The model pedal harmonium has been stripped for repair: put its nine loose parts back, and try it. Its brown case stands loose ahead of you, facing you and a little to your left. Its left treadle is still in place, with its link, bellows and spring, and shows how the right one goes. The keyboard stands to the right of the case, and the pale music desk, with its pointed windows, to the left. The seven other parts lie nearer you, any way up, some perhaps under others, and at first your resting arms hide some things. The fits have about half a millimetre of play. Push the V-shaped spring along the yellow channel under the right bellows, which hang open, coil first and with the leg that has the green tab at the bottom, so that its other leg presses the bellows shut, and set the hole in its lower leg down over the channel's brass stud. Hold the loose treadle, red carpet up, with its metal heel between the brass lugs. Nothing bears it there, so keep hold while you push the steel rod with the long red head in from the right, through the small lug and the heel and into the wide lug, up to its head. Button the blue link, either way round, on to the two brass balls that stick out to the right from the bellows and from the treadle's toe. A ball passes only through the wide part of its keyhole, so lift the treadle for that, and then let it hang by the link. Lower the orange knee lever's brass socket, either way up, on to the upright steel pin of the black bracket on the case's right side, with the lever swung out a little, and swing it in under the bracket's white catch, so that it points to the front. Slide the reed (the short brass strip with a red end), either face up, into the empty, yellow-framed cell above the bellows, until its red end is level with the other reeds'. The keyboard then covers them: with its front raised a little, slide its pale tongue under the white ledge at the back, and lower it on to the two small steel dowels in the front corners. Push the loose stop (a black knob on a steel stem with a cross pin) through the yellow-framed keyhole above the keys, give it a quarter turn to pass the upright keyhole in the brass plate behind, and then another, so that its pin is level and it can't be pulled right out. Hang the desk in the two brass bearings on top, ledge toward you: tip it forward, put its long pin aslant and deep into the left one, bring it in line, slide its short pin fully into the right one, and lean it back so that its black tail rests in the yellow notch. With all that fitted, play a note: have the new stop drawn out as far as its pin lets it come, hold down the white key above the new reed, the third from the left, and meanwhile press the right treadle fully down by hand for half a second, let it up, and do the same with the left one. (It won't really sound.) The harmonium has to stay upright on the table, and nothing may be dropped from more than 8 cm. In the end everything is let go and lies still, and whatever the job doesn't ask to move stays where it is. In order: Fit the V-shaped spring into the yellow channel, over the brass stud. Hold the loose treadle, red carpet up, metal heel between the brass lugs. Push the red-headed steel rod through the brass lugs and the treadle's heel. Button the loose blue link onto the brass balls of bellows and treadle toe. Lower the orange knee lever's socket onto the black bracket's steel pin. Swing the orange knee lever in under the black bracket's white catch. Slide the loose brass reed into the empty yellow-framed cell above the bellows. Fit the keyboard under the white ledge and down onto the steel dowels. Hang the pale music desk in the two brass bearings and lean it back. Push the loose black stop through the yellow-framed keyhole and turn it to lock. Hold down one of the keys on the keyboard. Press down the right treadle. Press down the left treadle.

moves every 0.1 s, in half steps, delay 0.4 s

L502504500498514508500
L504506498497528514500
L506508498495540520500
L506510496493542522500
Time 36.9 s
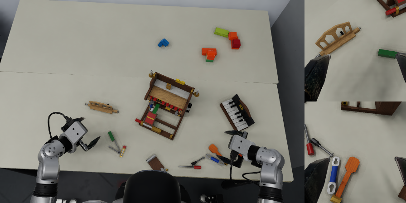C568 R562727299432563539540488591082e581695237 L449721314552556565568518429082e426700241

L506512496493542522500
L504512494493542520500
L504512494491542521495
L504510494491542521495
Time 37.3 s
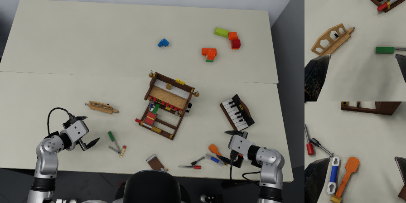C568 R562727299432563539540488591082e581695237 L450721314558562553551523417082e424697245

L504508494491542519500
L502508494491542517500
L502504494491542517500e507474546
L504504494491544517500e511474547
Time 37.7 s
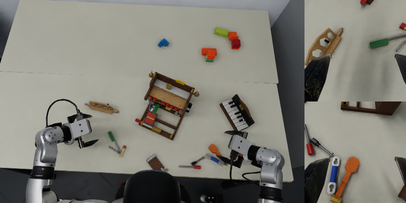C568 R562727299432563539540488591082e581695237 L452722313562571535525524406077e424694253

L505502490491544513490
L510502491492544508490
L510500491492544508494
L510496491492546508500
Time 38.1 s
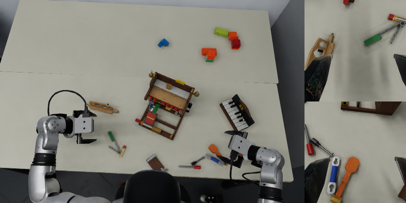C568 R562727299432563539540488591082e581695237 L453722313561577519501523403077e426692261

L511500489492544506488
L509508487492544508488
L509516487497542510493
L509518489499540512500
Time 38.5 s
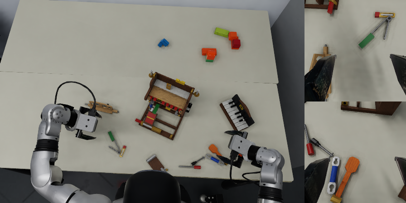C568 R562727299432563539540488591082e581695237 L456720313558581498469520407068e430685271

L507522490501538516500
L510520495505538520500
L510524499507538524500
L510526503509538525500
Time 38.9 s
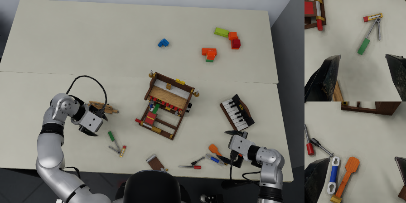C568 R562727299432563539540488591082e581695237 L459720312552584483445517418056e435677278

L510528503510536527500
L508528504510536529500
L502516506507524522500
L500516506505514514500e523486513
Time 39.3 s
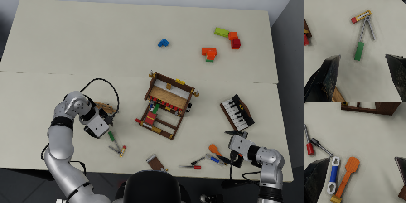C568 R562727299432563539540488591082e581695237 L462725310535589472423510437056e441676283

L498514508504504508500e517488509
L498516506504502506500
L498516506504502506500
L498514506504504506500
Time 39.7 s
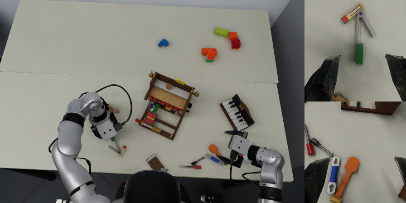C568 R562727299432563539540488591082e581695237 L464730309519593470413502451056e445676286

L500514504504504506500
L496512506504502506500
L496510506504502506500
L496504508
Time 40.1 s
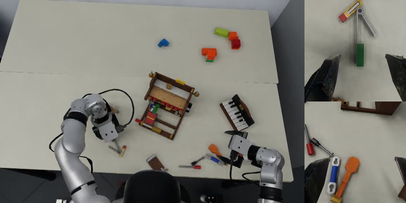C568 R562727299432563539540488591082e581695237 L464733309517594470412501453056e446676287

L497500510
L496498508
L496496508
L497496510
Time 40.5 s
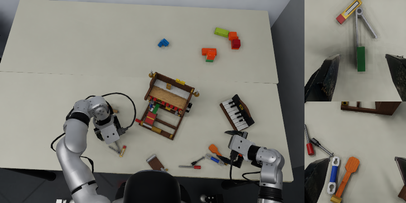C568 R562727299432563539540488591082e581695237 L465736308515594470411500455056e447677287

L495496510
L497496510
L500496506
L502496502
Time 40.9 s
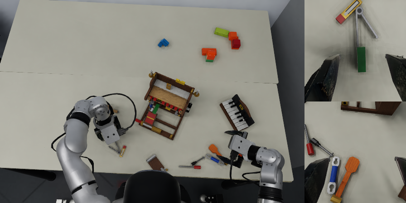C568 R562727299432563539540488591082e581695237 L465736308514594470410500456056e447677287

hold
hold
hold
hold
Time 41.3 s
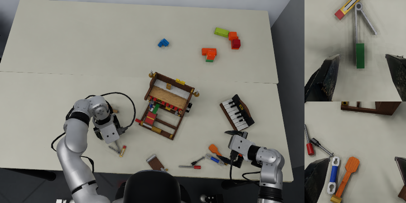C568 R562727299432563539540488591082e581695237 L464736309513595472411499455056e447677287

R480502501508490492500 L496490502507492490500
R458504500517480483500 L490478503515484479500
R440506499523470475500 L484472503520480473500
R436506500525466475500 L492474500520482471500
R436506500524466473500 L496472502522484469493
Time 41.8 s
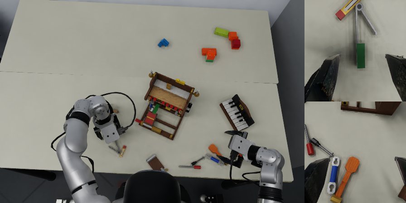C568 R562727299433563539540487591082e581695237 L464735309515595473411501454056e446676287

R436504500525468475500 L496470502522484469493
R434504500525468475500 L496468502522484469500
R436504502525468475500 L496470502522484469500
R436506502524468473500 L494472500522482469500
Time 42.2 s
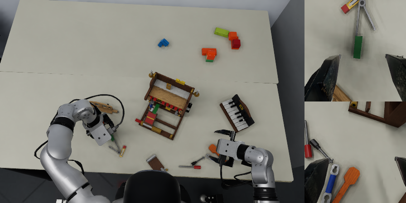C568 R554728300436567536523472593082e580696236 L461731310532594487420519444055e438671281

R438506500524468473500 L494470502522482469500
R438508498524468473491 L494468502522484469500
R438508498523468475491 L494468502522484469500
R438508498523468475494 L492466500522482469500
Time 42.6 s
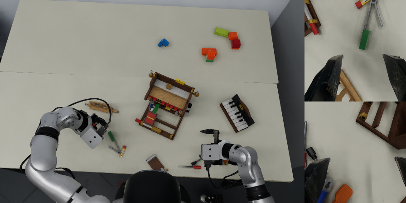C568 R544729301440572535501457590082e580696239 L458725311549587505433541438050e431669273

R438510498523468475500 L492466502524482469500
R438510498522470473500 L492466502524482469500
R438510498522470473500 L490466503522482469500
R440510495524470473492 L490466501522482469500
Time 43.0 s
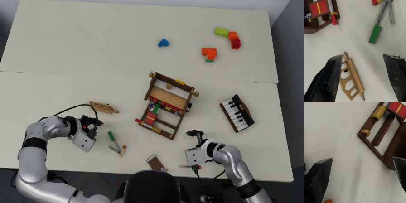C568 R533729302446576535474445579073e579698244 L455719311563574525452562438050e426668265

R440512495522468473492 L488466501522482469500
R440510495524468473495 L494478500515490479500
R440508497524468473500 L500488500507496490500
R442508497524470473500 L502496500
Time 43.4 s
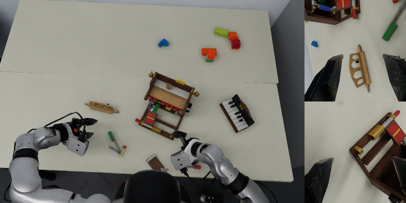C568 R524730303450579537455441567072e576700251 L453714312570559541470576442050e424668260

R440508497524470473500
R440510499524470473491
R442510499524470471491
R442508499524468471495
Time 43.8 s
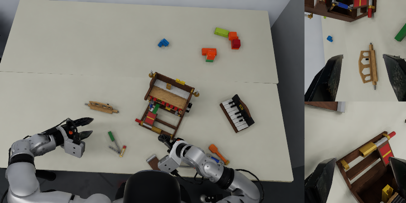C568 R514730304456581539435441547066e571703259 L452711312573547550483583447050e423668257

R442508499524468471500
R444508501524470471500
R442508501524470473500e447480545
R442506501526468472500e444476543
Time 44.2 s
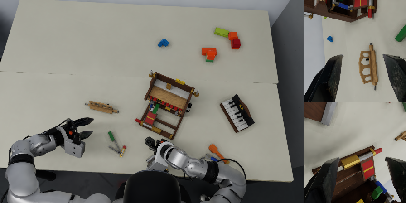C568 R502731304461581544418448524057e561705268 L452711312573547550483583447050e423668257

R442508499526468472500
R438508498524468473500
R440506501526470472500
R442504503526470472500
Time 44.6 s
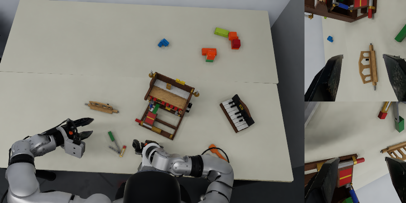C568 R492731305466581549408461501057e552703276 L452711312573547550483583447050e423668257

R442504503526470472500
R444504503524470473500
R450504503523472477500e443466513
R462502504519478481500e457468511
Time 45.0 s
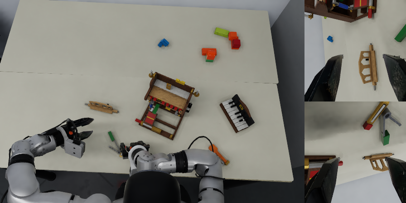C568 R480732305469579553405476480057e541700281 L452711312573547550483583447050e423668257

R472510504513486487500
R478514501508490492500
R482514505508492494500
R484508505508492496500
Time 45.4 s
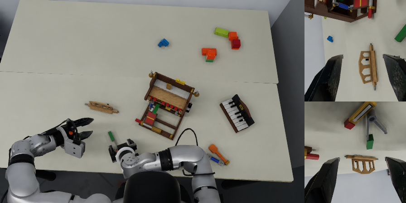C568 R471732306471575559407493463057e532696283 L452711312573547550483583447050e423668257

R482506505508492498500
R482506505508492498500
R482506505508492498500
R486500505508494498500
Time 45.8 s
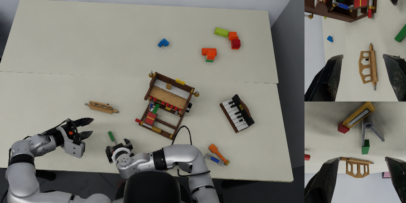C568 R469735306472576559409498460057e529695283 L452711312573547550483583447050e423668257

R488496503506496498500
R490492501506496500500
R492492500504496500500
R492492500
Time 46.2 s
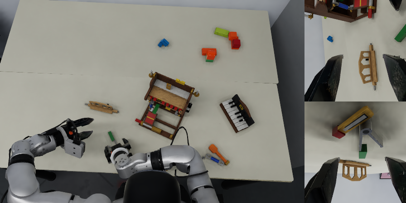C568 R468738307472575560410500457057e527695282 L452711312573547550483583447050e423668257

R492492500
R494494500
R496496500
hold
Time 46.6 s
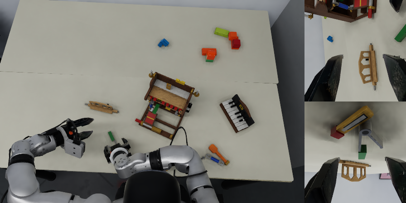C568 R467738307472575560410501456057e526695282 L452711312573547550483583447050e423668257

hold
hold
R496510508498500502463
R493516514496500504463
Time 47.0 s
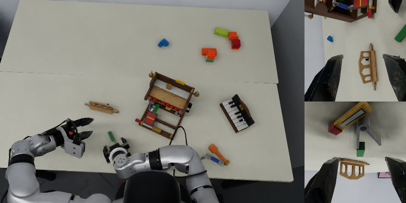C568 R466737307471574561410502456057e526694282 L452711312573547550483583447050e423668257

R495518516496502502476
R497520512496502500495
R496520508
R498520508
R500516506
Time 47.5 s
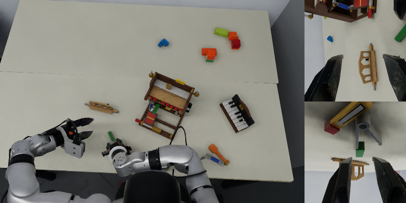C568 R465738309470574560411500455023e525695282 L452711312573547550483583447050e423668257

R500516506
R500518504
R500518502
R502512500
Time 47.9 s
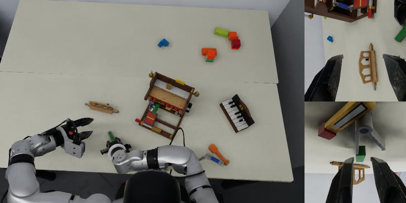C568 R464740311470574560410499456021e524695281 L452711312573547550483583447050e423668257

R502508500
R502506498
R502506498
R502506498498500502480
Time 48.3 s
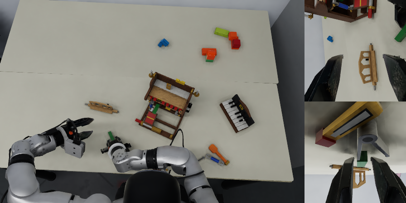C568 R464742312470575560410500456021e523696281 L452711312573547550483583447050e423668257

R502506496498500502480
R500502498498500502490
R502504498498500500490
R502504498498500500489
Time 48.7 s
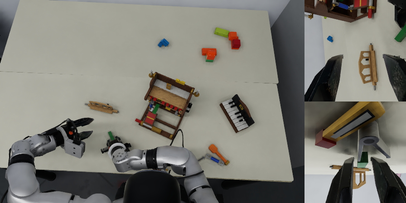C568 R464743312470575560410500456016e523696281 L452711312573547550483583447050e423668257

R502504498
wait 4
R506478496498496500490
R512456493498494502490
R531448482494482508490
R542448470491470517490
R554456463489460519490
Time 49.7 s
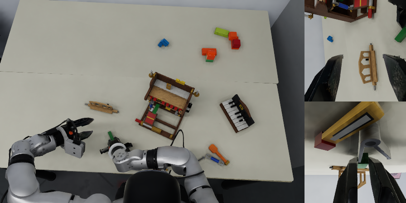C568 R464743312469575559410498456012e525696281 L452711312573547550483583447050e423668257

R545458449489456521490
R545460449489456521490
R547460451489456521490
R550458457491456521490
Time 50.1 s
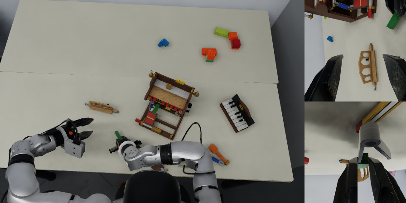C568 R473737310462576553415494447012e537692284 L452711312573547550483583447050e423668257

R552460457491456521490
R548462459493458520490
R540466466493464516490
R532472472495470514490
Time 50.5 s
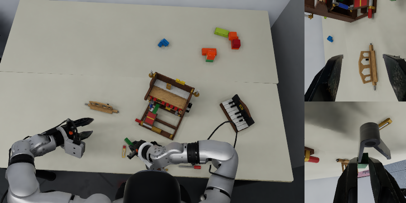C568 R483732303443574535431480430012e555687282 L452711312573547550483583447050e423668257

R517480485498480508490
R516480491500484508490
R514482491500486508490
R518482497500488506490
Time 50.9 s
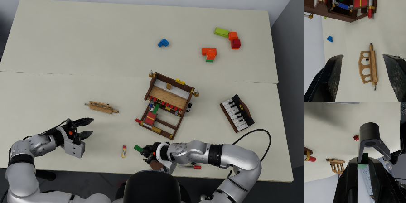C568 R492728296430570516450469419012e567681276 L452711312573547550483583447050e423668257

R514484495500490506490
R514486497500492504490
R514486501502494506490
R512486499502492506490
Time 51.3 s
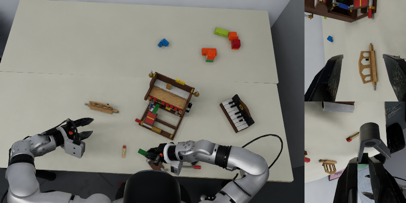C568 R495726293426567507460465415012e571678273 L452711312573547550483583447050e423668257

R512488501502492506490
R506488504502496504490
R502492508
R501492510
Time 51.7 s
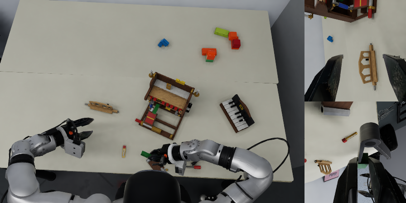C568 R498724290424565502466463414012e573677271 L452711312573547550483583447050e423668257

R501492510
R501492510
R501494510
R499494510
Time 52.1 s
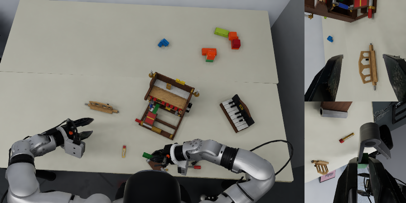C568 R499724289423564499469462413012e574677270 L452711312573547550483583447050e423668257

R498496508
R498496504
hold
hold
hold
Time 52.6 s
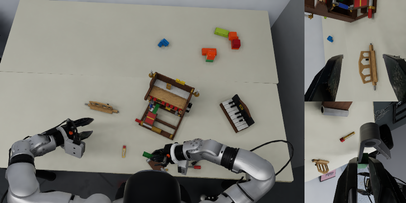C568 R499723290423564500469462413012e574677270 L452711312573547550483583447050e423668257

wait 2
L527506484502514494500
L552510469505526490500
L550510469503526490500
L554510467505528490493
L562512464505532488493
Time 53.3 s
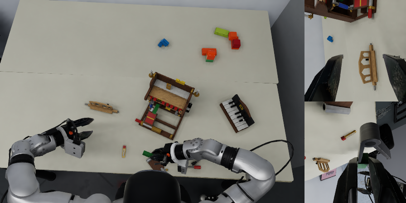C568 R499723291423564501469463413012e574676270 L452711312573547550483583447050e423668257

L552512469503526490500
L554510469505528490500
L560512464505530488500
L552510467505526490500
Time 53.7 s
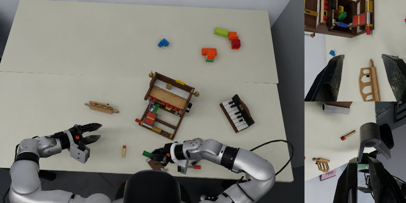C568 R499723291423564501469463413012e574676270 L462713306584539538481586453044e424669259

L552510467505528490500
L560510462507532488500
L552510469505526490500
L546508469506524492500
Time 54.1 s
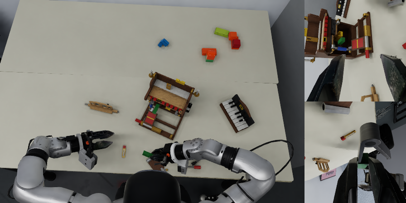C568 R499723291423564501469463413012e574676270 L470715301591533526480588457043e424672262

L546508471506524492500
L550510467503526490500
L535506478504518494500
L529504486502512496500
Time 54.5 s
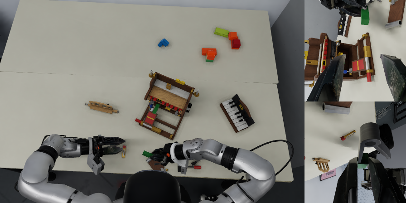C568 R499723291423564501469463413012e574676270 L478717296596527513480591463043e425675265

L527504490502508498500
L529506490502506498500e502518504
L526502493e502516502
L524498495502504496500
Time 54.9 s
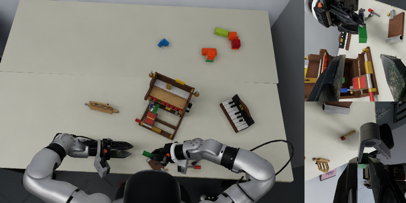C568 R499723291423564501469463413012e574676270 L485718292598522502480592467043e427678268

L524496499502506496500
L524500495502506496500
L520500497
L514498497
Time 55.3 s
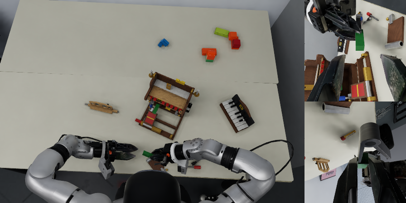C568 R499723291423564501469463413012e574676270 L489720291598522500480592468043e427680269

L512498495
L508498496
L506498496
L506498496
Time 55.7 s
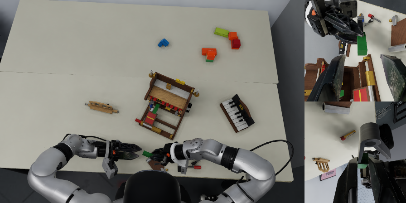C568 R499723291423564501469463413012e574676270 L492720290598520499480593469043e428681270

L506496496
L504498496
hold
hold
hold
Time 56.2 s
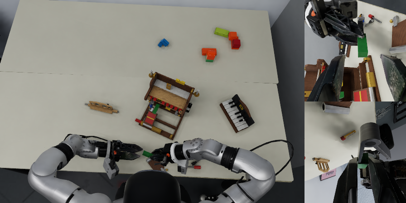C568 R499723291423564501469463413012e574676270 L492720290598520498480593470043e428681270

L510502499498500500483
L518504497496498500483
L522506497494498502490
L518506497
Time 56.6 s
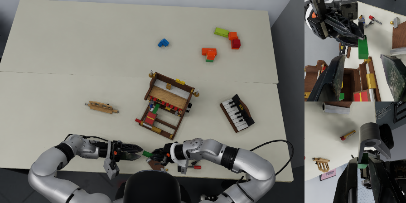C568 R499723291423564501469463413012e574676270 L493720290598520498481593469043e428682270

L512506497
L510504499
L512504497
L516504497
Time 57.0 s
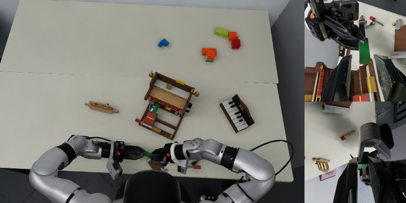C568 R499723291423564501469463413012e574676270 L496721289598520498480592467027e429682271

L514504499
L508504500
hold
L500502498498500500473
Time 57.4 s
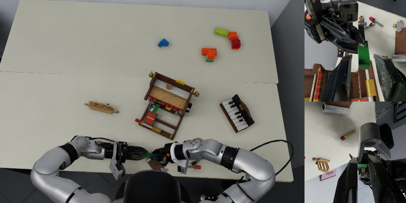C568 R499723291423564501469463413012e574676270 L498721289598520498480592467027e429683271

L500500498498500500473
L500500498498500500486
L500500498498500500488
L500500498500500500488
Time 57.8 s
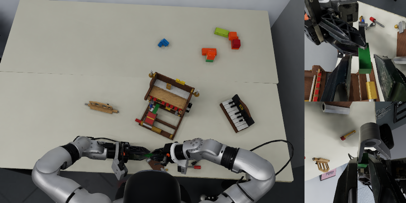C568 R499723291423564501469463413012e574676270 L499722289598521498480592467014e430683272

L500500500500500500488
hold
hold
hold
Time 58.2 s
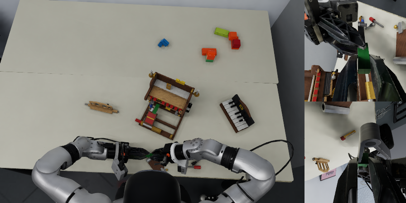C568 R499723291423564500469463413012e574676270 L499722289598521498480592467012e430683272

hold
R500500502500500500514
R500500502500500500512
R500500500500500500510
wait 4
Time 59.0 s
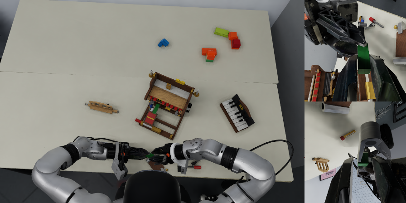C568 R499723291423564500469463413022e574676269 L499722289598521498480592466012e430683272

hold
R516490501
R528480500
R544472503494506502500
R548472499486512507500
R550480505478522509500 L502498506490488497490
R546488507475528513500 L505498514479476491490
R545494509471532514500 L507498518471466488490
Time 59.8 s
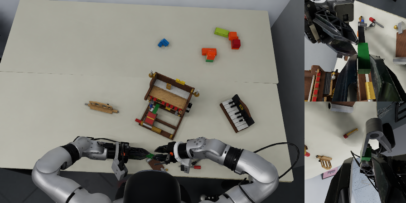C568 R502721292423564502467463413022e575674267 L499722289598521498480592466012e430683272

R545496513469534516500 L505498520469464488490
R545496513469534516500 L505498520469464490490
R547498513467534516500 L505498520469464490490
R549498513467536514509 L505500520469464490490
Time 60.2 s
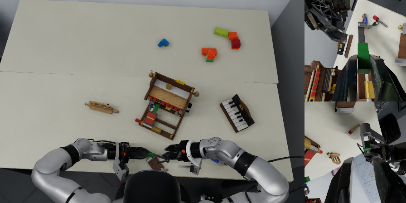C568 R511717293420560505459452422022e579671260 L500721290598518504486590459012e429684271

R549498513467536514509 L505500520469464490490
R551498511467536516506 L505500520469464488490
R549498511469536516500 L505500518469464488490
R549500511469536516509 L505500516469464488490
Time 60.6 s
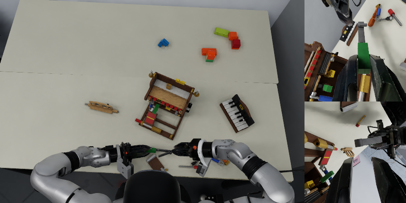C568 R519716296417554513450437441024e581670255 L501721294597513522502582443012e428685269

R549498513469536516508 L507498514469466488490
R551500513467536516505 L507500514469466488490
R553498513467536516500 L509500516469466488490
R553498511467536516511 L509498516471466488490
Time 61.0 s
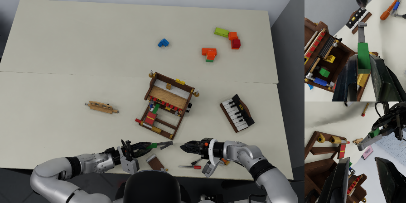C568 R528715299416550521446425463033e581669252 L502721298591512540521570432012e428687268

R553498511467536516511 L507496516471466488490e506524496
R553498511467536516507 L507498516471466488490e508526498
R553500513467538516500 L507494518471466488490
R553498513469538516500 L509492518473466488490
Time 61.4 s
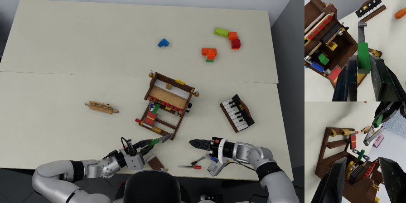C568 R536715302417548530447416487041e582668250 L503721301581515556540555427012e429689268

R553498513469538518500 L505496516471466490490
R555498511469538518500 L507494516471466488490
R555498513469538518500 L505494516471466490490
R553498513469536516500 L507494514471468488490
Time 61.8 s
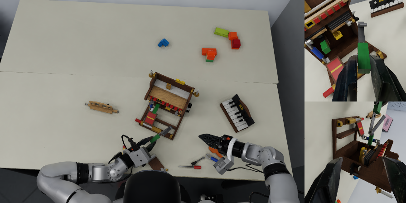C568 R546714305421547539455412515050e582668249 L504721305567522571562536430012e431694269

R551496513469536516500 L505496516473468488490
R535496508479524513500 L503496510483478491490
R531494508483522513500 L501494510486480493490
R530498506483522511500 L499494512488480495490
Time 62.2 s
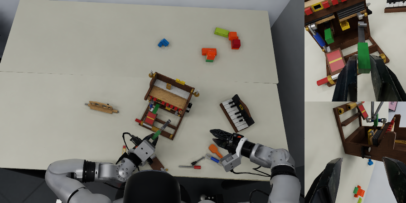C568 R555714307426548548468413538050e582668250 L506721308553531579577519440012e435697272

R533496508483524511500 L505492512486480493490
R524496505488516509500 L503494510490486495490
R514498503494510504500 L503494512494490496490
R508500500 L503496514496492496490
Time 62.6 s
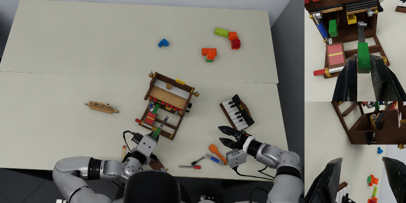C568 R560714308430549551478417551050e582669250 L506721309545538581585510448012e439699274

R506500500 L507494516496492496490
R506500498 L507496518496490496490
R506500498 L509494520496490496490
R504500500 L505494516498492496490
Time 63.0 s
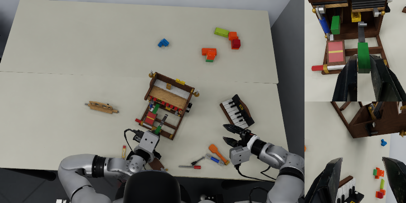C568 R563714309432550553485419557050e582669250 L507721311539543581589504455012e442701276

L503492510
L500492506
L502490504
L502490502
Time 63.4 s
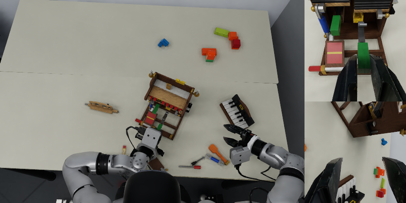C568 R564714309432550554486419558050e582669250 L508722314535546581592501460012e445701278

L502490502
L502492502
L502494502
L502496500
hold
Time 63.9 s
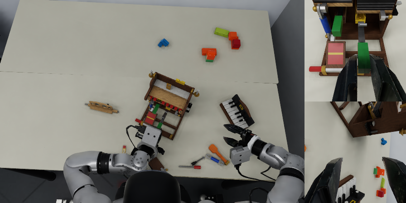C568 R564714309432550554487419558050e582669250 L508722314534547582592501461012e445701278

hold
hold
hold
L500500504
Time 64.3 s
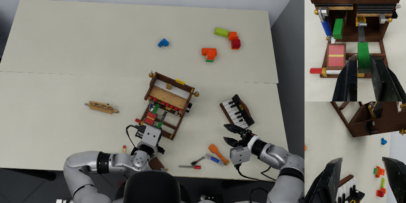C568 R564714309432550554486419558050e582669250 L508721315534545582592501461012e445701278

L503498510500502502490
L500500508
L500502506
L500504506
L501504512
L505502514
L505502514
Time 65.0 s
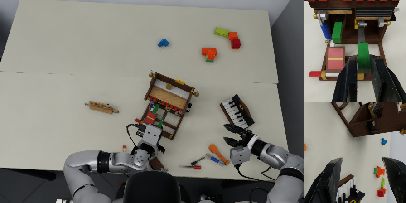C568 R564714309432550554486419558050e582669250 L509720315535544582592500460012e446701278

L505502514
L503502516
L505500516
L505500518
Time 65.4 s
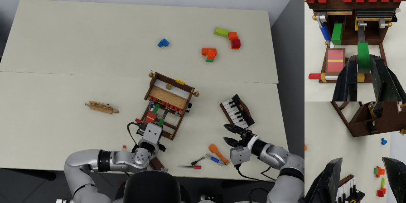C568 R564714309432550554486419558050e582669250 L509720317535545582592501460012e446701279

L505500518
L507502518
L507502516
L507502518
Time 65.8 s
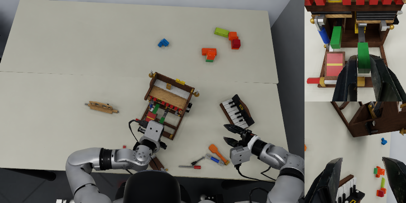C568 R564714309432550554486419558050e582669250 L510720319535545582592501461012e447700280

L507500518
L507500518
L507500516
L507500516
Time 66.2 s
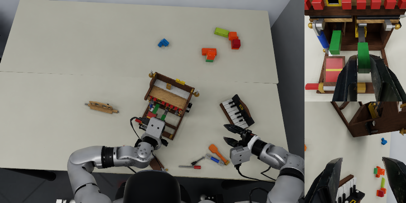C568 R564714309432550554486419558050e582669250 L511721322535545582592501461012e449700281

L505500516
L505500516
L507500516
L507500516
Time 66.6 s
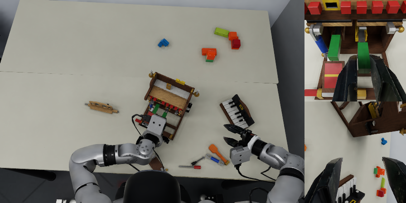C568 R564714309432550554486419558050e582669250 L512721324535545582592501461012e450700282

L505500516
L505498516
L505498516
L507498516
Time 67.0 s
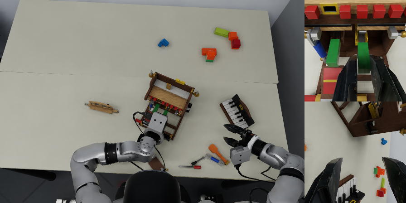C568 R564714309433550554486419558050e582669250 L513721326534545582592501461012e451699282

L505498512
L502498508
L500498504
L500498504
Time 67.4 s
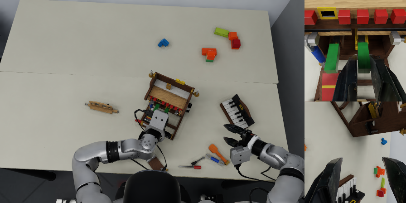C568 R564714309433550554486419558050e582669250 L514721328535545582592501461012e452699283

L500498504
L500498504
L500498504
L500498504
L500500502502500500490
L498502500506498500490
L498504500510498497490
L498506498514498495490
L500508500516500493490
L500508500516500493490
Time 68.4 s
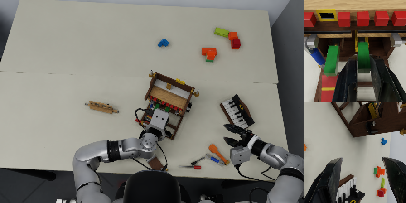C568 R564714309433550554486419558050e582669250 L514721329535545582592501461012e453699283

L500506500510500497490
hold
hold
hold
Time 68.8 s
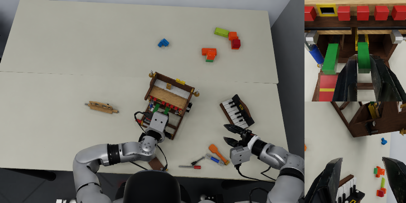C568 R564714309433550554486419558050e582669250 L514723328535538586592501461012e452702281

hold
R482506493505488490500 L500500500500500500515
R463512486509478479500 L500500500500500500515
R447516481512468471500 L500502500500500500512
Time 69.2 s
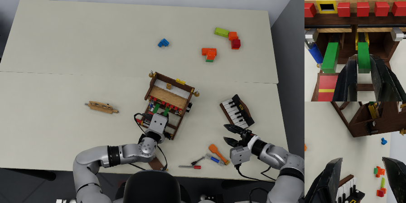C568 R564714309433550554486419558050e582669250 L514723328536535587592501461012e452703280

R443514483514466469500
R443516483514466469500 L493496486
R443514483514466469500 L486492473
R443514483514464467500 L468482460502508500500
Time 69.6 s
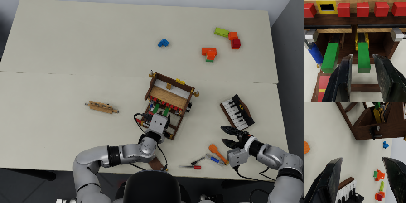C568 R561715308433554551477420555050e582668249 L514723328536535587592501461025e452703280

R443514483516464467500 L451478455504514502500
R449514485514468471510 L437474458506522502509
R453512487514470473510 L436472462508526500509
R461508490513474477506 L448472465506526496505
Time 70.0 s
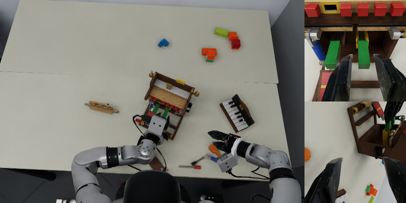C568 R551719304434564541451423541050e582666247 L512722325536534587592501461026e448701278

R459506490511474479500 L448470467508528494515
R459508490511474477500 L444466469508528494515
R459506490511476479500 L442468473510526497509
R459508490513476479500 L448466471510528495500
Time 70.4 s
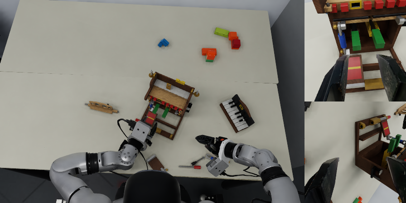C568 R544721302438570535435429528059e582665247 L500719320544532584588505452034e435695273

R459508488513474479500 L442468469510528495500
R461506490513474479500 L438472476510524495500
R457506488513472475509 L465480486506514496500
R451510487514468473509 L488490497504506498500
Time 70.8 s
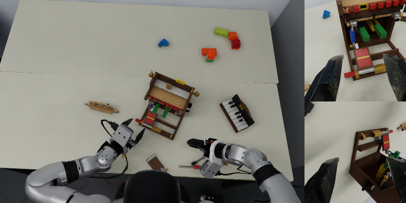C568 R538723300443576530424437516059e581666249 L489714315557529577579506439049e425685262

R445512483516464471505 L494500500
R447512483518464469500 L492502502
R447510485518466469500 L492502502
R447510485518466469500 L492502502
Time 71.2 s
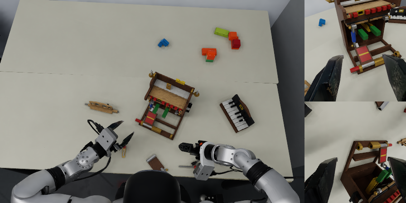C568 R531725298449582527416446502065e581666252 L482710311567524570571508430049e422676255

R447510487518466471500e470528562 L492502502
R449508487518466471500e462530564 L494502500
R449506489518466471500 L496502500
R449506491520466471500
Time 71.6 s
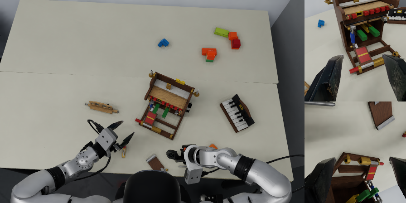C568 R522728295459588523409463481068e578669261 L482710311567523570570508430049e422676255

R453508491518468473500
R459510492517472475500
R472506498515478479500
R480510503511486485500
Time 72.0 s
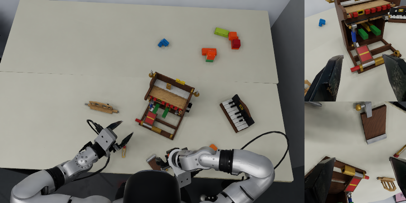C568 R511730292471593523411483457068e569674274 L481710311567524570571509430049e422675255

R488514505510492491500
R488514507508492496500
R490512505508492498500
R488512503506492498500
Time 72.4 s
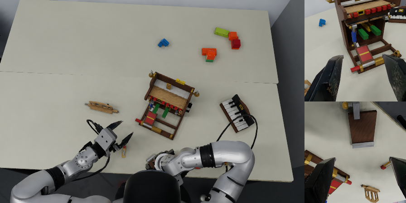C568 R505732289479595524416496445068e560676281 L481710311567524571571508430049e422675255

R488512501506492498500
R488512503506492496500
R490506505506494498500
R492502504506496500500
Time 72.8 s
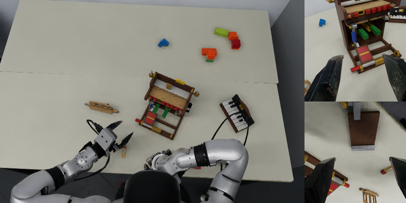C568 R504735290482595526418500443068e557678283 L481710311567524571571508430049e422675255

R496498502
R494496500
R494496500504496502500
R494496498502494502500
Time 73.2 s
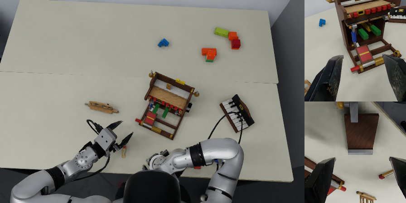C568 R503737290484595526419502441068e555679284 L481710311567524571571508430049e422675255

R494496500
R496496498
R498496500
hold
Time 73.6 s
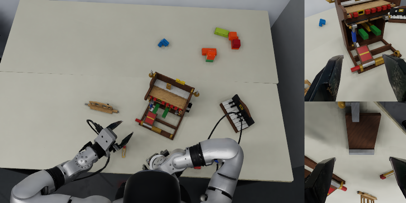C568 R503738290484595527419503442068e555680284 L481710311567524571571508430049e422675255

hold
hold
hold
R498510506502502502487
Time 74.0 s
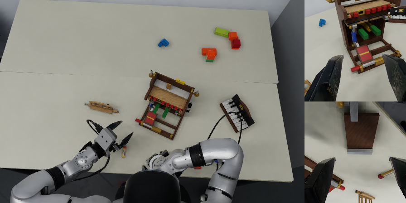C568 R502737290483595527420503440068e555679284 L481710311567524571571508430049e422675255

R497518510502504504487
R497524512502504506492
R499524510
R500522506
R500520506
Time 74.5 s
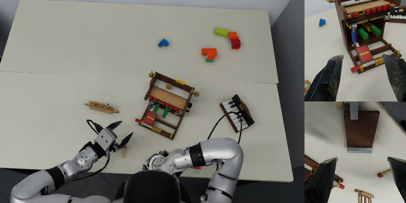C568 R502738291482594528420503440056e555680284 L481710311567524571571508430049e422675255

R500520504
R500522502
R502520500
R502512500
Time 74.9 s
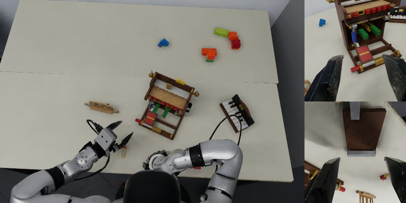C568 R501741292480594529420502440056e555682284 L481710311567524571571508430049e422675255

R502508500
R502506498
R502506498
R502506498498502500460
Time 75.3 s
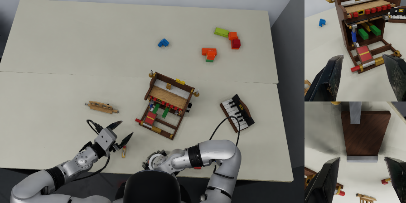C568 R501743293480593530420502441056e554684284 L481710311567524571571508430049e422675255

R502504498498502500460
R500502498500502500460
R502502498500502500464
R500502498500502500464
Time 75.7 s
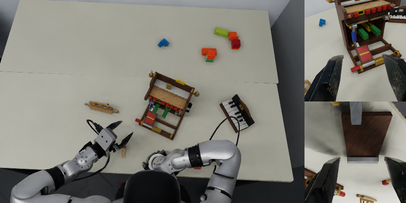C568 R501744293480594529419502441049e554684284 L481710311567524571571508430049e422675255

R500502498498500500464
hold
hold
hold
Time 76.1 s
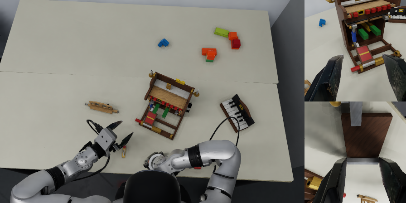C568 R501744293481594530419502442038e554684284 L481710311567524571571508430049e422675255

hold
R500480498494502502490 L497508490500514494500
R498458498490506505490 L495514482499528490500
R494458498481514511490 L491518477501536488508
R488472497471518516490 L491520475501540488508
R488486499465522520490 L490520473501540488505
R488488503465524520490 L489520475501538488500
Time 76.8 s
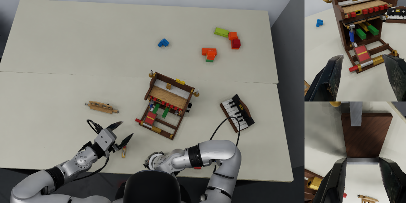C568 R501743293481594528418500443038e555683283 L481711310570523567568507427049e422676255

R486488503463526520490 L489522475501538488511
R486488501463526520490 L487522475499538488511
R486488503463526520490 L487522475499538488506
R486488503463526520490 L485522475499536490500
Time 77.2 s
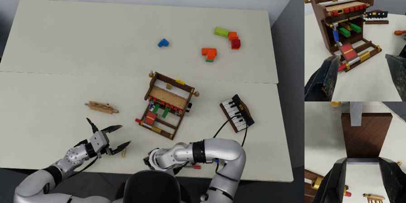C568 R500739293474596514412483455038e557680283 L480714305588516546546503411056e422681256

R484486503463526520490 L487520477501536490500
R486486503463526522490 L487520477503536490500
R486484503463526522490 L509514483503530490500
R486484505463526522490 L531510488502522492500
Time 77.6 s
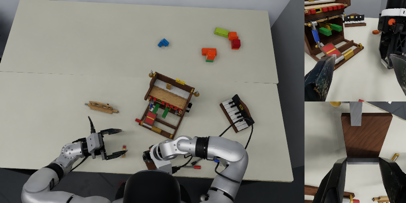C568 R499739293466594500410467472038e558681282 L478718301596509526526500403067e424688258

R484482505463526522490 L528504494502514496500
R482482505463526522490 L514506495498508500500
R482480505463526524490e504526492 L502504498
R480478505465526524490e504526492
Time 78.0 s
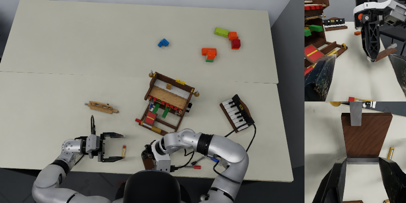C568 R498739292455588486411454495038e559683281 L479721297600502506506500400067e427695261

R482476509465526524490
R482476509467526524490
R482478509465526524490
R482478509465526524490
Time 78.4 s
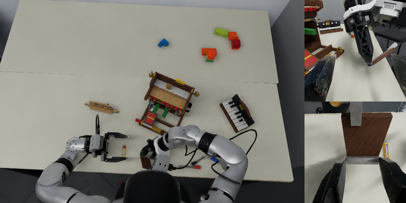C568 R496739292442577475419446523038e560687280 L481721296600501501501500400067e429696263

R483476511465526524490
R484476509465526524490
R484476509465526524490
R485476511465526524490
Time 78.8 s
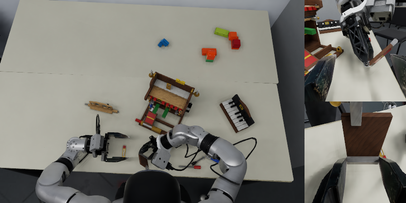C568 R494738292430565470430445546038e560691279 L481721296600501501501499400067e429696263

R485476511465526524490
R485476511465526524490
R485476513465526524490
R487478515465528522490
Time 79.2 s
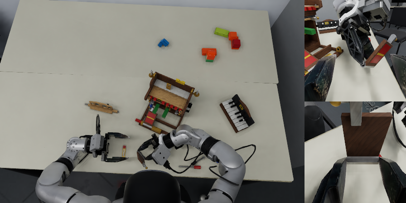C568 R492737292420552470443449565038e560694277 L481721296600501501501499400067e429696263

R487478515465528522490
R489478513465528522490
R487476511465526524490
R487476511465526524490
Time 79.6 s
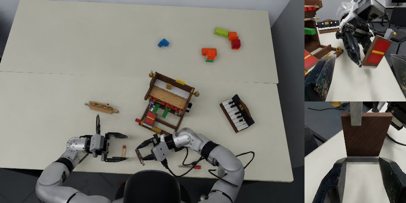C568 R490735292411536473459459582038e560698275 L481721296600501501501499400067e429696263

R487476513467526524490
R487478511467526524490e503526476
R487478511465526524490e502526474
R487476513465526524490
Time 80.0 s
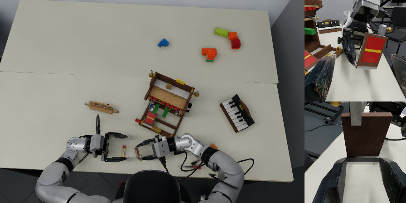C568 R488734293404522482477475594038e561702272 L481721296600501501501499400067e429696263

R491476513479518517490
R494480506491508511490
R496484504498502506490
R498488502
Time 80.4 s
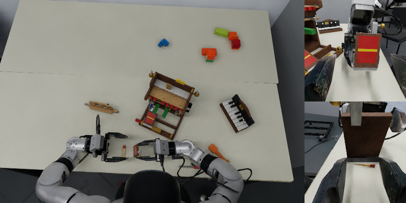C568 R486733294400507497496496600038e561706268 L481721296600501501501499400067e429696263

R498488502
R498488502
R498490502
R500492500
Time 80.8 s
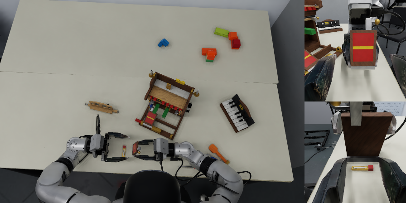C568 R485732294400504500500501600038e561707266 L481721296600501501501499400067e429696263

R500494500
hold
hold
hold
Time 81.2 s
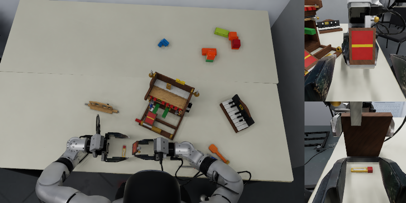C568 R485731295400503500500501600038e561707267 L481721296600501501501499400067e429696263

L512500499502498502485
L520500499502496502485
L522500495502498504491
L520500495
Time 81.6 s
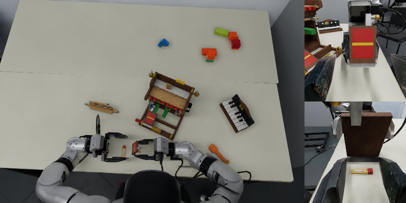C568 R485730294400502500500501600038e562707266 L481721296600501501501499400067e429696263

L518500497
L518500497
L520500497
L520502495
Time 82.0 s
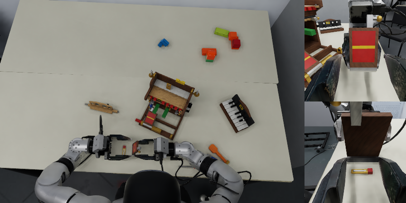C568 R485730295400502500500501600038e562707266 L484721296600503503503500400052e428695263

L516502497
L512502497
L508500498
L506500496500500500460
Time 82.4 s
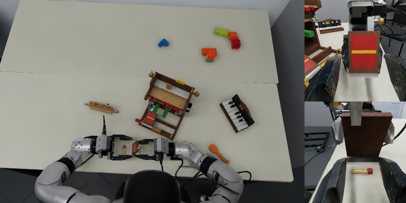C568 R485730295400502500500501600038e562707266 L486721296600503503503500400052e428695263

L504500496500500500460
L502500498500500500461
L502502498500500498463
L502502498500500498463
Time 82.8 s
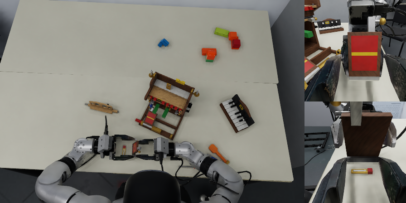C568 R485730295400502500500501600038e562707266 L488721296600503503503500400046e429695264

L502500498500500500463
L500500500
hold
hold
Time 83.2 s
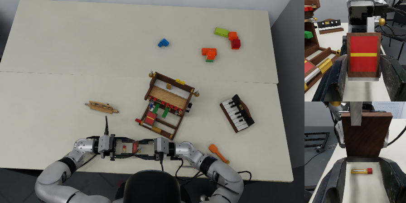C568 R485730295400502500500501600038e562707266 L488721296600503503503500400037e428695264

hold
R498500500500500500514
R498500500500500500512
R498500500500500500510
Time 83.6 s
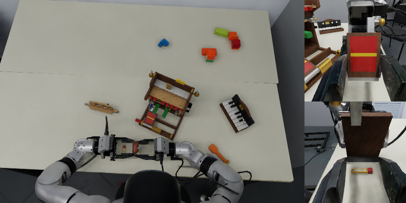C568 R485730294400502500500501600038e562707266 L488721296600503504504500400037e428695264

hold
hold
hold
hold
hold
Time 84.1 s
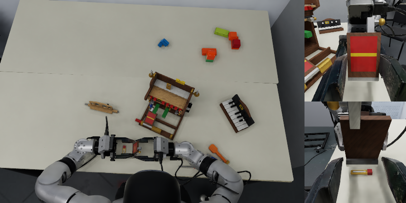C568 R484730295400502500500501600048e562707266 L488721296600503503503500400037e428695264

R518502499
R536500500
R560504503
R572504504498498504500
R554504505
R560508507498498502500 L508500506498490502490
R568512504496494500500 L517502513494480504490
R587518507494494498500 L525504513492476508490
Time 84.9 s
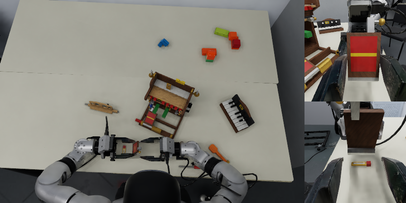C568 R493731294400503499499501600048e565705265 L488721296600503503503500400037e428695264

R558512507 L518508505492484508490
R562508500494500496500 L518508503494484508490
R570506492492498494500 L521508509494480508490
R588506489492498492500 L525506511495474510490
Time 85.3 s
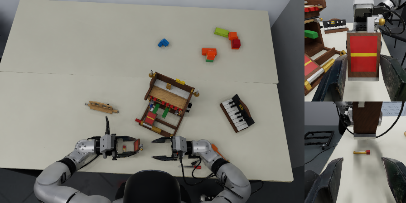C568 R504732295400502494494502600048e567705263 L490721298599505513513499401037e428694263

R583498481491500488508 L525508511493474510490
R583490473491502482508 L527506510493474510490
R578482463491500480505 L527508510493474510490
R568478456491502478500 L527508510493472512490
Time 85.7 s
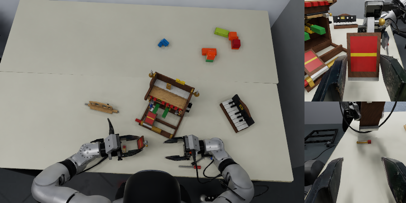C568 R513733294400504492492506600048e569703262 L493721300597509524524497403037e427693263

R563478450493504474500 L529508512493470512490
R551480455495504474500 L527506508495476510490
R547492455498504470500 L531506510495472510490
R554502459502508466500 L533508514493466512490
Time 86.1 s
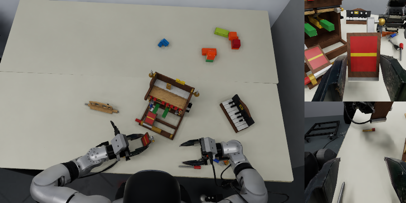C568 R528731289402515491493510599056e576696257 L497722303590516540541494409037e427692263

R568520470510510461500 L539508516491462515490
R571536486516510463500 L537508516491460517490
R552532495513508475500 L523508509493474512490
R542546502511508481500 L521506509495474512490e533532516
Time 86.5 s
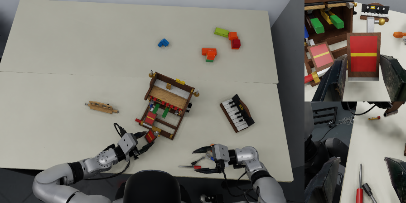C568 R540728281406535495499512599056e582683249 L503723307578524558560494421037e429694265

R528554504507506488500 L517504515495472510490e539534516
R526558504505506488500 L525498513496476508490
R522538499501504490500 L519502517497470512490
R518520495500504492500 L521502519497468512490
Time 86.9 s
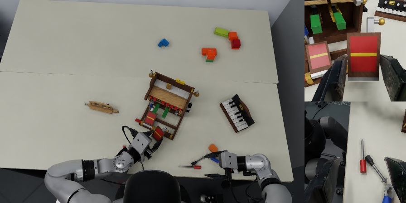C568 R547732280412547501503504600056e583679246 L507725309565533569574496433037e434699270

R514510493 L521502515497474510490
R512508493 L509506518498480508490
R512508493 L509506516498486506490
R512508493 L511506513500490504490
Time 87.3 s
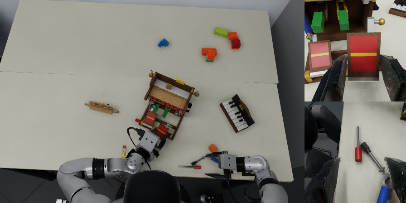C568 R550739282414551504505499600056e583684247 L513726312549539578585497448037e443704273

R510506495 L511504513500492504490
R506502498 L511502511502492502490
R504502498 L513500511502492502490
L509498510502494502490
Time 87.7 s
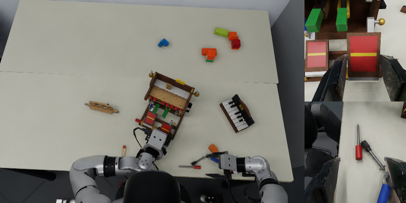C568 R550739281414551505505500600056e583684247 L514727314539543581590500456037e450707276

L506496508
L504494504
L506492500
L506490500
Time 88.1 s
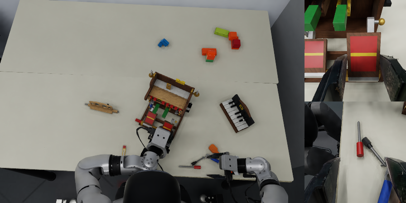C568 R551740281415552505506500600056e583684247 L516729316534545583592501461037e453708276

L506490500
L506492500
L504494500
L502496500
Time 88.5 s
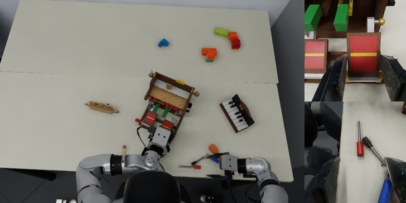C568 R551740281415552505506500600056e583684247 L516730316532546583593502462037e454708277

hold
hold
hold
hold
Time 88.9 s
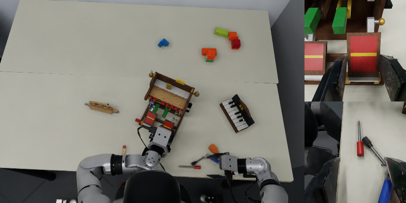C568 R551740281415552505506500600056e583684247 L516729316533545583592502462037e454708277

R488508501498500500469
R480514501494500498469
R476516501492498498481
R476516501494498500500
R478514501
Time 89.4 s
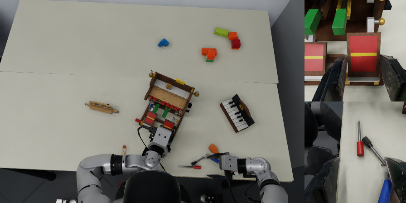C568 R551740281415553505506500600050e583684247 L516728316533544583592502462037e454708277

R480512501
R482508501498498502500
R484510501
R484510503
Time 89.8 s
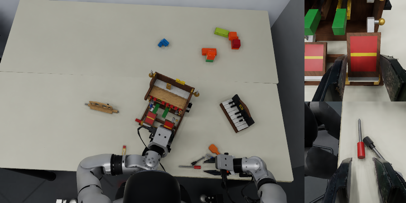C568 R548743281416554504507504600026e582685248 L516728316533544583592502462037e454708277

R486510503
R490506503
R494502502
R496500502
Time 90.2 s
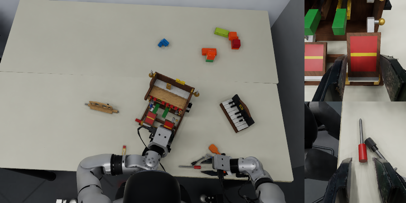C568 R546745281416554503506505600026e582686248 L516728316533544583592502462037e454708277

R494500502
R494500502500500502475
R494500502500500502475
R496498502500500500488
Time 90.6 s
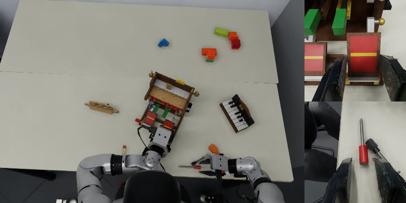C568 R545746280416554502506505600026e582687248 L516728316533544583592502462037e454708277

R498498502500500500491
R498500502500500500491
R500500500500500500491
hold
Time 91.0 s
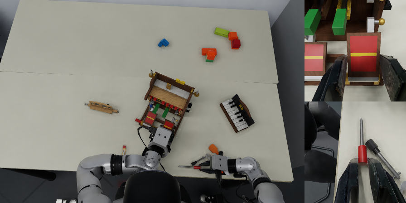C568 R545746281415553503506505600010e582687248 L516728316533544583592502462037e454708277

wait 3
R500480502
R500458502
R503450518506512502491
R502456536512524503491
R507464556514534503491
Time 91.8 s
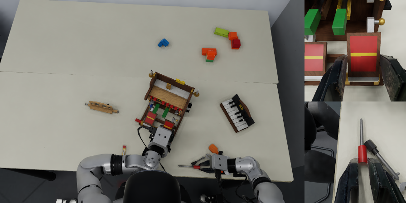C568 R545745281416554503506505600010e582686248 L516728316533544583592502462037e454708277

R514470563512536501491
R504492564504534504491
R493508560500528506491
R485520551498522508491
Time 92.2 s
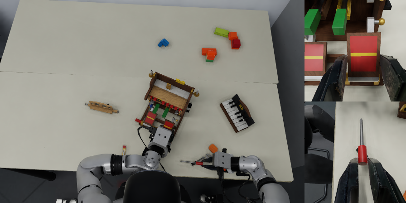C568 R546739285417554512514501599010e583681247 L516728316533544583592502462037e454708277

R492516539498518506491
R492512527500512504491
R487508521502508504491
R483508517504506504491
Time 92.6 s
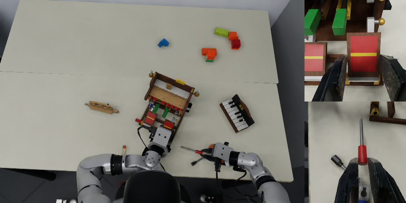C568 R545739295419552528532500595010e583682248 L516728316533544583592502462037e454708277

R485508515504504502491
R487508513502504502491
R487508511
R488506509502502502491
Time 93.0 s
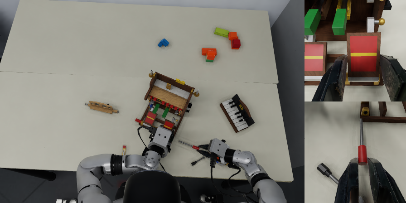C568 R543741298420550532537501593010e582685249 L516728316533544583592502462037e454708277

R490506509
R494502506
R496500504
R498498504
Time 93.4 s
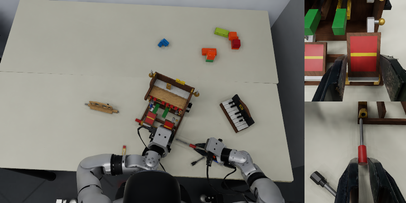C568 R541743300420549534539501592010e581687250 L516728316533544583592502462037e454708277

R498498504
R498498504
R498498504
hold
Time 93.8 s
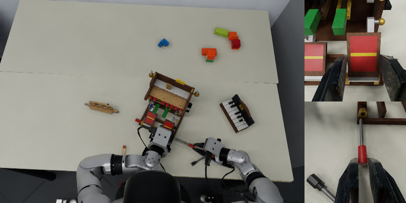C568 R540743300420549535540500592010e581688251 L516728316533544583592502462037e454708277

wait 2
L500502502
L500506504
L500506504
L500506504
L502508504
L504512506
L502510504
L502510504
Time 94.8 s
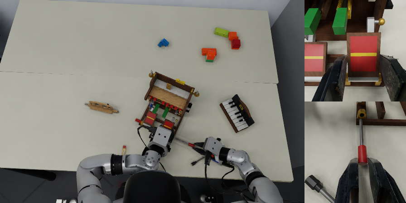C568 R540743301420548535540500592010e581688251 L516729317533544584593503462037e454708277

L502512502
L500512502
L502512502
L500514502
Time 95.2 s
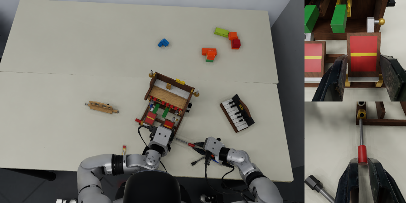C568 R540743301420548535540500592010e581688251 L517731318533544583592503462037e455709276

L500512502
L500512500
L500512500
L500508500
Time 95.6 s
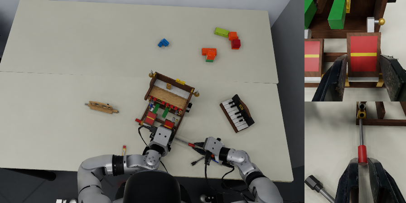C568 R540743301420548535540500592010e581688251 L517733318533544583592502462037e455709276

hold
hold
hold
R498500500500502502491
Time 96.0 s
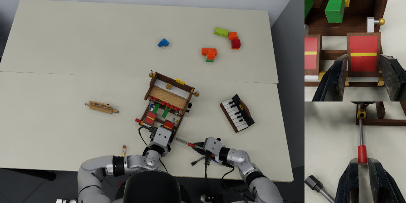C568 R540743301420548535540500592010e581688251 L517734318533544583592502462037e455710275

R494502502500504504491
R492502504498504506491
R492502504498504506491
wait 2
R498500502
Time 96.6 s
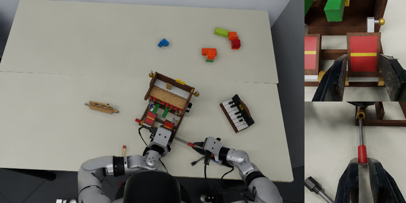C568 R539743301419547536540500591010e581688251 L517735318533544583592502462037e455710275

R494500502
R490500505
R486498505
R484498505
R484500505
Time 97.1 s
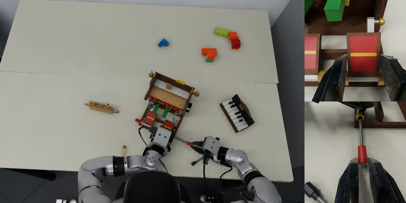C568 R539744302419546537542501591010e581689251 L517735318533544583592502462037e455710275

R484500505
R486500505
R486500505
R484500507
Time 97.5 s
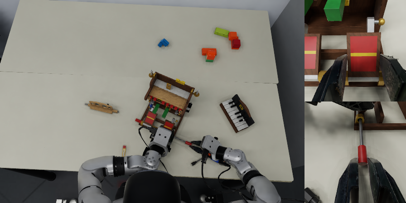C568 R537744303419546537542502591010e580689252 L517735318533544583592502462037e455710275

R484500507
R484500507
R488500505
R486500505
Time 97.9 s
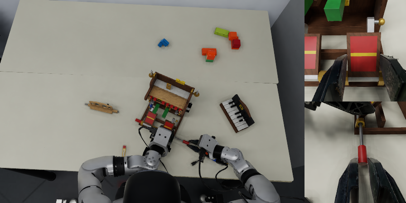C568 R535744304419546537542502591010e580690253 L517735318533544583592502462037e455710275

R484500507
R486500507
R484500507
R482500507
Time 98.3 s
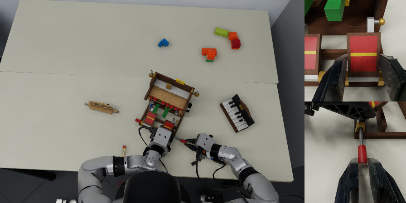C568 R532743305419546537542502591010e580690254 L517735318533544583592502462037e455710275

R484500507
R482500507
R480498509
R482500507
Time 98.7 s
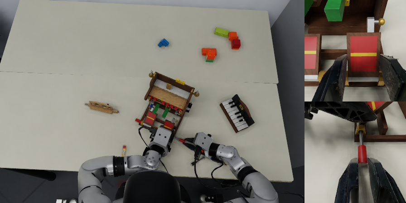C568 R531743305419546536542502591010e579691254 L517735318533544583592502462037e455710275

R482500507
R480500509
R478500509
R478500509
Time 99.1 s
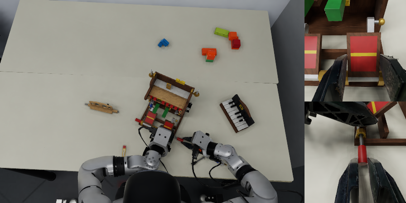C568 R529743306419547536542502591010e579691255 L517735318533544584593503462037e455710275

R480500507
R500500500
R500500500
hold
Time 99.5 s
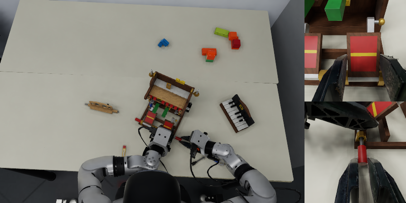C568 R528743307419547536542502591010e579691256 L516735318532544584593503463037e455710275

hold
hold
R496500502
R492500502
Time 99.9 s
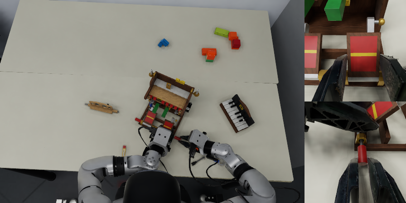C568 R527743307419546536542502591010e578692256 L516735318532544584593503463037e455710275

R490500505
R486500507
R484500507
R482502507
R480500507
R500500500
R500500500
hold
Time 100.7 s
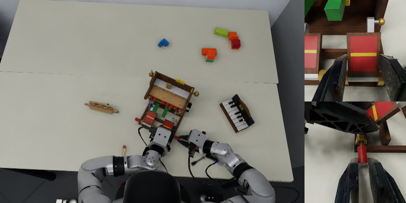C568 R526743308419546536542502591010e578692257 L516735318532544584593503463037e455710275

hold
hold
R496500500
R492500502
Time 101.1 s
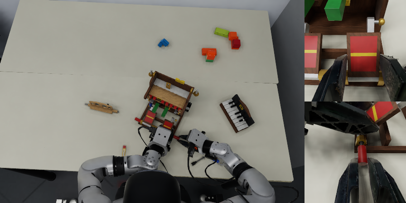C568 R526743308419546537542501591010e578692257 L516735319532544584593503463037e455710275

R488502505
R486502505
R484502507
R500500500
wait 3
R498500500500500500515
R498500500500500500515
R498500498500498500512
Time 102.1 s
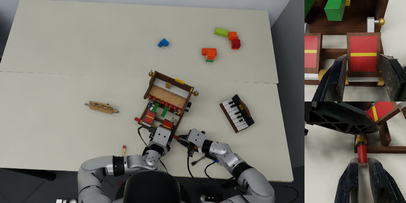C568 R526743308419546537542501591010e578692257 L516735319532544584593503463037e455710275

R500500498
R510496493
R516492493
R518488491
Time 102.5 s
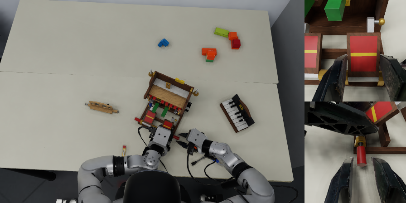C568 R526743308419546537542501591023e578692257 L516735319532544584593503463037e455710275

R514486491
R512486493
R506490498
R502492500
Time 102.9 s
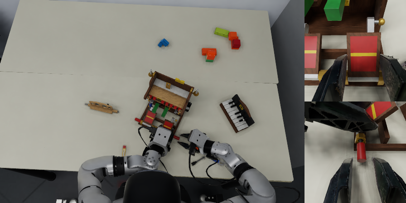C568 R527743307420547536542501591024e578691256 L516735318532544584593503463037e455710275

R500494500500500502477
R500494500500502502477
R500494500500502502489
R500496500
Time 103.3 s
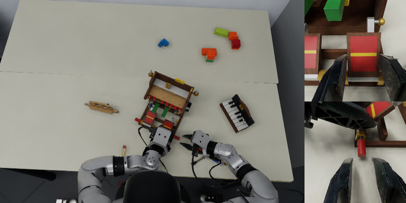C568 R529742306419547536541501591024e579690255 L516735318533544584593503462037e455710275

hold
hold
R498504502502498500500
R496510500502496502500
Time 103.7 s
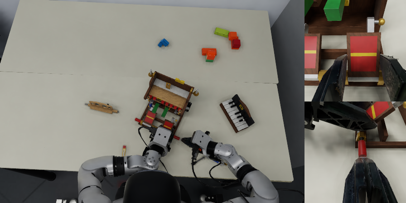C568 R529741306419546536541501591000e579690255 L516735318533544584593503462037e455710275

R498514500
R500512498
R502508498
R500506498
R500504498
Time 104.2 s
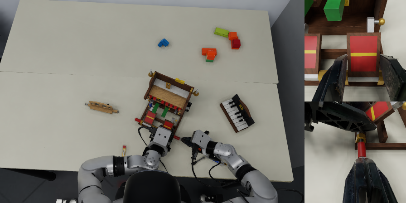C568 R528742307418545536541501591000e579690255 L516735318533544584593503462037e455710275

R498504498
R500504498
R500504498
hold
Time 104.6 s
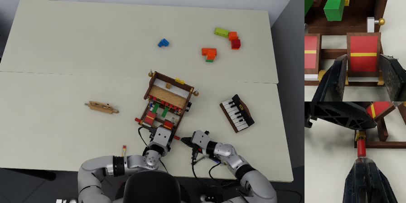C568 R529742307418545536541501591000e579691256 L516735318533544584593503462037e455710275

hold
hold
hold
hold
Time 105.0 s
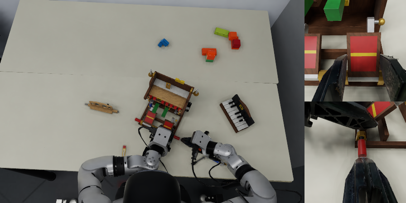C568 R529743306418545536540501592000e579691256 L516735318533544584593503462037e455710275

R496500502
R492500504502500500500
R490500507
R488498507
R486498509
R482496509
R482492507
R484490507504498504500
R484488505504496504500
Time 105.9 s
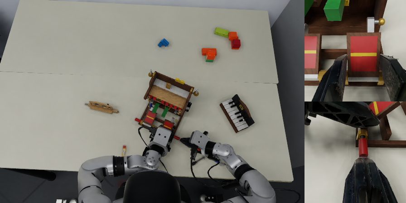C568 R528744307419546536541501591000e578692256 L516735318532544584593503463037e455710275

R486486505504496504500
R486486505504496504500
R488486505506498506500
R488486505506498506500
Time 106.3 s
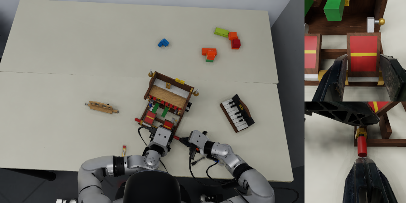C568 R528745307420547536541501591000e578692257 L516735318532544584593503463037e455710275

R488486505504498506500
R490488503504498504500
R490488505504498504500
R496492500
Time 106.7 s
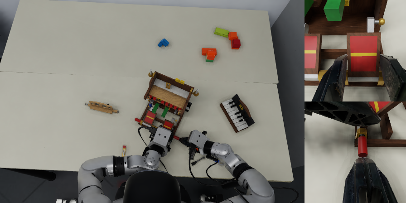C568 R527745307420548536541501591000e578692257 L516735318532544584593503463037e455710275

R502498498502498502500
R504498498
R506500496
R510500493500500500500
R510494495500500500500
R508488496502500502500
R508492498
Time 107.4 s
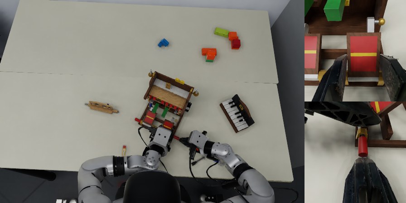C568 R527745307419547535540500592000e578692257 L516735318532544584593503463037e455710275

R508496500
R508502498
R508504498
R508504498
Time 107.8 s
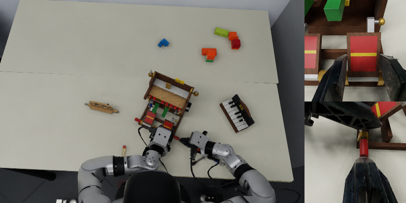C568 R528743307418545535539499592000e578692256 L516735318532544584593503463037e455710275

R508506498
R508506498
R506506498
R506506500
R504504500
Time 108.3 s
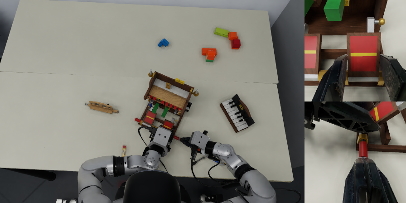C568 R528742307417544535539498592000e579691256 L516735318532544584593503463037e455710275

R504504500
R504502500
hold
hold
hold
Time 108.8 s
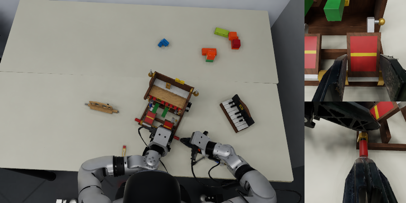C568 R528743306418545535539499592000e579691256 L516735318532544584593503463037e455710275

hold
R498500502
R494500504
R490500507
R486498509
R484498509
R484498509
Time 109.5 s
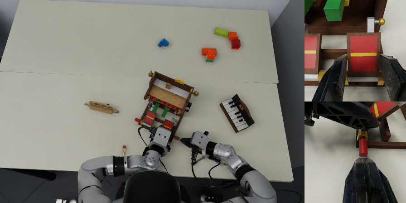C568 R528743306418545535540500592000e579691256 L516735318532544584593503463037e455710275

R484496507
R484494505
R484492505
R484492505
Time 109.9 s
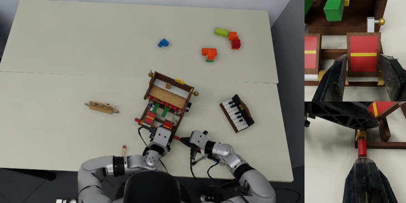C568 R528744307419547536541500591000e578692256 L516735318532544584593503463037e455710275

R484492503
R484490503
R484490503504498504500
R484490503504498504500
R486492503
R488492501
R494496500
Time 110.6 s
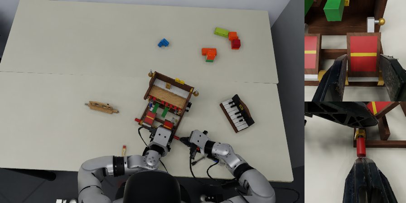C568 R528744307420547536541500591000e578692257 L516735318532544584593503463037e455710275

R494496500
R508494496 L500502504488500505490
R519490489 L500504506479500511490
R533486482495500490500 L500508506469500516490
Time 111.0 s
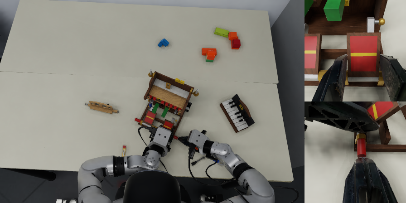C568 R527744308419546536541500591000e578692256 L516735318532544584593503463037e456710276

R545490477487504477500 L498508506469498516490
R543496476480506465500 L496508506467496516490
R535502476476506461500 L494510506467498516490
R535506474474506459514 L494510506465498518490
R539510474474508457506 L494510506465498518490
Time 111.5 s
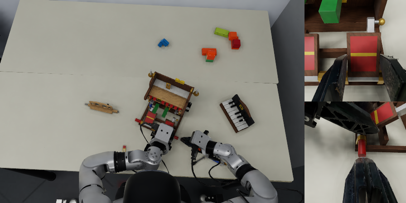C568 R529741306420547536540498592000e579689255 L517735319530555578592504461037e457707278

R540510472473510455510 L494508504477496511514
R542510472473510455505 L494506504488496505512e512508495
R544508471473510455517 L490486495496498502510e503516490
R547508473475510455512 L480466497500496504500
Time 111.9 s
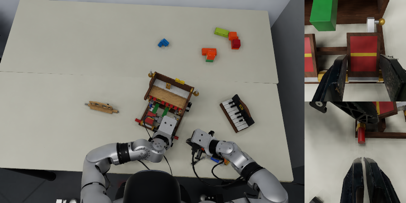C568 R536738303434569530541498591008e581679255 L518737320524573564592505460037e461704282

R549506473475510455518 L459452488508500502500
R547504473475510455512 L439452481514504497500
R537506478482508469507 L442466493514500499500
R535506480484508473512 L444470493518506495500
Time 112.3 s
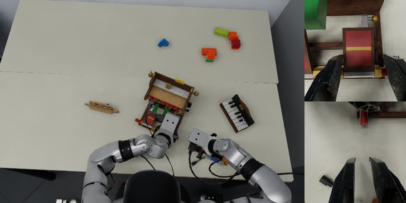C568 R541738300454586523543499590023e581675256 L518736317523578559591503459049e461704282

R535504482484508473511 L432478494522508493500e423508456
R535500484484508469506 L412478495528510494500e402502440
R535502482484508469511 L420468495532512492500
R537502482484510469511 L416466497534514492500
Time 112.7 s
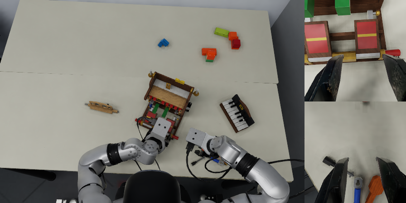C568 R545737297471594516544499590037e579673260 L512731313529574560589502455049e453704279

R537500482484508469507 L418468497531512490500
R537498482484510469500 L418464499533514490500
R539498482484510467500 L420462499535514490500
R537498482484510469500 L420462501536514492500
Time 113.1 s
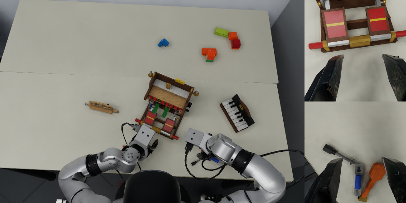C568 R549736294487599509545498589055e577673264 L497729308540565565584502446049e437703267

R537496484484510469500 L430458502535514490500
R535496486486510473500 L434460508534512492500
R531498486489510477500 L438466510532510494500
R527500484489510481500 L449470511528508496500
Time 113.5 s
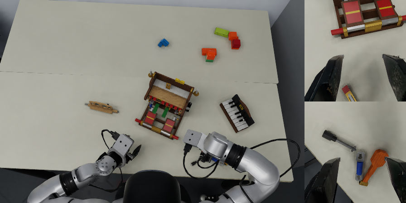C568 R552735292502600502545498589056e574673269 L485728303549555567580502440049e424694252

R523502485489508483500 L455478511522506499500
R519502489491506486500 L465484510516502503500
R521510489493506488500 L475492511510498505500
R520514491495506488500 L483498511506496508500
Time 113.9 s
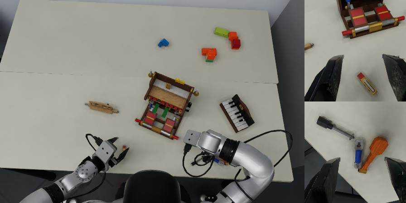C568 R556733291516599496547496588056e571671273 L475724301560540569574504433049e420682243

R520518491495508488500 L485502511502496508500
R519518489493508488500e488494509 L485502511502496508500
R522518491493508488500e488492509 L485502511502496508500
R519518489493506490500 L486502509502496506500
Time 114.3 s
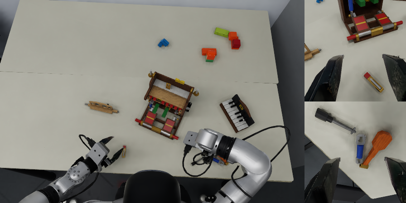C568 R557734290521597493547496588056e568669275 L472721301562535570573507432049e420679241

R518514491494506492500 L490502505
R516506495496506494500 L494502502
R514504495498504496500
R514502499500504496500
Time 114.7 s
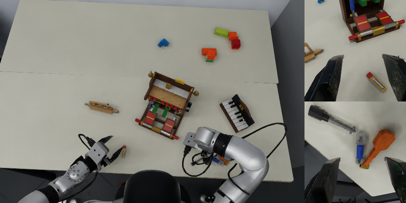C568 R559737289526596490548496588056e567669276 L471721302561536571573509432049e420679242

R512502499
R512502499500504496500
R510502497
R508500498
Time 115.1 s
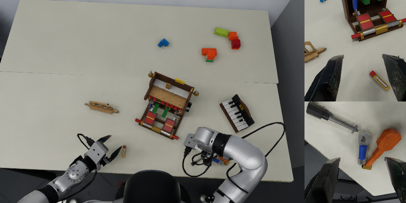C568 R559737288526596489549497587056e566669277 L471722302560536571573510433049e420679242

R504500498
hold
hold
hold
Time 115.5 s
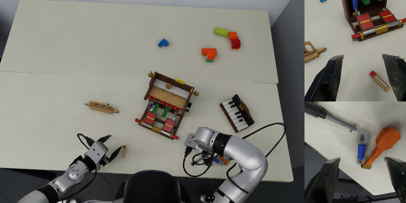C568 R560738288527596489549496587056e566670277 L470722302560536571573510433049e420679242

hold
hold
hold
R506512498498500500463
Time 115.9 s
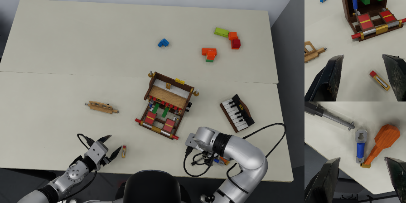C568 R561738288528595489550496587056e567670276 L470722302560536571573510433049e420679242

R510520495496500500463
R512524499496500500476
R510520501498500500495
R508518502e490492507
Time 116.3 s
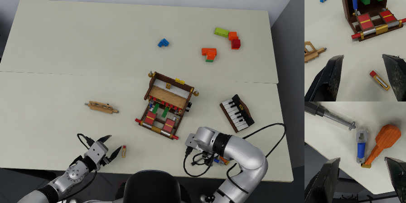C568 R560738288528595488550496587050e567670276 L470722302560536571573510433049e420679242

R506518500e490490507
R504514498
R504516496
R502514500
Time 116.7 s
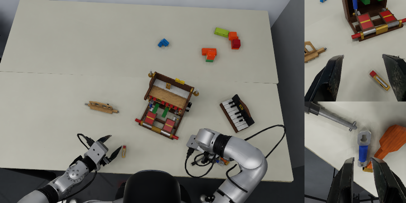C568 R562741287527595486550499586020e567671276 L470722302560536571573510433049e420679242

R502514500
R500508502
R500504502e492494504
Re492492504
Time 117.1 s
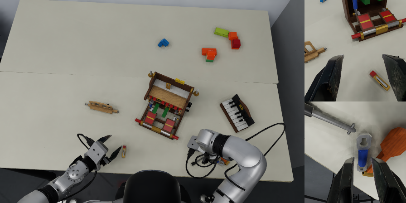C568 R563744286527595485551499586020e566670277 L470722302560536571573510433049e420679242

hold
R500502500498498500480
R500502500498498500480
R502500502500498498491
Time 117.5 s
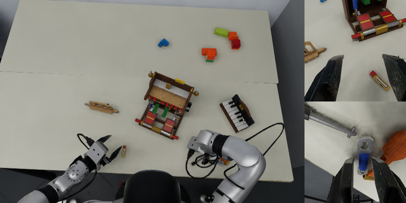C568 R563745286527595486550499586020e566671277 L470722302560536571573510433049e420679242

R502500504502498498491
R502500502502498498491
hold
hold
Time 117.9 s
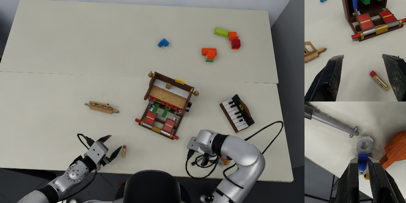C568 R563745286527595484550500586010e565670278 L470722302560536571573510433049e420679242

hold
hold
hold
R496476502502500504491
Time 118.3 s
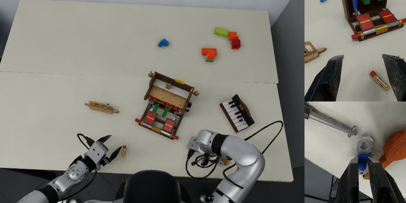C568 R563745286528595485550499587010e565670278 L470722302560536571573510433049e420679242

R494452506502500508491
R481450517509498522491
R474464528516494531491
R464476538520492539491
R455474549522490543491
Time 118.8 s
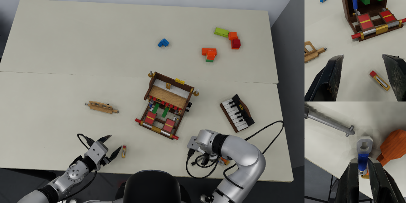C568 R563742287525596487550498586010e566668276 L470722302560536571573510433049e420679242

R451474553524490543491
R449474557524490543491
R449476557524492543491
R451478561524494543491
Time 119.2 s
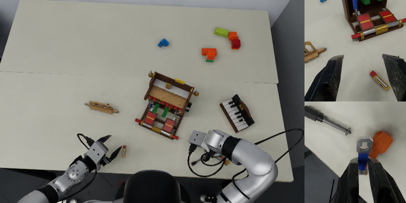C568 R559737291509599495549500587010e570663272 L470722302560536571573510433049e420679242

R455480559525496545491
R455480559525496545491
R459480556525498545491
R461480554527498545491
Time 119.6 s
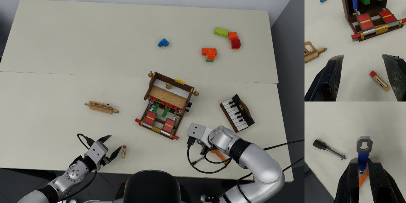C568 R550735299484598507545501589010e573663267 L470722302560536571573510433049e420679242

R465480550527498547491
R467480548527498547491
R471478546527500547491
R472478544527500547491
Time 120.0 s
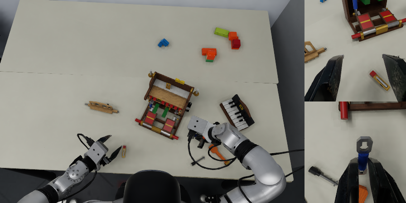C568 R543734307460590517543502590010e575666266 L470722302560536571573510433049e420679242

R474478542527500547491
R476476543527500547491
R482476541529500546491
R486476541529502546491
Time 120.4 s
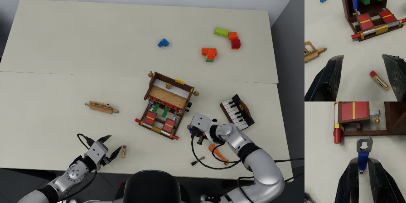C568 R538735313439574527543502590010e576672266 L470722302560536571573510433049e420679242

R496476530522502531491
R498476528517504519491
R495480522511504511491
R489490519509502512491
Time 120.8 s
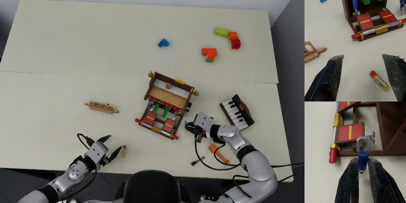C568 R532735318420549534541503591010e575681267 L470722302560536571573510433049e420679242

R491490519509502512491
R493492518509502512491
R495490518507504510491
R499490514504504508491
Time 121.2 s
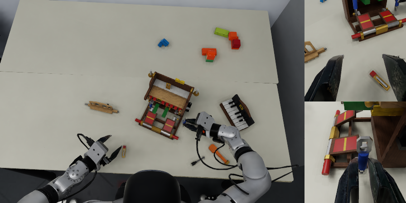C568 R530734321416539537541501591010e573686268 L470722302560536571573510433049e420679242

R505488510504504504491e502508494
R504490508
R504490508
R504490508
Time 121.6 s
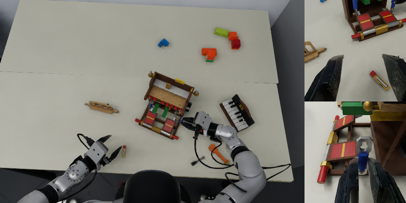C568 R528734323414535538541501591010e572688269 L470722302560536571573510433049e420679242

R502492504
R502492504
R502496502
hold
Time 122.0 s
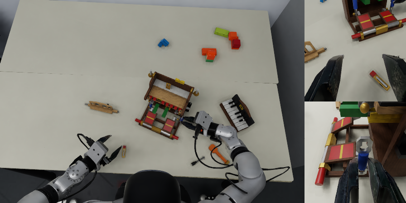C568 R528734324414533540542500591010e572689268 L470722302560536571573510433049e420679242

hold
hold
hold
R498506502498498502491
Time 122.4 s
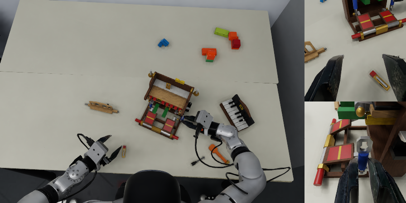C568 R529733324415533541543500590010e572689268 L470722302560536571573510433049e420679242

R496508504498496504491
R498508506
R502502504
R498500504
R492500504
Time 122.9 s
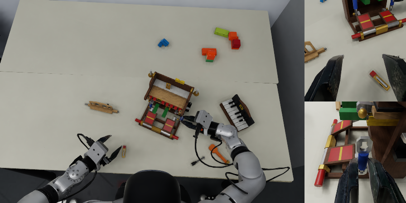C568 R528734324413532538541501591010e572690269 L470722302560536571573510433049e420679242

R488500507
R486498507
R486498509
R484498507
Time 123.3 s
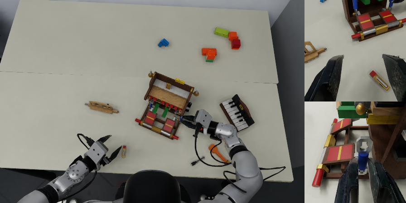C568 R528734325413532538540501591010e571691269 L470722302560536571573510433049e420679242

R482500507
R484500507
R488500503
R494500502
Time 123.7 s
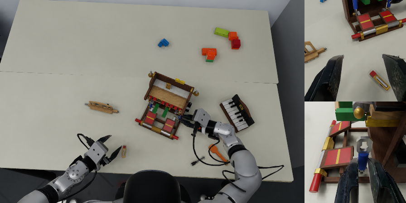C568 R526734326413531539541501591010e570691270 L470722302560536571573510433049e420679242

hold
hold
R496500500
R496500500
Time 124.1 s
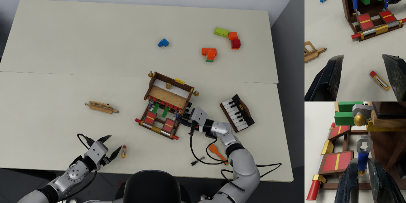C568 R524734327413531539541501591010e569691271 L470722302560536571573510433049e420679242

hold
hold
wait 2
R502494500502500506491
R504490500505500512491
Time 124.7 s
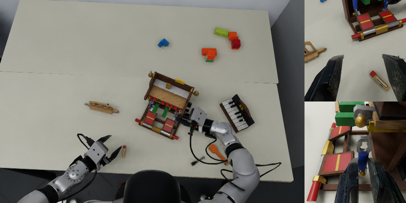C568 R524734327413531538541501591010e569692271 L470722302560536571573510433049e420679242

R506486500509502520491
R508486500509502522491
R510484499509502523491
R510484499507502524491
R510484499505502520491
R508482498503502514491
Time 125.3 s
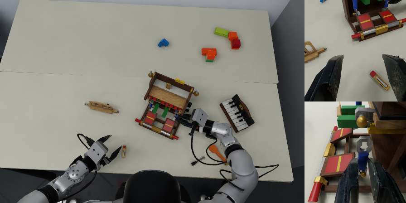C568 R524733326411525539540502592010e568694271 L470722302560536571573510433049e420679242

R506484498500502508491
R502486494498502506491
R500488494496502506491
R500488492496502504491
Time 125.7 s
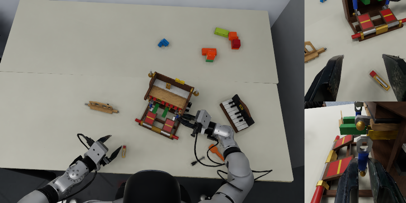C568 R524730326409512540540503591010e567697270 L470722302560536571573510433049e420679242

R500488492496502504491
R500488492
R498492494
R500496498
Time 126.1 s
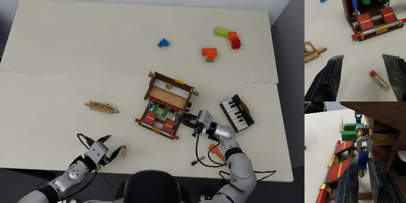C568 R524728325409510540540505591010e568696269 L470722302560536571573510433049e420679242

hold
hold
hold
hold
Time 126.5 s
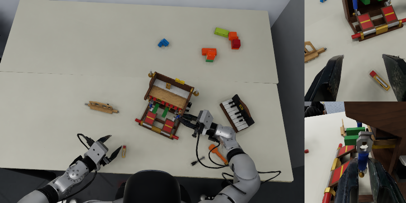C568 R524726325409509540541507591010e570695268 L470722302560536571573510433049e420679242

R500500500496500494491
R498500500493498488491
R494500500491498484491
R494502500491500482491
R494502500491500482491
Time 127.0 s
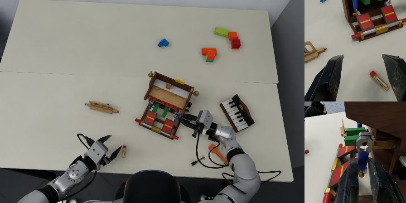C568 R524726325409510540541507591010e571693268 L470722302560536571573510433049e420679242

R494502500491500484491
R494502500491498484491
R494502500491498484491
R496504500493500488491
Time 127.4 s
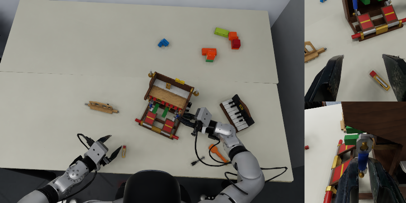C568 R524726325410520539541507591010e572690269 L470722302560536571573510433049e420679242

R500504500496500494491
hold
hold
hold
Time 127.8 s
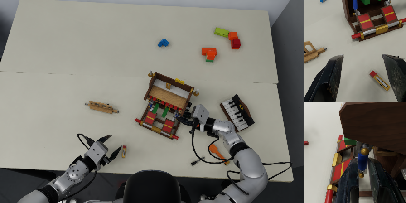C568 R523726325412531537541508591010e572686270 L470722302560536571573510433049e420679242

hold
R500502500504500498491
R502506502508502498491
R502508504510502495491
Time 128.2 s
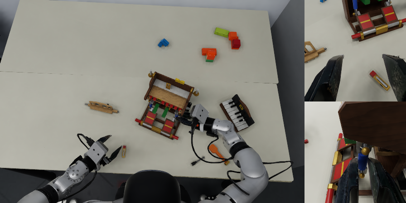C568 R523726325412532536541508591010e572685270 L470722302560536571573510433049e420679242

R502510502510500495491
R500508500506500498491
R500506500
R500504498
R500504498
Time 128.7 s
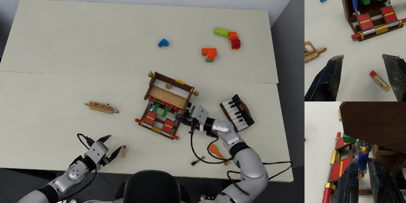C568 R523727325413532538541503591010e572686270 L470722302560536571573510433049e420679242

R500504498
hold
hold
hold
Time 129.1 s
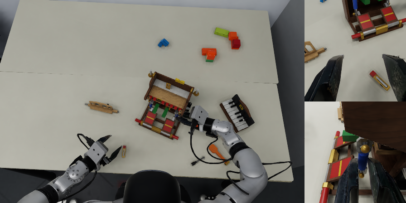C568 R523728325413532538541502591010e572686270 L470722302560536571573510433049e420679242

hold
R500500500500500500515
R500500500500500500515
R500500500500500500512
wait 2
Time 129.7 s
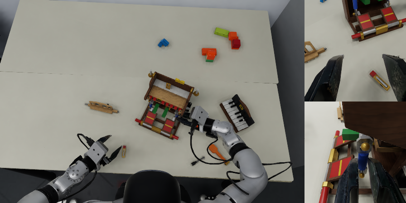C568 R523728325413532539541502591011e572686269 L470722302560536571573510433049e420679242

hold
hold
hold
hold
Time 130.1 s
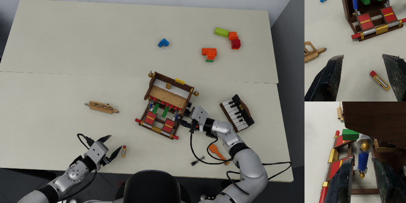C568 R523728325413532539541502591024e573686269 L470722302560536571573510433049e420679242

R514496493
R529490486
R550492471496506494500
R560496458491512488500
R540500468491510490500
R534512460487510489505
R541520454485514485505
R546518457487516483500
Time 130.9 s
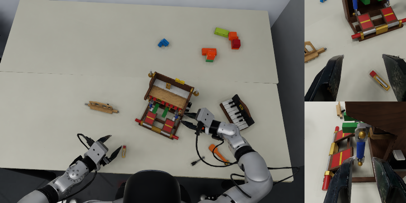C568 R532726322417535542545501589024e576683265 L470722302560536571573510433049e420679242

R543520453485516483514
R547524449483518481513
R546520455485516483508
R543522453483516483516
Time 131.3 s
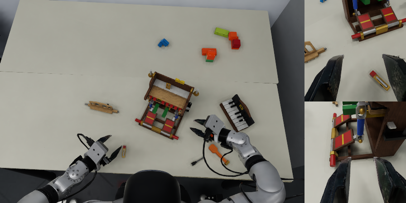C568 R539728316423544546552502585028e580678259 L470722302560536571573510433049e420679242

R551524449481518481516
R549522453483516483509
R541524454483514485500
R540522458485514485500
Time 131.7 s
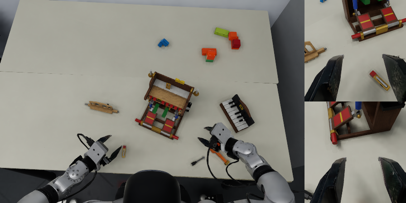C568 R547730309433555549560503580044e582672251 L470722302560536571573510433049e420679242

R542520458487516485500
R534518464487512489500
R524522473489510491500
R519526481492508492500
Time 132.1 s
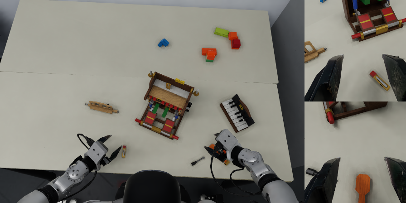C568 R555733302443565551568502573056e582668246 L470722302560536571573510433049e420679242

R513528483492506494500
R511524485494504496500
R511522487494504496500
R513522489496504494500
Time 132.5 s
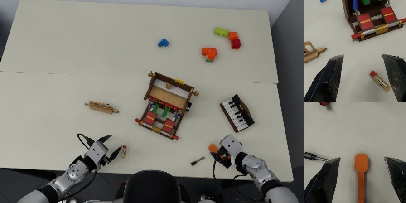C568 R560735298451571551573501568056e582666243 L470722302560536571573510433049e420679242

R511522489496504494500
R511518489496504496500
R508512492
R508508492
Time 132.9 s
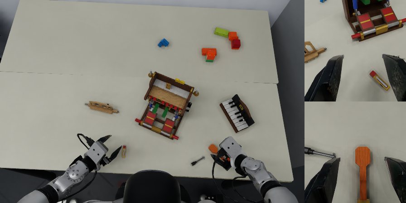C568 R561738296454573550575501567056e582667243 L470722302560536571573510433049e420679242

R506508492
R506506492
R506506494
R504504496
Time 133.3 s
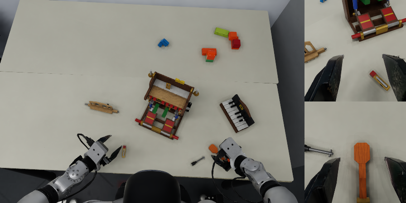C568 R562740296455574551575501566056e582667244 L470722302560536571573510433049e420679242

R504504496
R502504496
hold
hold
hold
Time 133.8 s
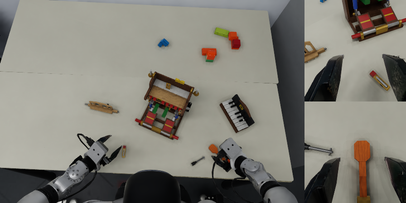C568 R562740295456574550576501565056e582667244 L470722302560536571573510433049e420679242

hold
R494508508500500500485
R491516515500500498485
R491518515500500498491
R495514514
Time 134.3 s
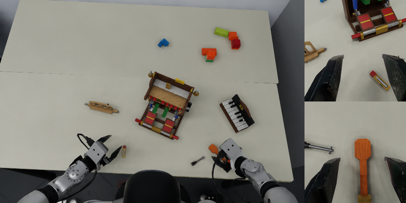C568 R562741295456575550576501565056e582668244 L470722302560536571573510433049e420679242

R495512512
R493512510
R496508508
R496510506
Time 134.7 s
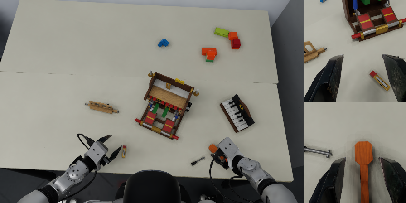C568 R561743296456575549576501565042e582669246 L470722302560536571573510433049e420679242

R496512506
R494510506
R496504504
hold
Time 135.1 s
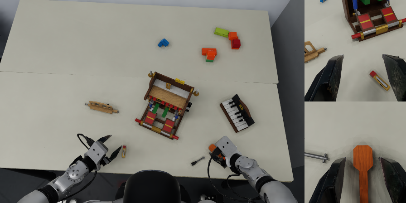C568 R560745298457575550576500565042e582671248 L470722302560536571573510433049e420679242

hold
hold
R498502500500500500460
R498502500500500500460
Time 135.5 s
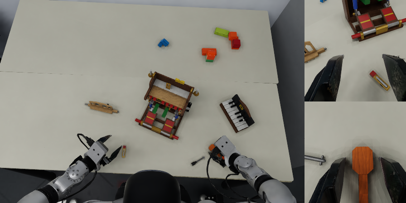C568 R560747299457575550576500565042e582672249 L470722302560536571573510433049e420679242

R500502500500500500473
R500502500500500500478
R500502500500500500478
R500502498500500500478
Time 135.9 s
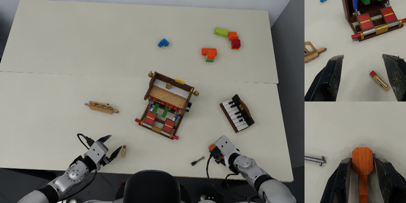C568 R560747299457575550576500565026e582672249 L470722302560536571573510433049e420679242

hold
hold
hold
hold
R494484496498496500490 L470500502500508502500
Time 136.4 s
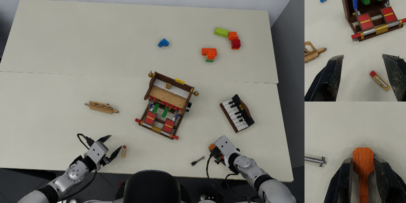C568 R560747299457575551576500565023e582672249 L470722302560536571573510433049e420679242

R490468497498492500490 L442500501500516502500
R486460497500490500490 L428498506502516504500
R462466500504476502490 L452492509504508500500
R442478495504464502490 L478494507
R428486494504454502490 L494496504
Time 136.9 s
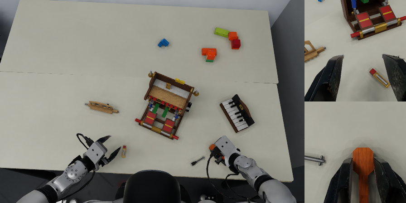C568 R560746298457576549575501566023e582672248 L467723301563539567570510429049e420678242

R425488492504452500490 L496498504
R427488492504452500490 L496498504
R427488492504452500490 L496498504
R427488492504450502490 L496498502
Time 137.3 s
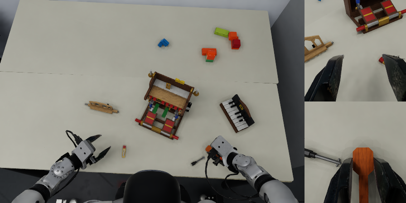C568 R554743296450576542566501575023e582670248 L461722302566538565567511426049e420676242

R429488492504452502490
R431488492504452500490
R429486492504452500490
R429486492504452500490
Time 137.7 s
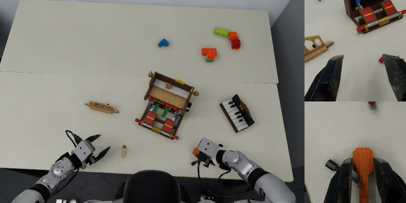C568 R541742294439576524539502592023e581672253 L461722302566537566567511427049e420675242

R431488490504452502490
R433488492504454502490
R434488494506454502490
R436486498506454500490e470522544
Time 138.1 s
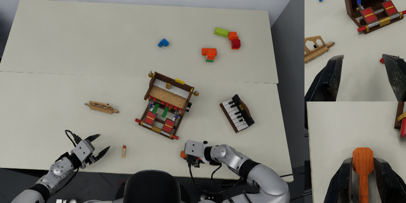C568 R529742291435576506513503599023e579675260 L461722302566537566567511427049e420675242

R436486496506454500490e466524544
R436484500506456502490
R436486498506456502490
R436486500506456502490
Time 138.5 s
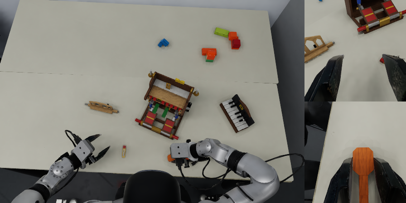C568 R518742288435575487484504599023e574679268 L461722302566537566567511427049e420675242

R436486500506454502490
R436484500506454502490
R436484500506454502490
R440484499506458504490
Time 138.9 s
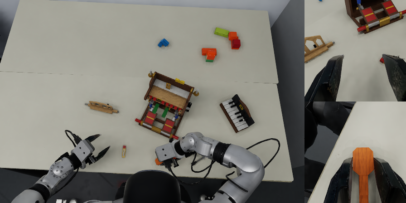C568 R508742286440575472462504592023e568683275 L461722302566537566567511427049e420675242

R446486501504462504490
R458486504504470504490
R468494508506478504490
R476498507506484504490
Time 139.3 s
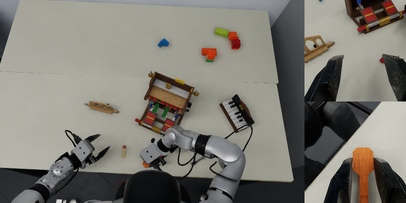C568 R497742284450575457438504578023e556685282 L461722302566537566567511427049e420675242

R480502507506488504490
R484504505504490502490
R488502505502492502490
R492502504502494502490
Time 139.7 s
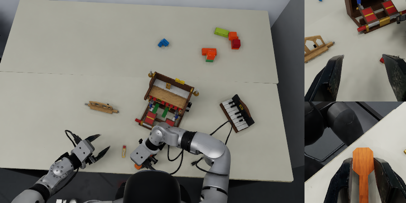C568 R491743283458575449426504567023e547687285 L461722302566537566567511427049e420675242

R494504504
R496506504
R494500504
R496496504
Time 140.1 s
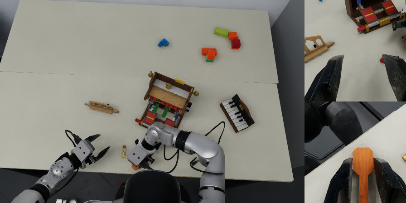C568 R489745283460575448423503563023e543689285 L461722302566537566567511427049e420675242

R498496504
R498496504
R498496504
R498496504
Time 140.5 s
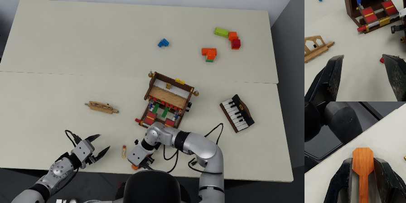C568 R488746283460575447422503563023e542690285 L461722302566537566567511427049e420675242

R498496504
R498496504
R498496504
R498496502
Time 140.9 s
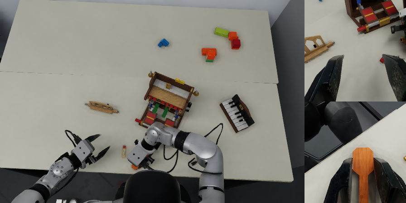C568 R488746283460575447422502562023e542690285 L461722302566537566567511427049e420675242

R498496502
R498496502
R498496502
hold
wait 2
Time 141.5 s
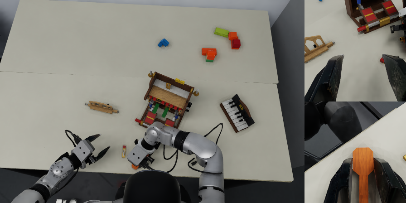C568 R489746283461575448422502562023e542690285 L461722302566537566567511427049e420675242

hold
R498498498500500502514
R500500498500500502510
R500500498500500502508
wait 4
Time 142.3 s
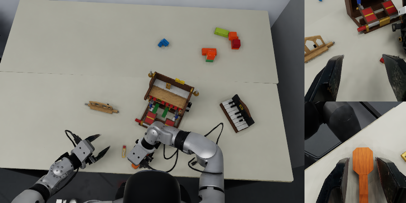C568 R488746284460576448422501562033e543690285 L461722302566537566567511427049e420675242

hold
R504486504 L527510490490496507507
R508470508 L553518479479490513507
R506470508 L553520477479492511505
R521466513506506502500 L557524473477492511500
R539462520514512505500 L561526472475488513500
R537466518512512505500 L552524471477492513500
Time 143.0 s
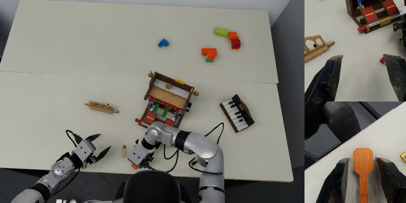C568 R489744284460576449422501562033e544689285 L464722302562542566569510428054e420674243

R539470510517512509500 L552532463473490514500
R549472515523516511500 L554536463471488518500
R549478519522516507500 L552530463475492513500
R543478514525512509500 L549540451467494518500
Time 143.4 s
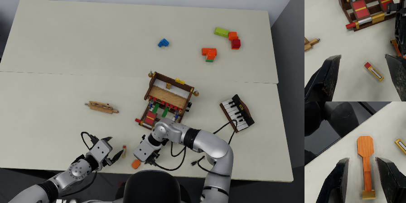C568 R494739288456577454425497566033e551685285 L473724300557552564572508431055e421675245

R551476517527516510500 L549542453465490520500
R549480519523516509500 L552532457471496516500
R545478513523514511510 L534550458475500515500
R551476517525516511510 L525560475481498515500
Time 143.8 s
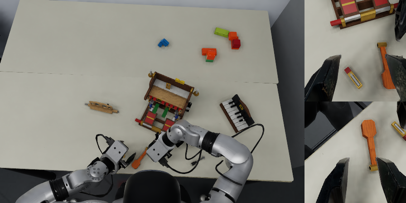C568 R503735290448579469433484572033e563679279 L482728297546564562578505437055e423688251

R551480517523516509506 L525546489488498509500
R547480513523512509500e535494446 L512526491494500506500
R555476519527516510500 L502510494
R551478521525516509500 L504502496
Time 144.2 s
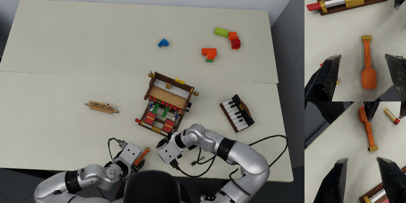C568 R512731294442580485442472576039e571676272 L490733292540574554580501439055e428699258

R547474521525514511508 L506500496
R553474521527516510508 L506498496
R553480519522516507505 L506498496
R555478521523518509500 L506498498
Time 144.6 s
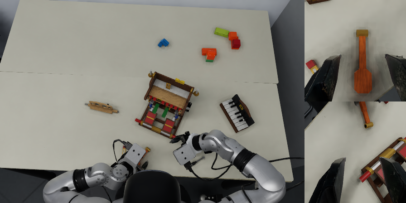C568 R523728298437578504453458578042e578673261 L492737292537577552581501441055e431703260

R562476524525520511500 L504498498
R561480523520520507500
R557480521522516507500
R557482519521518509500
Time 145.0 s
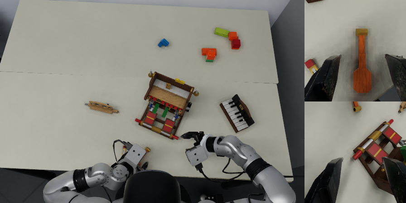C568 R531723301433571521463443574050e581670252 L492737291537577551580501440055e432704260

R561484519520520507500
R541492512512512505500
R537496510510510503500
R537496508508510504500
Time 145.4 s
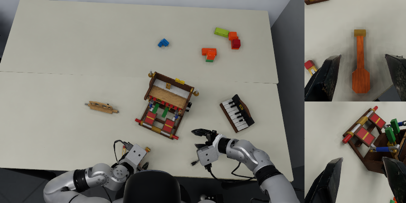C568 R540719305433564537473433569050e582668248 L493737291538577551580501440055e432704260

R537496508508512502500
R534498506506512502500
R530500504504510502500
R528502504504510500500
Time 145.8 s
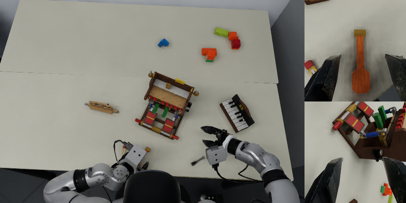C568 R546716307433557547481425564050e582667246 L493737291538577551580501440055e432704260

R528500504504510500500
R528500504504510500500
R528502502502508500500
R522504501500506500500
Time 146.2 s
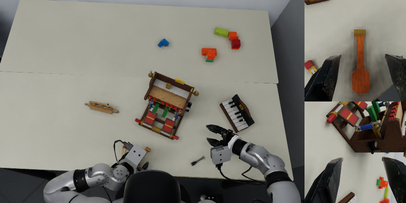C568 R550714309433553552485422561050e582666245 L493737291538577552580501440055e432704260

R518506499
R514508499
R512508499
R512508499
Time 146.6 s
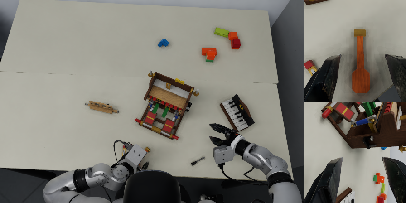C568 R552713310434551556488420559050e582666244 L493737291538577552580501440055e432704260

R510508499
R508506500
R504504500
hold
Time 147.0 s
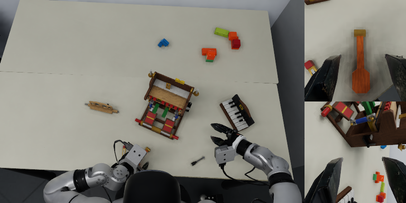C568 R553713310435551556488420559050e582666244 L493737291538577552580501440055e432704260

hold
hold
L505508510500500502471
L509514516500500502471
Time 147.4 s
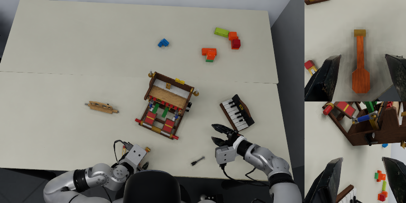C568 R554714309435551556489420560050e582666244 L493737291538577552580501440055e432704260

L509516520500498504482
L507518516
L507516512
L505516512
L506510508
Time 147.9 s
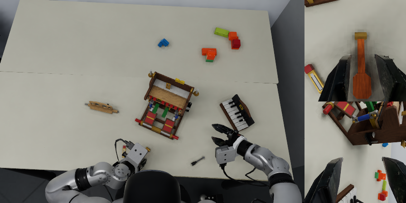C568 R554714310436551557489420560050e582666244 L494739293537577552580502440027e433705261

L504510508
L506512508
L504512508
L504506504
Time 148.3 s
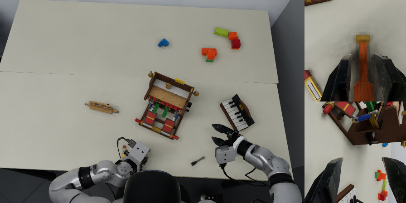C568 R554714310436551557489420560050e582666244 L494741295536578552580503441027e435706262

L502502502
hold
hold
L502500500500500500473
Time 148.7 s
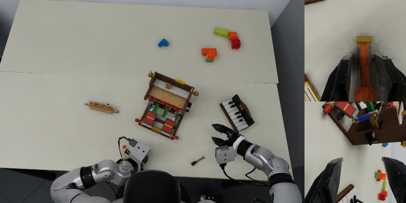C568 R554714310436551557489420560050e582666244 L495743295536578552580503440027e435707262

L502500500500500500473
L502500500500500500486
L500500500500500500491
L500500500500500500491
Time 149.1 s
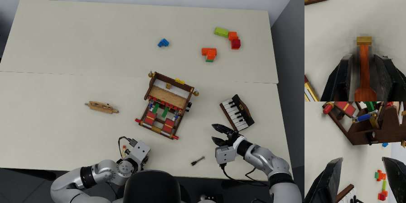C568 R554714310436551557489420560050e582666244 L495743296536577552580503440020e436707262

L500500500500500500491
hold
hold
hold
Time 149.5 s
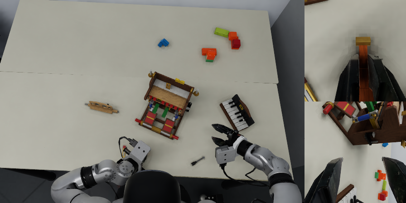C568 R554714310436551557489420560050e582666244 L495743295536577552580503440009e436707262

hold
L498480502498496496491
L496458504498492494491
L494456508495482484491
L495470512493474476491
L491482519492468470491
L489484523492466468491
L487484523494466468491
L487484525494464470491
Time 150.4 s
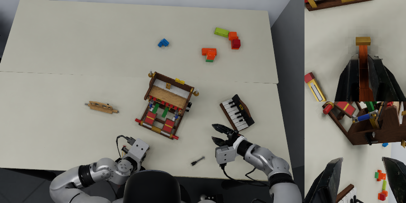C568 R554714309436551557489420560050e582666244 L494738296536577553584498445009e435706262

L487484525494464470491
L489484525492464470491
L489486523492466468491
L489486523492466468491
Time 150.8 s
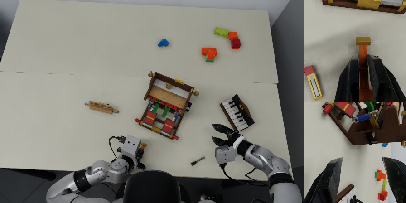C568 R554714309436552557489420560050e582666244 L492737298538574555591480463009e433707257

L487488523492466470491
L487486523492466470491e514522471
L487488521492464470491e518524471
L485488521492464470491
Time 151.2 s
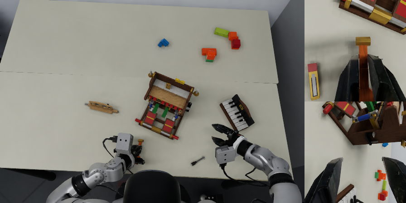C568 R554714309436552557489420560050e582666244 L490736301538571559592464484009e433709252

L483488521492466472491
L483488521492466470491
L483490519490466471491
L485490519490464471491
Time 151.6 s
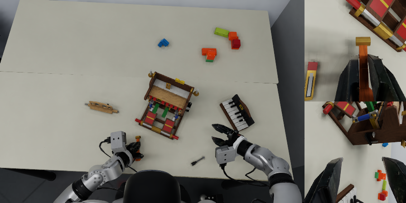C568 R554714309436552557489420560050e582666244 L488735304538567563585448504009e435712247

L485492517490466473491e531524480
L485492517490466473491
L483492515490466473491
L483492515490466473491
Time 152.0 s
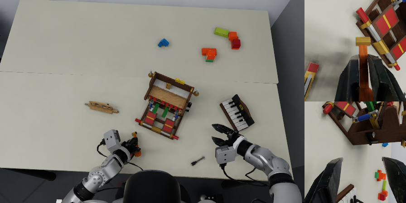C568 R554714309436552557489420560050e582666244 L486733307536565567573435523009e438715244

L485494513490468473491
L487494513493470474491
L490496509493476480491
L490496509493478480491e538514492
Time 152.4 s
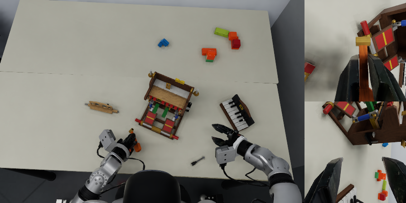C568 R554714309436552557489420560050e582666244 L483732310532563571552426542009e444719241

L489496511493476480491e542514494
L490496509495480482491
L492500504498488494491
hold
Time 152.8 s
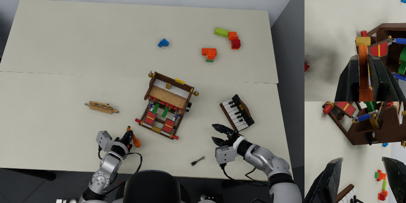C568 R554714309436552557489420560050e582666244 L482732312529562573536422552009e449721240

hold
L504498498
L506498496
L506498498
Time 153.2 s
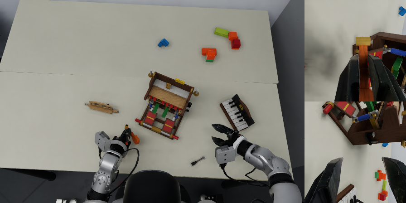C568 R554714309436552557489420560050e582666244 L480731314527561574523421557009e453723240

L504498498
hold
hold
hold
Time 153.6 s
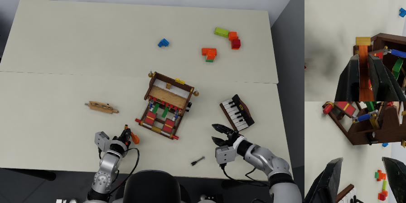C568 R554714309436552557489420560050e582666244 L480731314526562574523421557009e454723240

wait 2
R484502497492508508500
R465504492483516519500
R451506489476522527500
R447508489472524530500
R447508489472524528500
R447510489472524528500
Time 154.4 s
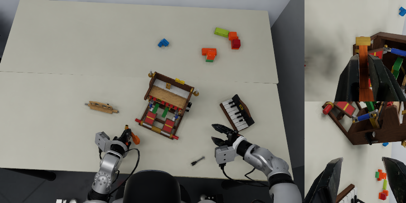C568 R553714309436551557492421561050e582666244 L480731313527562574523421557009e454723239

R447510487472524528500
R447508487472524530500
R445508487472524530492
R445508487472524530492
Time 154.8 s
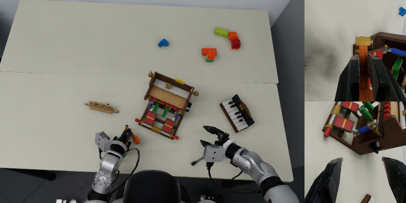C568 R544716307436550559513432572050e582665243 L480731313527561574523421557009e454723239

R445508487472522530495
R445506487474522530500
R445506487474522528500
R445506487474522528500
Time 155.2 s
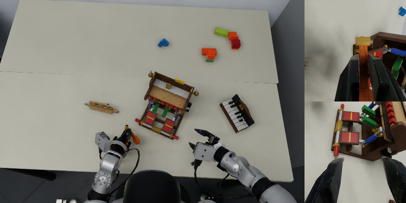C568 R535717305437549560535448578045e582666243 L480731313527561574523421557009e454723239

R445504487474522528500
R445504487474522530500
R445504485474522528500
R445504485474522528500
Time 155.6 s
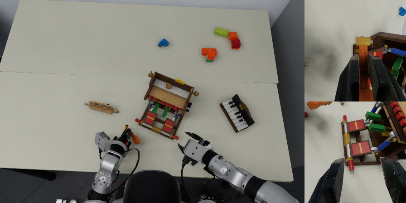C568 R526719303438548562554468578043e582668247 L480731313527561574523421557009e454723239

R445502485474522528500
R445502485476522529500
R445500487476522529500e480558539
R447500487476522529500
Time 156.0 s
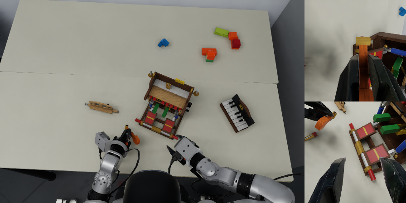C568 R517720301439547564568491572043e581674254 L480731313527561574523421557009e454723239

R447496489478522529500
R447494489478522529500
R449496489478524529500
R455498493478522527500
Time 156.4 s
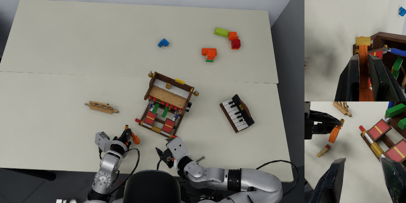C568 R508722298441548564578514561043e578682261 L480731313527561574523421557009e454723239

R468498496485516521500
R476500505493510512500
R478500509498506508500
R477500511500504508500
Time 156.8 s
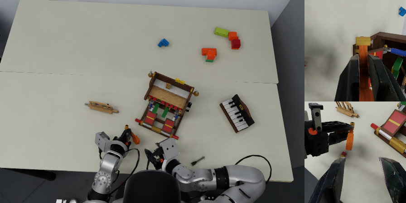C568 R498722296442549565581536546043e572693267 L480731313527561574523421557009e454723239

R478500509500502506500
R480498507500502506500
R480498507500500506500
R480496507500500508500
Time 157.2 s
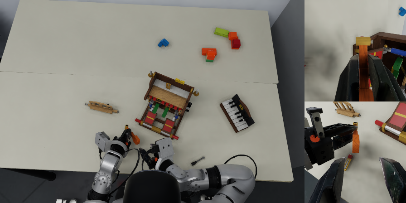C568 R494724296443549566582544538043e567698268 L480731313527561574523421557009e454723239

R482496505500500506500
R486492503502498506500
R490490499
R492490498
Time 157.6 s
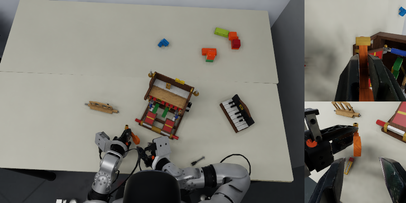C568 R492725298444550566582545535043e565700270 L480731313527561574523421557009e454723239

R490488499
R490488499
R492490498
R494490500
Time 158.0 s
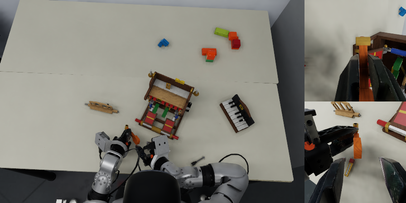C568 R491726299444550566582546534043e564701270 L480731313527561574523421557009e454723239

R496492500
R498494498
hold
hold
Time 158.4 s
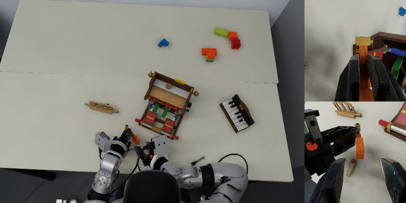C568 R490725299443549566581547535043e564701270 L480731313527561574523421557009e454723239

hold
hold
R494508508500502500483
R491514515502502502483
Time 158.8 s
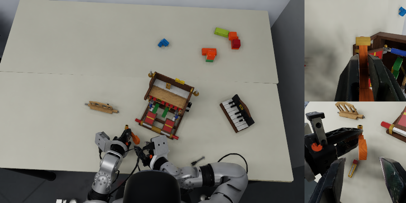C568 R490724298442547566580548536043e564701270 L480731313527561574523421557009e454723239

R491516517502502500490
R495518514
R493518510
R493516510
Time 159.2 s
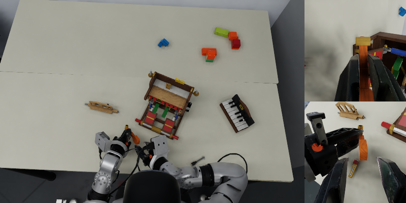C568 R489724299442546567580548536027e563702270 L480731313527561574523421557009e454723239

R493514510
R491514511
R492514508
R496512504
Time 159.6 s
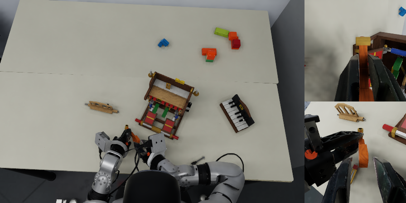C568 R487726302442546568580548536026e561703271 L480731313527561574523421557009e454723239

R500508500
R500506498498500500475
R500506498498500500475
R500504500498500500487
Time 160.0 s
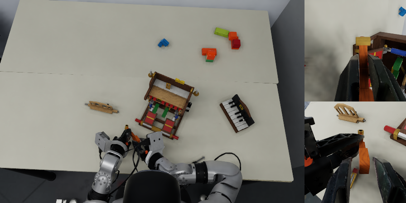C568 R486728303443546568580548536026e560703271 L480731313527561574523421557009e454723239

R500504500498500500491
R500504498498500500491
R500504500500500500491
hold
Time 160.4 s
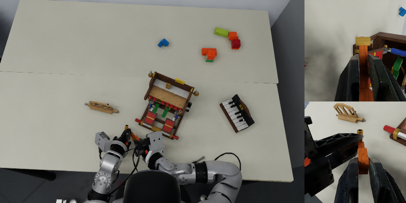C568 R486728303442546568580548536011e560703271 L480731313526561574523421557009e454723239

hold
hold
hold
L500500500500500500514
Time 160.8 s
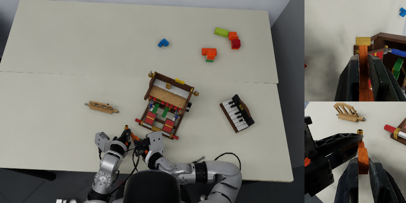C568 R486728303442546567580548536011e560703271 L480731313526562574523421557009e454723239

L498502500500500500512
L498502500500500500510
R500494500 L498504498
R500494500 L493494484
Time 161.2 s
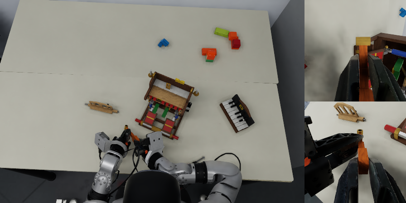C568 R486728303442546567580548536011e560703271 L480731313526562574523421557010e454723239

R500494500 L488484471
R498494500 L488476463504508506500
R498496500 L490472463513516511500
R528490494502508500491 L494480472517522513500e476486467
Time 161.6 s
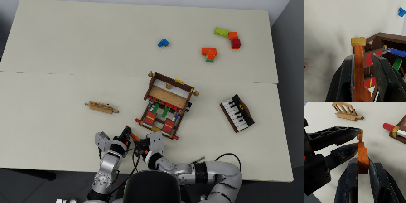C568 R486729303443547567580548535011e560704271 L480731313526561575523421557021e453722239

R555482485504514498490 L499486484517522513500e481488475
R575474480506518500491 L502492492517520511500
R547476483506512502491 L500498494511514509500
R551482487508512498491 L500498492511514509513
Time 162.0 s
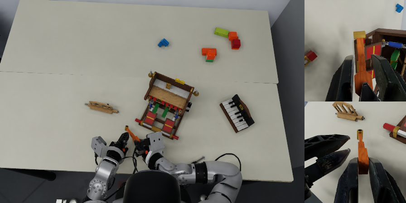C568 R487729303443546568580548535011e561703270 L478727307528559576529420552021e450721234

R560486491512512493491 L498498492513516511513
R582488489513516489491 L497500490515520513507
R551490489510510495490 L498502494508514508500
R550490493512508493490 L496502494509512510517
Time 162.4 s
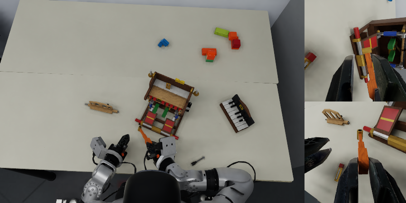C568 R498725301451545574584545529011e569700264 L479725306534553578540417539026e446718231

R558492497513508489491 L496502494511514509517
R582496499515514483490 L494502492515518513509
R550496497510508491490 L492504496511512511500
R550496503514508491491 L492502494511512511500
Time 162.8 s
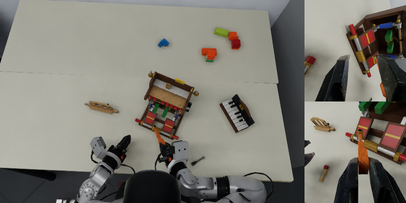C568 R509724300459542581589538525011e575697259 L480724305540549578548417528036e443716229

R558496507517508487491 L494500494515516513500
R575500510519512481491 L492502492515518515500e488488493
R573498518521512481490 L492502492517520517500e490488495
R575498524523512481491 L492500492519522519500
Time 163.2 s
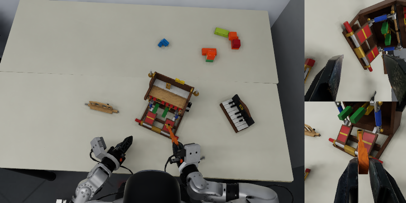C568 R521722301468538587593529522011e580690252 L480723304546544577554417515049e440713228

R563498520519510483491 L492502492515518517500
R552490533521512483490 L490504497509508510500
R540486540521512485490 L490506501
R539486544521514485490 L488506503
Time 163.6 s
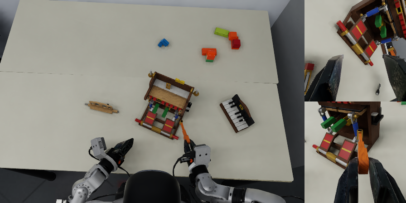C568 R533722304477531592597517518011e582686248 L481722302553539576560420499049e438712228

R528492528514510491491 L488506503
R511494523508508496491 L490506503
R499496522504506498490 L492506502
R491496525502506498490 L494504502
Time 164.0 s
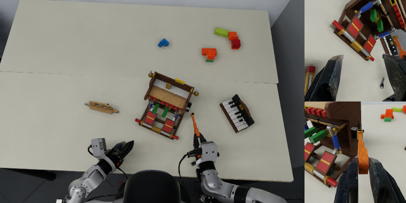C568 R542720311486519597599505513011e582685248 L481722301556537574563423490049e436710227

R497502520500506496490e494520508 L496502500
R499502518500506496491e494518504
R503500516502506498491
R501498516502506498490
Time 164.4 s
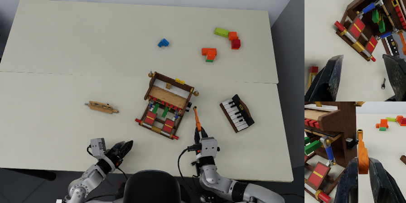C568 R541718315489515598599504511011e582687250 L480722302555538574564424491049e436710227

R501500516
R501500514
R505502510
R506504506
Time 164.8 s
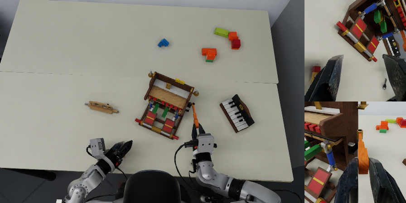C568 R539717318491514599600503509011e580690251 L480723302555538575564424492049e436710227

R506504504
R506504502
R506502502
R506502502
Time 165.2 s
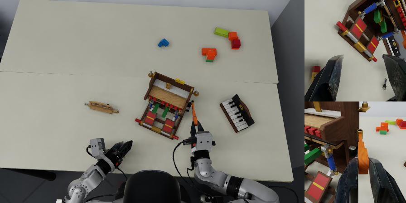C568 R539717319491513599600503508011e580691253 L480723302555538575564424492049e436710227

R506502502
R504502502
hold
hold
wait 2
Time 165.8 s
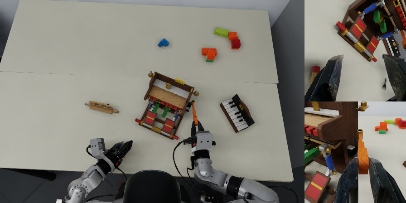C568 R539717319492514599600503507011e580691253 L480722302555538575564424492049e436710227

R498500504
R494502506
R492504508498500498490
R491506511
R494506506
R496504502
hold
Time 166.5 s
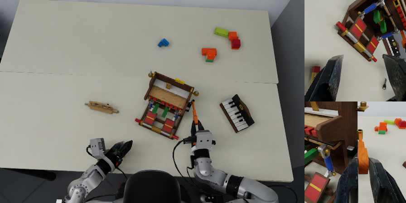C568 R539717320493514599600502507011e580691253 L480722302555538575564424492049e436710227

hold
hold
hold
hold
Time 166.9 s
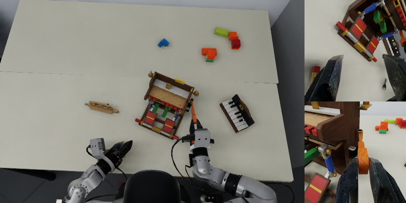C568 R538718321493515599600501507011e579692254 L480722302555538575564424492049e436710227

hold
R498500500
R498502500500502500490
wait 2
R500502500
R500506500
R500508500
R500512500
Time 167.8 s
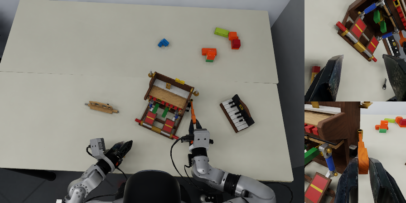C568 R538719321494515599600502506011e579693255 L480722302555538575564424492049e436710227

R500516498
R500518498
R502520496
R502524496
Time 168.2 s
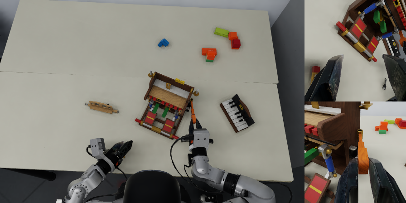C568 R538719322494514599600501506011e578693255 L480722302555538575564424492049e436710227

R500528496
R500530494
R500534492496498498490
R499536490
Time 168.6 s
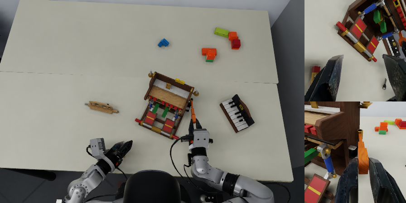C568 R538719322494512599600502506011e578694255 L480722302555538575564424492049e436710227

R497534490494498498490
R497528490492498498490
R495524490492498500490
R495524490492498498490
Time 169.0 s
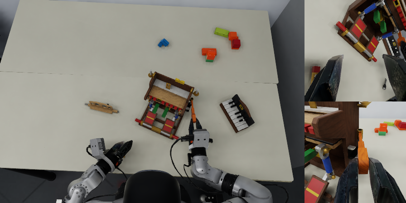C568 R538720323494510599600502506011e577696255 L480722302555538575564424492049e436710227

R495522490492498498490
R493518490492498500491
R494512492
R492510494
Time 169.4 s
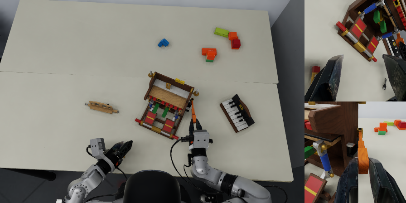C568 R539722323495510599600501505011e577697254 L480722302555538575564424492049e436710227

R500500500500500500491
R500500500
hold
hold
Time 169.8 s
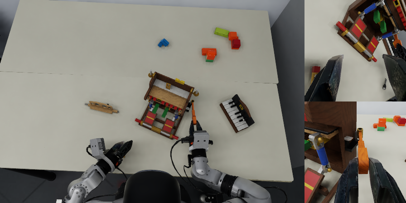C568 R539724322495513599600501504011e577697254 L480722302555538575564424492049e436710227

hold
R498496502
R498496502
R502488502496498500491
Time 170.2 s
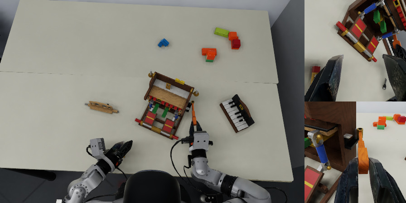C568 R539725322496513599600501504011e577697254 L480722302555538575564424492049e436710227

R506482502490496501491
R504474502490498503491
R502470504
R500466504
R502462504
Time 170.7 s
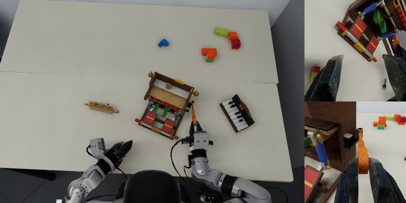C568 R540725321495515599600500505011e577696254 L480722302555538575564424492049e436710227

R496470502
R490478501
R486486501
R488486503
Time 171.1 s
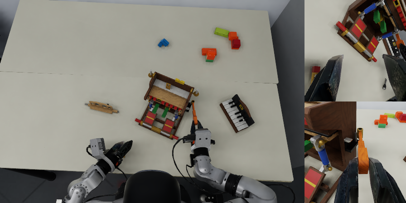C568 R540721321494519598600501506011e579692254 L480722302555538575564424492049e436710227

R490488503
R492488502
R492488502
R492486502
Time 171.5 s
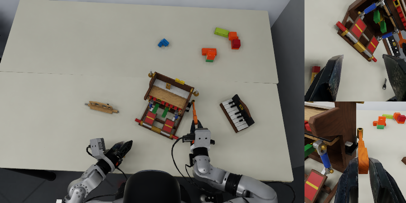C568 R539720321496519598600501504011e579691254 L480722302555538575564424492049e436710227

R492488502
R492488502
R492488502
R492490502
R494492502
R506498504
R506498504
R502498504
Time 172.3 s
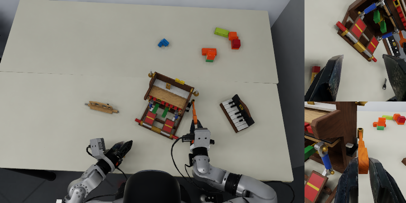C568 R538719321494518598600501506011e579691255 L480722302555538575564424492049e436710227

R498498504500500500491
R496500502500498500491
R492500502502496502491
R490498501502494502491
R488498501502494502491
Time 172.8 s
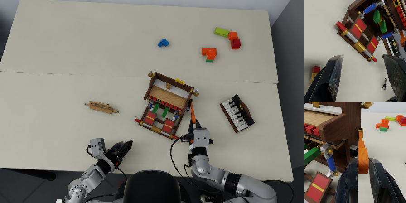C568 R538718321493518598600502506011e579692255 L480722302555538575564424492049e436710227

R488500501502492502491
R486504501502492502491
R488510499502494502491
R488514499502494502491
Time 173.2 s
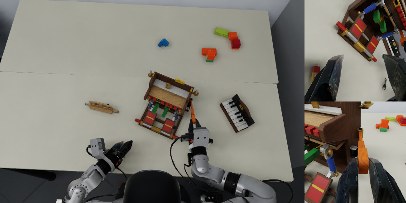C568 R537718321494517598600502506011e579692255 L480722302555538575564424492049e436710227

R490518497
R490522497
R492526494500496500491
R492530494
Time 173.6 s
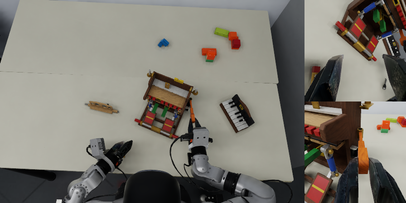C568 R537718322492516598600502507011e578693255 L480722302555538575564424492049e436710227

R492524492
R492520492496494500491
R492518492496494500491
R492518492496494498491
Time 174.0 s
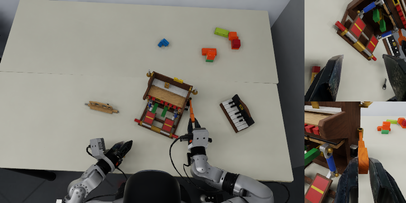C568 R537720323492513599600503507011e578694255 L480722302555538575564424492049e436710227

R492516492494496498491
R492516492494496498491
R492516492494496498491
R492516492494496498491
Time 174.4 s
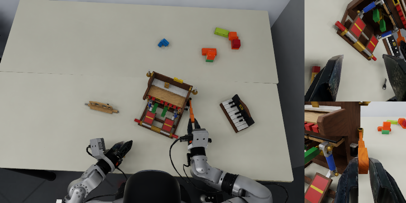C568 R537720323492511599600504508011e577695255 L480722302555538575564424492049e436710227

R494512492494496498491
R496508492492494498491
R498502492492494498491
R498498492492496498491
R500496494492496498491
R502494496494498498491
R504490498
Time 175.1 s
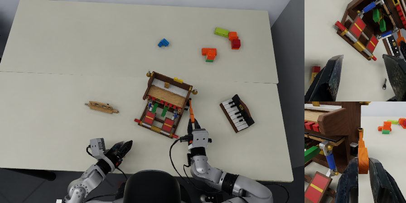C568 R537720322491512599600503509011e578695255 L480722302555538575564424492049e436710227

R504488498496500500491
R504492498
R504498500
hold
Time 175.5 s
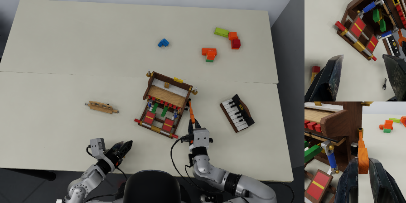C568 R537719322489516598599502511011e579692255 L480722302555538575564424492049e436710227

hold
hold
hold
hold
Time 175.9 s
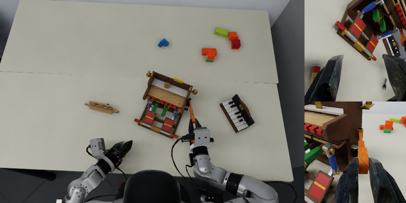C568 R537718321488517598599502511011e579690254 L480722302555538575564424492049e436710227

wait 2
R502500502
R500500504
R498498506
R498498506
R496500508
R496502506
R496504506
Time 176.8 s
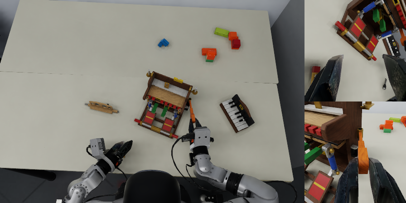C568 R537718322489517598599502511011e579690255 L480722302555538575564424492049e436710227

R496506502
R496510502
R496512500
R494516500
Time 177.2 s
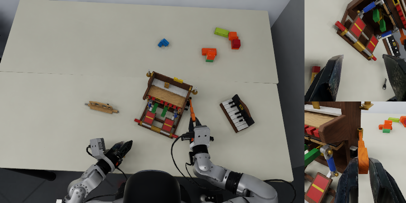C568 R537718323490518598599502510011e579691255 L480722302555538575564424492049e436710227

R494518498
R494522498
R494524496
R494526496500496500491
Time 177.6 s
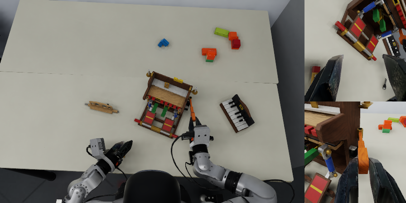C568 R537719323490517598600502510011e579692255 L480722302555538575564424492049e436710227

R494530494500496498491
R494526492
R492522492
R491518490496496498491
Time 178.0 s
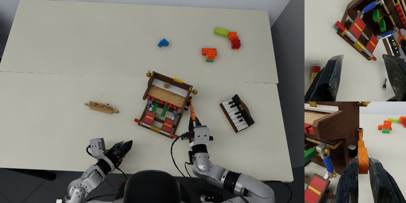C568 R538720324491514599600503509011e578693255 L480722302555538575564424492049e436710227

R491518490496496500491
R491518490494496500491
R491518490494496500491
R492518492494496498491
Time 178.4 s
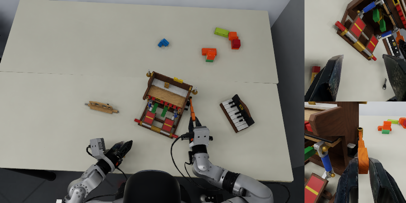C568 R538721324491513599600502509011e578695255 L480722302555538575564424492049e436710227

R500500500500500500491
hold
hold
hold
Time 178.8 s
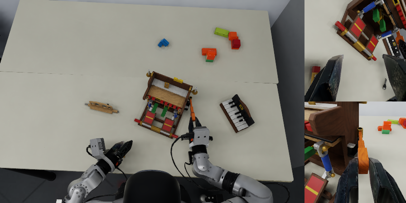C568 R538721324491512599600502509011e578694255 L480722302555538575564424492049e436710227

R500496500492500498491
R502490500484500497491
R500486498486500497491
R500486496492500498491
R498490492
R497492488
R497496490
R500498494
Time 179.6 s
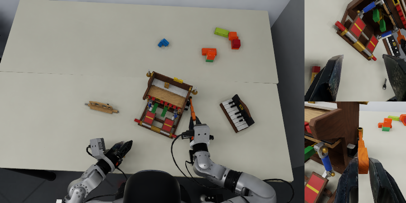C568 R538720324491520598600501509011e579691256 L480722302555538575564424492049e436710227

R500498498
hold
hold
R500498498
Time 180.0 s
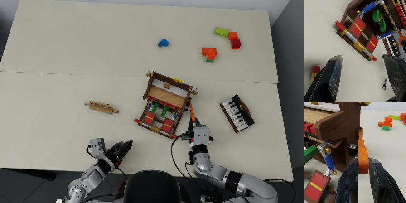C568 R537719322490520597600502510011e579691255 L480722302555538575564424492049e436710227

R500500496502502502491
R500502496
R500506496
R502508500
R502512500
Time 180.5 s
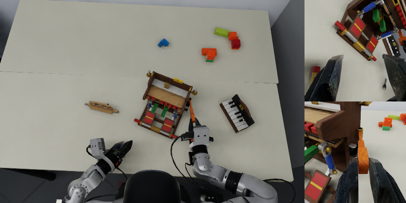C568 R537719322490520598600501510011e579691255 L480722302555538575564424492049e436710227

R502516502
R502520500
R502522500500502498491
R502524498
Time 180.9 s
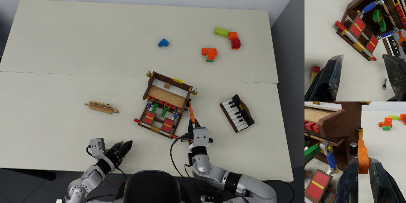C568 R537719322491518598600502509011e579692255 L480722302555538575564424492049e436710227

R500500500500500500491
R500500500500500500491
hold
hold
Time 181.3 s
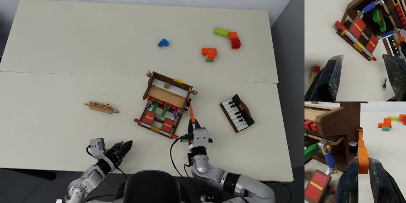C568 R537720322491516598600503508011e578693255 L480722302555538575564424492049e436710227

hold
hold
R500500502496500500491
R502500502490500499491
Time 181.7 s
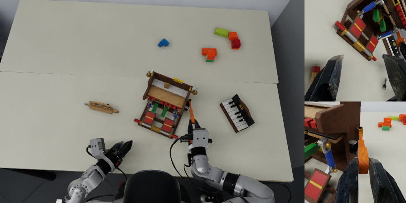C568 R537721322491517598600502508011e578693255 L480722302555538575564424492049e436710227

R502506502490500499491
R502510500
R502514500
R502516500
R502516500502500498491
R502518500504500500491
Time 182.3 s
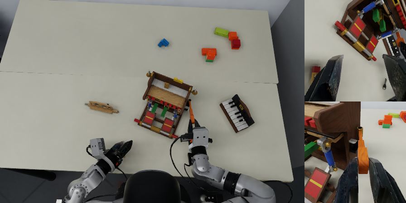C568 R537721322491520598600502509011e578693255 L480722302555538575564424492049e436710227

R502512500
R502506500
hold
hold
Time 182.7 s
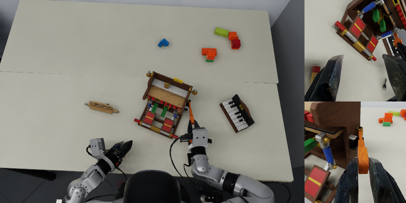C568 R537724322491519598600503508011e578694255 L480722302555538575564424492049e436710227

R496502500500510498491
R490502503500518498491
R492500502500516498491
R492500500498516498491
R490500501498520498491
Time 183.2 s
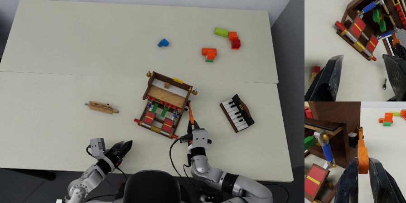C568 R537724322492519598600503508011e577696255 L480722302555538575564424492049e436710227

R492500500498518498491
R492500502500516498491
R490500503500520496491
R492500502500516498491
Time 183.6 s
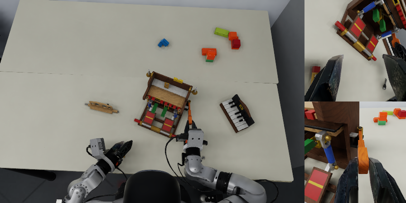C568 R535725322502518598600504498011e574699258 L480722302555538575564424492049e436710227

R498500502500508496491e486516499
Re498508494
hold
hold
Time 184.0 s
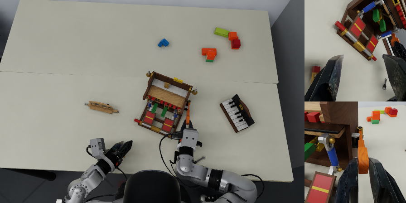C568 R533724322513519597599504486011e570703260 L480722302555538575564424492049e436710227

hold
R502500500500500500528
R502500500502500500528
R504498500502502500522
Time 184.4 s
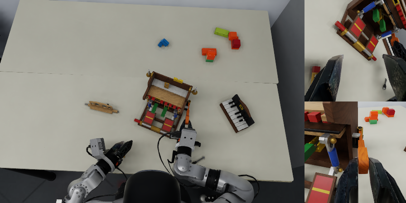C568 R533725322515519597599503484011e568705260 L480722302555538575564424492049e436710227

R504498500
R501498490
R499496478
R494494470
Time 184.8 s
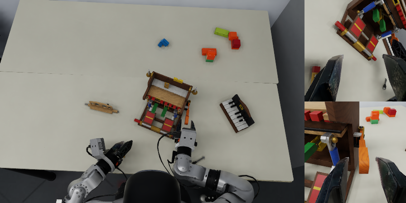C568 R533725323514518597599503485037e568705260 L480722302555538575564424492049e436710227

R492494466e500516472
R493496476e499516476
R497492490
R503490490502484504463
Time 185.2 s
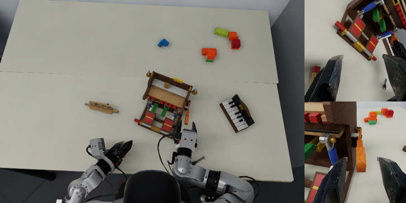C568 R533724321515518597599504484037e569706259 L480722302555538575564424492049e436710227

R509496477501468510463
R517494481501460516476
R512488491499458524500
R513488509498460526500
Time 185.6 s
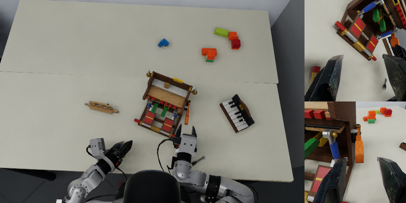C568 R533724317515518597599503485031e570706255 L480722302555538575564424492049e436710227

R515488521496462526500
R516494531495464524500
R516498531495468522500
R509498525497478518500
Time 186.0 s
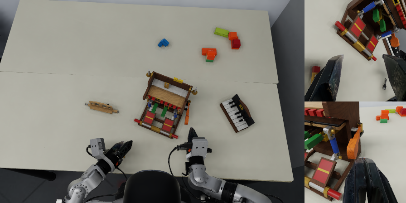C568 R536723315491519598599509507000e578697249 L480722302555538575564424492049e436710227

R507502522497478516500
R503504518497476514500
R505506516499480510500
R502510508498482508500
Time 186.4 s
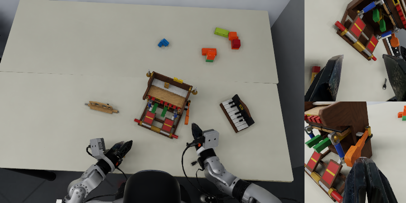C568 R537722319465519592592524530000e581689248 L480722302555538575564424492049e436710227

R498510504498480508500
R496510502498480508500
R496510502498484506500
R500506502500492504500
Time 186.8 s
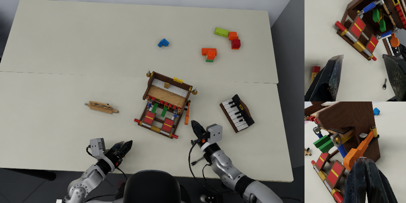C568 R536723320453516587586531541000e581689249 L480722302555538575564424492049e436710227

R504502504
R506500504
R506498504
R506498504
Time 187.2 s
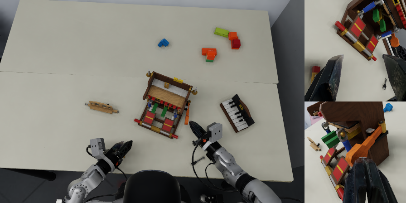C568 R534724320442515580579534551000e581690250 L480722302555538575564424492049e436710227

R506498504
R506498504
R504498502
hold
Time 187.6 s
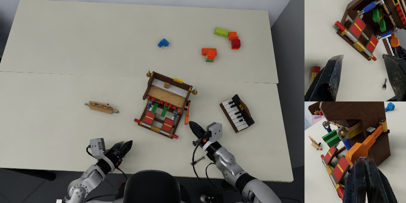C568 R534725320441514580578535552000e581690250 L480722302555538575564424492049e436710227

hold
hold
hold
R496500502
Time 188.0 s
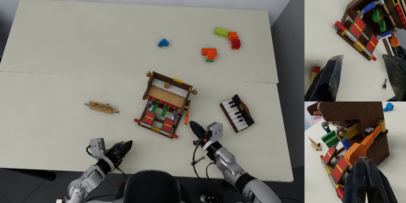C568 R535725320442514580579535551000e581690250 L480722302555538575564424492049e436710227

R492500504
R488500505
R484502503
R484504501
R480504499
R482504499
R480504497498496498500
R480504499
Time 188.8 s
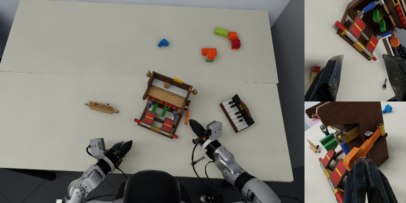C568 R534724322443514581579535550000e580691251 L480722302555538575564424492049e436710227

R480504499
R484504497
R488504495
R490504495
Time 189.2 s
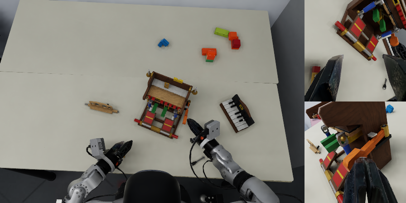C568 R532724322443514581579534550000e580691251 L480722302555538575564424492049e436710227

R492504496
R492504496
R492504496
R494504496
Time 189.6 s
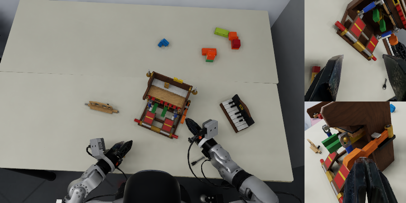C568 R531724323443514581579534550000e580692252 L480722302555538575564424492049e436710227

R496502498
hold
hold
hold
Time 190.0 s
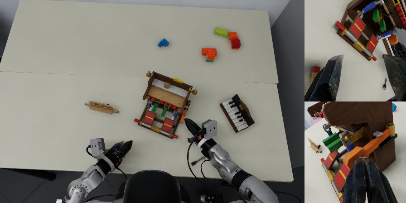C568 R530724322442515580579534551000e580692252 L480722302555538575564424492049e436710227

R508500494 L475490511502508496500
R515498487 L449478521506516492500
R521498483 L430470528507522488500
R517496483504494496500 L424464530509522483500
R511496485507490490500 L422462533511522483500
R509496483509486483500 L420462533511520483500
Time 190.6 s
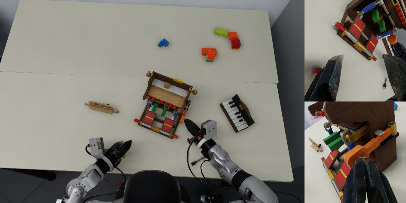C568 R530725322442515580579534551000e580692252 L478722302557537573564424489049e434708228

R507500490507490486500 L443474523507512490500e492494533
R506504492507490486500 L441476521506510492500e494494538
R502506492509488483500 L435470522507516490500
R500504492511484477500 L418468529509520489500
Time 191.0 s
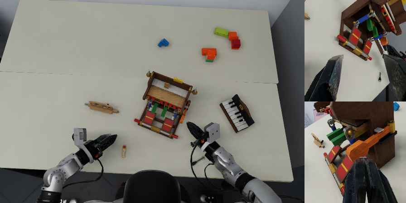C568 R532724318438515577577529557000e581689250 L465716308572527564554420474049e426701236

R502502496507488484500 L441482519504512492500
R500504496509486479500 L466500506
R498506492513480475500 L488500499
R495506488516476467500 L492492502
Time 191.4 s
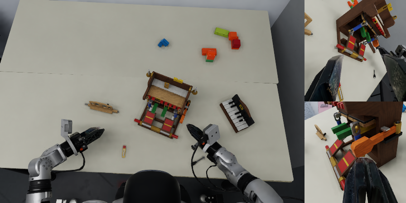C568 R532724317434517573575521563000e581688250 L457712311579520558547419465049e425698242

R497508488516474465500 L492492504
R497510488516474463500 L492492504
R495510488516474465500 L494492504
R495510488518476465500 L498492504
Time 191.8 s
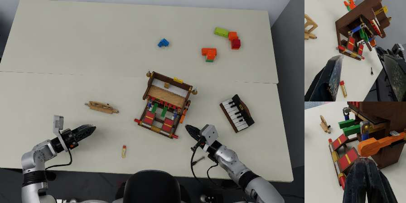C568 R530724316428520567569507572000e581687251 L452712312582518555543417464049e424695248

R495510490518476465500 L498492504
R495510490518476463500 L498494502
R495510488516474463500
R493510486516474465500
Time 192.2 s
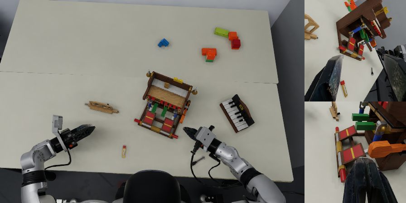C568 R529725313422530555553483583000e581685252 L451711313581519555543417464049e424695248

R493510486516476465500
R493510488516476465514
R493508488518476463505
R491510488518476465507
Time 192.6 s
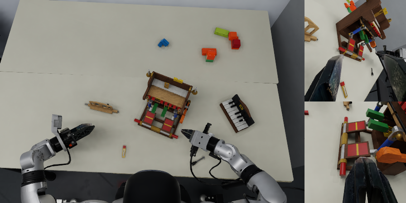C568 R528726312421539548536466587000e581683253 L451711313581518555543418463049e423695248

R489510487516476463500
R487512489516478463505
R487512489516478463500
R485514489516478463513
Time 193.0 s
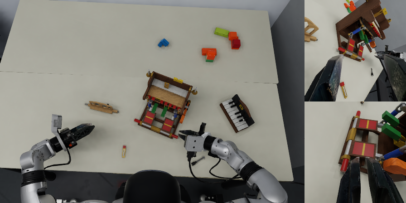C568 R526727310424550541514451586006e581681254 L451711313581518555543418463049e423695248

R483512489516476463513
R479512489516476463507
R479514489516478463500e491514521
R475514489516478463509e487518525
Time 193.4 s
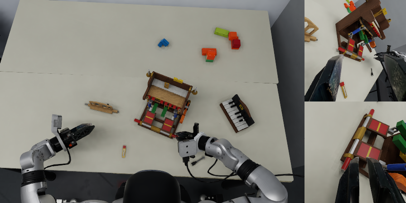C568 R524728308430562536490442581012e581680256 L451711313581518555543418463049e423695248

R474510494518478463509
R468508496518478461515
R465512492516480461510
R461514490514480461515
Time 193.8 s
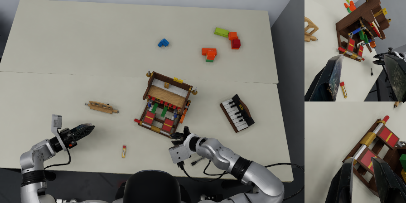C568 R520730306440573532465440571023e579680261 L451711313581518555543418463049e423695248

R459514490514480461510
R453514491514480461513
R450514493512480459508
R450512493512480459505
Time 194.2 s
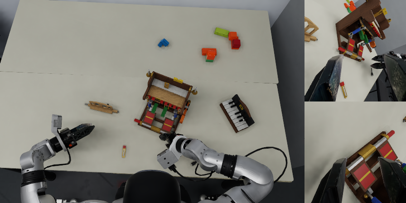C568 R512731305451581532442443558041e573683269 L451711313581518555543418463049e423695248

R452512497512480459500
R452512499512482461500
R450510499510480461500
R448508499510480461500
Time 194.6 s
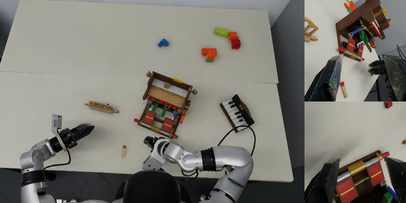C568 R500731302467589531419456540055e558684281 L451711313581518555543418463049e423695248

R450506499510480461500
R472506502506490474500
R476506503505490478500
R476504503505490478500
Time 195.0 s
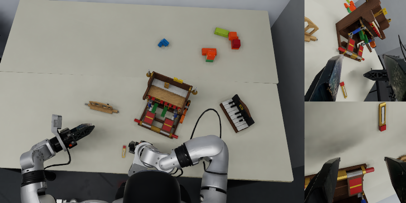C568 R491732300480592533408471525056e543681287 L451711313581518555543418463049e423695248

R466502498505486478500
R482502505503494484500
R490508507503498490500e474486494
R494514508502498492500e478488493
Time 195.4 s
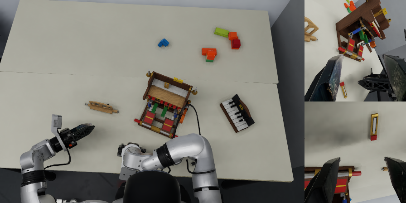C568 R483733300491593536402485514056e530679287 L451711313581518555543418463049e423695248

R492518506502498494500
R494518508500500494500
R494516506502500496500
R494516506502500494500
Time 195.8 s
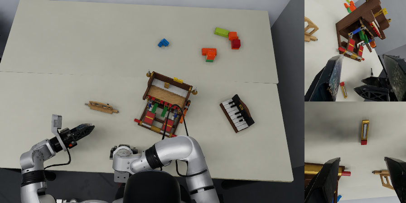C568 R479733299497593538400494507056e523677286 L451711313581518555543418463049e423695248

R494514506502500496500
R496510506
R500506506
R502504504
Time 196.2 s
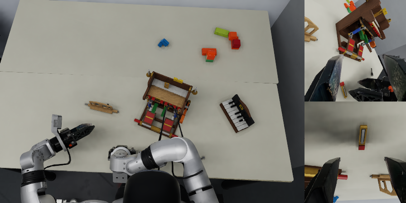C568 R478736299499592538400497505056e520677285 L451711313581518555543418463049e423695248

R502502504
R500502504
R500500504
hold
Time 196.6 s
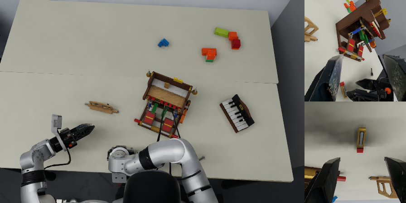C568 R477737300500592539400498504056e519678284 L451711313581518555543418463049e423695248

hold
hold
R500512506496502498472
R503520512494504498472
R503522514494506498483
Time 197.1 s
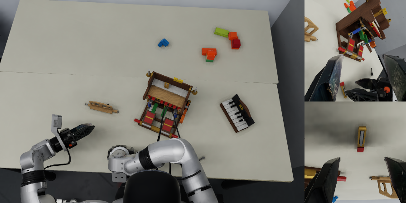C568 R477737300500592539400498505056e519678284 L451711313581518555543418463049e423695248

R503518512
R501516510
R500516508
R500512504
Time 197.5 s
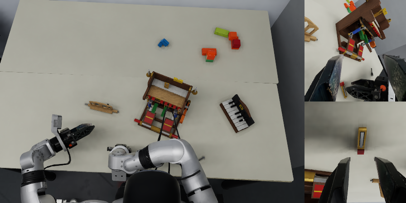C568 R477739301501593537400499506029e519679284 L451711313581518555543418463049e423695248

R502512504498500498500
R500514504
R500514502
R500508502
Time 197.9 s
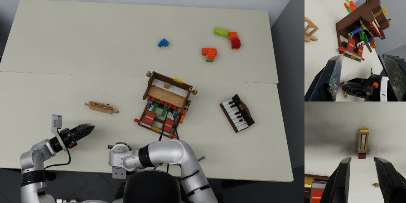C568 R478742303502593536400499508029e518681284 L451711313581518555543418463049e423695248

R502504502
hold
hold
R502500500500502500472
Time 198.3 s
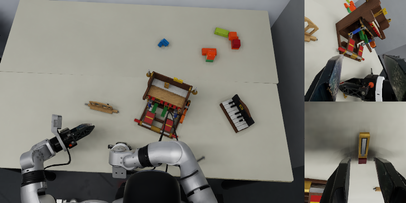C568 R478744303503594535400500508029e518682283 L451711313581518555543418463049e423695248

R500500498500502500472
R500500498500500500485
R500500498500500500492
R500500500500500500492
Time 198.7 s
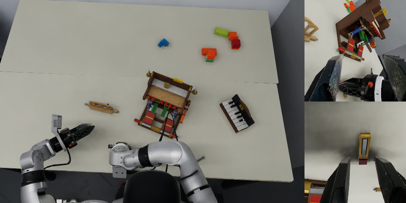C568 R478745304503594535400500507015e518682283 L451711313581518555543418463049e423695248

R502500500500500500492
hold
hold
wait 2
R500480500500494500492
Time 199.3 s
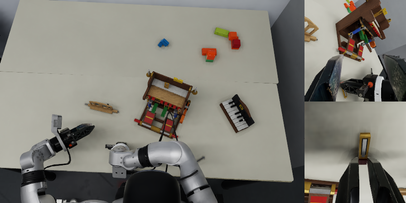C568 R478745304503593536400500508009e518682283 L451711313581518555543418463049e423695248

R500458498500490500492
R498460494500474500492
R493478486498462502492
R493492484500454502492
R493494488502452502492
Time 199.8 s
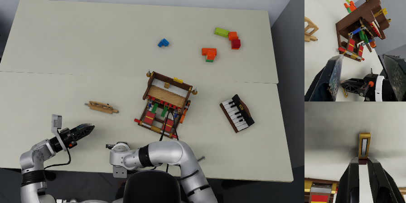C568 R478743304503593536400500507009e519681284 L451711313581518555543418463049e423695248

R495496490502450500492
R497496490502450500492
R497496490502450500492
R497496488502452500492
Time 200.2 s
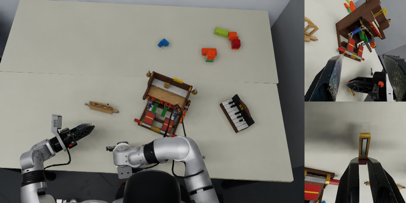C568 R478739302495594535401499487009e522677285 L451711313581518555543418463049e423695248

R497498488502452500492
R497498490502452500492
R500498492502452500492
R500496492502452500492
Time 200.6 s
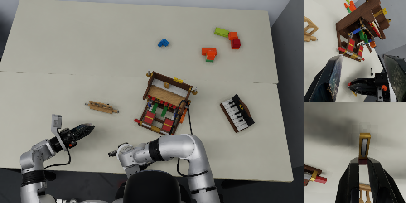C568 R477739301485594532408499460009e526674286 L451711313581518555543418463049e423695248

R500496492504452500492
R499496490504452500492e510494501
R502498492504452500492e510496501
R500496492502452500492
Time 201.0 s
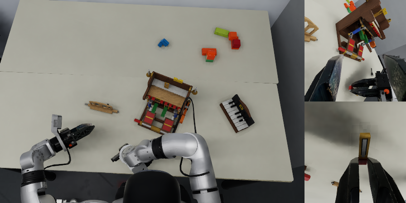C568 R476739299476593527423498436009e528671287 L451711313581518555543418463049e423695248

R498496492502452500492
R500494496504454500492
R502496498504454500492
R502496498504454500492
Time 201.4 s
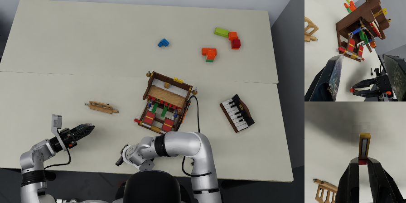C568 R475739295469593518447498415009e529670287 L451711313581518555543418463049e423695248

R502496498504454500492
R504496500506454500492
R504496500506454500492
R504498502506454500492
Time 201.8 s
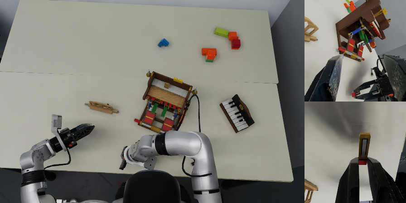C568 R475739293464593509469498405009e529668287 L451711313581518555543418463049e423695248

R500506504504464500492
R498514506504476500492
R498516506504486502492
R500516506504490502492
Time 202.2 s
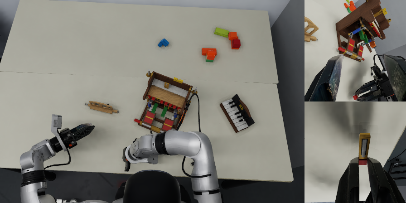C568 R475739290463593499497498400009e529667287 L451711313581518555543418463049e423695248

R500510506502494500492
R498510508
R498512506
R498516506
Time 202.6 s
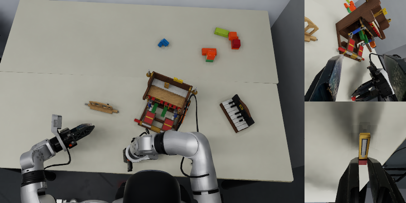C568 R475741289463593495511499401009e528668286 L451711313581518555543418463049e423695248

R498510508
R498504508
R498500508
R498500506
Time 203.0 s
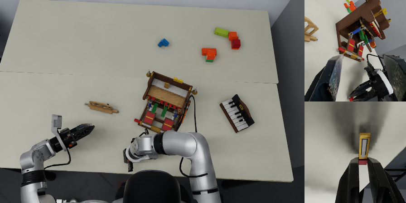C568 R475744289464593493513498401009e527670287 L451711313581518555543418463049e423695248

R500500506
R500500506
R500500504
hold
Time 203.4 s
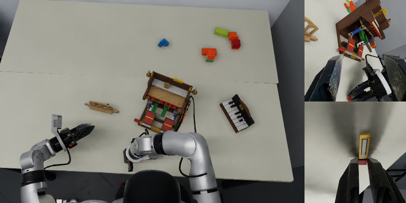C568 R475744289464593494513499401009e527670287 L451711313581518555543418463049e423695248

R500500502502500502514 L509510489511508509500
R500500502502500502510 L517520479519518517500
R500500500500500500508 L524526473525524525500
L526530470525526525500
R504482498 L526532468526528527506
R508464502 L526532470526528527507
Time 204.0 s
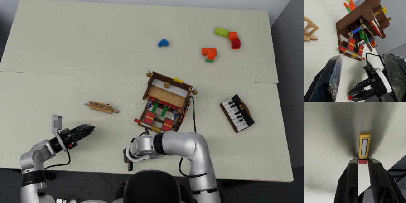C568 R475744290463593495513500401015e527670287 L451711312582518554544420460049e423695247

R510448499490504507500 L526532468526528527500
R508444498481506513500 L526532468525528525500
R504450500469510520500 L526530468527528524500
R498456500465512522500 L526532468527528524500
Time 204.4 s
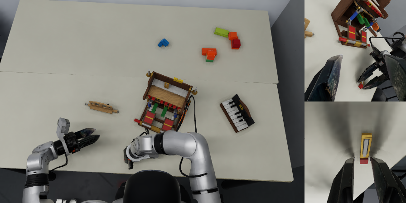C568 R475743291463593496513501401019e528669287 L455715307586523545548434442053e424696245

R494462502463516526500 L526532468526528527500
R496466506463518526500 L526532468526528527500
R496466506464518528500 L526530468526528527500
R496466506466520528500 L526530468527528524500
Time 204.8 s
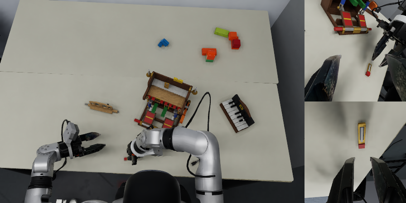C568 R478735291457589487509489401019e534666287 L459720302589530535546451426055e424697243

R494464508466520528500 L526530468527528524500
R494464508465522526500 L524532469525528525500
R497464510465522526500 L526532468525528525500
R499464510465524526500 L526534468525528525500
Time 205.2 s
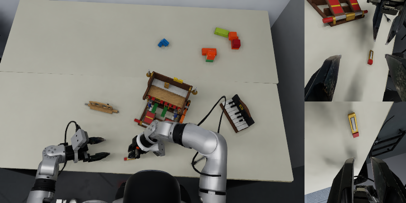C568 R479730292441576472500466406019e541669287 L464725296588541525538473412055e424697241

R499466510468524528500 L530544472523524521500
R499464510468524528500 L533556478519520517500
R501464512468526528500 L525542485511512509500
R499464512467526526500 L514522491504508506500
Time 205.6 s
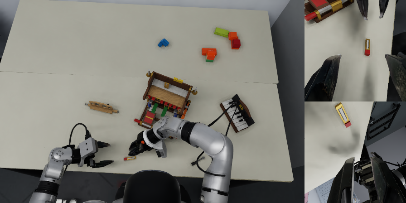C568 R480726294430563467494449414019e546672287 L467729292585549519527489404055e424698240

R499466512467526526500 L504508496
R499468510467526526500 L504504496
R501470510467528526500 L504504496
R500470508467528526500 L504504496
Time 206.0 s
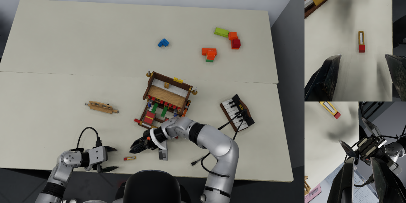C568 R481722295417546468490432427019e551676286 L471736289582555516518501402055e426700239

R498468508467528526500 L504504496
R498468508467528526500
R501470510467528524505
R500472508469528524505
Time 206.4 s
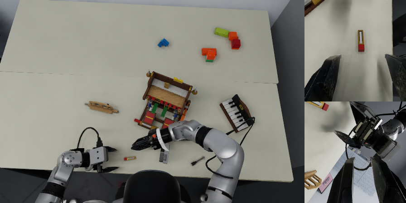C568 R483720298408530476488418444019e555679284 L471736289582556515517501401055e426700239

R501472510469528524500e527528476
R501472510469530524500e527530474
R503470510469528526500
R503468510469528524500
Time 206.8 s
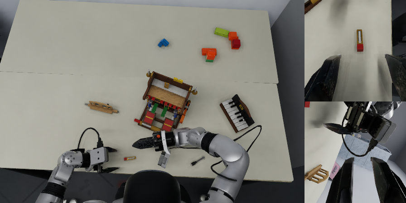C568 R484717299402515488491408462022e560683281 L472737288582556515517501401055e426700239

R505472510469528524500
R505472510467530522500
R506474508467530522500
R506476508467530522500
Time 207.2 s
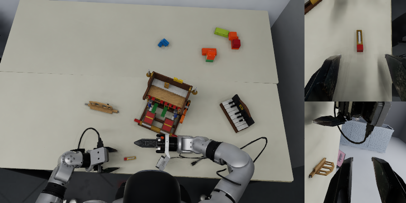C568 R486715301400503504496402481023e565688276 L472737288582556515517501401055e426700239

R506478506469528522500
R506478506469528522500
R504482504479518515500
R500484502491508511500
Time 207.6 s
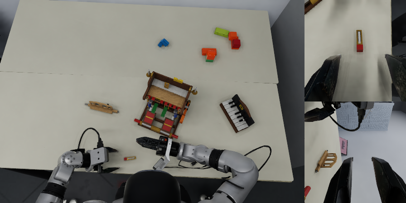C568 R488714303403495523505400500023e568690273 L472737288582556515517501401055e426700239

R496488498498502506500
R496490496
R496490496
R496488494
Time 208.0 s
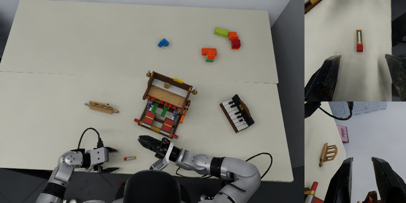C568 R490712304408491538515402513023e570693270 L472737288582555515517501401055e426700239

R496492496
R498494496
hold
hold
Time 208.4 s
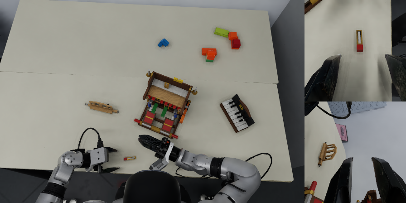C568 R490712305408490539516402513023e570693269 L472737288582555515517501401055e426700239

hold
hold
R506498504488510505500
R508496506477520511500
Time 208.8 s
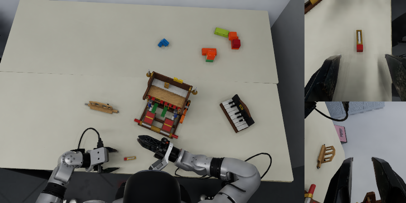C568 R490711304408489539517402514023e570693269 L472737288582555515517501401055e426700239

R513494509469528516510
R511494509469528516510
R513492509469528516506
R512492507469528518500
R512492507469528518500
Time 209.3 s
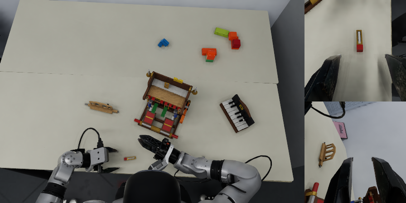C568 R491711304412489546523405520025e570694268 L472737288582555515517501401055e426700239

R512494507469528518500
R514494507469528518500
R514496505467528518500
R516496505467526518500
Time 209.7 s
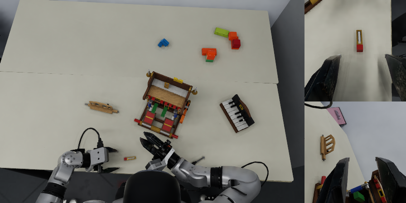C568 R494710306423491563537413533033e571698265 L472737288582555515517501401055e426700239

R516498505467526518500
R518498507469526518500e475540481
R518498505469526518500
R522498507469528518500
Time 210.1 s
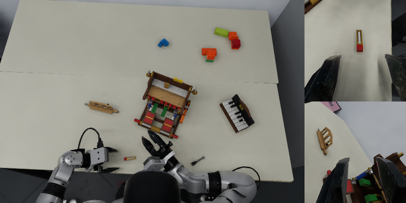C568 R496710307435497576553426542033e569702263 L472737288582555515517501401055e426700239

R522500505469526518500
R522504503467526518509
R524506503467526518509
R522506501467524520506
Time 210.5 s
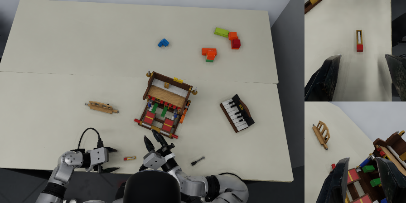C568 R499710307449506586568442545033e564709260 L472737288582555515517501401055e426700239

R524508501469524520500e443526489
R522506497469522522500e441520491
R518508495469520524500
R520514495467518524500
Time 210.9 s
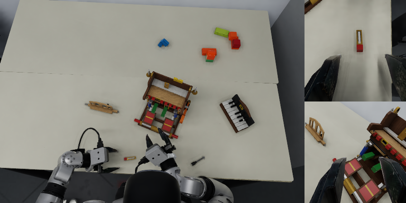C568 R503711308462518591582461542041e555717257 L472737288582555515517501401055e426700239

R522516495467518522500
R522516493469516524500
R520516493469516526500e620462535
R518512491470516530508e669426554
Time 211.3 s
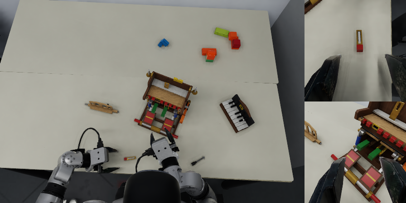C568 R507711308473529592593482533042e545721255 L472737288582555515517501401055e426700239

R511518485464518538508e633418544
R503524478461518548505e556462501
R513522481467518546500
R529518486476516541500
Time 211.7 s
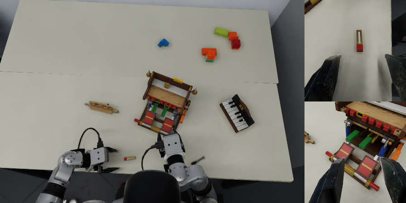C568 R514712309481538591598496522044e548719256 L472737288582555515517501401055e426700239

R539512488480516541500
R545510487486514541500
R545508485489512545500e553468411
R555510481495510544500e555448385
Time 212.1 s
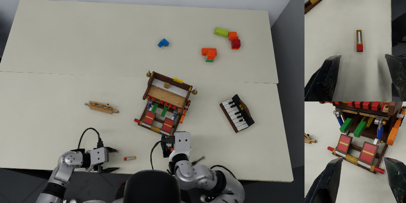C568 R518716305480552583596526506050e566709256 L472737288582555515517501401055e426700239

R561508478499506548500
R539496490504504534500
R544492491510500527500
R549498483514494527500
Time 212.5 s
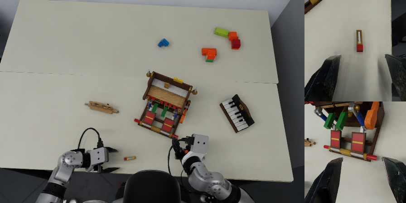C568 R527720301475556579587548494050e574706241 L472737288582555515517501401055e426700239

R566516470507492526500
R545500487511494517500
R537500488511494511500
R533506482507492510500
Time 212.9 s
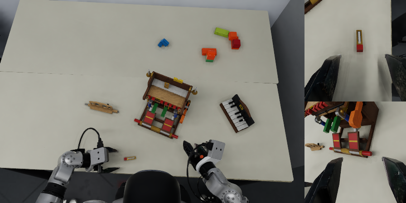C568 R535722297465550579576565493050e578697225 L472737288582555515517501401055e426700239

R537514476504492508500
R533512480504492508500e489500481
R527510482502494506500
R523512483500496504500
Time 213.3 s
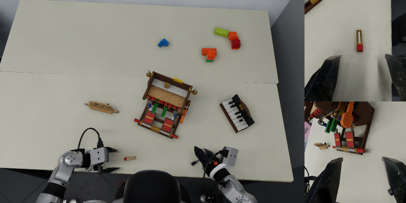C568 R541721295457541581569572500050e576692216 L472737288582555515517501401055e426700239

R519510483498496504500
R517512485498498504500
R517512485498498504500
R517510485500498504500e492510492
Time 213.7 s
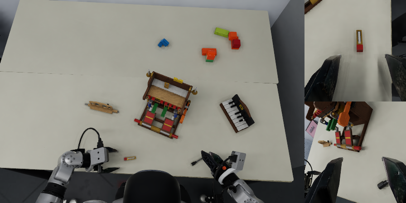C568 R546722292451536580566575506050e575691213 L472737288582555515517501401055e426700239

R513510487e492512492
R510510491
R504508494
R504506496
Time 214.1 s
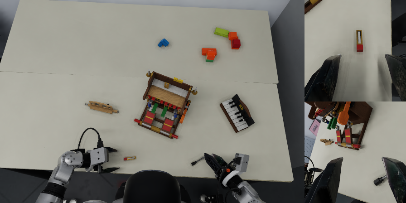C568 R548722290449534579564576508050e575691212 L472737288582555515517501401055e426700239

R502504496
R502504496
R502504498
hold
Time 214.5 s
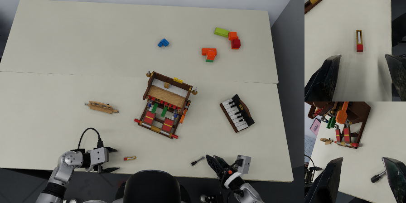C568 R550723289449534579564577509050e574692211 L472737288582555515517501401055e426700239

hold
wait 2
L510508503502498500471
L518514507504498502471
L520516507504500504482
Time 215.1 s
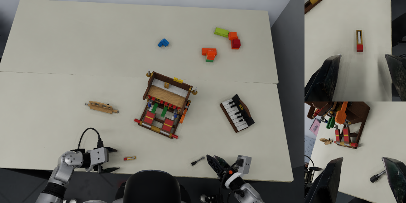C568 R550723289449534579564577508050e574692211 L472737288582555515517501401055e426700239

L516516505
L514516503
L512514501
L508514502500500502500
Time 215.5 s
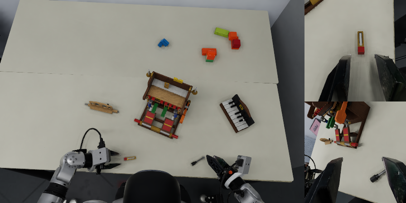C568 R550723289449534579563577508050e574692211 L474738289582555516517503402027e427702240

L508514502
L508514504
L508512504
L504508502
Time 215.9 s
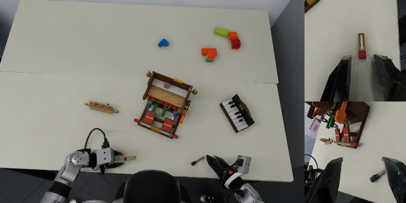C568 R550723289449534579563577508050e574692211 L476740289581556516517504402027e427703240

L502506500
hold
hold
L500500502500500500473
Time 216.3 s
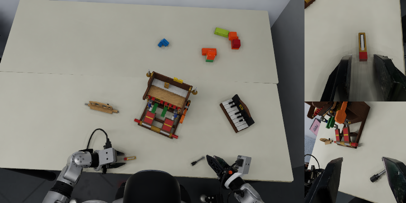C568 R550723289449534579563577508050e574692211 L478742290581556516517504402027e428705241

L500500502500500500473
L500500500500500502486
L500500500500500500491
L500500500500500500491
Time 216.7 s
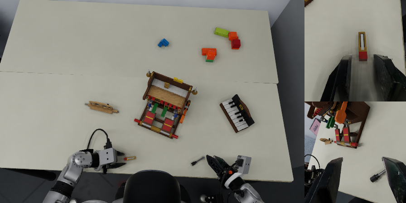C568 R550723289449534579563577508050e574692211 L478743290581556516517504402014e428705241

L500500500500500500491
hold
hold
hold
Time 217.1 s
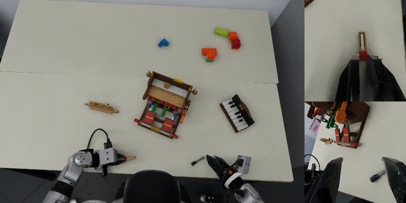C568 R550723289449534579563577508050e574692211 L478743290581557516517504402009e428705241

hold
L502478502500496500491
L504454506
L517440523502480498491
L530442540504466496491
L537450546504458496491
L535454548502456496491
L533456548502456496491
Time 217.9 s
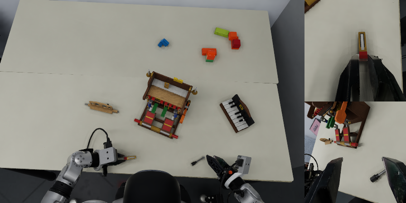C568 R550723289449534579563577508050e574692211 L478739291580557518519504402009e428703241

L533458548500456496491
L533460546500456498491
L531462544500456498491
L528468540498458500491
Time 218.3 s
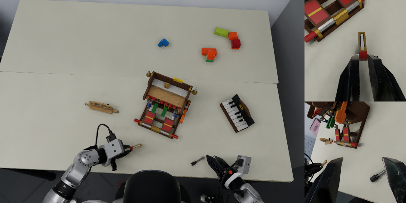C568 R550723289449534579563577508050e574692211 L485729300574554541545506411009e430706244

L526468541498458500491
L524470541496458500492
L522474539496456502492
L524476539496458504492
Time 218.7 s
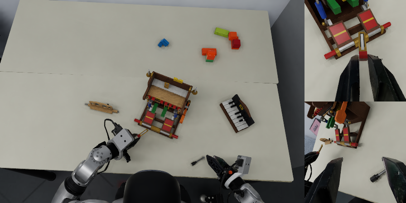C568 R550723289449534579563577508050e574692211 L491722308564551557564505424009e437712252

L532476534494462500492
L534480526496476498492
L523492519496486500492
L513496517498492502492e489486519
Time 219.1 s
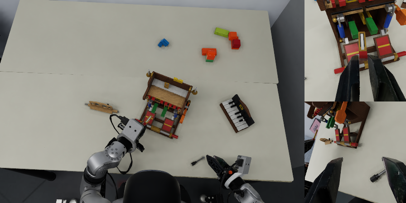C568 R550723289449534579563577508050e574692211 L496715316546549574583505445009e454718264

L519494513500496500492e481484517
L519494511500496500492
L525494509
L517492513502496498492
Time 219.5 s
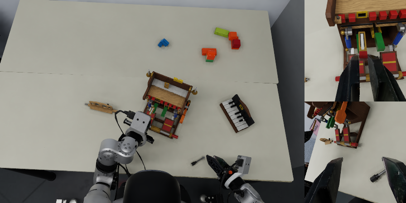C568 R550723289449534579563577508050e574692211 L499712322534551579591504459009e463716270

L515494509e487486515
L510494505e485488511
L510496501
L516496497
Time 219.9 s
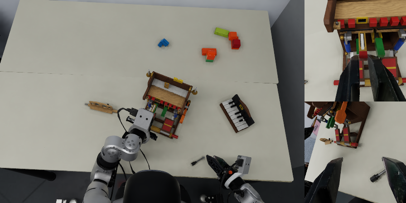C568 R550723289449534579563577508050e574692211 L501711324531551580592504462009e461714272

L512494497
L510494499
L506496500
hold
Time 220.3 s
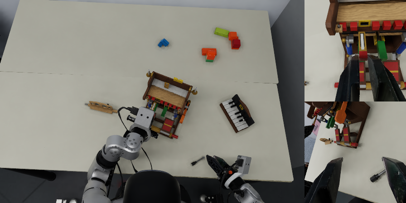C568 R550723289449534579563577508050e574692211 L501711325529551581593504464009e459713273

hold
hold
L502498504
L502498506
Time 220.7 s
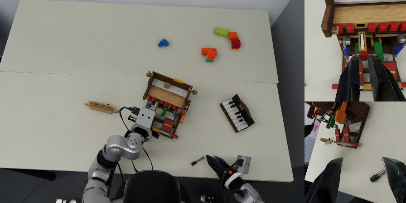C568 R550723289449534579563577508050e574692211 L502711325530550581593504463009e460713274

L502498508498498498492
L500500508
L498500506e490494505
L496500504e488494505
L500500506
L506500508
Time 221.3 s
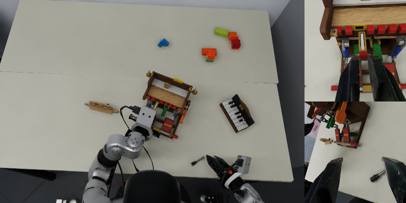C568 R550723289449534579563577508050e574692211 L503710326531551580593503462009e460712274

L503500512
L501500514
L501500514
L501500514
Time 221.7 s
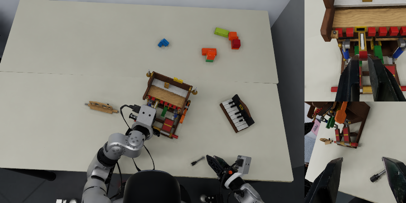C568 R550723289449534579563577508050e574692211 L503710327531551580593502463009e459711275

L500500500
L500500500
hold
hold
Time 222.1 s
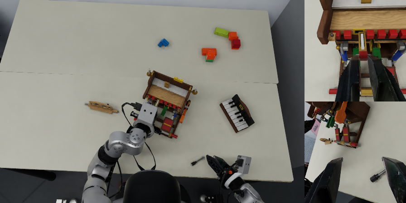C568 R550723289449534579563577508050e574692211 L504710328531551580593503463009e460711276

hold
hold
L496500496500504500492
L491500490502510502492
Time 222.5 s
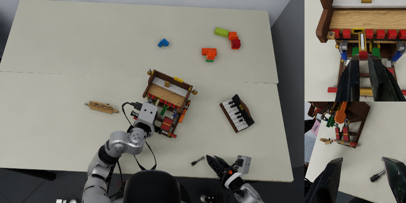C568 R550723289449534579563577508050e574692211 L504710329531551581593503463009e459710276

L491500490502508502492
L488498495
L488498499
L488500501
L492500500
L494500500e488496501
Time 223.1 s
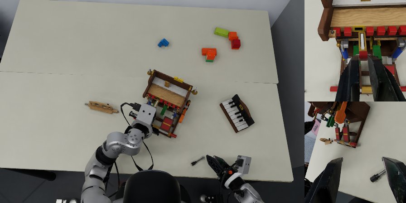C568 R550723289449534579563577508050e574692211 L503710328533550580591504460009e457710276

L494500500e488496501
hold
hold
hold
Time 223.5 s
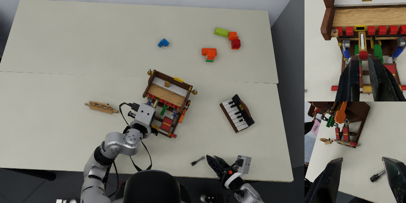C568 R550723289449534579563577508050e574692211 L502710328533550580591504459009e456710276

hold
L500498504
L500498506500500498492
L500500508
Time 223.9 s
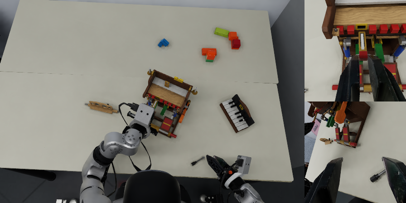C568 R550723289449534579563577508050e574692211 L502711327533550580591503459009e455710276

L500502508
L499502512
L499502510
L501502510
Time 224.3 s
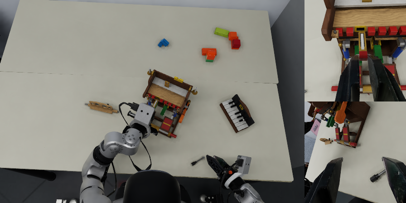C568 R550723289449534579563577508050e574692211 L502710328535550579591503459009e456710276

L501502510
L501502510
L503502510
L503500510
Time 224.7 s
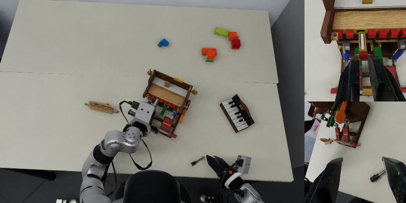C568 R550723289449534579563577508050e574692211 L503710329535550579591502459009e456709276

L503500512
L505500512
L505500512
L505500512
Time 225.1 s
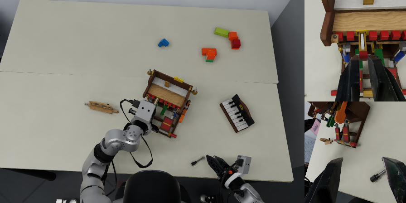C568 R550723289449534579563577508050e574692211 L503710330534550579591503459009e456709277

L505500512
L505500514
L505500514
L503500510
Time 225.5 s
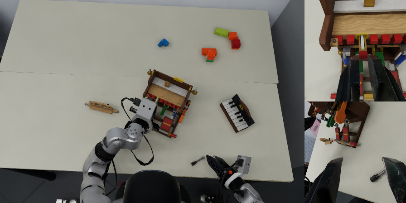C568 R550723289449534579563577508050e574692211 L504710332534550579591503459009e457708278

L500500506
hold
hold
L500498502500498500515
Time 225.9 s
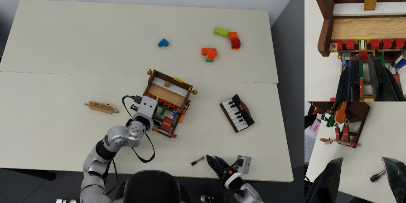C568 R550723289449534579563577508050e574692211 L504710333534550579591502459009e457707279

L500498502500498500515
L500500502500498500512
hold
hold
hold
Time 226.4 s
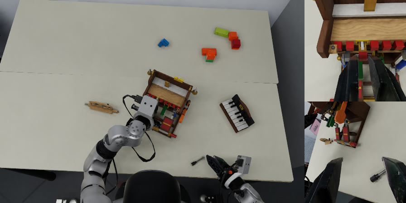C568 R550723289449534579563577508050e574692211 L505710334534550579591502459016e457707279

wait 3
L496496492
L493492486
L495490482
L495492482
L497496486
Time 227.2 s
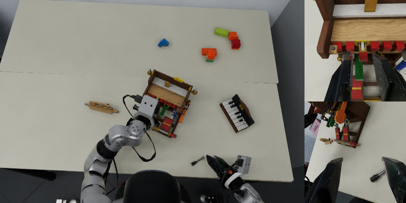C568 R550723289449534579563577508050e574692211 L505710334533550580592502460022e458707279

L499500490
L500502494
L500504496498502500477
L500502496498502500477
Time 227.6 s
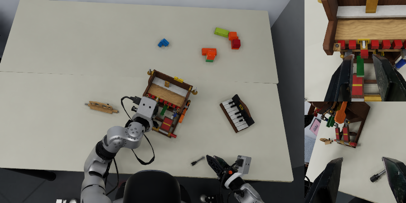C568 R550723289449534579563577508050e574692211 L503708332533550580592503461022e457707279

L500502498500502500489
L500502498
hold
hold
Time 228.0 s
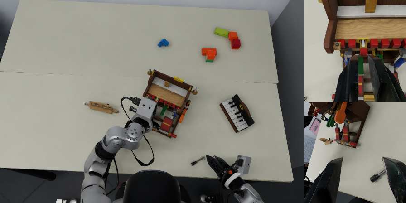C568 R550723289449534579563577508050e574692211 L503708331533550580592503460000e457707279

L498506500512502495500
L498512500523504489500
L498506500527502488500
L506492502522502491500
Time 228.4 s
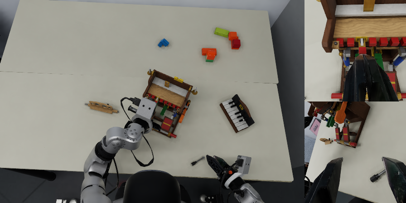C568 R550723289449534579563577508050e574692211 L503708331534550580591502460000e457708278

L508488502512502495500
L504494502
hold
hold
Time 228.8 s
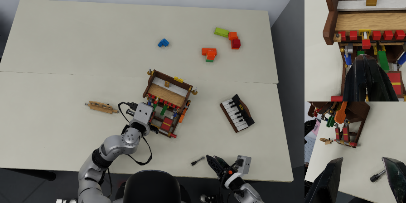C568 R550723289449534579563577508050e574692211 L502711331537541584591502459000e453711273

L504500502
L506500504
L506500508
L507500512
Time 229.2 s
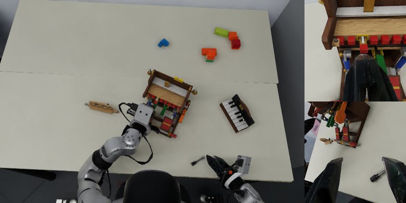C568 R550723289449534579563577508050e574692211 L503710331538538585591502459000e453712272

L507498514
L507498514
L509498514
L509500512
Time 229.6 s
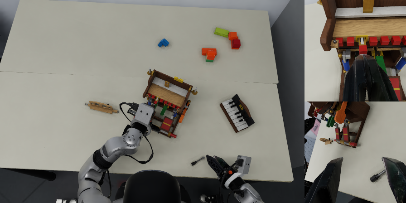C568 R550723289449534579563577508050e574692211 L504710332538537585591502459000e453711273

L507498514
L507498514
L505498510
L504498504
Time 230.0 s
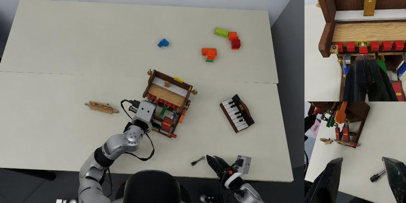C568 R550723289449534579563577508050e574692211 L505710334538538585591502459000e454711274

hold
L502498502
L502498502
L502498502
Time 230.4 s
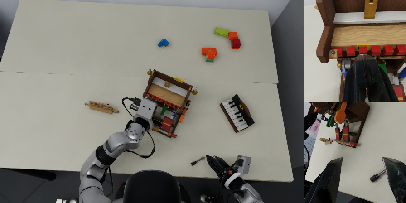C568 R550723289449534579563577508050e574692211 L505710335538538585591502459000e455710275

L502496502
L500500500
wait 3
R508500506503492486500 L495498486
R517500513506484474500 L489496475
R523502517508482465500 L469504456500508502514
R525502519508484467500 L451514447502514504506
R521502515506486472500 L451514449502518504500
R521502515506488474500 L459512450504522500531
R519500513506488474500 L455516453506524500535
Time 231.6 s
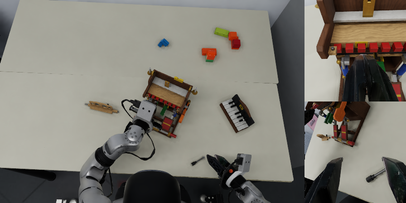C568 R552724290447538576571569515050e576691214 L503711332538538584591502458002e451711272

R521500515508488473500 L445522449508524504523
R517498511507490480500 L464508466508518502505
R517498513507492480500 L466504466508518500513
R517498513507490478500 L458514462508522500512
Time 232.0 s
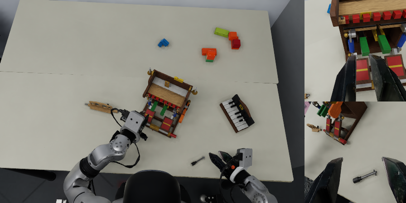C568 R554725292447543573578559522050e578689217 L495715324545539580586505449024e441710264

R519498517509488475500 L441524453508524504507
R517500513507490482500 L460508470510518501500
R521500515507488476494 L479496489508508502500
R525500519508484467494 L492492500
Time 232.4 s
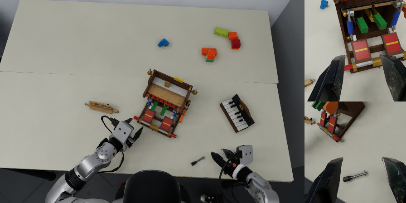C568 R557725293448547571583548529050e579688219 L488720316555539574579506439045e431706253

R529500522510480459500 L492500500
R529502524512480459500 L492502498
R531502524512480459500 L494504498
R531500524512480459500 L494504498
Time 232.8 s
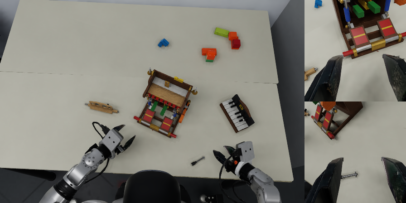C568 R559726295448552568586536537046e580686222 L482721311561536570573509432049e427702244

R531500522512480459492 L496502498
R531498524512480459492
R531498524512478457495
R533498524512478457500
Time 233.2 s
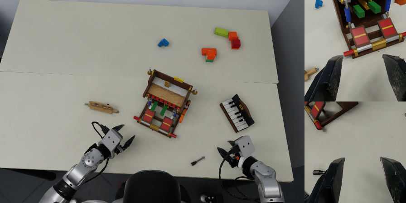C568 R564726299453559565586514550044e582683226 L482721311561536570573510432049e426702244

R533498524512478457500
R533498524514480459500
R533498524512480457492
R533498524512480457492
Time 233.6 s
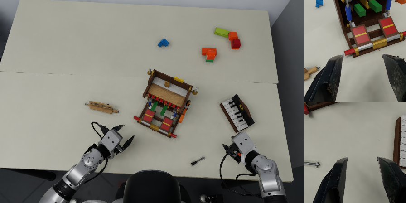C568 R569727302459566563579492561037e583681230 L481722311561537571573510432049e426701243

R534496526512478457495
R534498526512478457500
R535498524512480457500
R535500522512480457500
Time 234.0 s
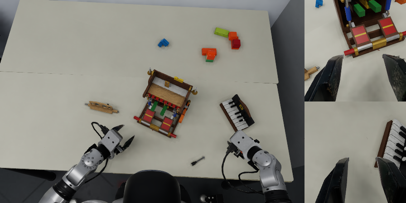C568 R574727306466571562566471570032e584679234 L481722311561536571573510432049e426701243

R535498524512480457500
R536494526512478457500
R537496524511480455500
R537498522512480457500
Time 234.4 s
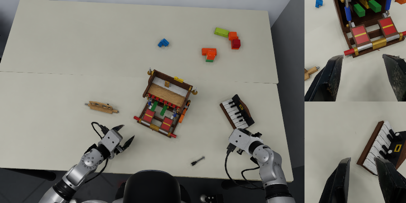C568 R579728310476574562545452575029e584678237 L481722311561537571573510432049e426701243

R535498522512480457500
R535494524512480457500
R535494524512480457500
R533494524512480457500
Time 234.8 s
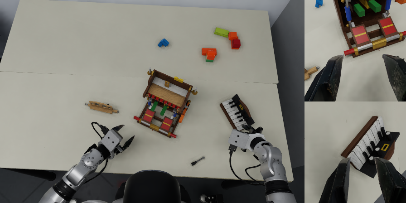C568 R584727314484575564525440576029e584679239 L481722311561537571573510432049e426701243

R525496517508486471500
R519500515505492480500
R515504515505496488500
R513504515505498490500
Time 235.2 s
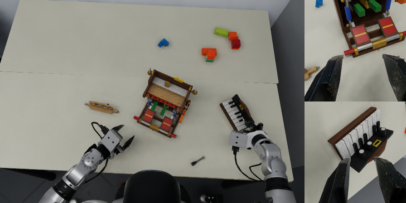C568 R589727318493574567500433574029e584680242 L481722311561537571573510432049e426701243

R515506513505498490500
R513502515505496490500
R513502515505496490500
R513500513504498492500
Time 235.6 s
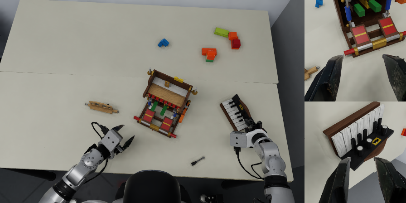C568 R591729320496573568489432572029e583682243 L481722311561537571573510432049e426701243

R511496509504500494500
R508492508
R506488508
R506490506
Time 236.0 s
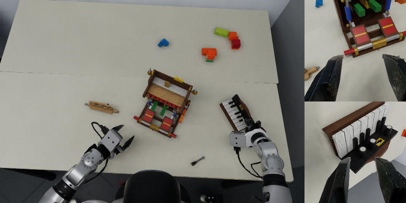C568 R592732321498572569484432571029e583685245 L481722311561537571573510432049e426701243

R506490506
R506490506
R506490506
R504490506
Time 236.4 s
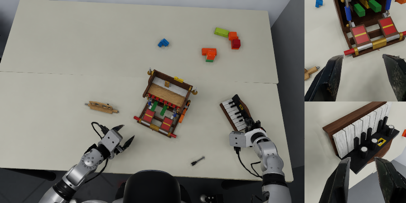C568 R593732321498572569483432571029e583685245 L481722311561537571573510432049e426701243

R502492504
R502494502
R502496502
hold
hold
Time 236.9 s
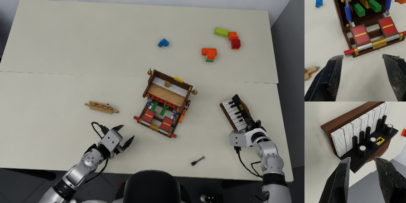C568 R593731322499572570483431571029e583685245 L481722311561537571573510432049e426701243

hold
R498508508
R499516516
R499522514498500502500
R498528508
R498524506
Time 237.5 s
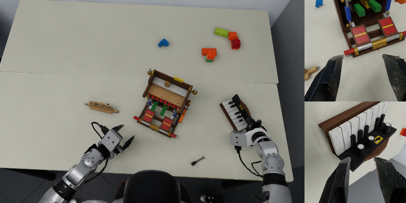C568 R593730322499571570483431570029e583685245 L481722311561537571573510432049e426701243

R498522508
R498518502
R496518504
R494518506
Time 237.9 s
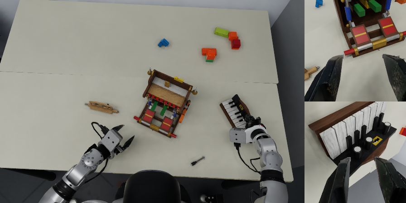C568 R594732326499570571484430569029e582688248 L481722311561537571573510432049e426701243

R494516508
R496512502
R496508498
R494506498
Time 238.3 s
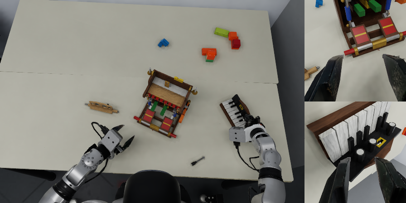C568 R594734327500571571483430570029e581689250 L481722311561537571573510432049e426701243

R494506498
R494506498500500502471
R494506500500500502471
R496504500500500502484
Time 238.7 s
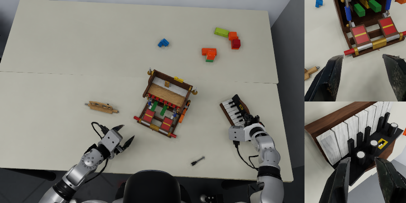C568 R594735328500571570483431570029e581690251 L481722311561537571573510432049e426701243

R496502500500500502490
R496502498500500502490
R498502500500500500490
hold
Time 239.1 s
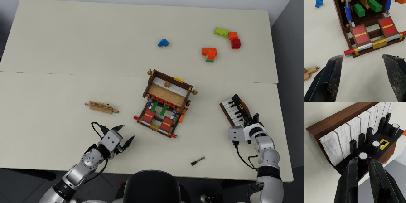C568 R594736328500571571484430570011e581690251 L481722311561537571573510432049e426701243

hold
hold
hold
R496476494498498498490
R491452488
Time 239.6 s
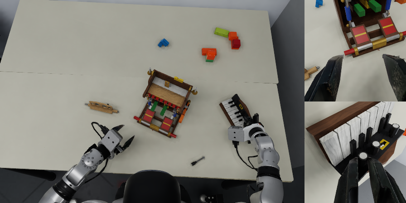C568 R594736328500571571484430570011e581689250 L481722311561537571573510432049e426701243

R474440471496492494490
R464434464497490490490
R450438459497484488490
R459450478502490494490
R447438477504484494490
R434422466504480492490
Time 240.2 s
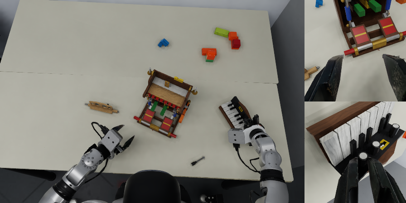C568 R592731323500574567479435573011e582685247 L481722311561537571573510432049e426701243

R414402463504472492490
R402406466506474504490e441382477
R406430461505478516490e488478439
R414434465501474510490
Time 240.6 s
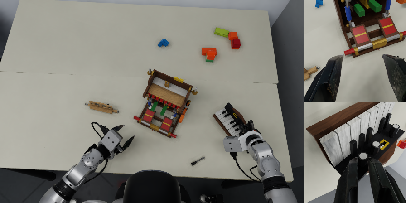C568 R584723315499577563467440573011e582672241 L481722311561537571573510432049e426701243

R418450473496472506490
R415438493502472508490
R417438513509474510490e523532513
R421440527515476509490e534548530
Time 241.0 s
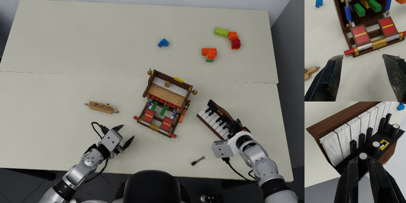C568 R565703312485572568454434559011e575651237 L481722311561537571573510432049e426701243

R434448532515482509490
R469466524508492504490
R466468532510494503490
R460472542512494503490
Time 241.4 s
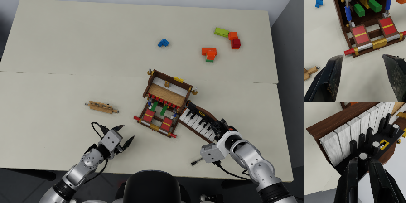C568 R546692311466568565447430547011e577655237 L481722311561537571573510432049e426701243

R441470553515492509490
R474478540510500501490
R478500543502504500490
R475514546498504500490
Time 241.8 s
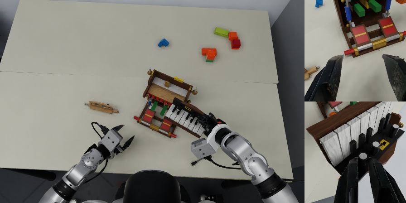C568 R538690314459566563445427541011e581663244 L481722311561537571573510432049e426701243

R459514548500500504490
R474514544500504502490
R490506531
R496506528502504500490
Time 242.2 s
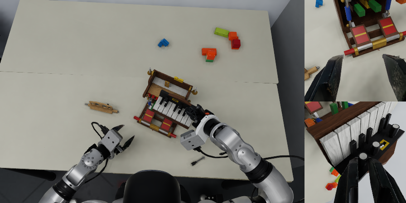C568 R527688322452562562445423534011e580674259 L481722311561537571573510432049e426701243

R500506528
R496506528502502500490
R497504524
R497500522502502500490
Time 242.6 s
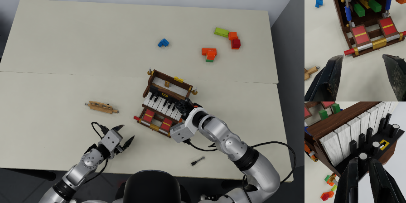C568 R523691326452563561446424536011e576677266 L481722311561537571573510432049e426701243

R497500520
R497498520
R497498520502502502490
R497494518
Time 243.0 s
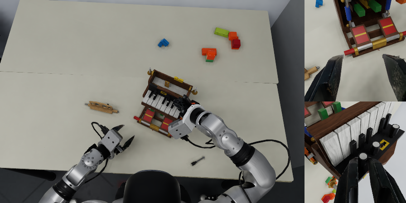C568 R522694329452564560445425537011e574679268 L481722311561537571573510432049e426701243

R499490514
R501488510506502502490
R500486508506502502490
R500484506506502502490
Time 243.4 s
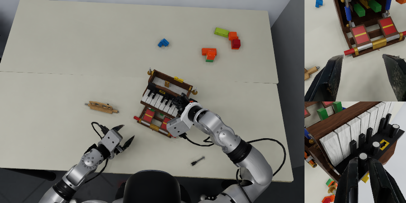C568 R521696331452565559445425538011e573680270 L481722311561537571573510432049e426701243

R502486508
R500486506
R500486506
R500490504
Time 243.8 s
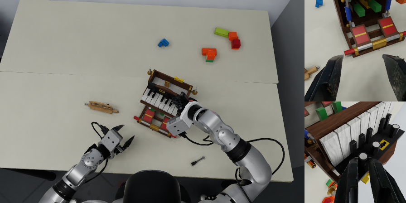C568 R521697332453565559445425538011e573680270 L481722311561537571573510432049e426701243

R500492504
R500496502
hold
hold
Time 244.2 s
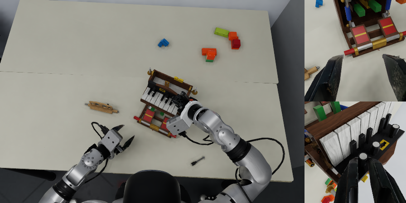C568 R521696332453564561446425537011e573679271 L481722311561537571573510432049e426701243

hold
R502504502498500500490
R504508506494500502490
R504514504
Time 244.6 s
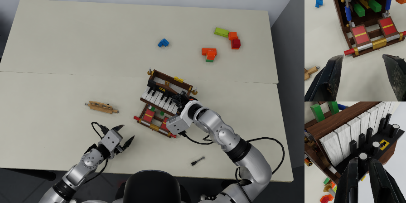C568 R521695333453563561446424537011e573679271 L481722311561537571573510432049e426701243

R500516500
R502516496
R508516494
R508514494
R504510494
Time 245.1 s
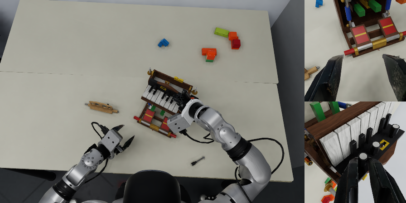C568 R522696334452563561447424538011e573680271 L481722311561537571573510432049e426701243

R498506494
R500506496
R500506496
R500506496
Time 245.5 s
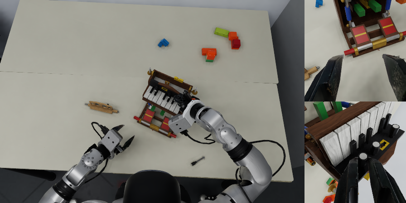C568 R523697334453564561447424538011e573680270 L481722311561537571573510432049e426701243

R500506496
R500506496
R502504498
R502504500
hold
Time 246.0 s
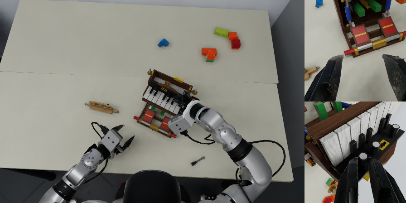C568 R522697333452564561447424538011e573680270 L481722311561537571573510432049e426701243

hold
R500504500498500492490
R498508500495498486490
R498510504493498486490
R498510508495498488490
R500508506498500494490
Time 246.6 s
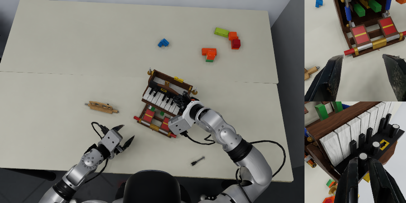C568 R522697333452564560447424538011e573680270 L481722311561537571573510432049e426701243

R502502504
R502498504
R502498504
R502498504
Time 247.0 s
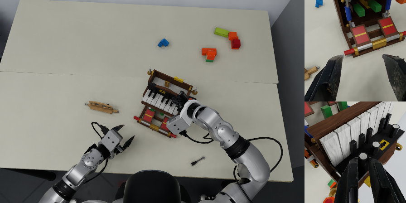C568 R521699333455570556441430540011e572679272 L481722311561537571573510432049e426701243

R502498504
R502498504
hold
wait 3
R500500504
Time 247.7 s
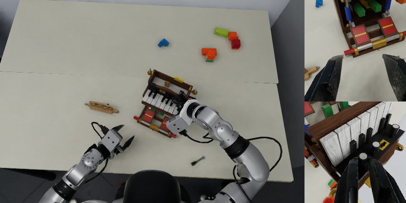C568 R522699333455569556441430540011e571679272 L481722311561537571573510432049e426701243

R502504508502502498490
R503506510
R503508510
R503508512
R503506512502500500490
R503502512
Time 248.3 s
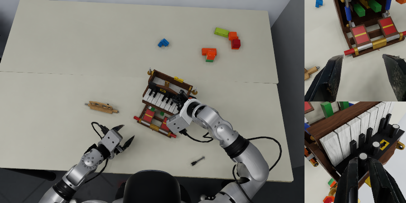C568 R522700334457569558441430540011e571680272 L481722311561537571573510432049e426701243

R503502512504498500490
R503502512
R503500510
R500500504
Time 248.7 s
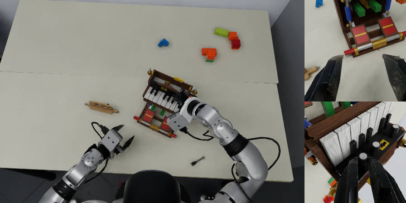C568 R523701336458569558441430540011e571680273 L481722311561537571573510432049e426701243

hold
hold
hold
R496500500504500498490
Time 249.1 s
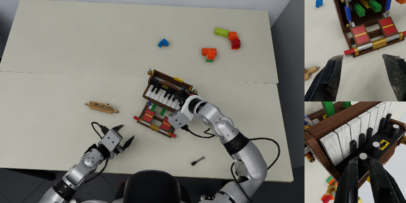C568 R524701338457569559440430538011e570680273 L481722311561537571573510432049e426701243

R496500498508500496490
R496502496510500493490
R496502496512500495490
R496504496512500495490
R496504496512500495490
R498502496508500498490
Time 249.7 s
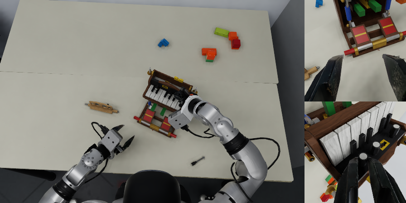C568 R524701338459568561438430537011e571680273 L481722311561537571573510432049e426701243

R498502498
hold
hold
hold
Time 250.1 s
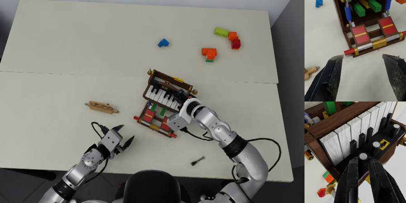C568 R524701338461566565437430533011e571681272 L481722311561537571573510432049e426701243

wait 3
R498500500500500500515 L475504517502488496500
R498500500500500500515 L448510535506476492500
R498500500498500500512 L450508535508476492500
R496502498 L444506539510474491491
L438506544510472491491
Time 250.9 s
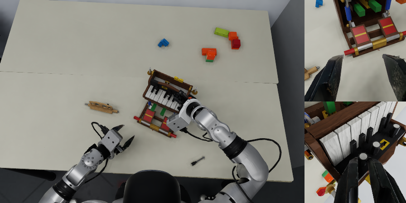C568 R524701338461565566437430532012e571681272 L481722311560537571573510433049e426702243

L446506537508474492494
R505488488 L444506537508474492483
R511478477 L438506542510470491483
R511476477 L446506537508476492490
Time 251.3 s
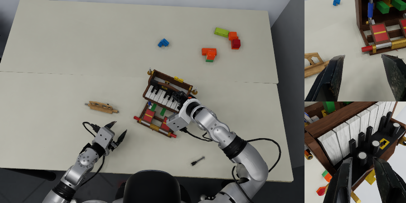C568 R524701338462565566437430532024e571681272 L472724317551531580583508444044e428704241

R524486469498500508500 L444504537510474491500
R544498459493502516500 L438506542510472491500
R538498464493502516500 L448504535508476494500
R532502464493498522505 L458514532506480496500
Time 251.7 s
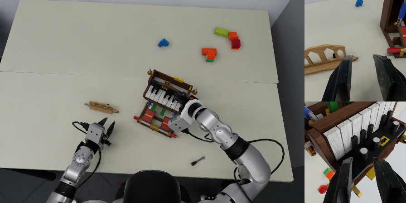C568 R525699336462566565436430533024e573680270 L463726323539526588591504459025e430707241

R540512464492500527505 L468520532506484496500
R558520463490504529500 L472526534506486496500
R552516463490502531512 L485520521502492498500
R556516463490502533512 L496512508
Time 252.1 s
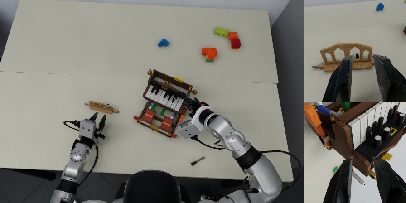C568 R532700330458565563443427537026e579677261 L453728330526520594596501474024e434711243

R556516465490502533507 L504502502
R556514465490504533511 L506498502
R558514467490504533510 L506498502
R558516467490504531506 L504498502
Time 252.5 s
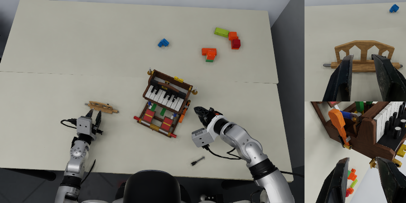C568 R542705323451563560454423544036e582675252 L449731334519518596598500481024e436713246

R541510476493504522500
R537508480495504516500
R533510480493504514500
R535514482493504514500
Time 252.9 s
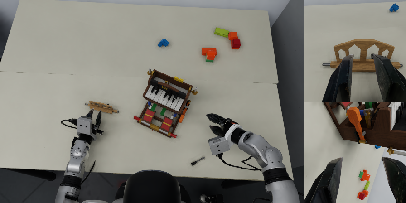C568 R552709317441558557469419550049e583671246 L449731334519518596598500481024e436713246

R529512482493504512500
R527510486495504510500
R523510487494504508500
R521510489494504508500
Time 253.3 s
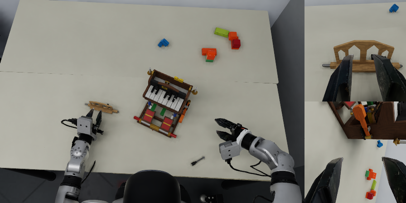C568 R558711313436553555478418553049e583672245 L449731334519518596598500480024e436713246

R519510487494504508500
R519510489494504508500
R517508489494504506500
R514506493496504504500
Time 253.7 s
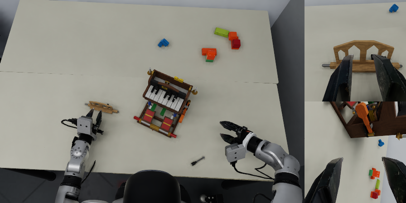C568 R561712311434551555482418555049e583674245 L449731334519518596598500480024e436713246

R510502495
R506504496
R506504496
R506504496
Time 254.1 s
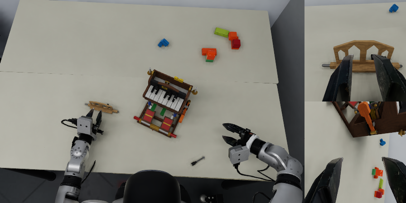C568 R563713310432549554486419556049e583676245 L449731334519518596598500480024e436713246

R506504498
R504502498
R504502498
hold
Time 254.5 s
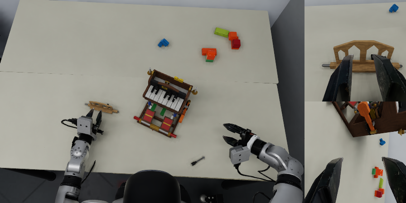C568 R563713310432549555486419556049e583676245 L449731334519518596598500480024e436713246

hold
hold
L505512510
L507522518
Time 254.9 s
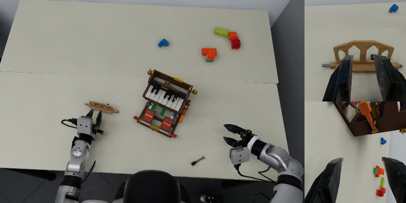C568 R564714309433549555487419557049e583676245 L449731334519518596598500480024e437713246

L507526518500502502500
L503526514
L503520512
L505518512
L505516512
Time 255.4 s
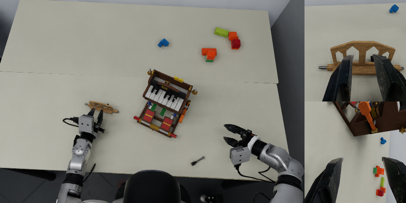C568 R564714309433549555487419557049e583676245 L450733336520517597598499480024e438714248

L504510508
L502508508
L505504510
L505504516
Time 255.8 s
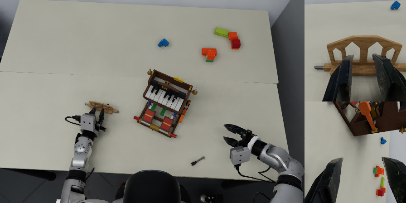C568 R564714309433549555487419557049e583676245 L451736339520517596598500480024e440715252

L505504510
L504504504
L502502500
L504502500
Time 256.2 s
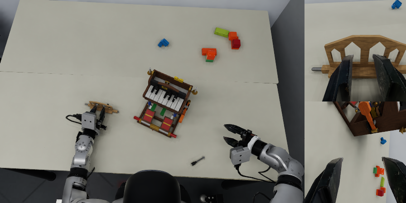C568 R564714309433549555487419557049e583676245 L451737341520517597598500480024e441716254

hold
L502500500500502500475
L502500500500500500475
L502500500500500500488
L500500500500500500491
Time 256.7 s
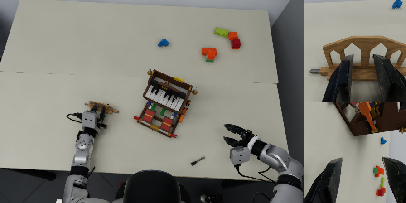C568 R564714309433549555487419557049e583676245 L452737341520518596598500480024e442716255

L502500500500500500491
L500500500500500500491
hold
hold
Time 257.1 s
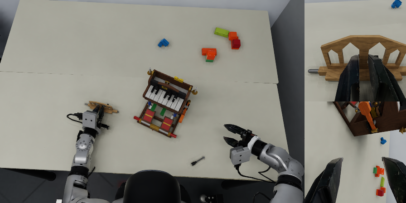C568 R564714309433549555487419557049e583676245 L452737341520518596598500480009e441715254

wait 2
L504472500
L508446498500502498491
L537416488500506492491
L561402482499506484491
L581394477501506482491
L585396475499506484491
L585400475497506488491
L587402477498506492491
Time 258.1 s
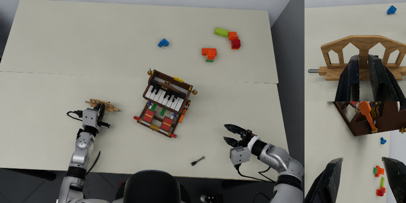C568 R564714309433549555487419557049e583676245 L457726340523517596597498477009e438713253

L591408479498504496491
L593416481496504498491
L599426484496506500491
L602436490496506502491e579488586
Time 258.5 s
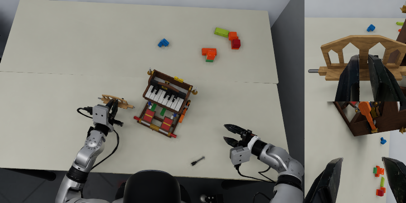C568 R564714309433549555487419557049e583676245 L473708337528515595596490473009e439712257

L592454499498504502491e580486570
L580468505500504504491
L567478514502500506491
L547486513
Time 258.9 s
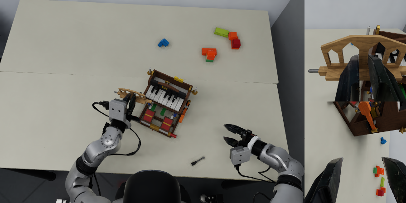C568 R564714309433549555487419557049e583676245 L490691335531513594595488470009e447710269

L547490521504502500491
L550488527508502498491
L558482529512504495491
L550486525512504495491
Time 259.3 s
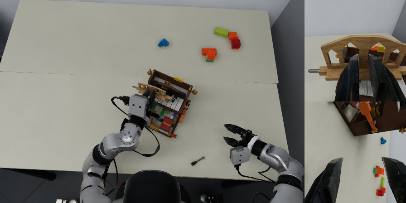C568 R564714309433549555487419557049e583676245 L503685335534511593594489467009e457708278

L531492518508502498491
L525498517506502496491
L523500517506502496491
L521502519508502496491
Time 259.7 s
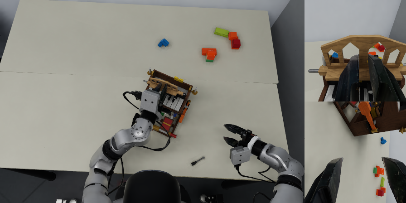C568 R564714309433549555487419557049e583676245 L512682339536507593593490465009e462706281

L517500515508502498491
L515498513508502498491
L517498511506502498491
L517498511506500496491
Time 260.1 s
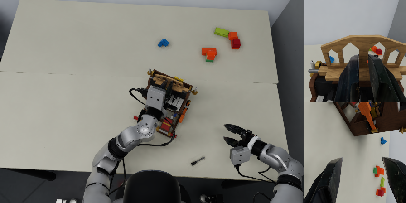C568 R564714309433549555487419557049e583676245 L516683342538503593592489463009e465705282

L517498511506502496491
L511496509506500498491
L506494506
L504490502
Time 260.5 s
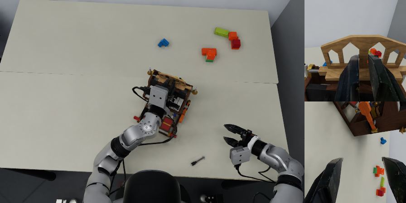C568 R564714309433549555487419557049e583676245 L518685344539500592592489462009e466705281

L504490500
L504492500
L504492500
L502494500
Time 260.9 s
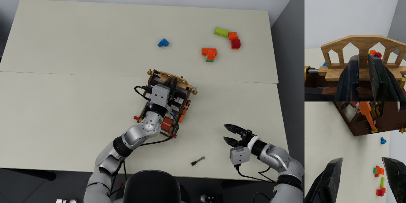C568 R564714309433549555487419557049e583676245 L519685346538499592592489462009e467706281

L502496500
hold
hold
hold
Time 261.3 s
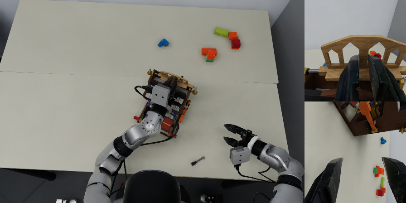C568 R564714309433549555487419557049e583676245 L519684346538498592592489462009e467705282

hold
L500502500
L500506502500502498491
L500510504
L498514504502502498491
L496512502
L498508500
L498506500
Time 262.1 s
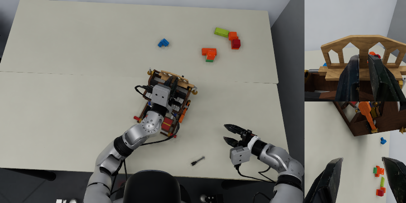C568 R564714309433549555487419557049e583676245 L520684346539496592591489461009e467705282

L498506502
L492506504
L488508505
L486506507
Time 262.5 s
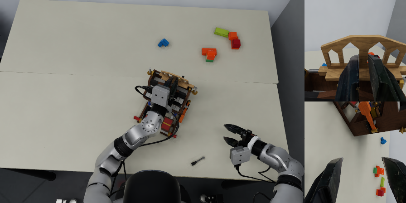C568 R564714309433549555487419557049e583676245 L520685346540495591591488460009e467706281

L484504507
L482500507
L480502509
L478502509
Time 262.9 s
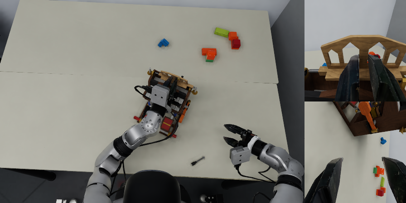C568 R564714309433549555487419557049e583676245 L519686346540496591591489460009e466706281

L477500511
L477502511
L479502511498494500491
L479502511498492500491
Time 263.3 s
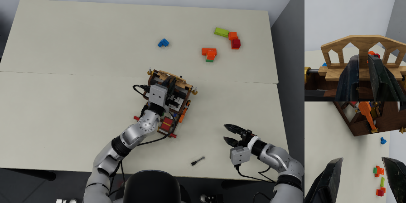C568 R564714309433549555487419557049e583676245 L518686347542495591590489458009e465706281

L479502511498492500491
L479502511498492500491
L479502511498492500491
L479502511498492502491
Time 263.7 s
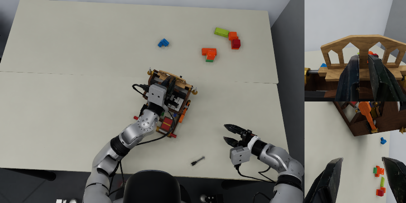C568 R564714309433549555487419557049e583676245 L518686347544495590589488456009e464706281

L479502511498492502491
L475504513500492502491
L471502514500494500491
L467502516502494500491
L465502516
L484500505
L484500507
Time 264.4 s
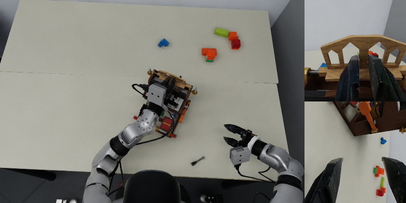C568 R564714309433549555487419557049e583676245 L518686347544496590589489456009e464706281

L484500507
L484500507
L484500507
L486500507
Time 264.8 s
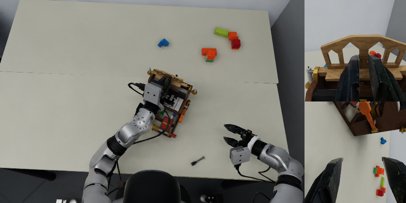C568 R564714309433549555487419557049e583676245 L515686348543495590589489456009e462706281

L486500507
L486500507
L488500505502496502491
L492502504502494506491
L494504504504494508491
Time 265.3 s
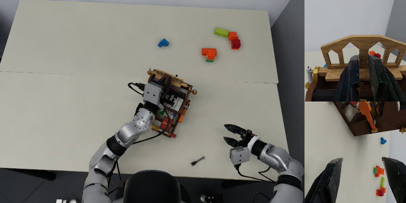C568 R564714309433549555487419557049e583676245 L515686348544495590589489456009e462706281

L496506504505494510491
L498506502505496512491
L500506502505496512491
L502506500505496512491
L504504500505496510491
L504504500504498508491
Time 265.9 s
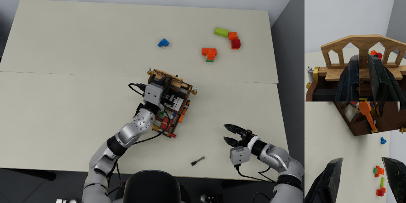C568 R564714309433549555487419557049e583676245 L515687348543495590590493457009e462706281

hold
hold
hold
hold
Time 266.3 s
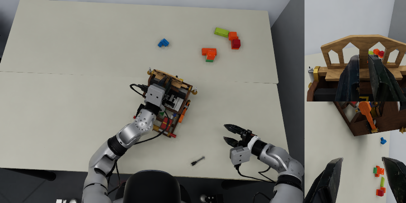C568 R564714309433549555487419557049e583676245 L516688348542495591591499458009e462706281

L504498500502502498491
L508498498
L512498495
L514498493
L516498491
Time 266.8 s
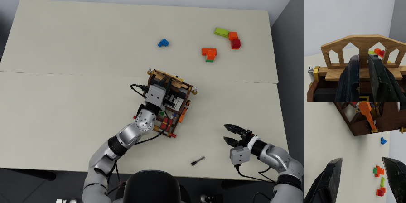C568 R564714309433549555487419557049e583676245 L516688348542495591591500458009e462706281

L519498489
L518498491
L516498491
L512498493
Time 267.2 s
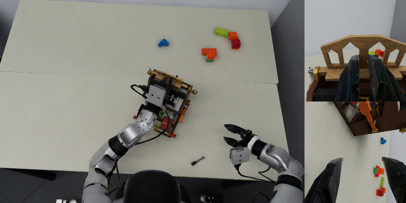C568 R564714309433549555487419557049e583676245 L516688348541494591591500459009e463706281

L512498493
L512498493
L512498493
L512498493
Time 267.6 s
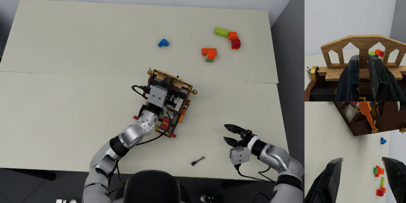C568 R564714309433549555487419557049e583676245 L517688348540494591591500460009e463706281

L510498493
L508498496
L506498496
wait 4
L502500502488500505491
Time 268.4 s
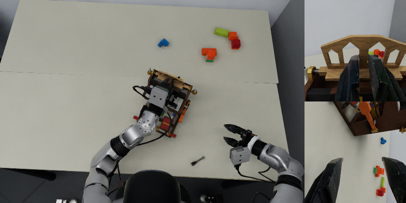C568 R564714309433549555487419557049e583676245 L518688347541494591591500459009e464705281

L504500504478500509491
L502502506469500514491
L502502506467500514491
L502502506467500514491
L502504508467500514491
L502504508467500514491
L502504508465500514491
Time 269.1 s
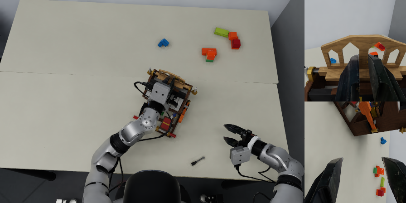C568 R564714309433549555487419557049e583676245 L518688348541508591591501459009e465702284

L502504506465500514491
L502504506465498514491
L502504504476498507491
L500502502488498503491
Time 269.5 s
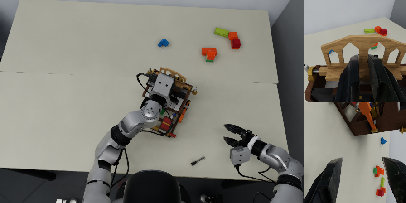C568 R564714309433549555487419557049e583676245 L519688349539529587591502459009e468695288

hold
hold
hold
L500498500498500498514
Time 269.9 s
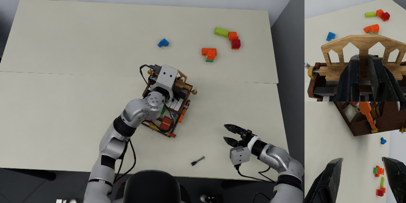C568 R564714309433549555487419557049e583676245 L519689350536546581591503459009e472686290

L500498500498500498509
L500500500500500498506
L494502502
L496502502
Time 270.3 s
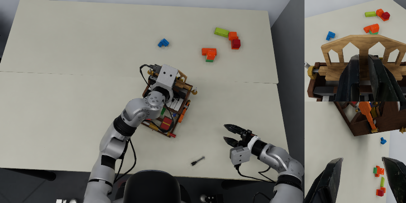C568 R564714309433549555487419557049e583676245 L519689350536546581591502459010e473686290

L496502502
L496502502
L496502502
L496502502
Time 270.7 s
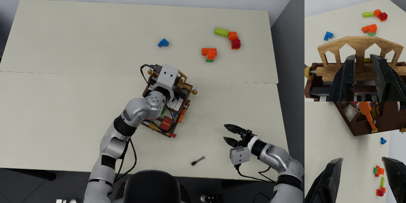C568 R564714309433549555487419557049e583676245 L520688350537546581591501458018e473686290

L496502502
L496502502
hold
hold
hold
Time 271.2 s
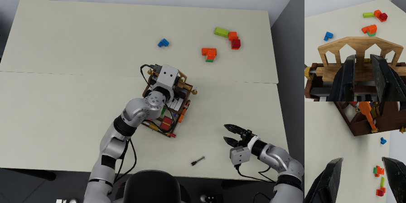C568 R564714309433549555487419557049e583676245 L520688350537546581591500458018e473686290

L492498496
L487496491
L483490481
L484484473
L501480452500502502500
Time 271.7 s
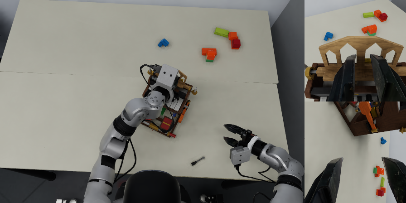C568 R564714309433549555487419557049e583676245 L520688350537546581591500458018e472686290

L520478435
L525484444500504502500
L529494452500504504500
L537504452498504506500e524504493
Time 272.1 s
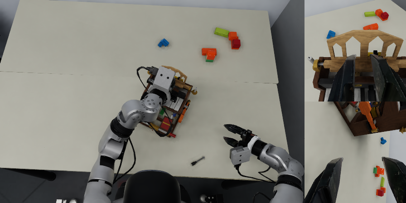C568 R564714309433549555487419557049e583676245 L516687346535546582591502460018e473688290

L559510439496508506500e531504490
L540508458498506506500
L548514457496512504500
L552522459494514504500
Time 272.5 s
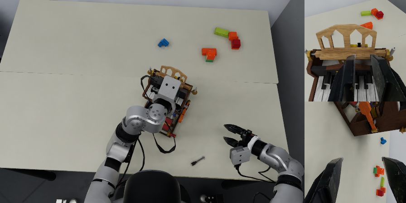C568 R564714309433549555487419557049e583676245 L521685338536546581591503458018e477690289

L567532448492518502500
L544528465494512502500
L538538472492514500510
L543548474490518501510
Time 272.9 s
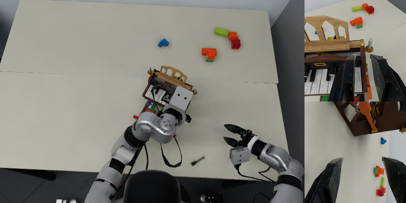C568 R564714309433549555487419557049e583676245 L529686330539549578588505453018e481691287

L554558467486524499506
L539540476490516501500
L531548478490518499510
L533560474488522495510
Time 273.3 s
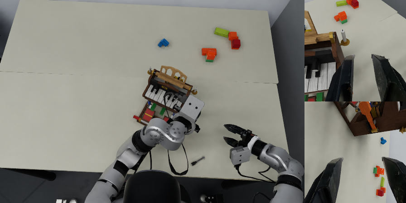C568 R564714309433549555487419557049e583676245 L538692324546552572583502445024e485693285

L534570472488526495506
L528568470492526492512
L522572469492526492512
L518574465491528490507
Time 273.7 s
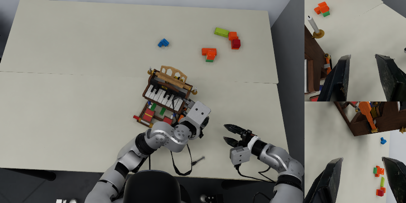C568 R564714309433549555487419557049e583676245 L544700319555556562576497436033e484696284

L510566457497526490509
L499564450501524490508
L495560442503522488505
L502532460504516492500
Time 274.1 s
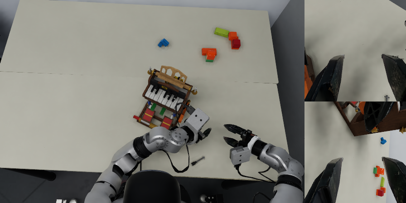C568 R564714309433549555487419557049e583676245 L548714315565558549566489426047e480702282

L493520454508512492500
L483520445510508493500
L472528430512508491500
L485510449510506493500
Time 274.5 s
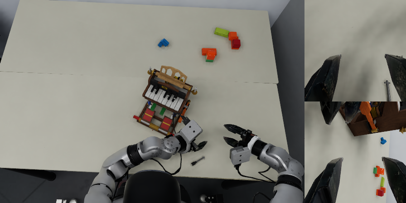C568 R564714309433549555487419557049e583676245 L546726308573556540556485419055e472709278

L483502451514504495500
L481500447514502495500
L475504445514500497500
L483498451512500495500
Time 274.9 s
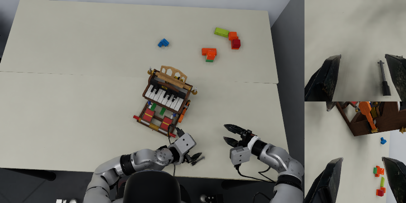C568 R564714309433549555487419557049e583676245 L541732298576552539552488415055e464715272

L488496463510500495500
L492504468508500498500
L497508474506500498500
L499510478506498498500
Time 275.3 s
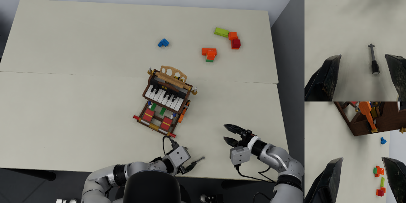C568 R564714309433549555487419557049e583676245 L538733291577549542551493414055e459717267

L497508482
L497508482504498498500
L497508482
L499508482504500498500
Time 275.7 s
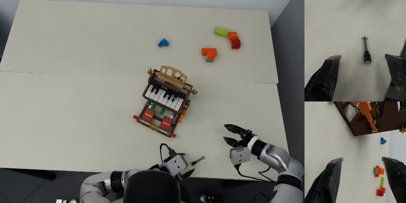C568 R564714309433549555487419557049e583676245 L536735286577546544551497414055e456718264

L499506486
L501504490
L502502492
L502502494
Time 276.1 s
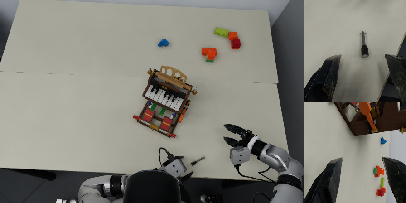C568 R564714309433549555487419557049e583676245 L535736284576545546552499415055e455719262

L502500494
L502500494
L502500494
L502500496
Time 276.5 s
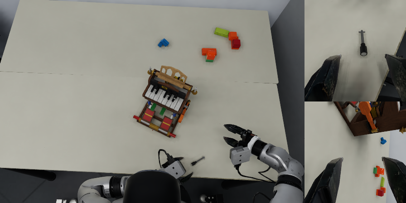C568 R564714309433549555487419557049e583676245 L535737284577544547552501415055e454719261

L502498498
hold
hold
L512506505500498498481
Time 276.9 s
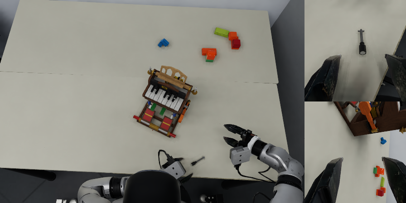C568 R564714309433549555487419557049e583676245 L535737283577544547552500415055e455719261

L521514511502498498481
L521518513502498498489
L515520513502500500490
L515514511502500500490
L515514511502500500494
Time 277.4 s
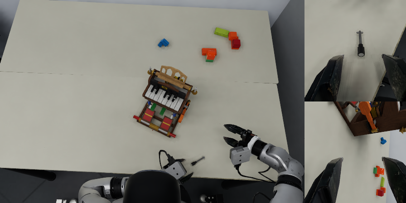C568 R564714309433549555487419557049e583676245 L536737283577543547553499415043e455719261

L513512509
L511514509
L510512507
L508512508
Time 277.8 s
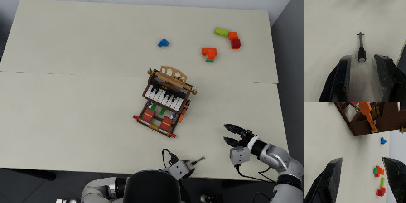C568 R564714309433549555487419557049e583676245 L539740285577542548553499415028e458720261

L506508506
L502504504
hold
hold
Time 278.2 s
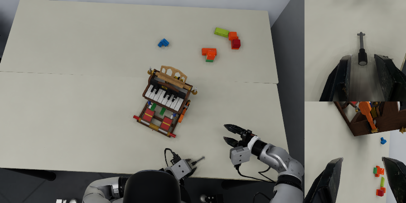C568 R564714309433549555487419557049e583676245 L541742286577542548553499415028e460720261

L500500502502500500472
L500500502502500500472
L500500502502500500485
L500500502500500500490
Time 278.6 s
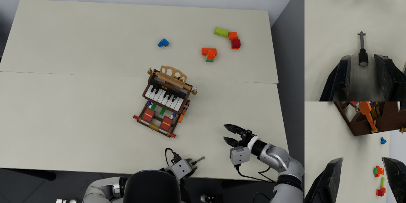C568 R564714309433549555487419557049e583676245 L541743286577542548553499415028e461720261

L500500500500500500490
L500502500500500500490
hold
hold
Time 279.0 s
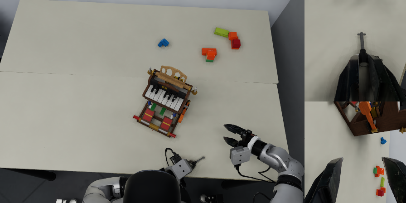C568 R564714309433549555487419557049e583676245 L541743286577541548553500415010e461720261

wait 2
R473490512502496494500 L496484502
R447482521503492490500 L494468504
R431478526505490486500 L492456504496500500490
R430478528505490486478 L473456520494496502490
R430478528507492484478 L450460531490494503491
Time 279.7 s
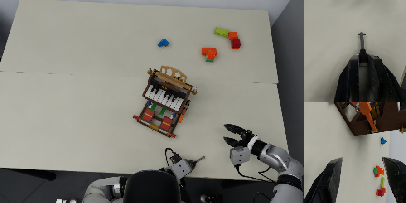C568 R563714310433550555487419557049e583675245 L541742286577542548553500415010e460720261

R428476528507490484487 L436460540490494503491
R428478528507490484471 L438452538492490498491
R428478528507490484472 L440446534496488496491
R430478528507492484485 L440444532498486494491
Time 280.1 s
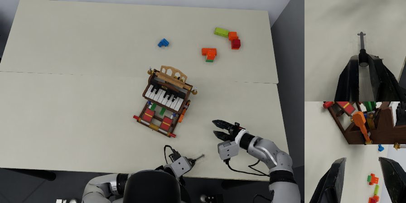C568 R553710314434553553478419554035e583673246 L538737288576543548553500415010e459719263

R431478528507492484500 L438442534500482494491
R431478528507492484500 L438442534502480492491e467490488
R433482528505492484500 L438442534504478492491e469490488
R449500525503494486500 L438440538506476494491
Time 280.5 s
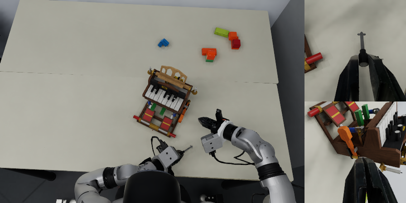C568 R540706319435557550467419549000e582675250 L527730294573546551558497419010e451716265

R467516524503498490500 L440438542506474494491
R477526523504500492500 L444440541504474494491
R487514519 L447440549506472496491
R493502512 L451440555506472496491
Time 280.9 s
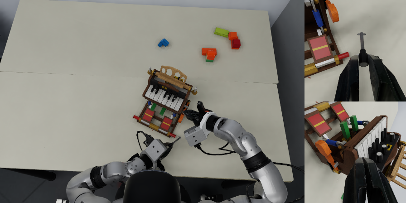C568 R526702324437561548457421544000e579679259 L516719301567542561568496427010e444713264

R498494508 L455444557506472498491
R496490506 L466452566504470500491
R494490504 L476460569502472504491
R494490504 L484468567500474504491
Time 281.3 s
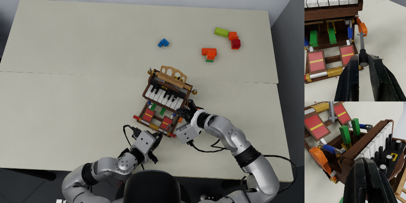C568 R524706326439563548455422544000e577682263 L508710307560538570577496437010e442710266

R496492504 L485478555500478504491
R498494502 L493488546498484502491
R498496502 L498494540498490504491
L500498536500492504491
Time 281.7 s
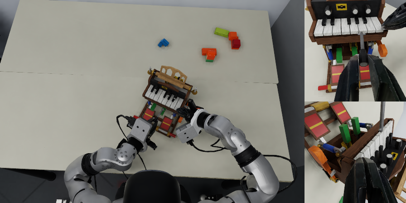C568 R524706326439563549455422544000e577682264 L504701318547535581587498450010e444706273

L500498530500492504491
L500496526502494502491
L499492524
L497492524502494502491
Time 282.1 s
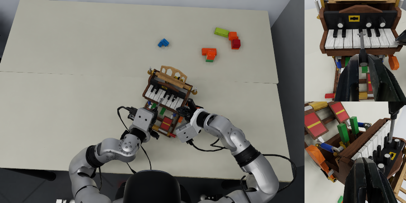C568 R524705327439562549454422543000e577682264 L505700324542537583589499455010e448704277

L499490524502494502491
L499492522502494502491
L495494516
L493494510
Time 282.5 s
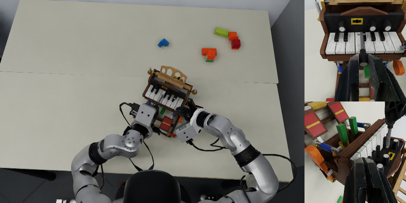C568 R523705327439562549454422543000e577682264 L505700327540537584590500457010e449703279

L494492508
L494492508
L492492508
L494492506
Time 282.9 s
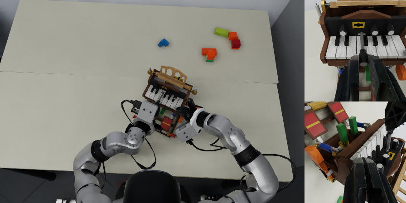C568 R523705327439562549454422542000e577682264 L506700329538538584591501458010e451702280

L494492504
L496494504
hold
hold
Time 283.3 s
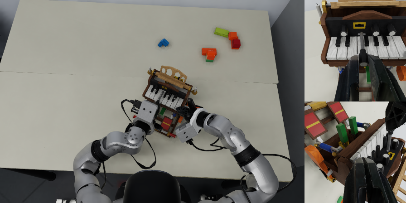C568 R523705327439562549454422542000e577682264 L506700330538537585591502459010e451702280

hold
hold
R502504502
R504510506
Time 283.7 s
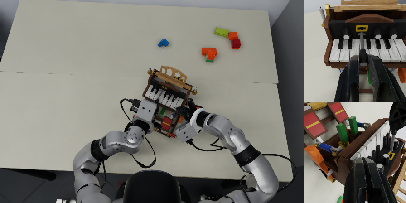C568 R523705327439562549454422543000e577682264 L505699330537537585591502459010e451702281

R504510506
R502512504
R500514500
R500512498
R500510496
R502510496
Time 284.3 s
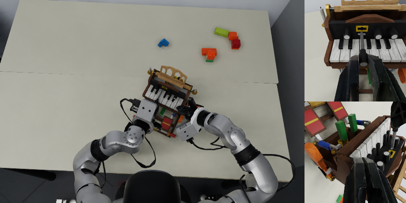C568 R524705328439562550455421542000e577682264 L505699330537537585591502459010e451702281

R502510498
R502508498
R502506498
R500504498
R502504498
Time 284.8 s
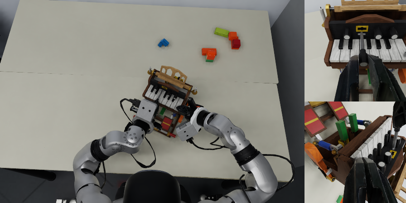C568 R524706328439562550455421542000e577682264 L505699330537537585591502459010e451702281

hold
hold
hold
hold
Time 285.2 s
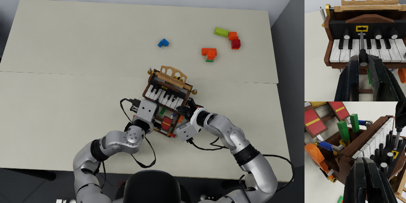C568 R524707328439562550455422542000e577682264 L505699330537537585591502459010e451702281

L502502502
L504502504
L506502508500502498491
L508500508
L506500506
L504500502
L506502504
L508500508
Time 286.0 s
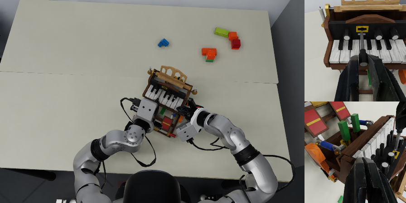C568 R524707328439562550455422542000e577682264 L506699331538537585591501459010e451702281

L509500512
L509500512
L509502512
L509502512
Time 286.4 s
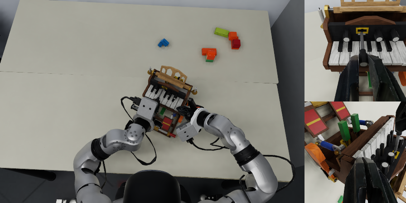C568 R524707328439562550455422542000e577682264 L506699332538537585591501459010e451701281

L507502512
L507500512
L509500512
L509500512
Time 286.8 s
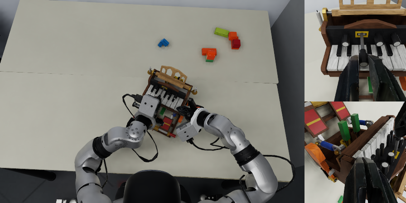C568 R524707328439562550455422542000e577682264 L507699334539537585591501458010e452701282

L506500508
L504500504
hold
hold
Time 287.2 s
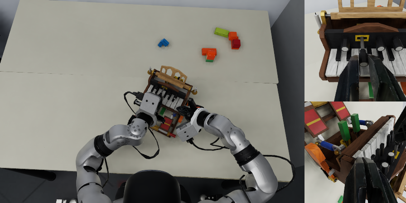C568 R524707328439562550455422542000e577682264 L508699336539537585591501458010e453700283

hold
hold
hold
hold
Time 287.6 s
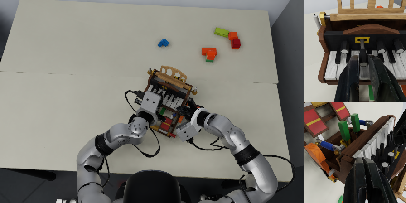C568 R524707328439562550455422542000e577682264 L509699337539537585591501458010e454700283

L498502496502500498491
L495502490504500498491
L495502486506500498491
L493504486508498498490
L493504486508498498490
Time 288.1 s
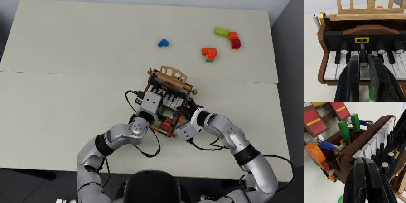C568 R524707328439562550455422542000e577682264 L509699337538537585591501459010e454700283

L493504486508500498490
L495502490
L498502494
hold
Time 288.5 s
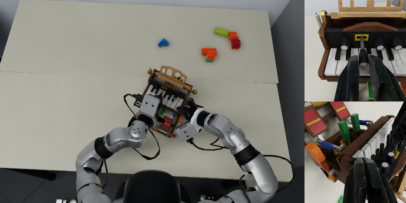C568 R524707328439562550455422542000e577682264 L508699335538533586591500459010e453702281

hold
L498500500
L498498502
L500496504
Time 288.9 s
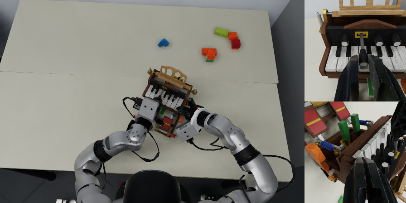C568 R524707328439562550455422542000e577682264 L507700334538530587591501459010e452703280

L500496506498500498490
L502496506
L502496506
L502496508
L502496508
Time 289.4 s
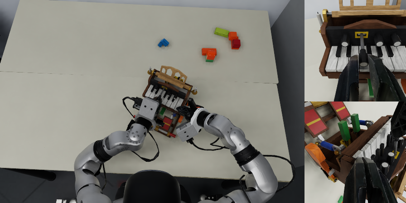C568 R524707328439562550455422542000e577682264 L507700334539530587591501459010e452703280

L504496508
L504496508
L504496508
L502496508
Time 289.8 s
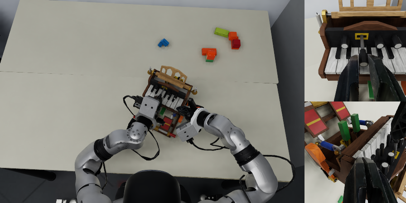C568 R524707328439562550455422542000e577682264 L508699335539531587591501459010e452703281

L502498506
L502496504
hold
hold
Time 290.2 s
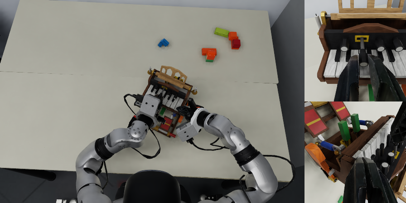C568 R524707328439562550455422542000e577682264 L509699336539531587591500459010e453702281

hold
L500498500493500486490
L500498500486500473490
L500498500482502461490
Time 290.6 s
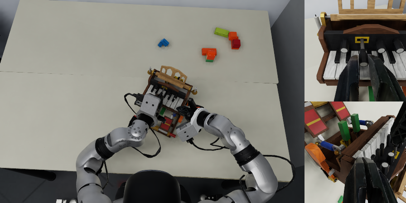C568 R524707328439562550455422542000e577682264 L509699336539531587591500459010e453702281

L500498502479500457490
L500496500479500457490
L500496500479500457490
L498496500480502459490
L498498500479502457490
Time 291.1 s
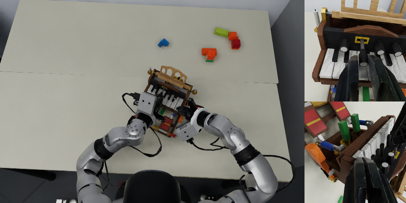C568 R524707328439562550455422542000e577682264 L509699336543531585590484460010e453704280

L498498500479500457490
L498498500479500457490
L500496500480500459490
L498496498480500459490
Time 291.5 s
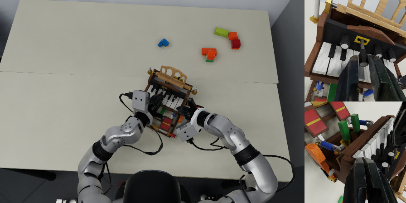C568 R524707328439562550455422542000e577682264 L509699337551530581583459463010e453708277

L498498498479500457490
L498498498479502457490
L498498500479502457490
L498498500478500457490e525520483
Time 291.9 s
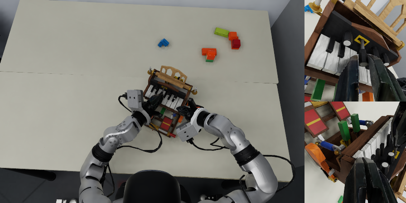C568 R524707328439562550455422542000e577682264 L509700337557526578571436469010e454711274

L498498498478500457490e531522480
L498500498480500459490
L498498496482502461490
L498500498480502459490
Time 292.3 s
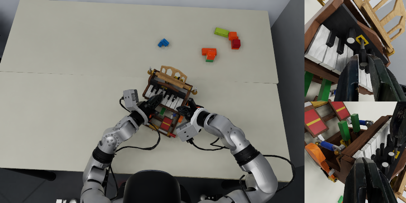C568 R524707328439562550455422542000e577682264 L509700337563521575553418478010e456714272

L498498498480502459490
L498500498479502457490e541514482
L500500500482500461490e547512483
L498500502484500467490
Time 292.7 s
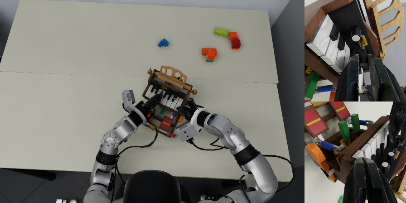C568 R524707328439562550455422542000e577682264 L509700337567514573531406489010e462717268

L502500502493502484490
L502500506495502490490
L504500508
L505500510
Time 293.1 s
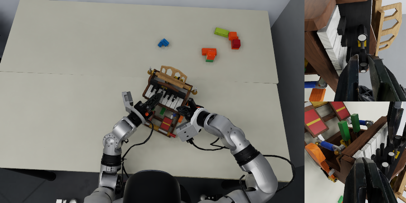C568 R524707328439562550455422542000e577682264 L509700337570506572508400501010e467719266

L505498510
L505500510
L504498506
hold
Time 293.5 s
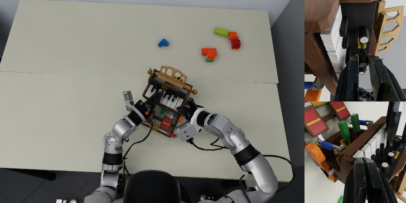C568 R524707328439562550455422542000e577682264 L510700338571504571503400503010e469718267

hold
hold
L500498500507498514490
L500500500516498529490
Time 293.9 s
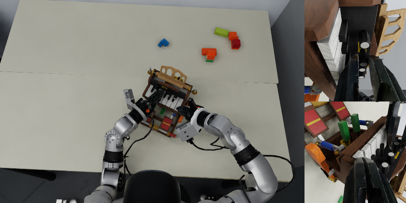C568 R524707328439562550455422542000e577682264 L510700340571504571502400503010e469717268

L500500500520498541490
L498500500522498543490
L498500500521498543490e501492510
L498500500521498543490e501492512
L498500500521498545490
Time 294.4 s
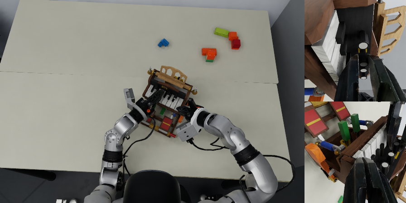C568 R524707328439562550455422542000e577682264 L510700340570508571515401497010e468717269

L498500498523500545490
L498500498523498545490
L498500500523498545490
L498500500523498545490
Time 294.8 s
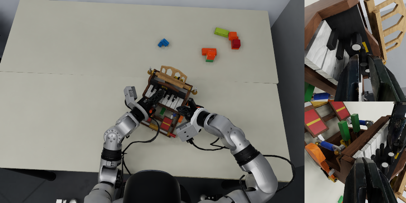C568 R524707328439562550455422542000e577682264 L510700340567516573536408487010e467716271

L498500500523498545490
L500500500521498545490
L500500500521498545490
L498502500521500545490
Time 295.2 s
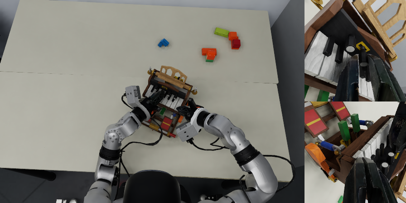C568 R524707328439562550455422542000e577682264 L510700340562523575558422476010e464714273

L498502500523500545490
L498502500523500545490
L498502500523498545490
L498500500521498545490
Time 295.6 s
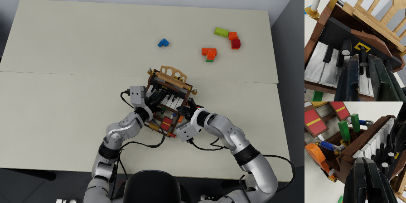C568 R524707328439562550455422542000e577682264 L510700340555528579576443468010e462711276

L498500500521498545490
L498502500521498545490
L498502500523498545490
L498500500516498531490
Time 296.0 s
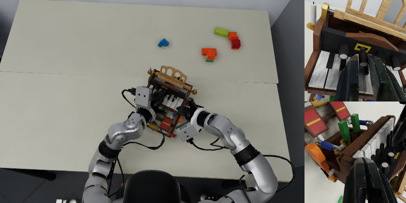C568 R524707328439562550455422542000e577682264 L510699340548530582587469461010e460709278

L498500498507500518490
hold
hold
hold
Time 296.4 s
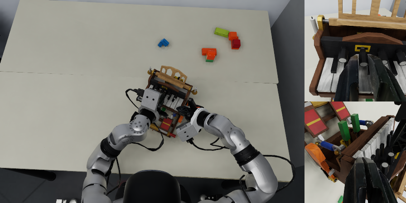C568 R524707328439562550455422542000e577682264 L511699340539531587591498460010e460706281

hold
L498500498
L498500496
L496500496
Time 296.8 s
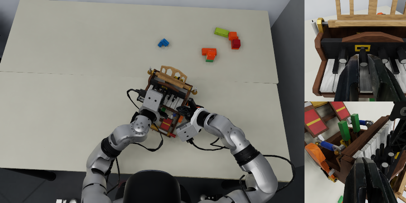C568 R524707328439562550455422542000e577682264 L511699340538531587591501459010e460705281

L496498494
L496498494
L496498494
L498498494500500496490
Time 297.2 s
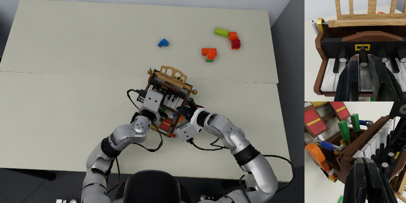C568 R524707328439562550455422542000e577682264 L510699339538531587591502459010e460705281

L500500500500500500490
L500500500
hold
hold
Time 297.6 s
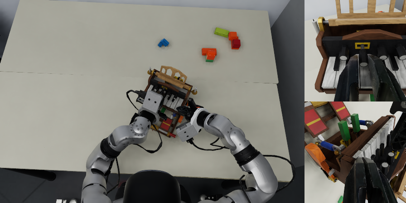C568 R524707328439562550455422542000e577682264 L510699339538532587591502459010e460705281

hold
L498500498
L498500496500498498490
L498498494500500496490
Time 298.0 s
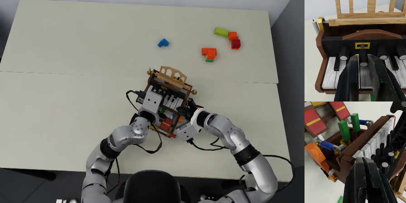C568 R524707328439562549454422542000e577682264 L510699339538532587591502459010e459706281

L500500500500500500490
L500500500
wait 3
R502486500 L500500500500500500514
R504474498 L500500500500500500509
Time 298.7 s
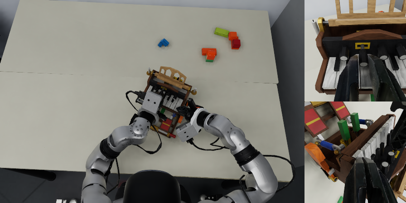C568 R524707328439562549454422542000e577682264 L509699338538532587591502460010e459706281

R511462485 L500500500500500500507
R513454477506502502500
R488472469520508501500 L493498488
R464502464530516498500 L487494477
R458528472536524500500 L478494465494504502495
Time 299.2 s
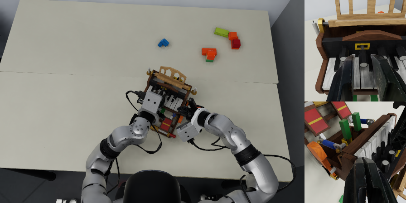C568 R526706327441564549454423544000e578681263 L510699338538531587591502460019e459706281

R469538482538530504500 L472496462488510507495
R484554495534534504500 L470504470481518513482
R488558501534534502500 L473512478477522515485
R490560509532536496500 L486526497481518513500
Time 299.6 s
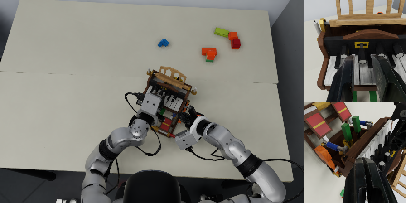C568 R524706321444560557456420541000e579681259 L508698336538531587591502459018e458706280

R490556509527534490500 L496540508484512509500
R496536508521524489500 L501532512492506504500
R498530506519520485500e458552504 L498520508
R494528504517518485500e456548503 L498510504
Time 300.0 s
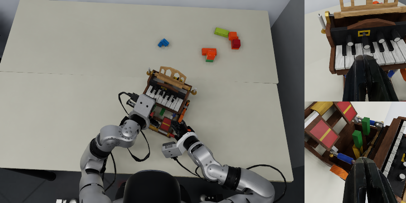C568 R520717319457549576465414536000e577692259 L504698332544541580587504450000e455703281

R484524505517516487500 L498510502e490494501
R494510504513510489500 L496510502e488494501
R494508506510504493500 L498508500
R494506508508502496500 L502502498
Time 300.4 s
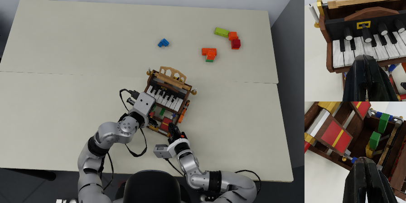C568 R520725320473544586465413534000e569703262 L504701333546545576584504446000e453702281

R488506509506500498500
R490506509506498500500
R490504509506498500500
R488508509
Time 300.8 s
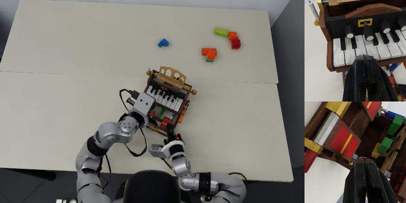C568 R520729321482541589462413533000e563709262 L504702333546546576584504447000e452702281

R488504509506498500500
R490500505506498500500
R490496503506496500500
R490492501504496502500
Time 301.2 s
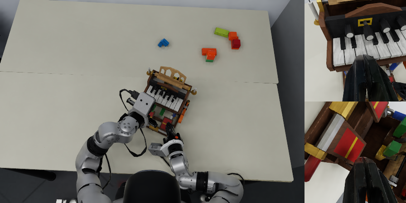C568 R520732323484541590462414533000e562710263 L504702333546546576584504447000e452702281

R488492499504496502500
R490492499
R488490499504496502500
R492492498
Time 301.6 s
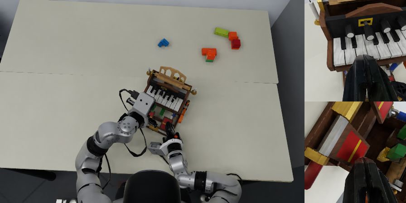C568 R520733324485540590461414532000e561711263 L504702333546546576585504447000e452702281

R492494498
R492494498
R496498498
hold
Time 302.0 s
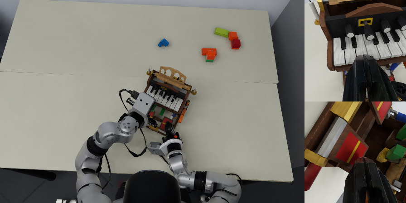C568 R519733324485540590461413532000e560711263 L504702333546546576585504447000e452702281

hold
hold
hold
L502506502
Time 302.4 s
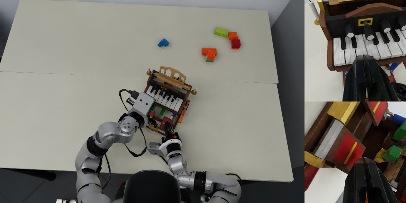C568 R518732324484539591462413530000e560711263 L504702333546546576585504447000e452702281

L502512506
L502512506498500500500
L500510506
L500510504
L500510502
L500514500
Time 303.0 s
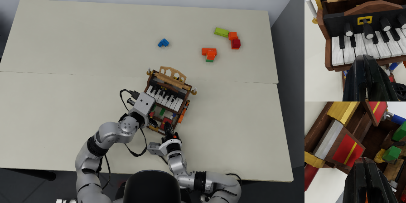C568 R518732324483539591462413530000e560711263 L504703333546547575584503446000e452702281

L500510500
L500506500
L498506498
L498508498
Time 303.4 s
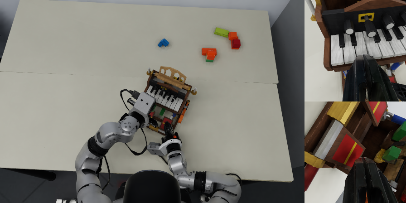C568 R518732324483539591462413530000e560711263 L504705334546547575585502447000e452702281

L498508498
L498506498
L498506498
L498506498
L500506498
L500506498
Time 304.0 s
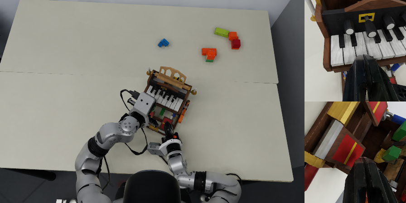C568 R518732324483539591461413530000e560711263 L504705334546546576585503447000e452703280

L500506498
L500506498
L500504498
R502508504 L500504498
R504514508
R506516508 L500504500
R508518508
R506518508 L500504498
R506518506
R506520506
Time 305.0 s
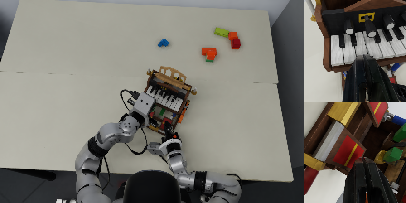C568 R518733325483538591461413529000e560711262 L504705334546546576585503447000e451703280

R508522506
R508524506
R508522502
R510522497494502496500
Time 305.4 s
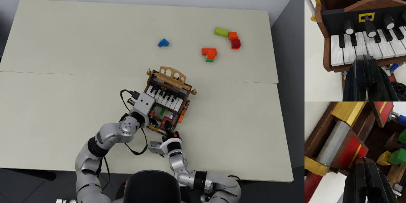C568 R519734326482537591462412528000e560711262 L504705334546546576585503447000e451703280

R510524495492502494500
R510522493492502494500
R510524495492504494500
R510522495492502496500
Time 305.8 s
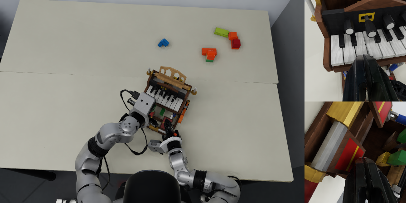C568 R518734327481535592463411526000e560712262 L504705334546546576585503447000e451703280

R510524493492502494500
R508522494492502496500
R512524493492504494500
R512524493492504494500
R512524493492504494500
R510524493492502494500
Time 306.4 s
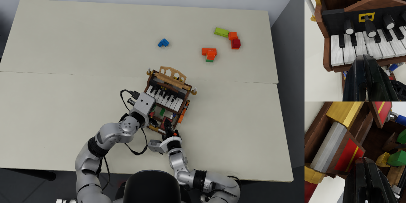C568 R518734328481535592463411526000e560712262 L504705334546546576585503447000e451703280

R510524493492502496500
R510524493492502496500
R505500484492502496500
R500478472492502494500
R475478487494502496500
R449486511
R436500530
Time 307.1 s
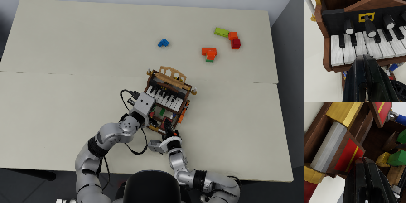C568 R519735327482535592463411527000e559712262 L504705334546546576585503447000e451703280

R446508533
R465508524
R473510522
R477508521
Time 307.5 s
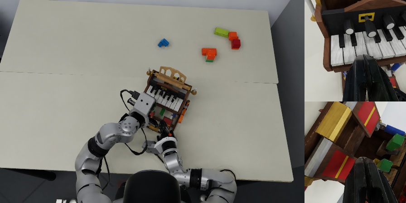C568 R512732326481539590462412530000e556711265 L504705334546546576585503447000e451703280

R471506522
R483506517
R493510514
R501512512
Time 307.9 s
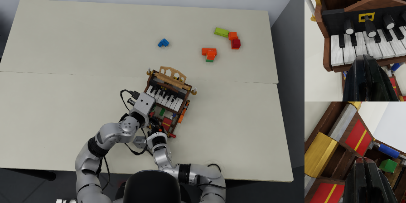C568 R505733330483539590461413530000e548712269 L504705334546546576585503447000e451703280

R503514510
R502514506
R504518504
R504522504
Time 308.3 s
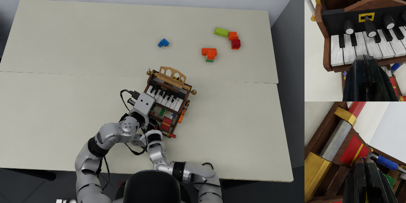C568 R502734333483538591461413529000e544713270 L504705334546546576585503447000e451703280

R506526506
R506522504
R508524498494502498500
R508524496492502496500
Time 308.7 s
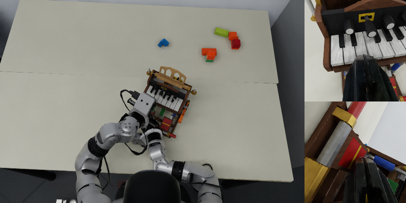C568 R502735334483537591461412528000e543713269 L504705334546546576585503447000e451703280

R510524493492502496500
R510526493492502496500
R510524493492502496500
R510524493492502496500
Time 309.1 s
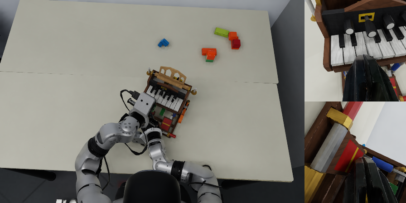C568 R501734336481535592463411526000e543713269 L504705334546546576585503447000e451703280

R510526493492502496500
R510524493492502496500
R510524493492502494500
R510526493492502494500
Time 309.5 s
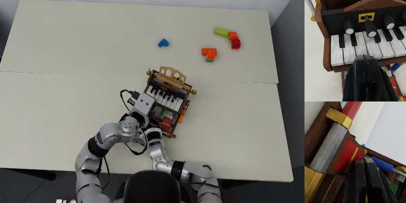C568 R501734336481534592463411526000e543713269 L504705334546546576585503447000e451703280

R510524493492502494500
R510526493492502494500
R510526493492502494500
R510526493492502494500
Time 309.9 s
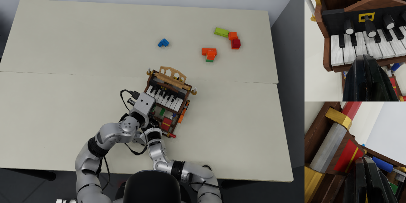C568 R501734336481534592463411526000e543713269 L504705334546546576585503447000e451703280

R507516490490502495500
R505504484492502494500
R507492476492502496500
R506478474
R518470463
R527468454
R531464446
R531468444
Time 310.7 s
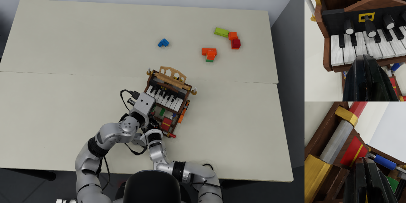C568 R502734333483539591461413530000e544713269 L504705334546546576585503447000e451703280

R520480461 L500494498
R507490480 L500486496
R498498492 L485476489
L475466481
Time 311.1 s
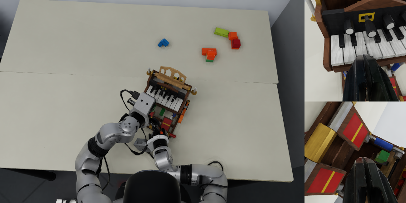C568 R508729326484539591460413531000e550711269 L504705334546546576585503447000e452703280

L467460476
L469456478504500494500
L475460479504502494500
L487468489504502492500
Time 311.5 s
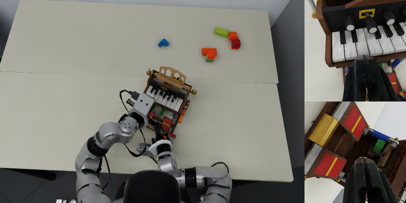C568 R510727322483539591461413530000e553710268 L502705333544549575584505447000e451702281

L489472491504500492500e474484496
L490472495504498492500e474482496
L490472493504498492500
L498474492504500492500
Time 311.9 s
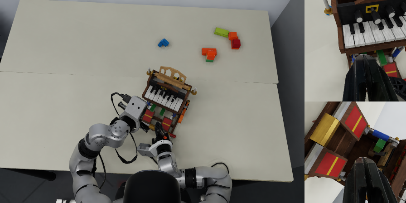C568 R510727322483539591461413530000e553711268 L497701328545550574584505446000e447701279

L494474494504500494500
L490472497504498492500
L490474495504498492500
L494476498504498492500
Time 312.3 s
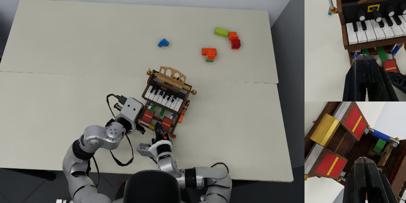C568 R510727322483539591461413530000e553711268 L494700326545550574584505446000e443699278

L498478502506498492500e490490499
L500480504504498494500e492490498
L502482506504498494500
L506484504504500494500
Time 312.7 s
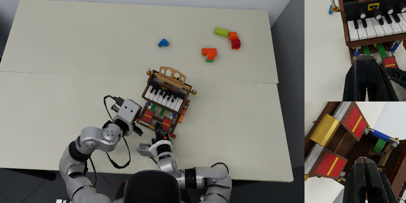C568 R510727322483539591461413530000e553711268 L492699325545550574584505446000e441698277

L504482506504498492500
L502482506504498494500
L500486504
L500494502
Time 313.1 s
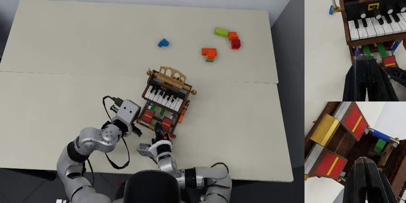C568 R510727322483539591461413530000e553711268 L492698325545550574584505446000e440697277

hold
hold
hold
hold
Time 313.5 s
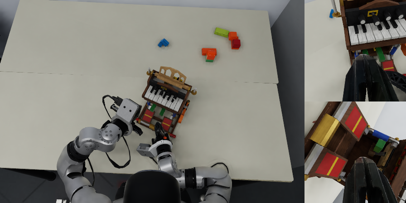C568 R510727322483539591461413530000e553711268 L492696325546547575584504446000e440697277

hold
hold
hold
hold
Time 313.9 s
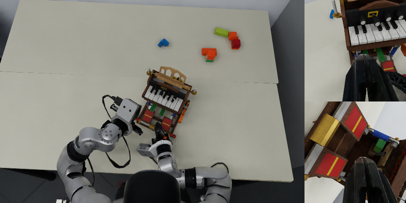C568 R510727322483539591461413530000e553711268 L492696325546547575584504446000e440697277

hold
hold
hold
hold
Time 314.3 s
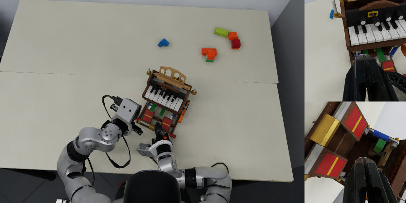C568 R510727322483539591461413530000e553711268 L492696325546547575584504446000e440697277

hold
hold
hold
hold
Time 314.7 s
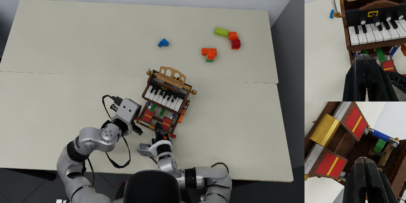C568 R510727322483539591461413530000e553711268 L492696325546547575584504446000e440697277

done
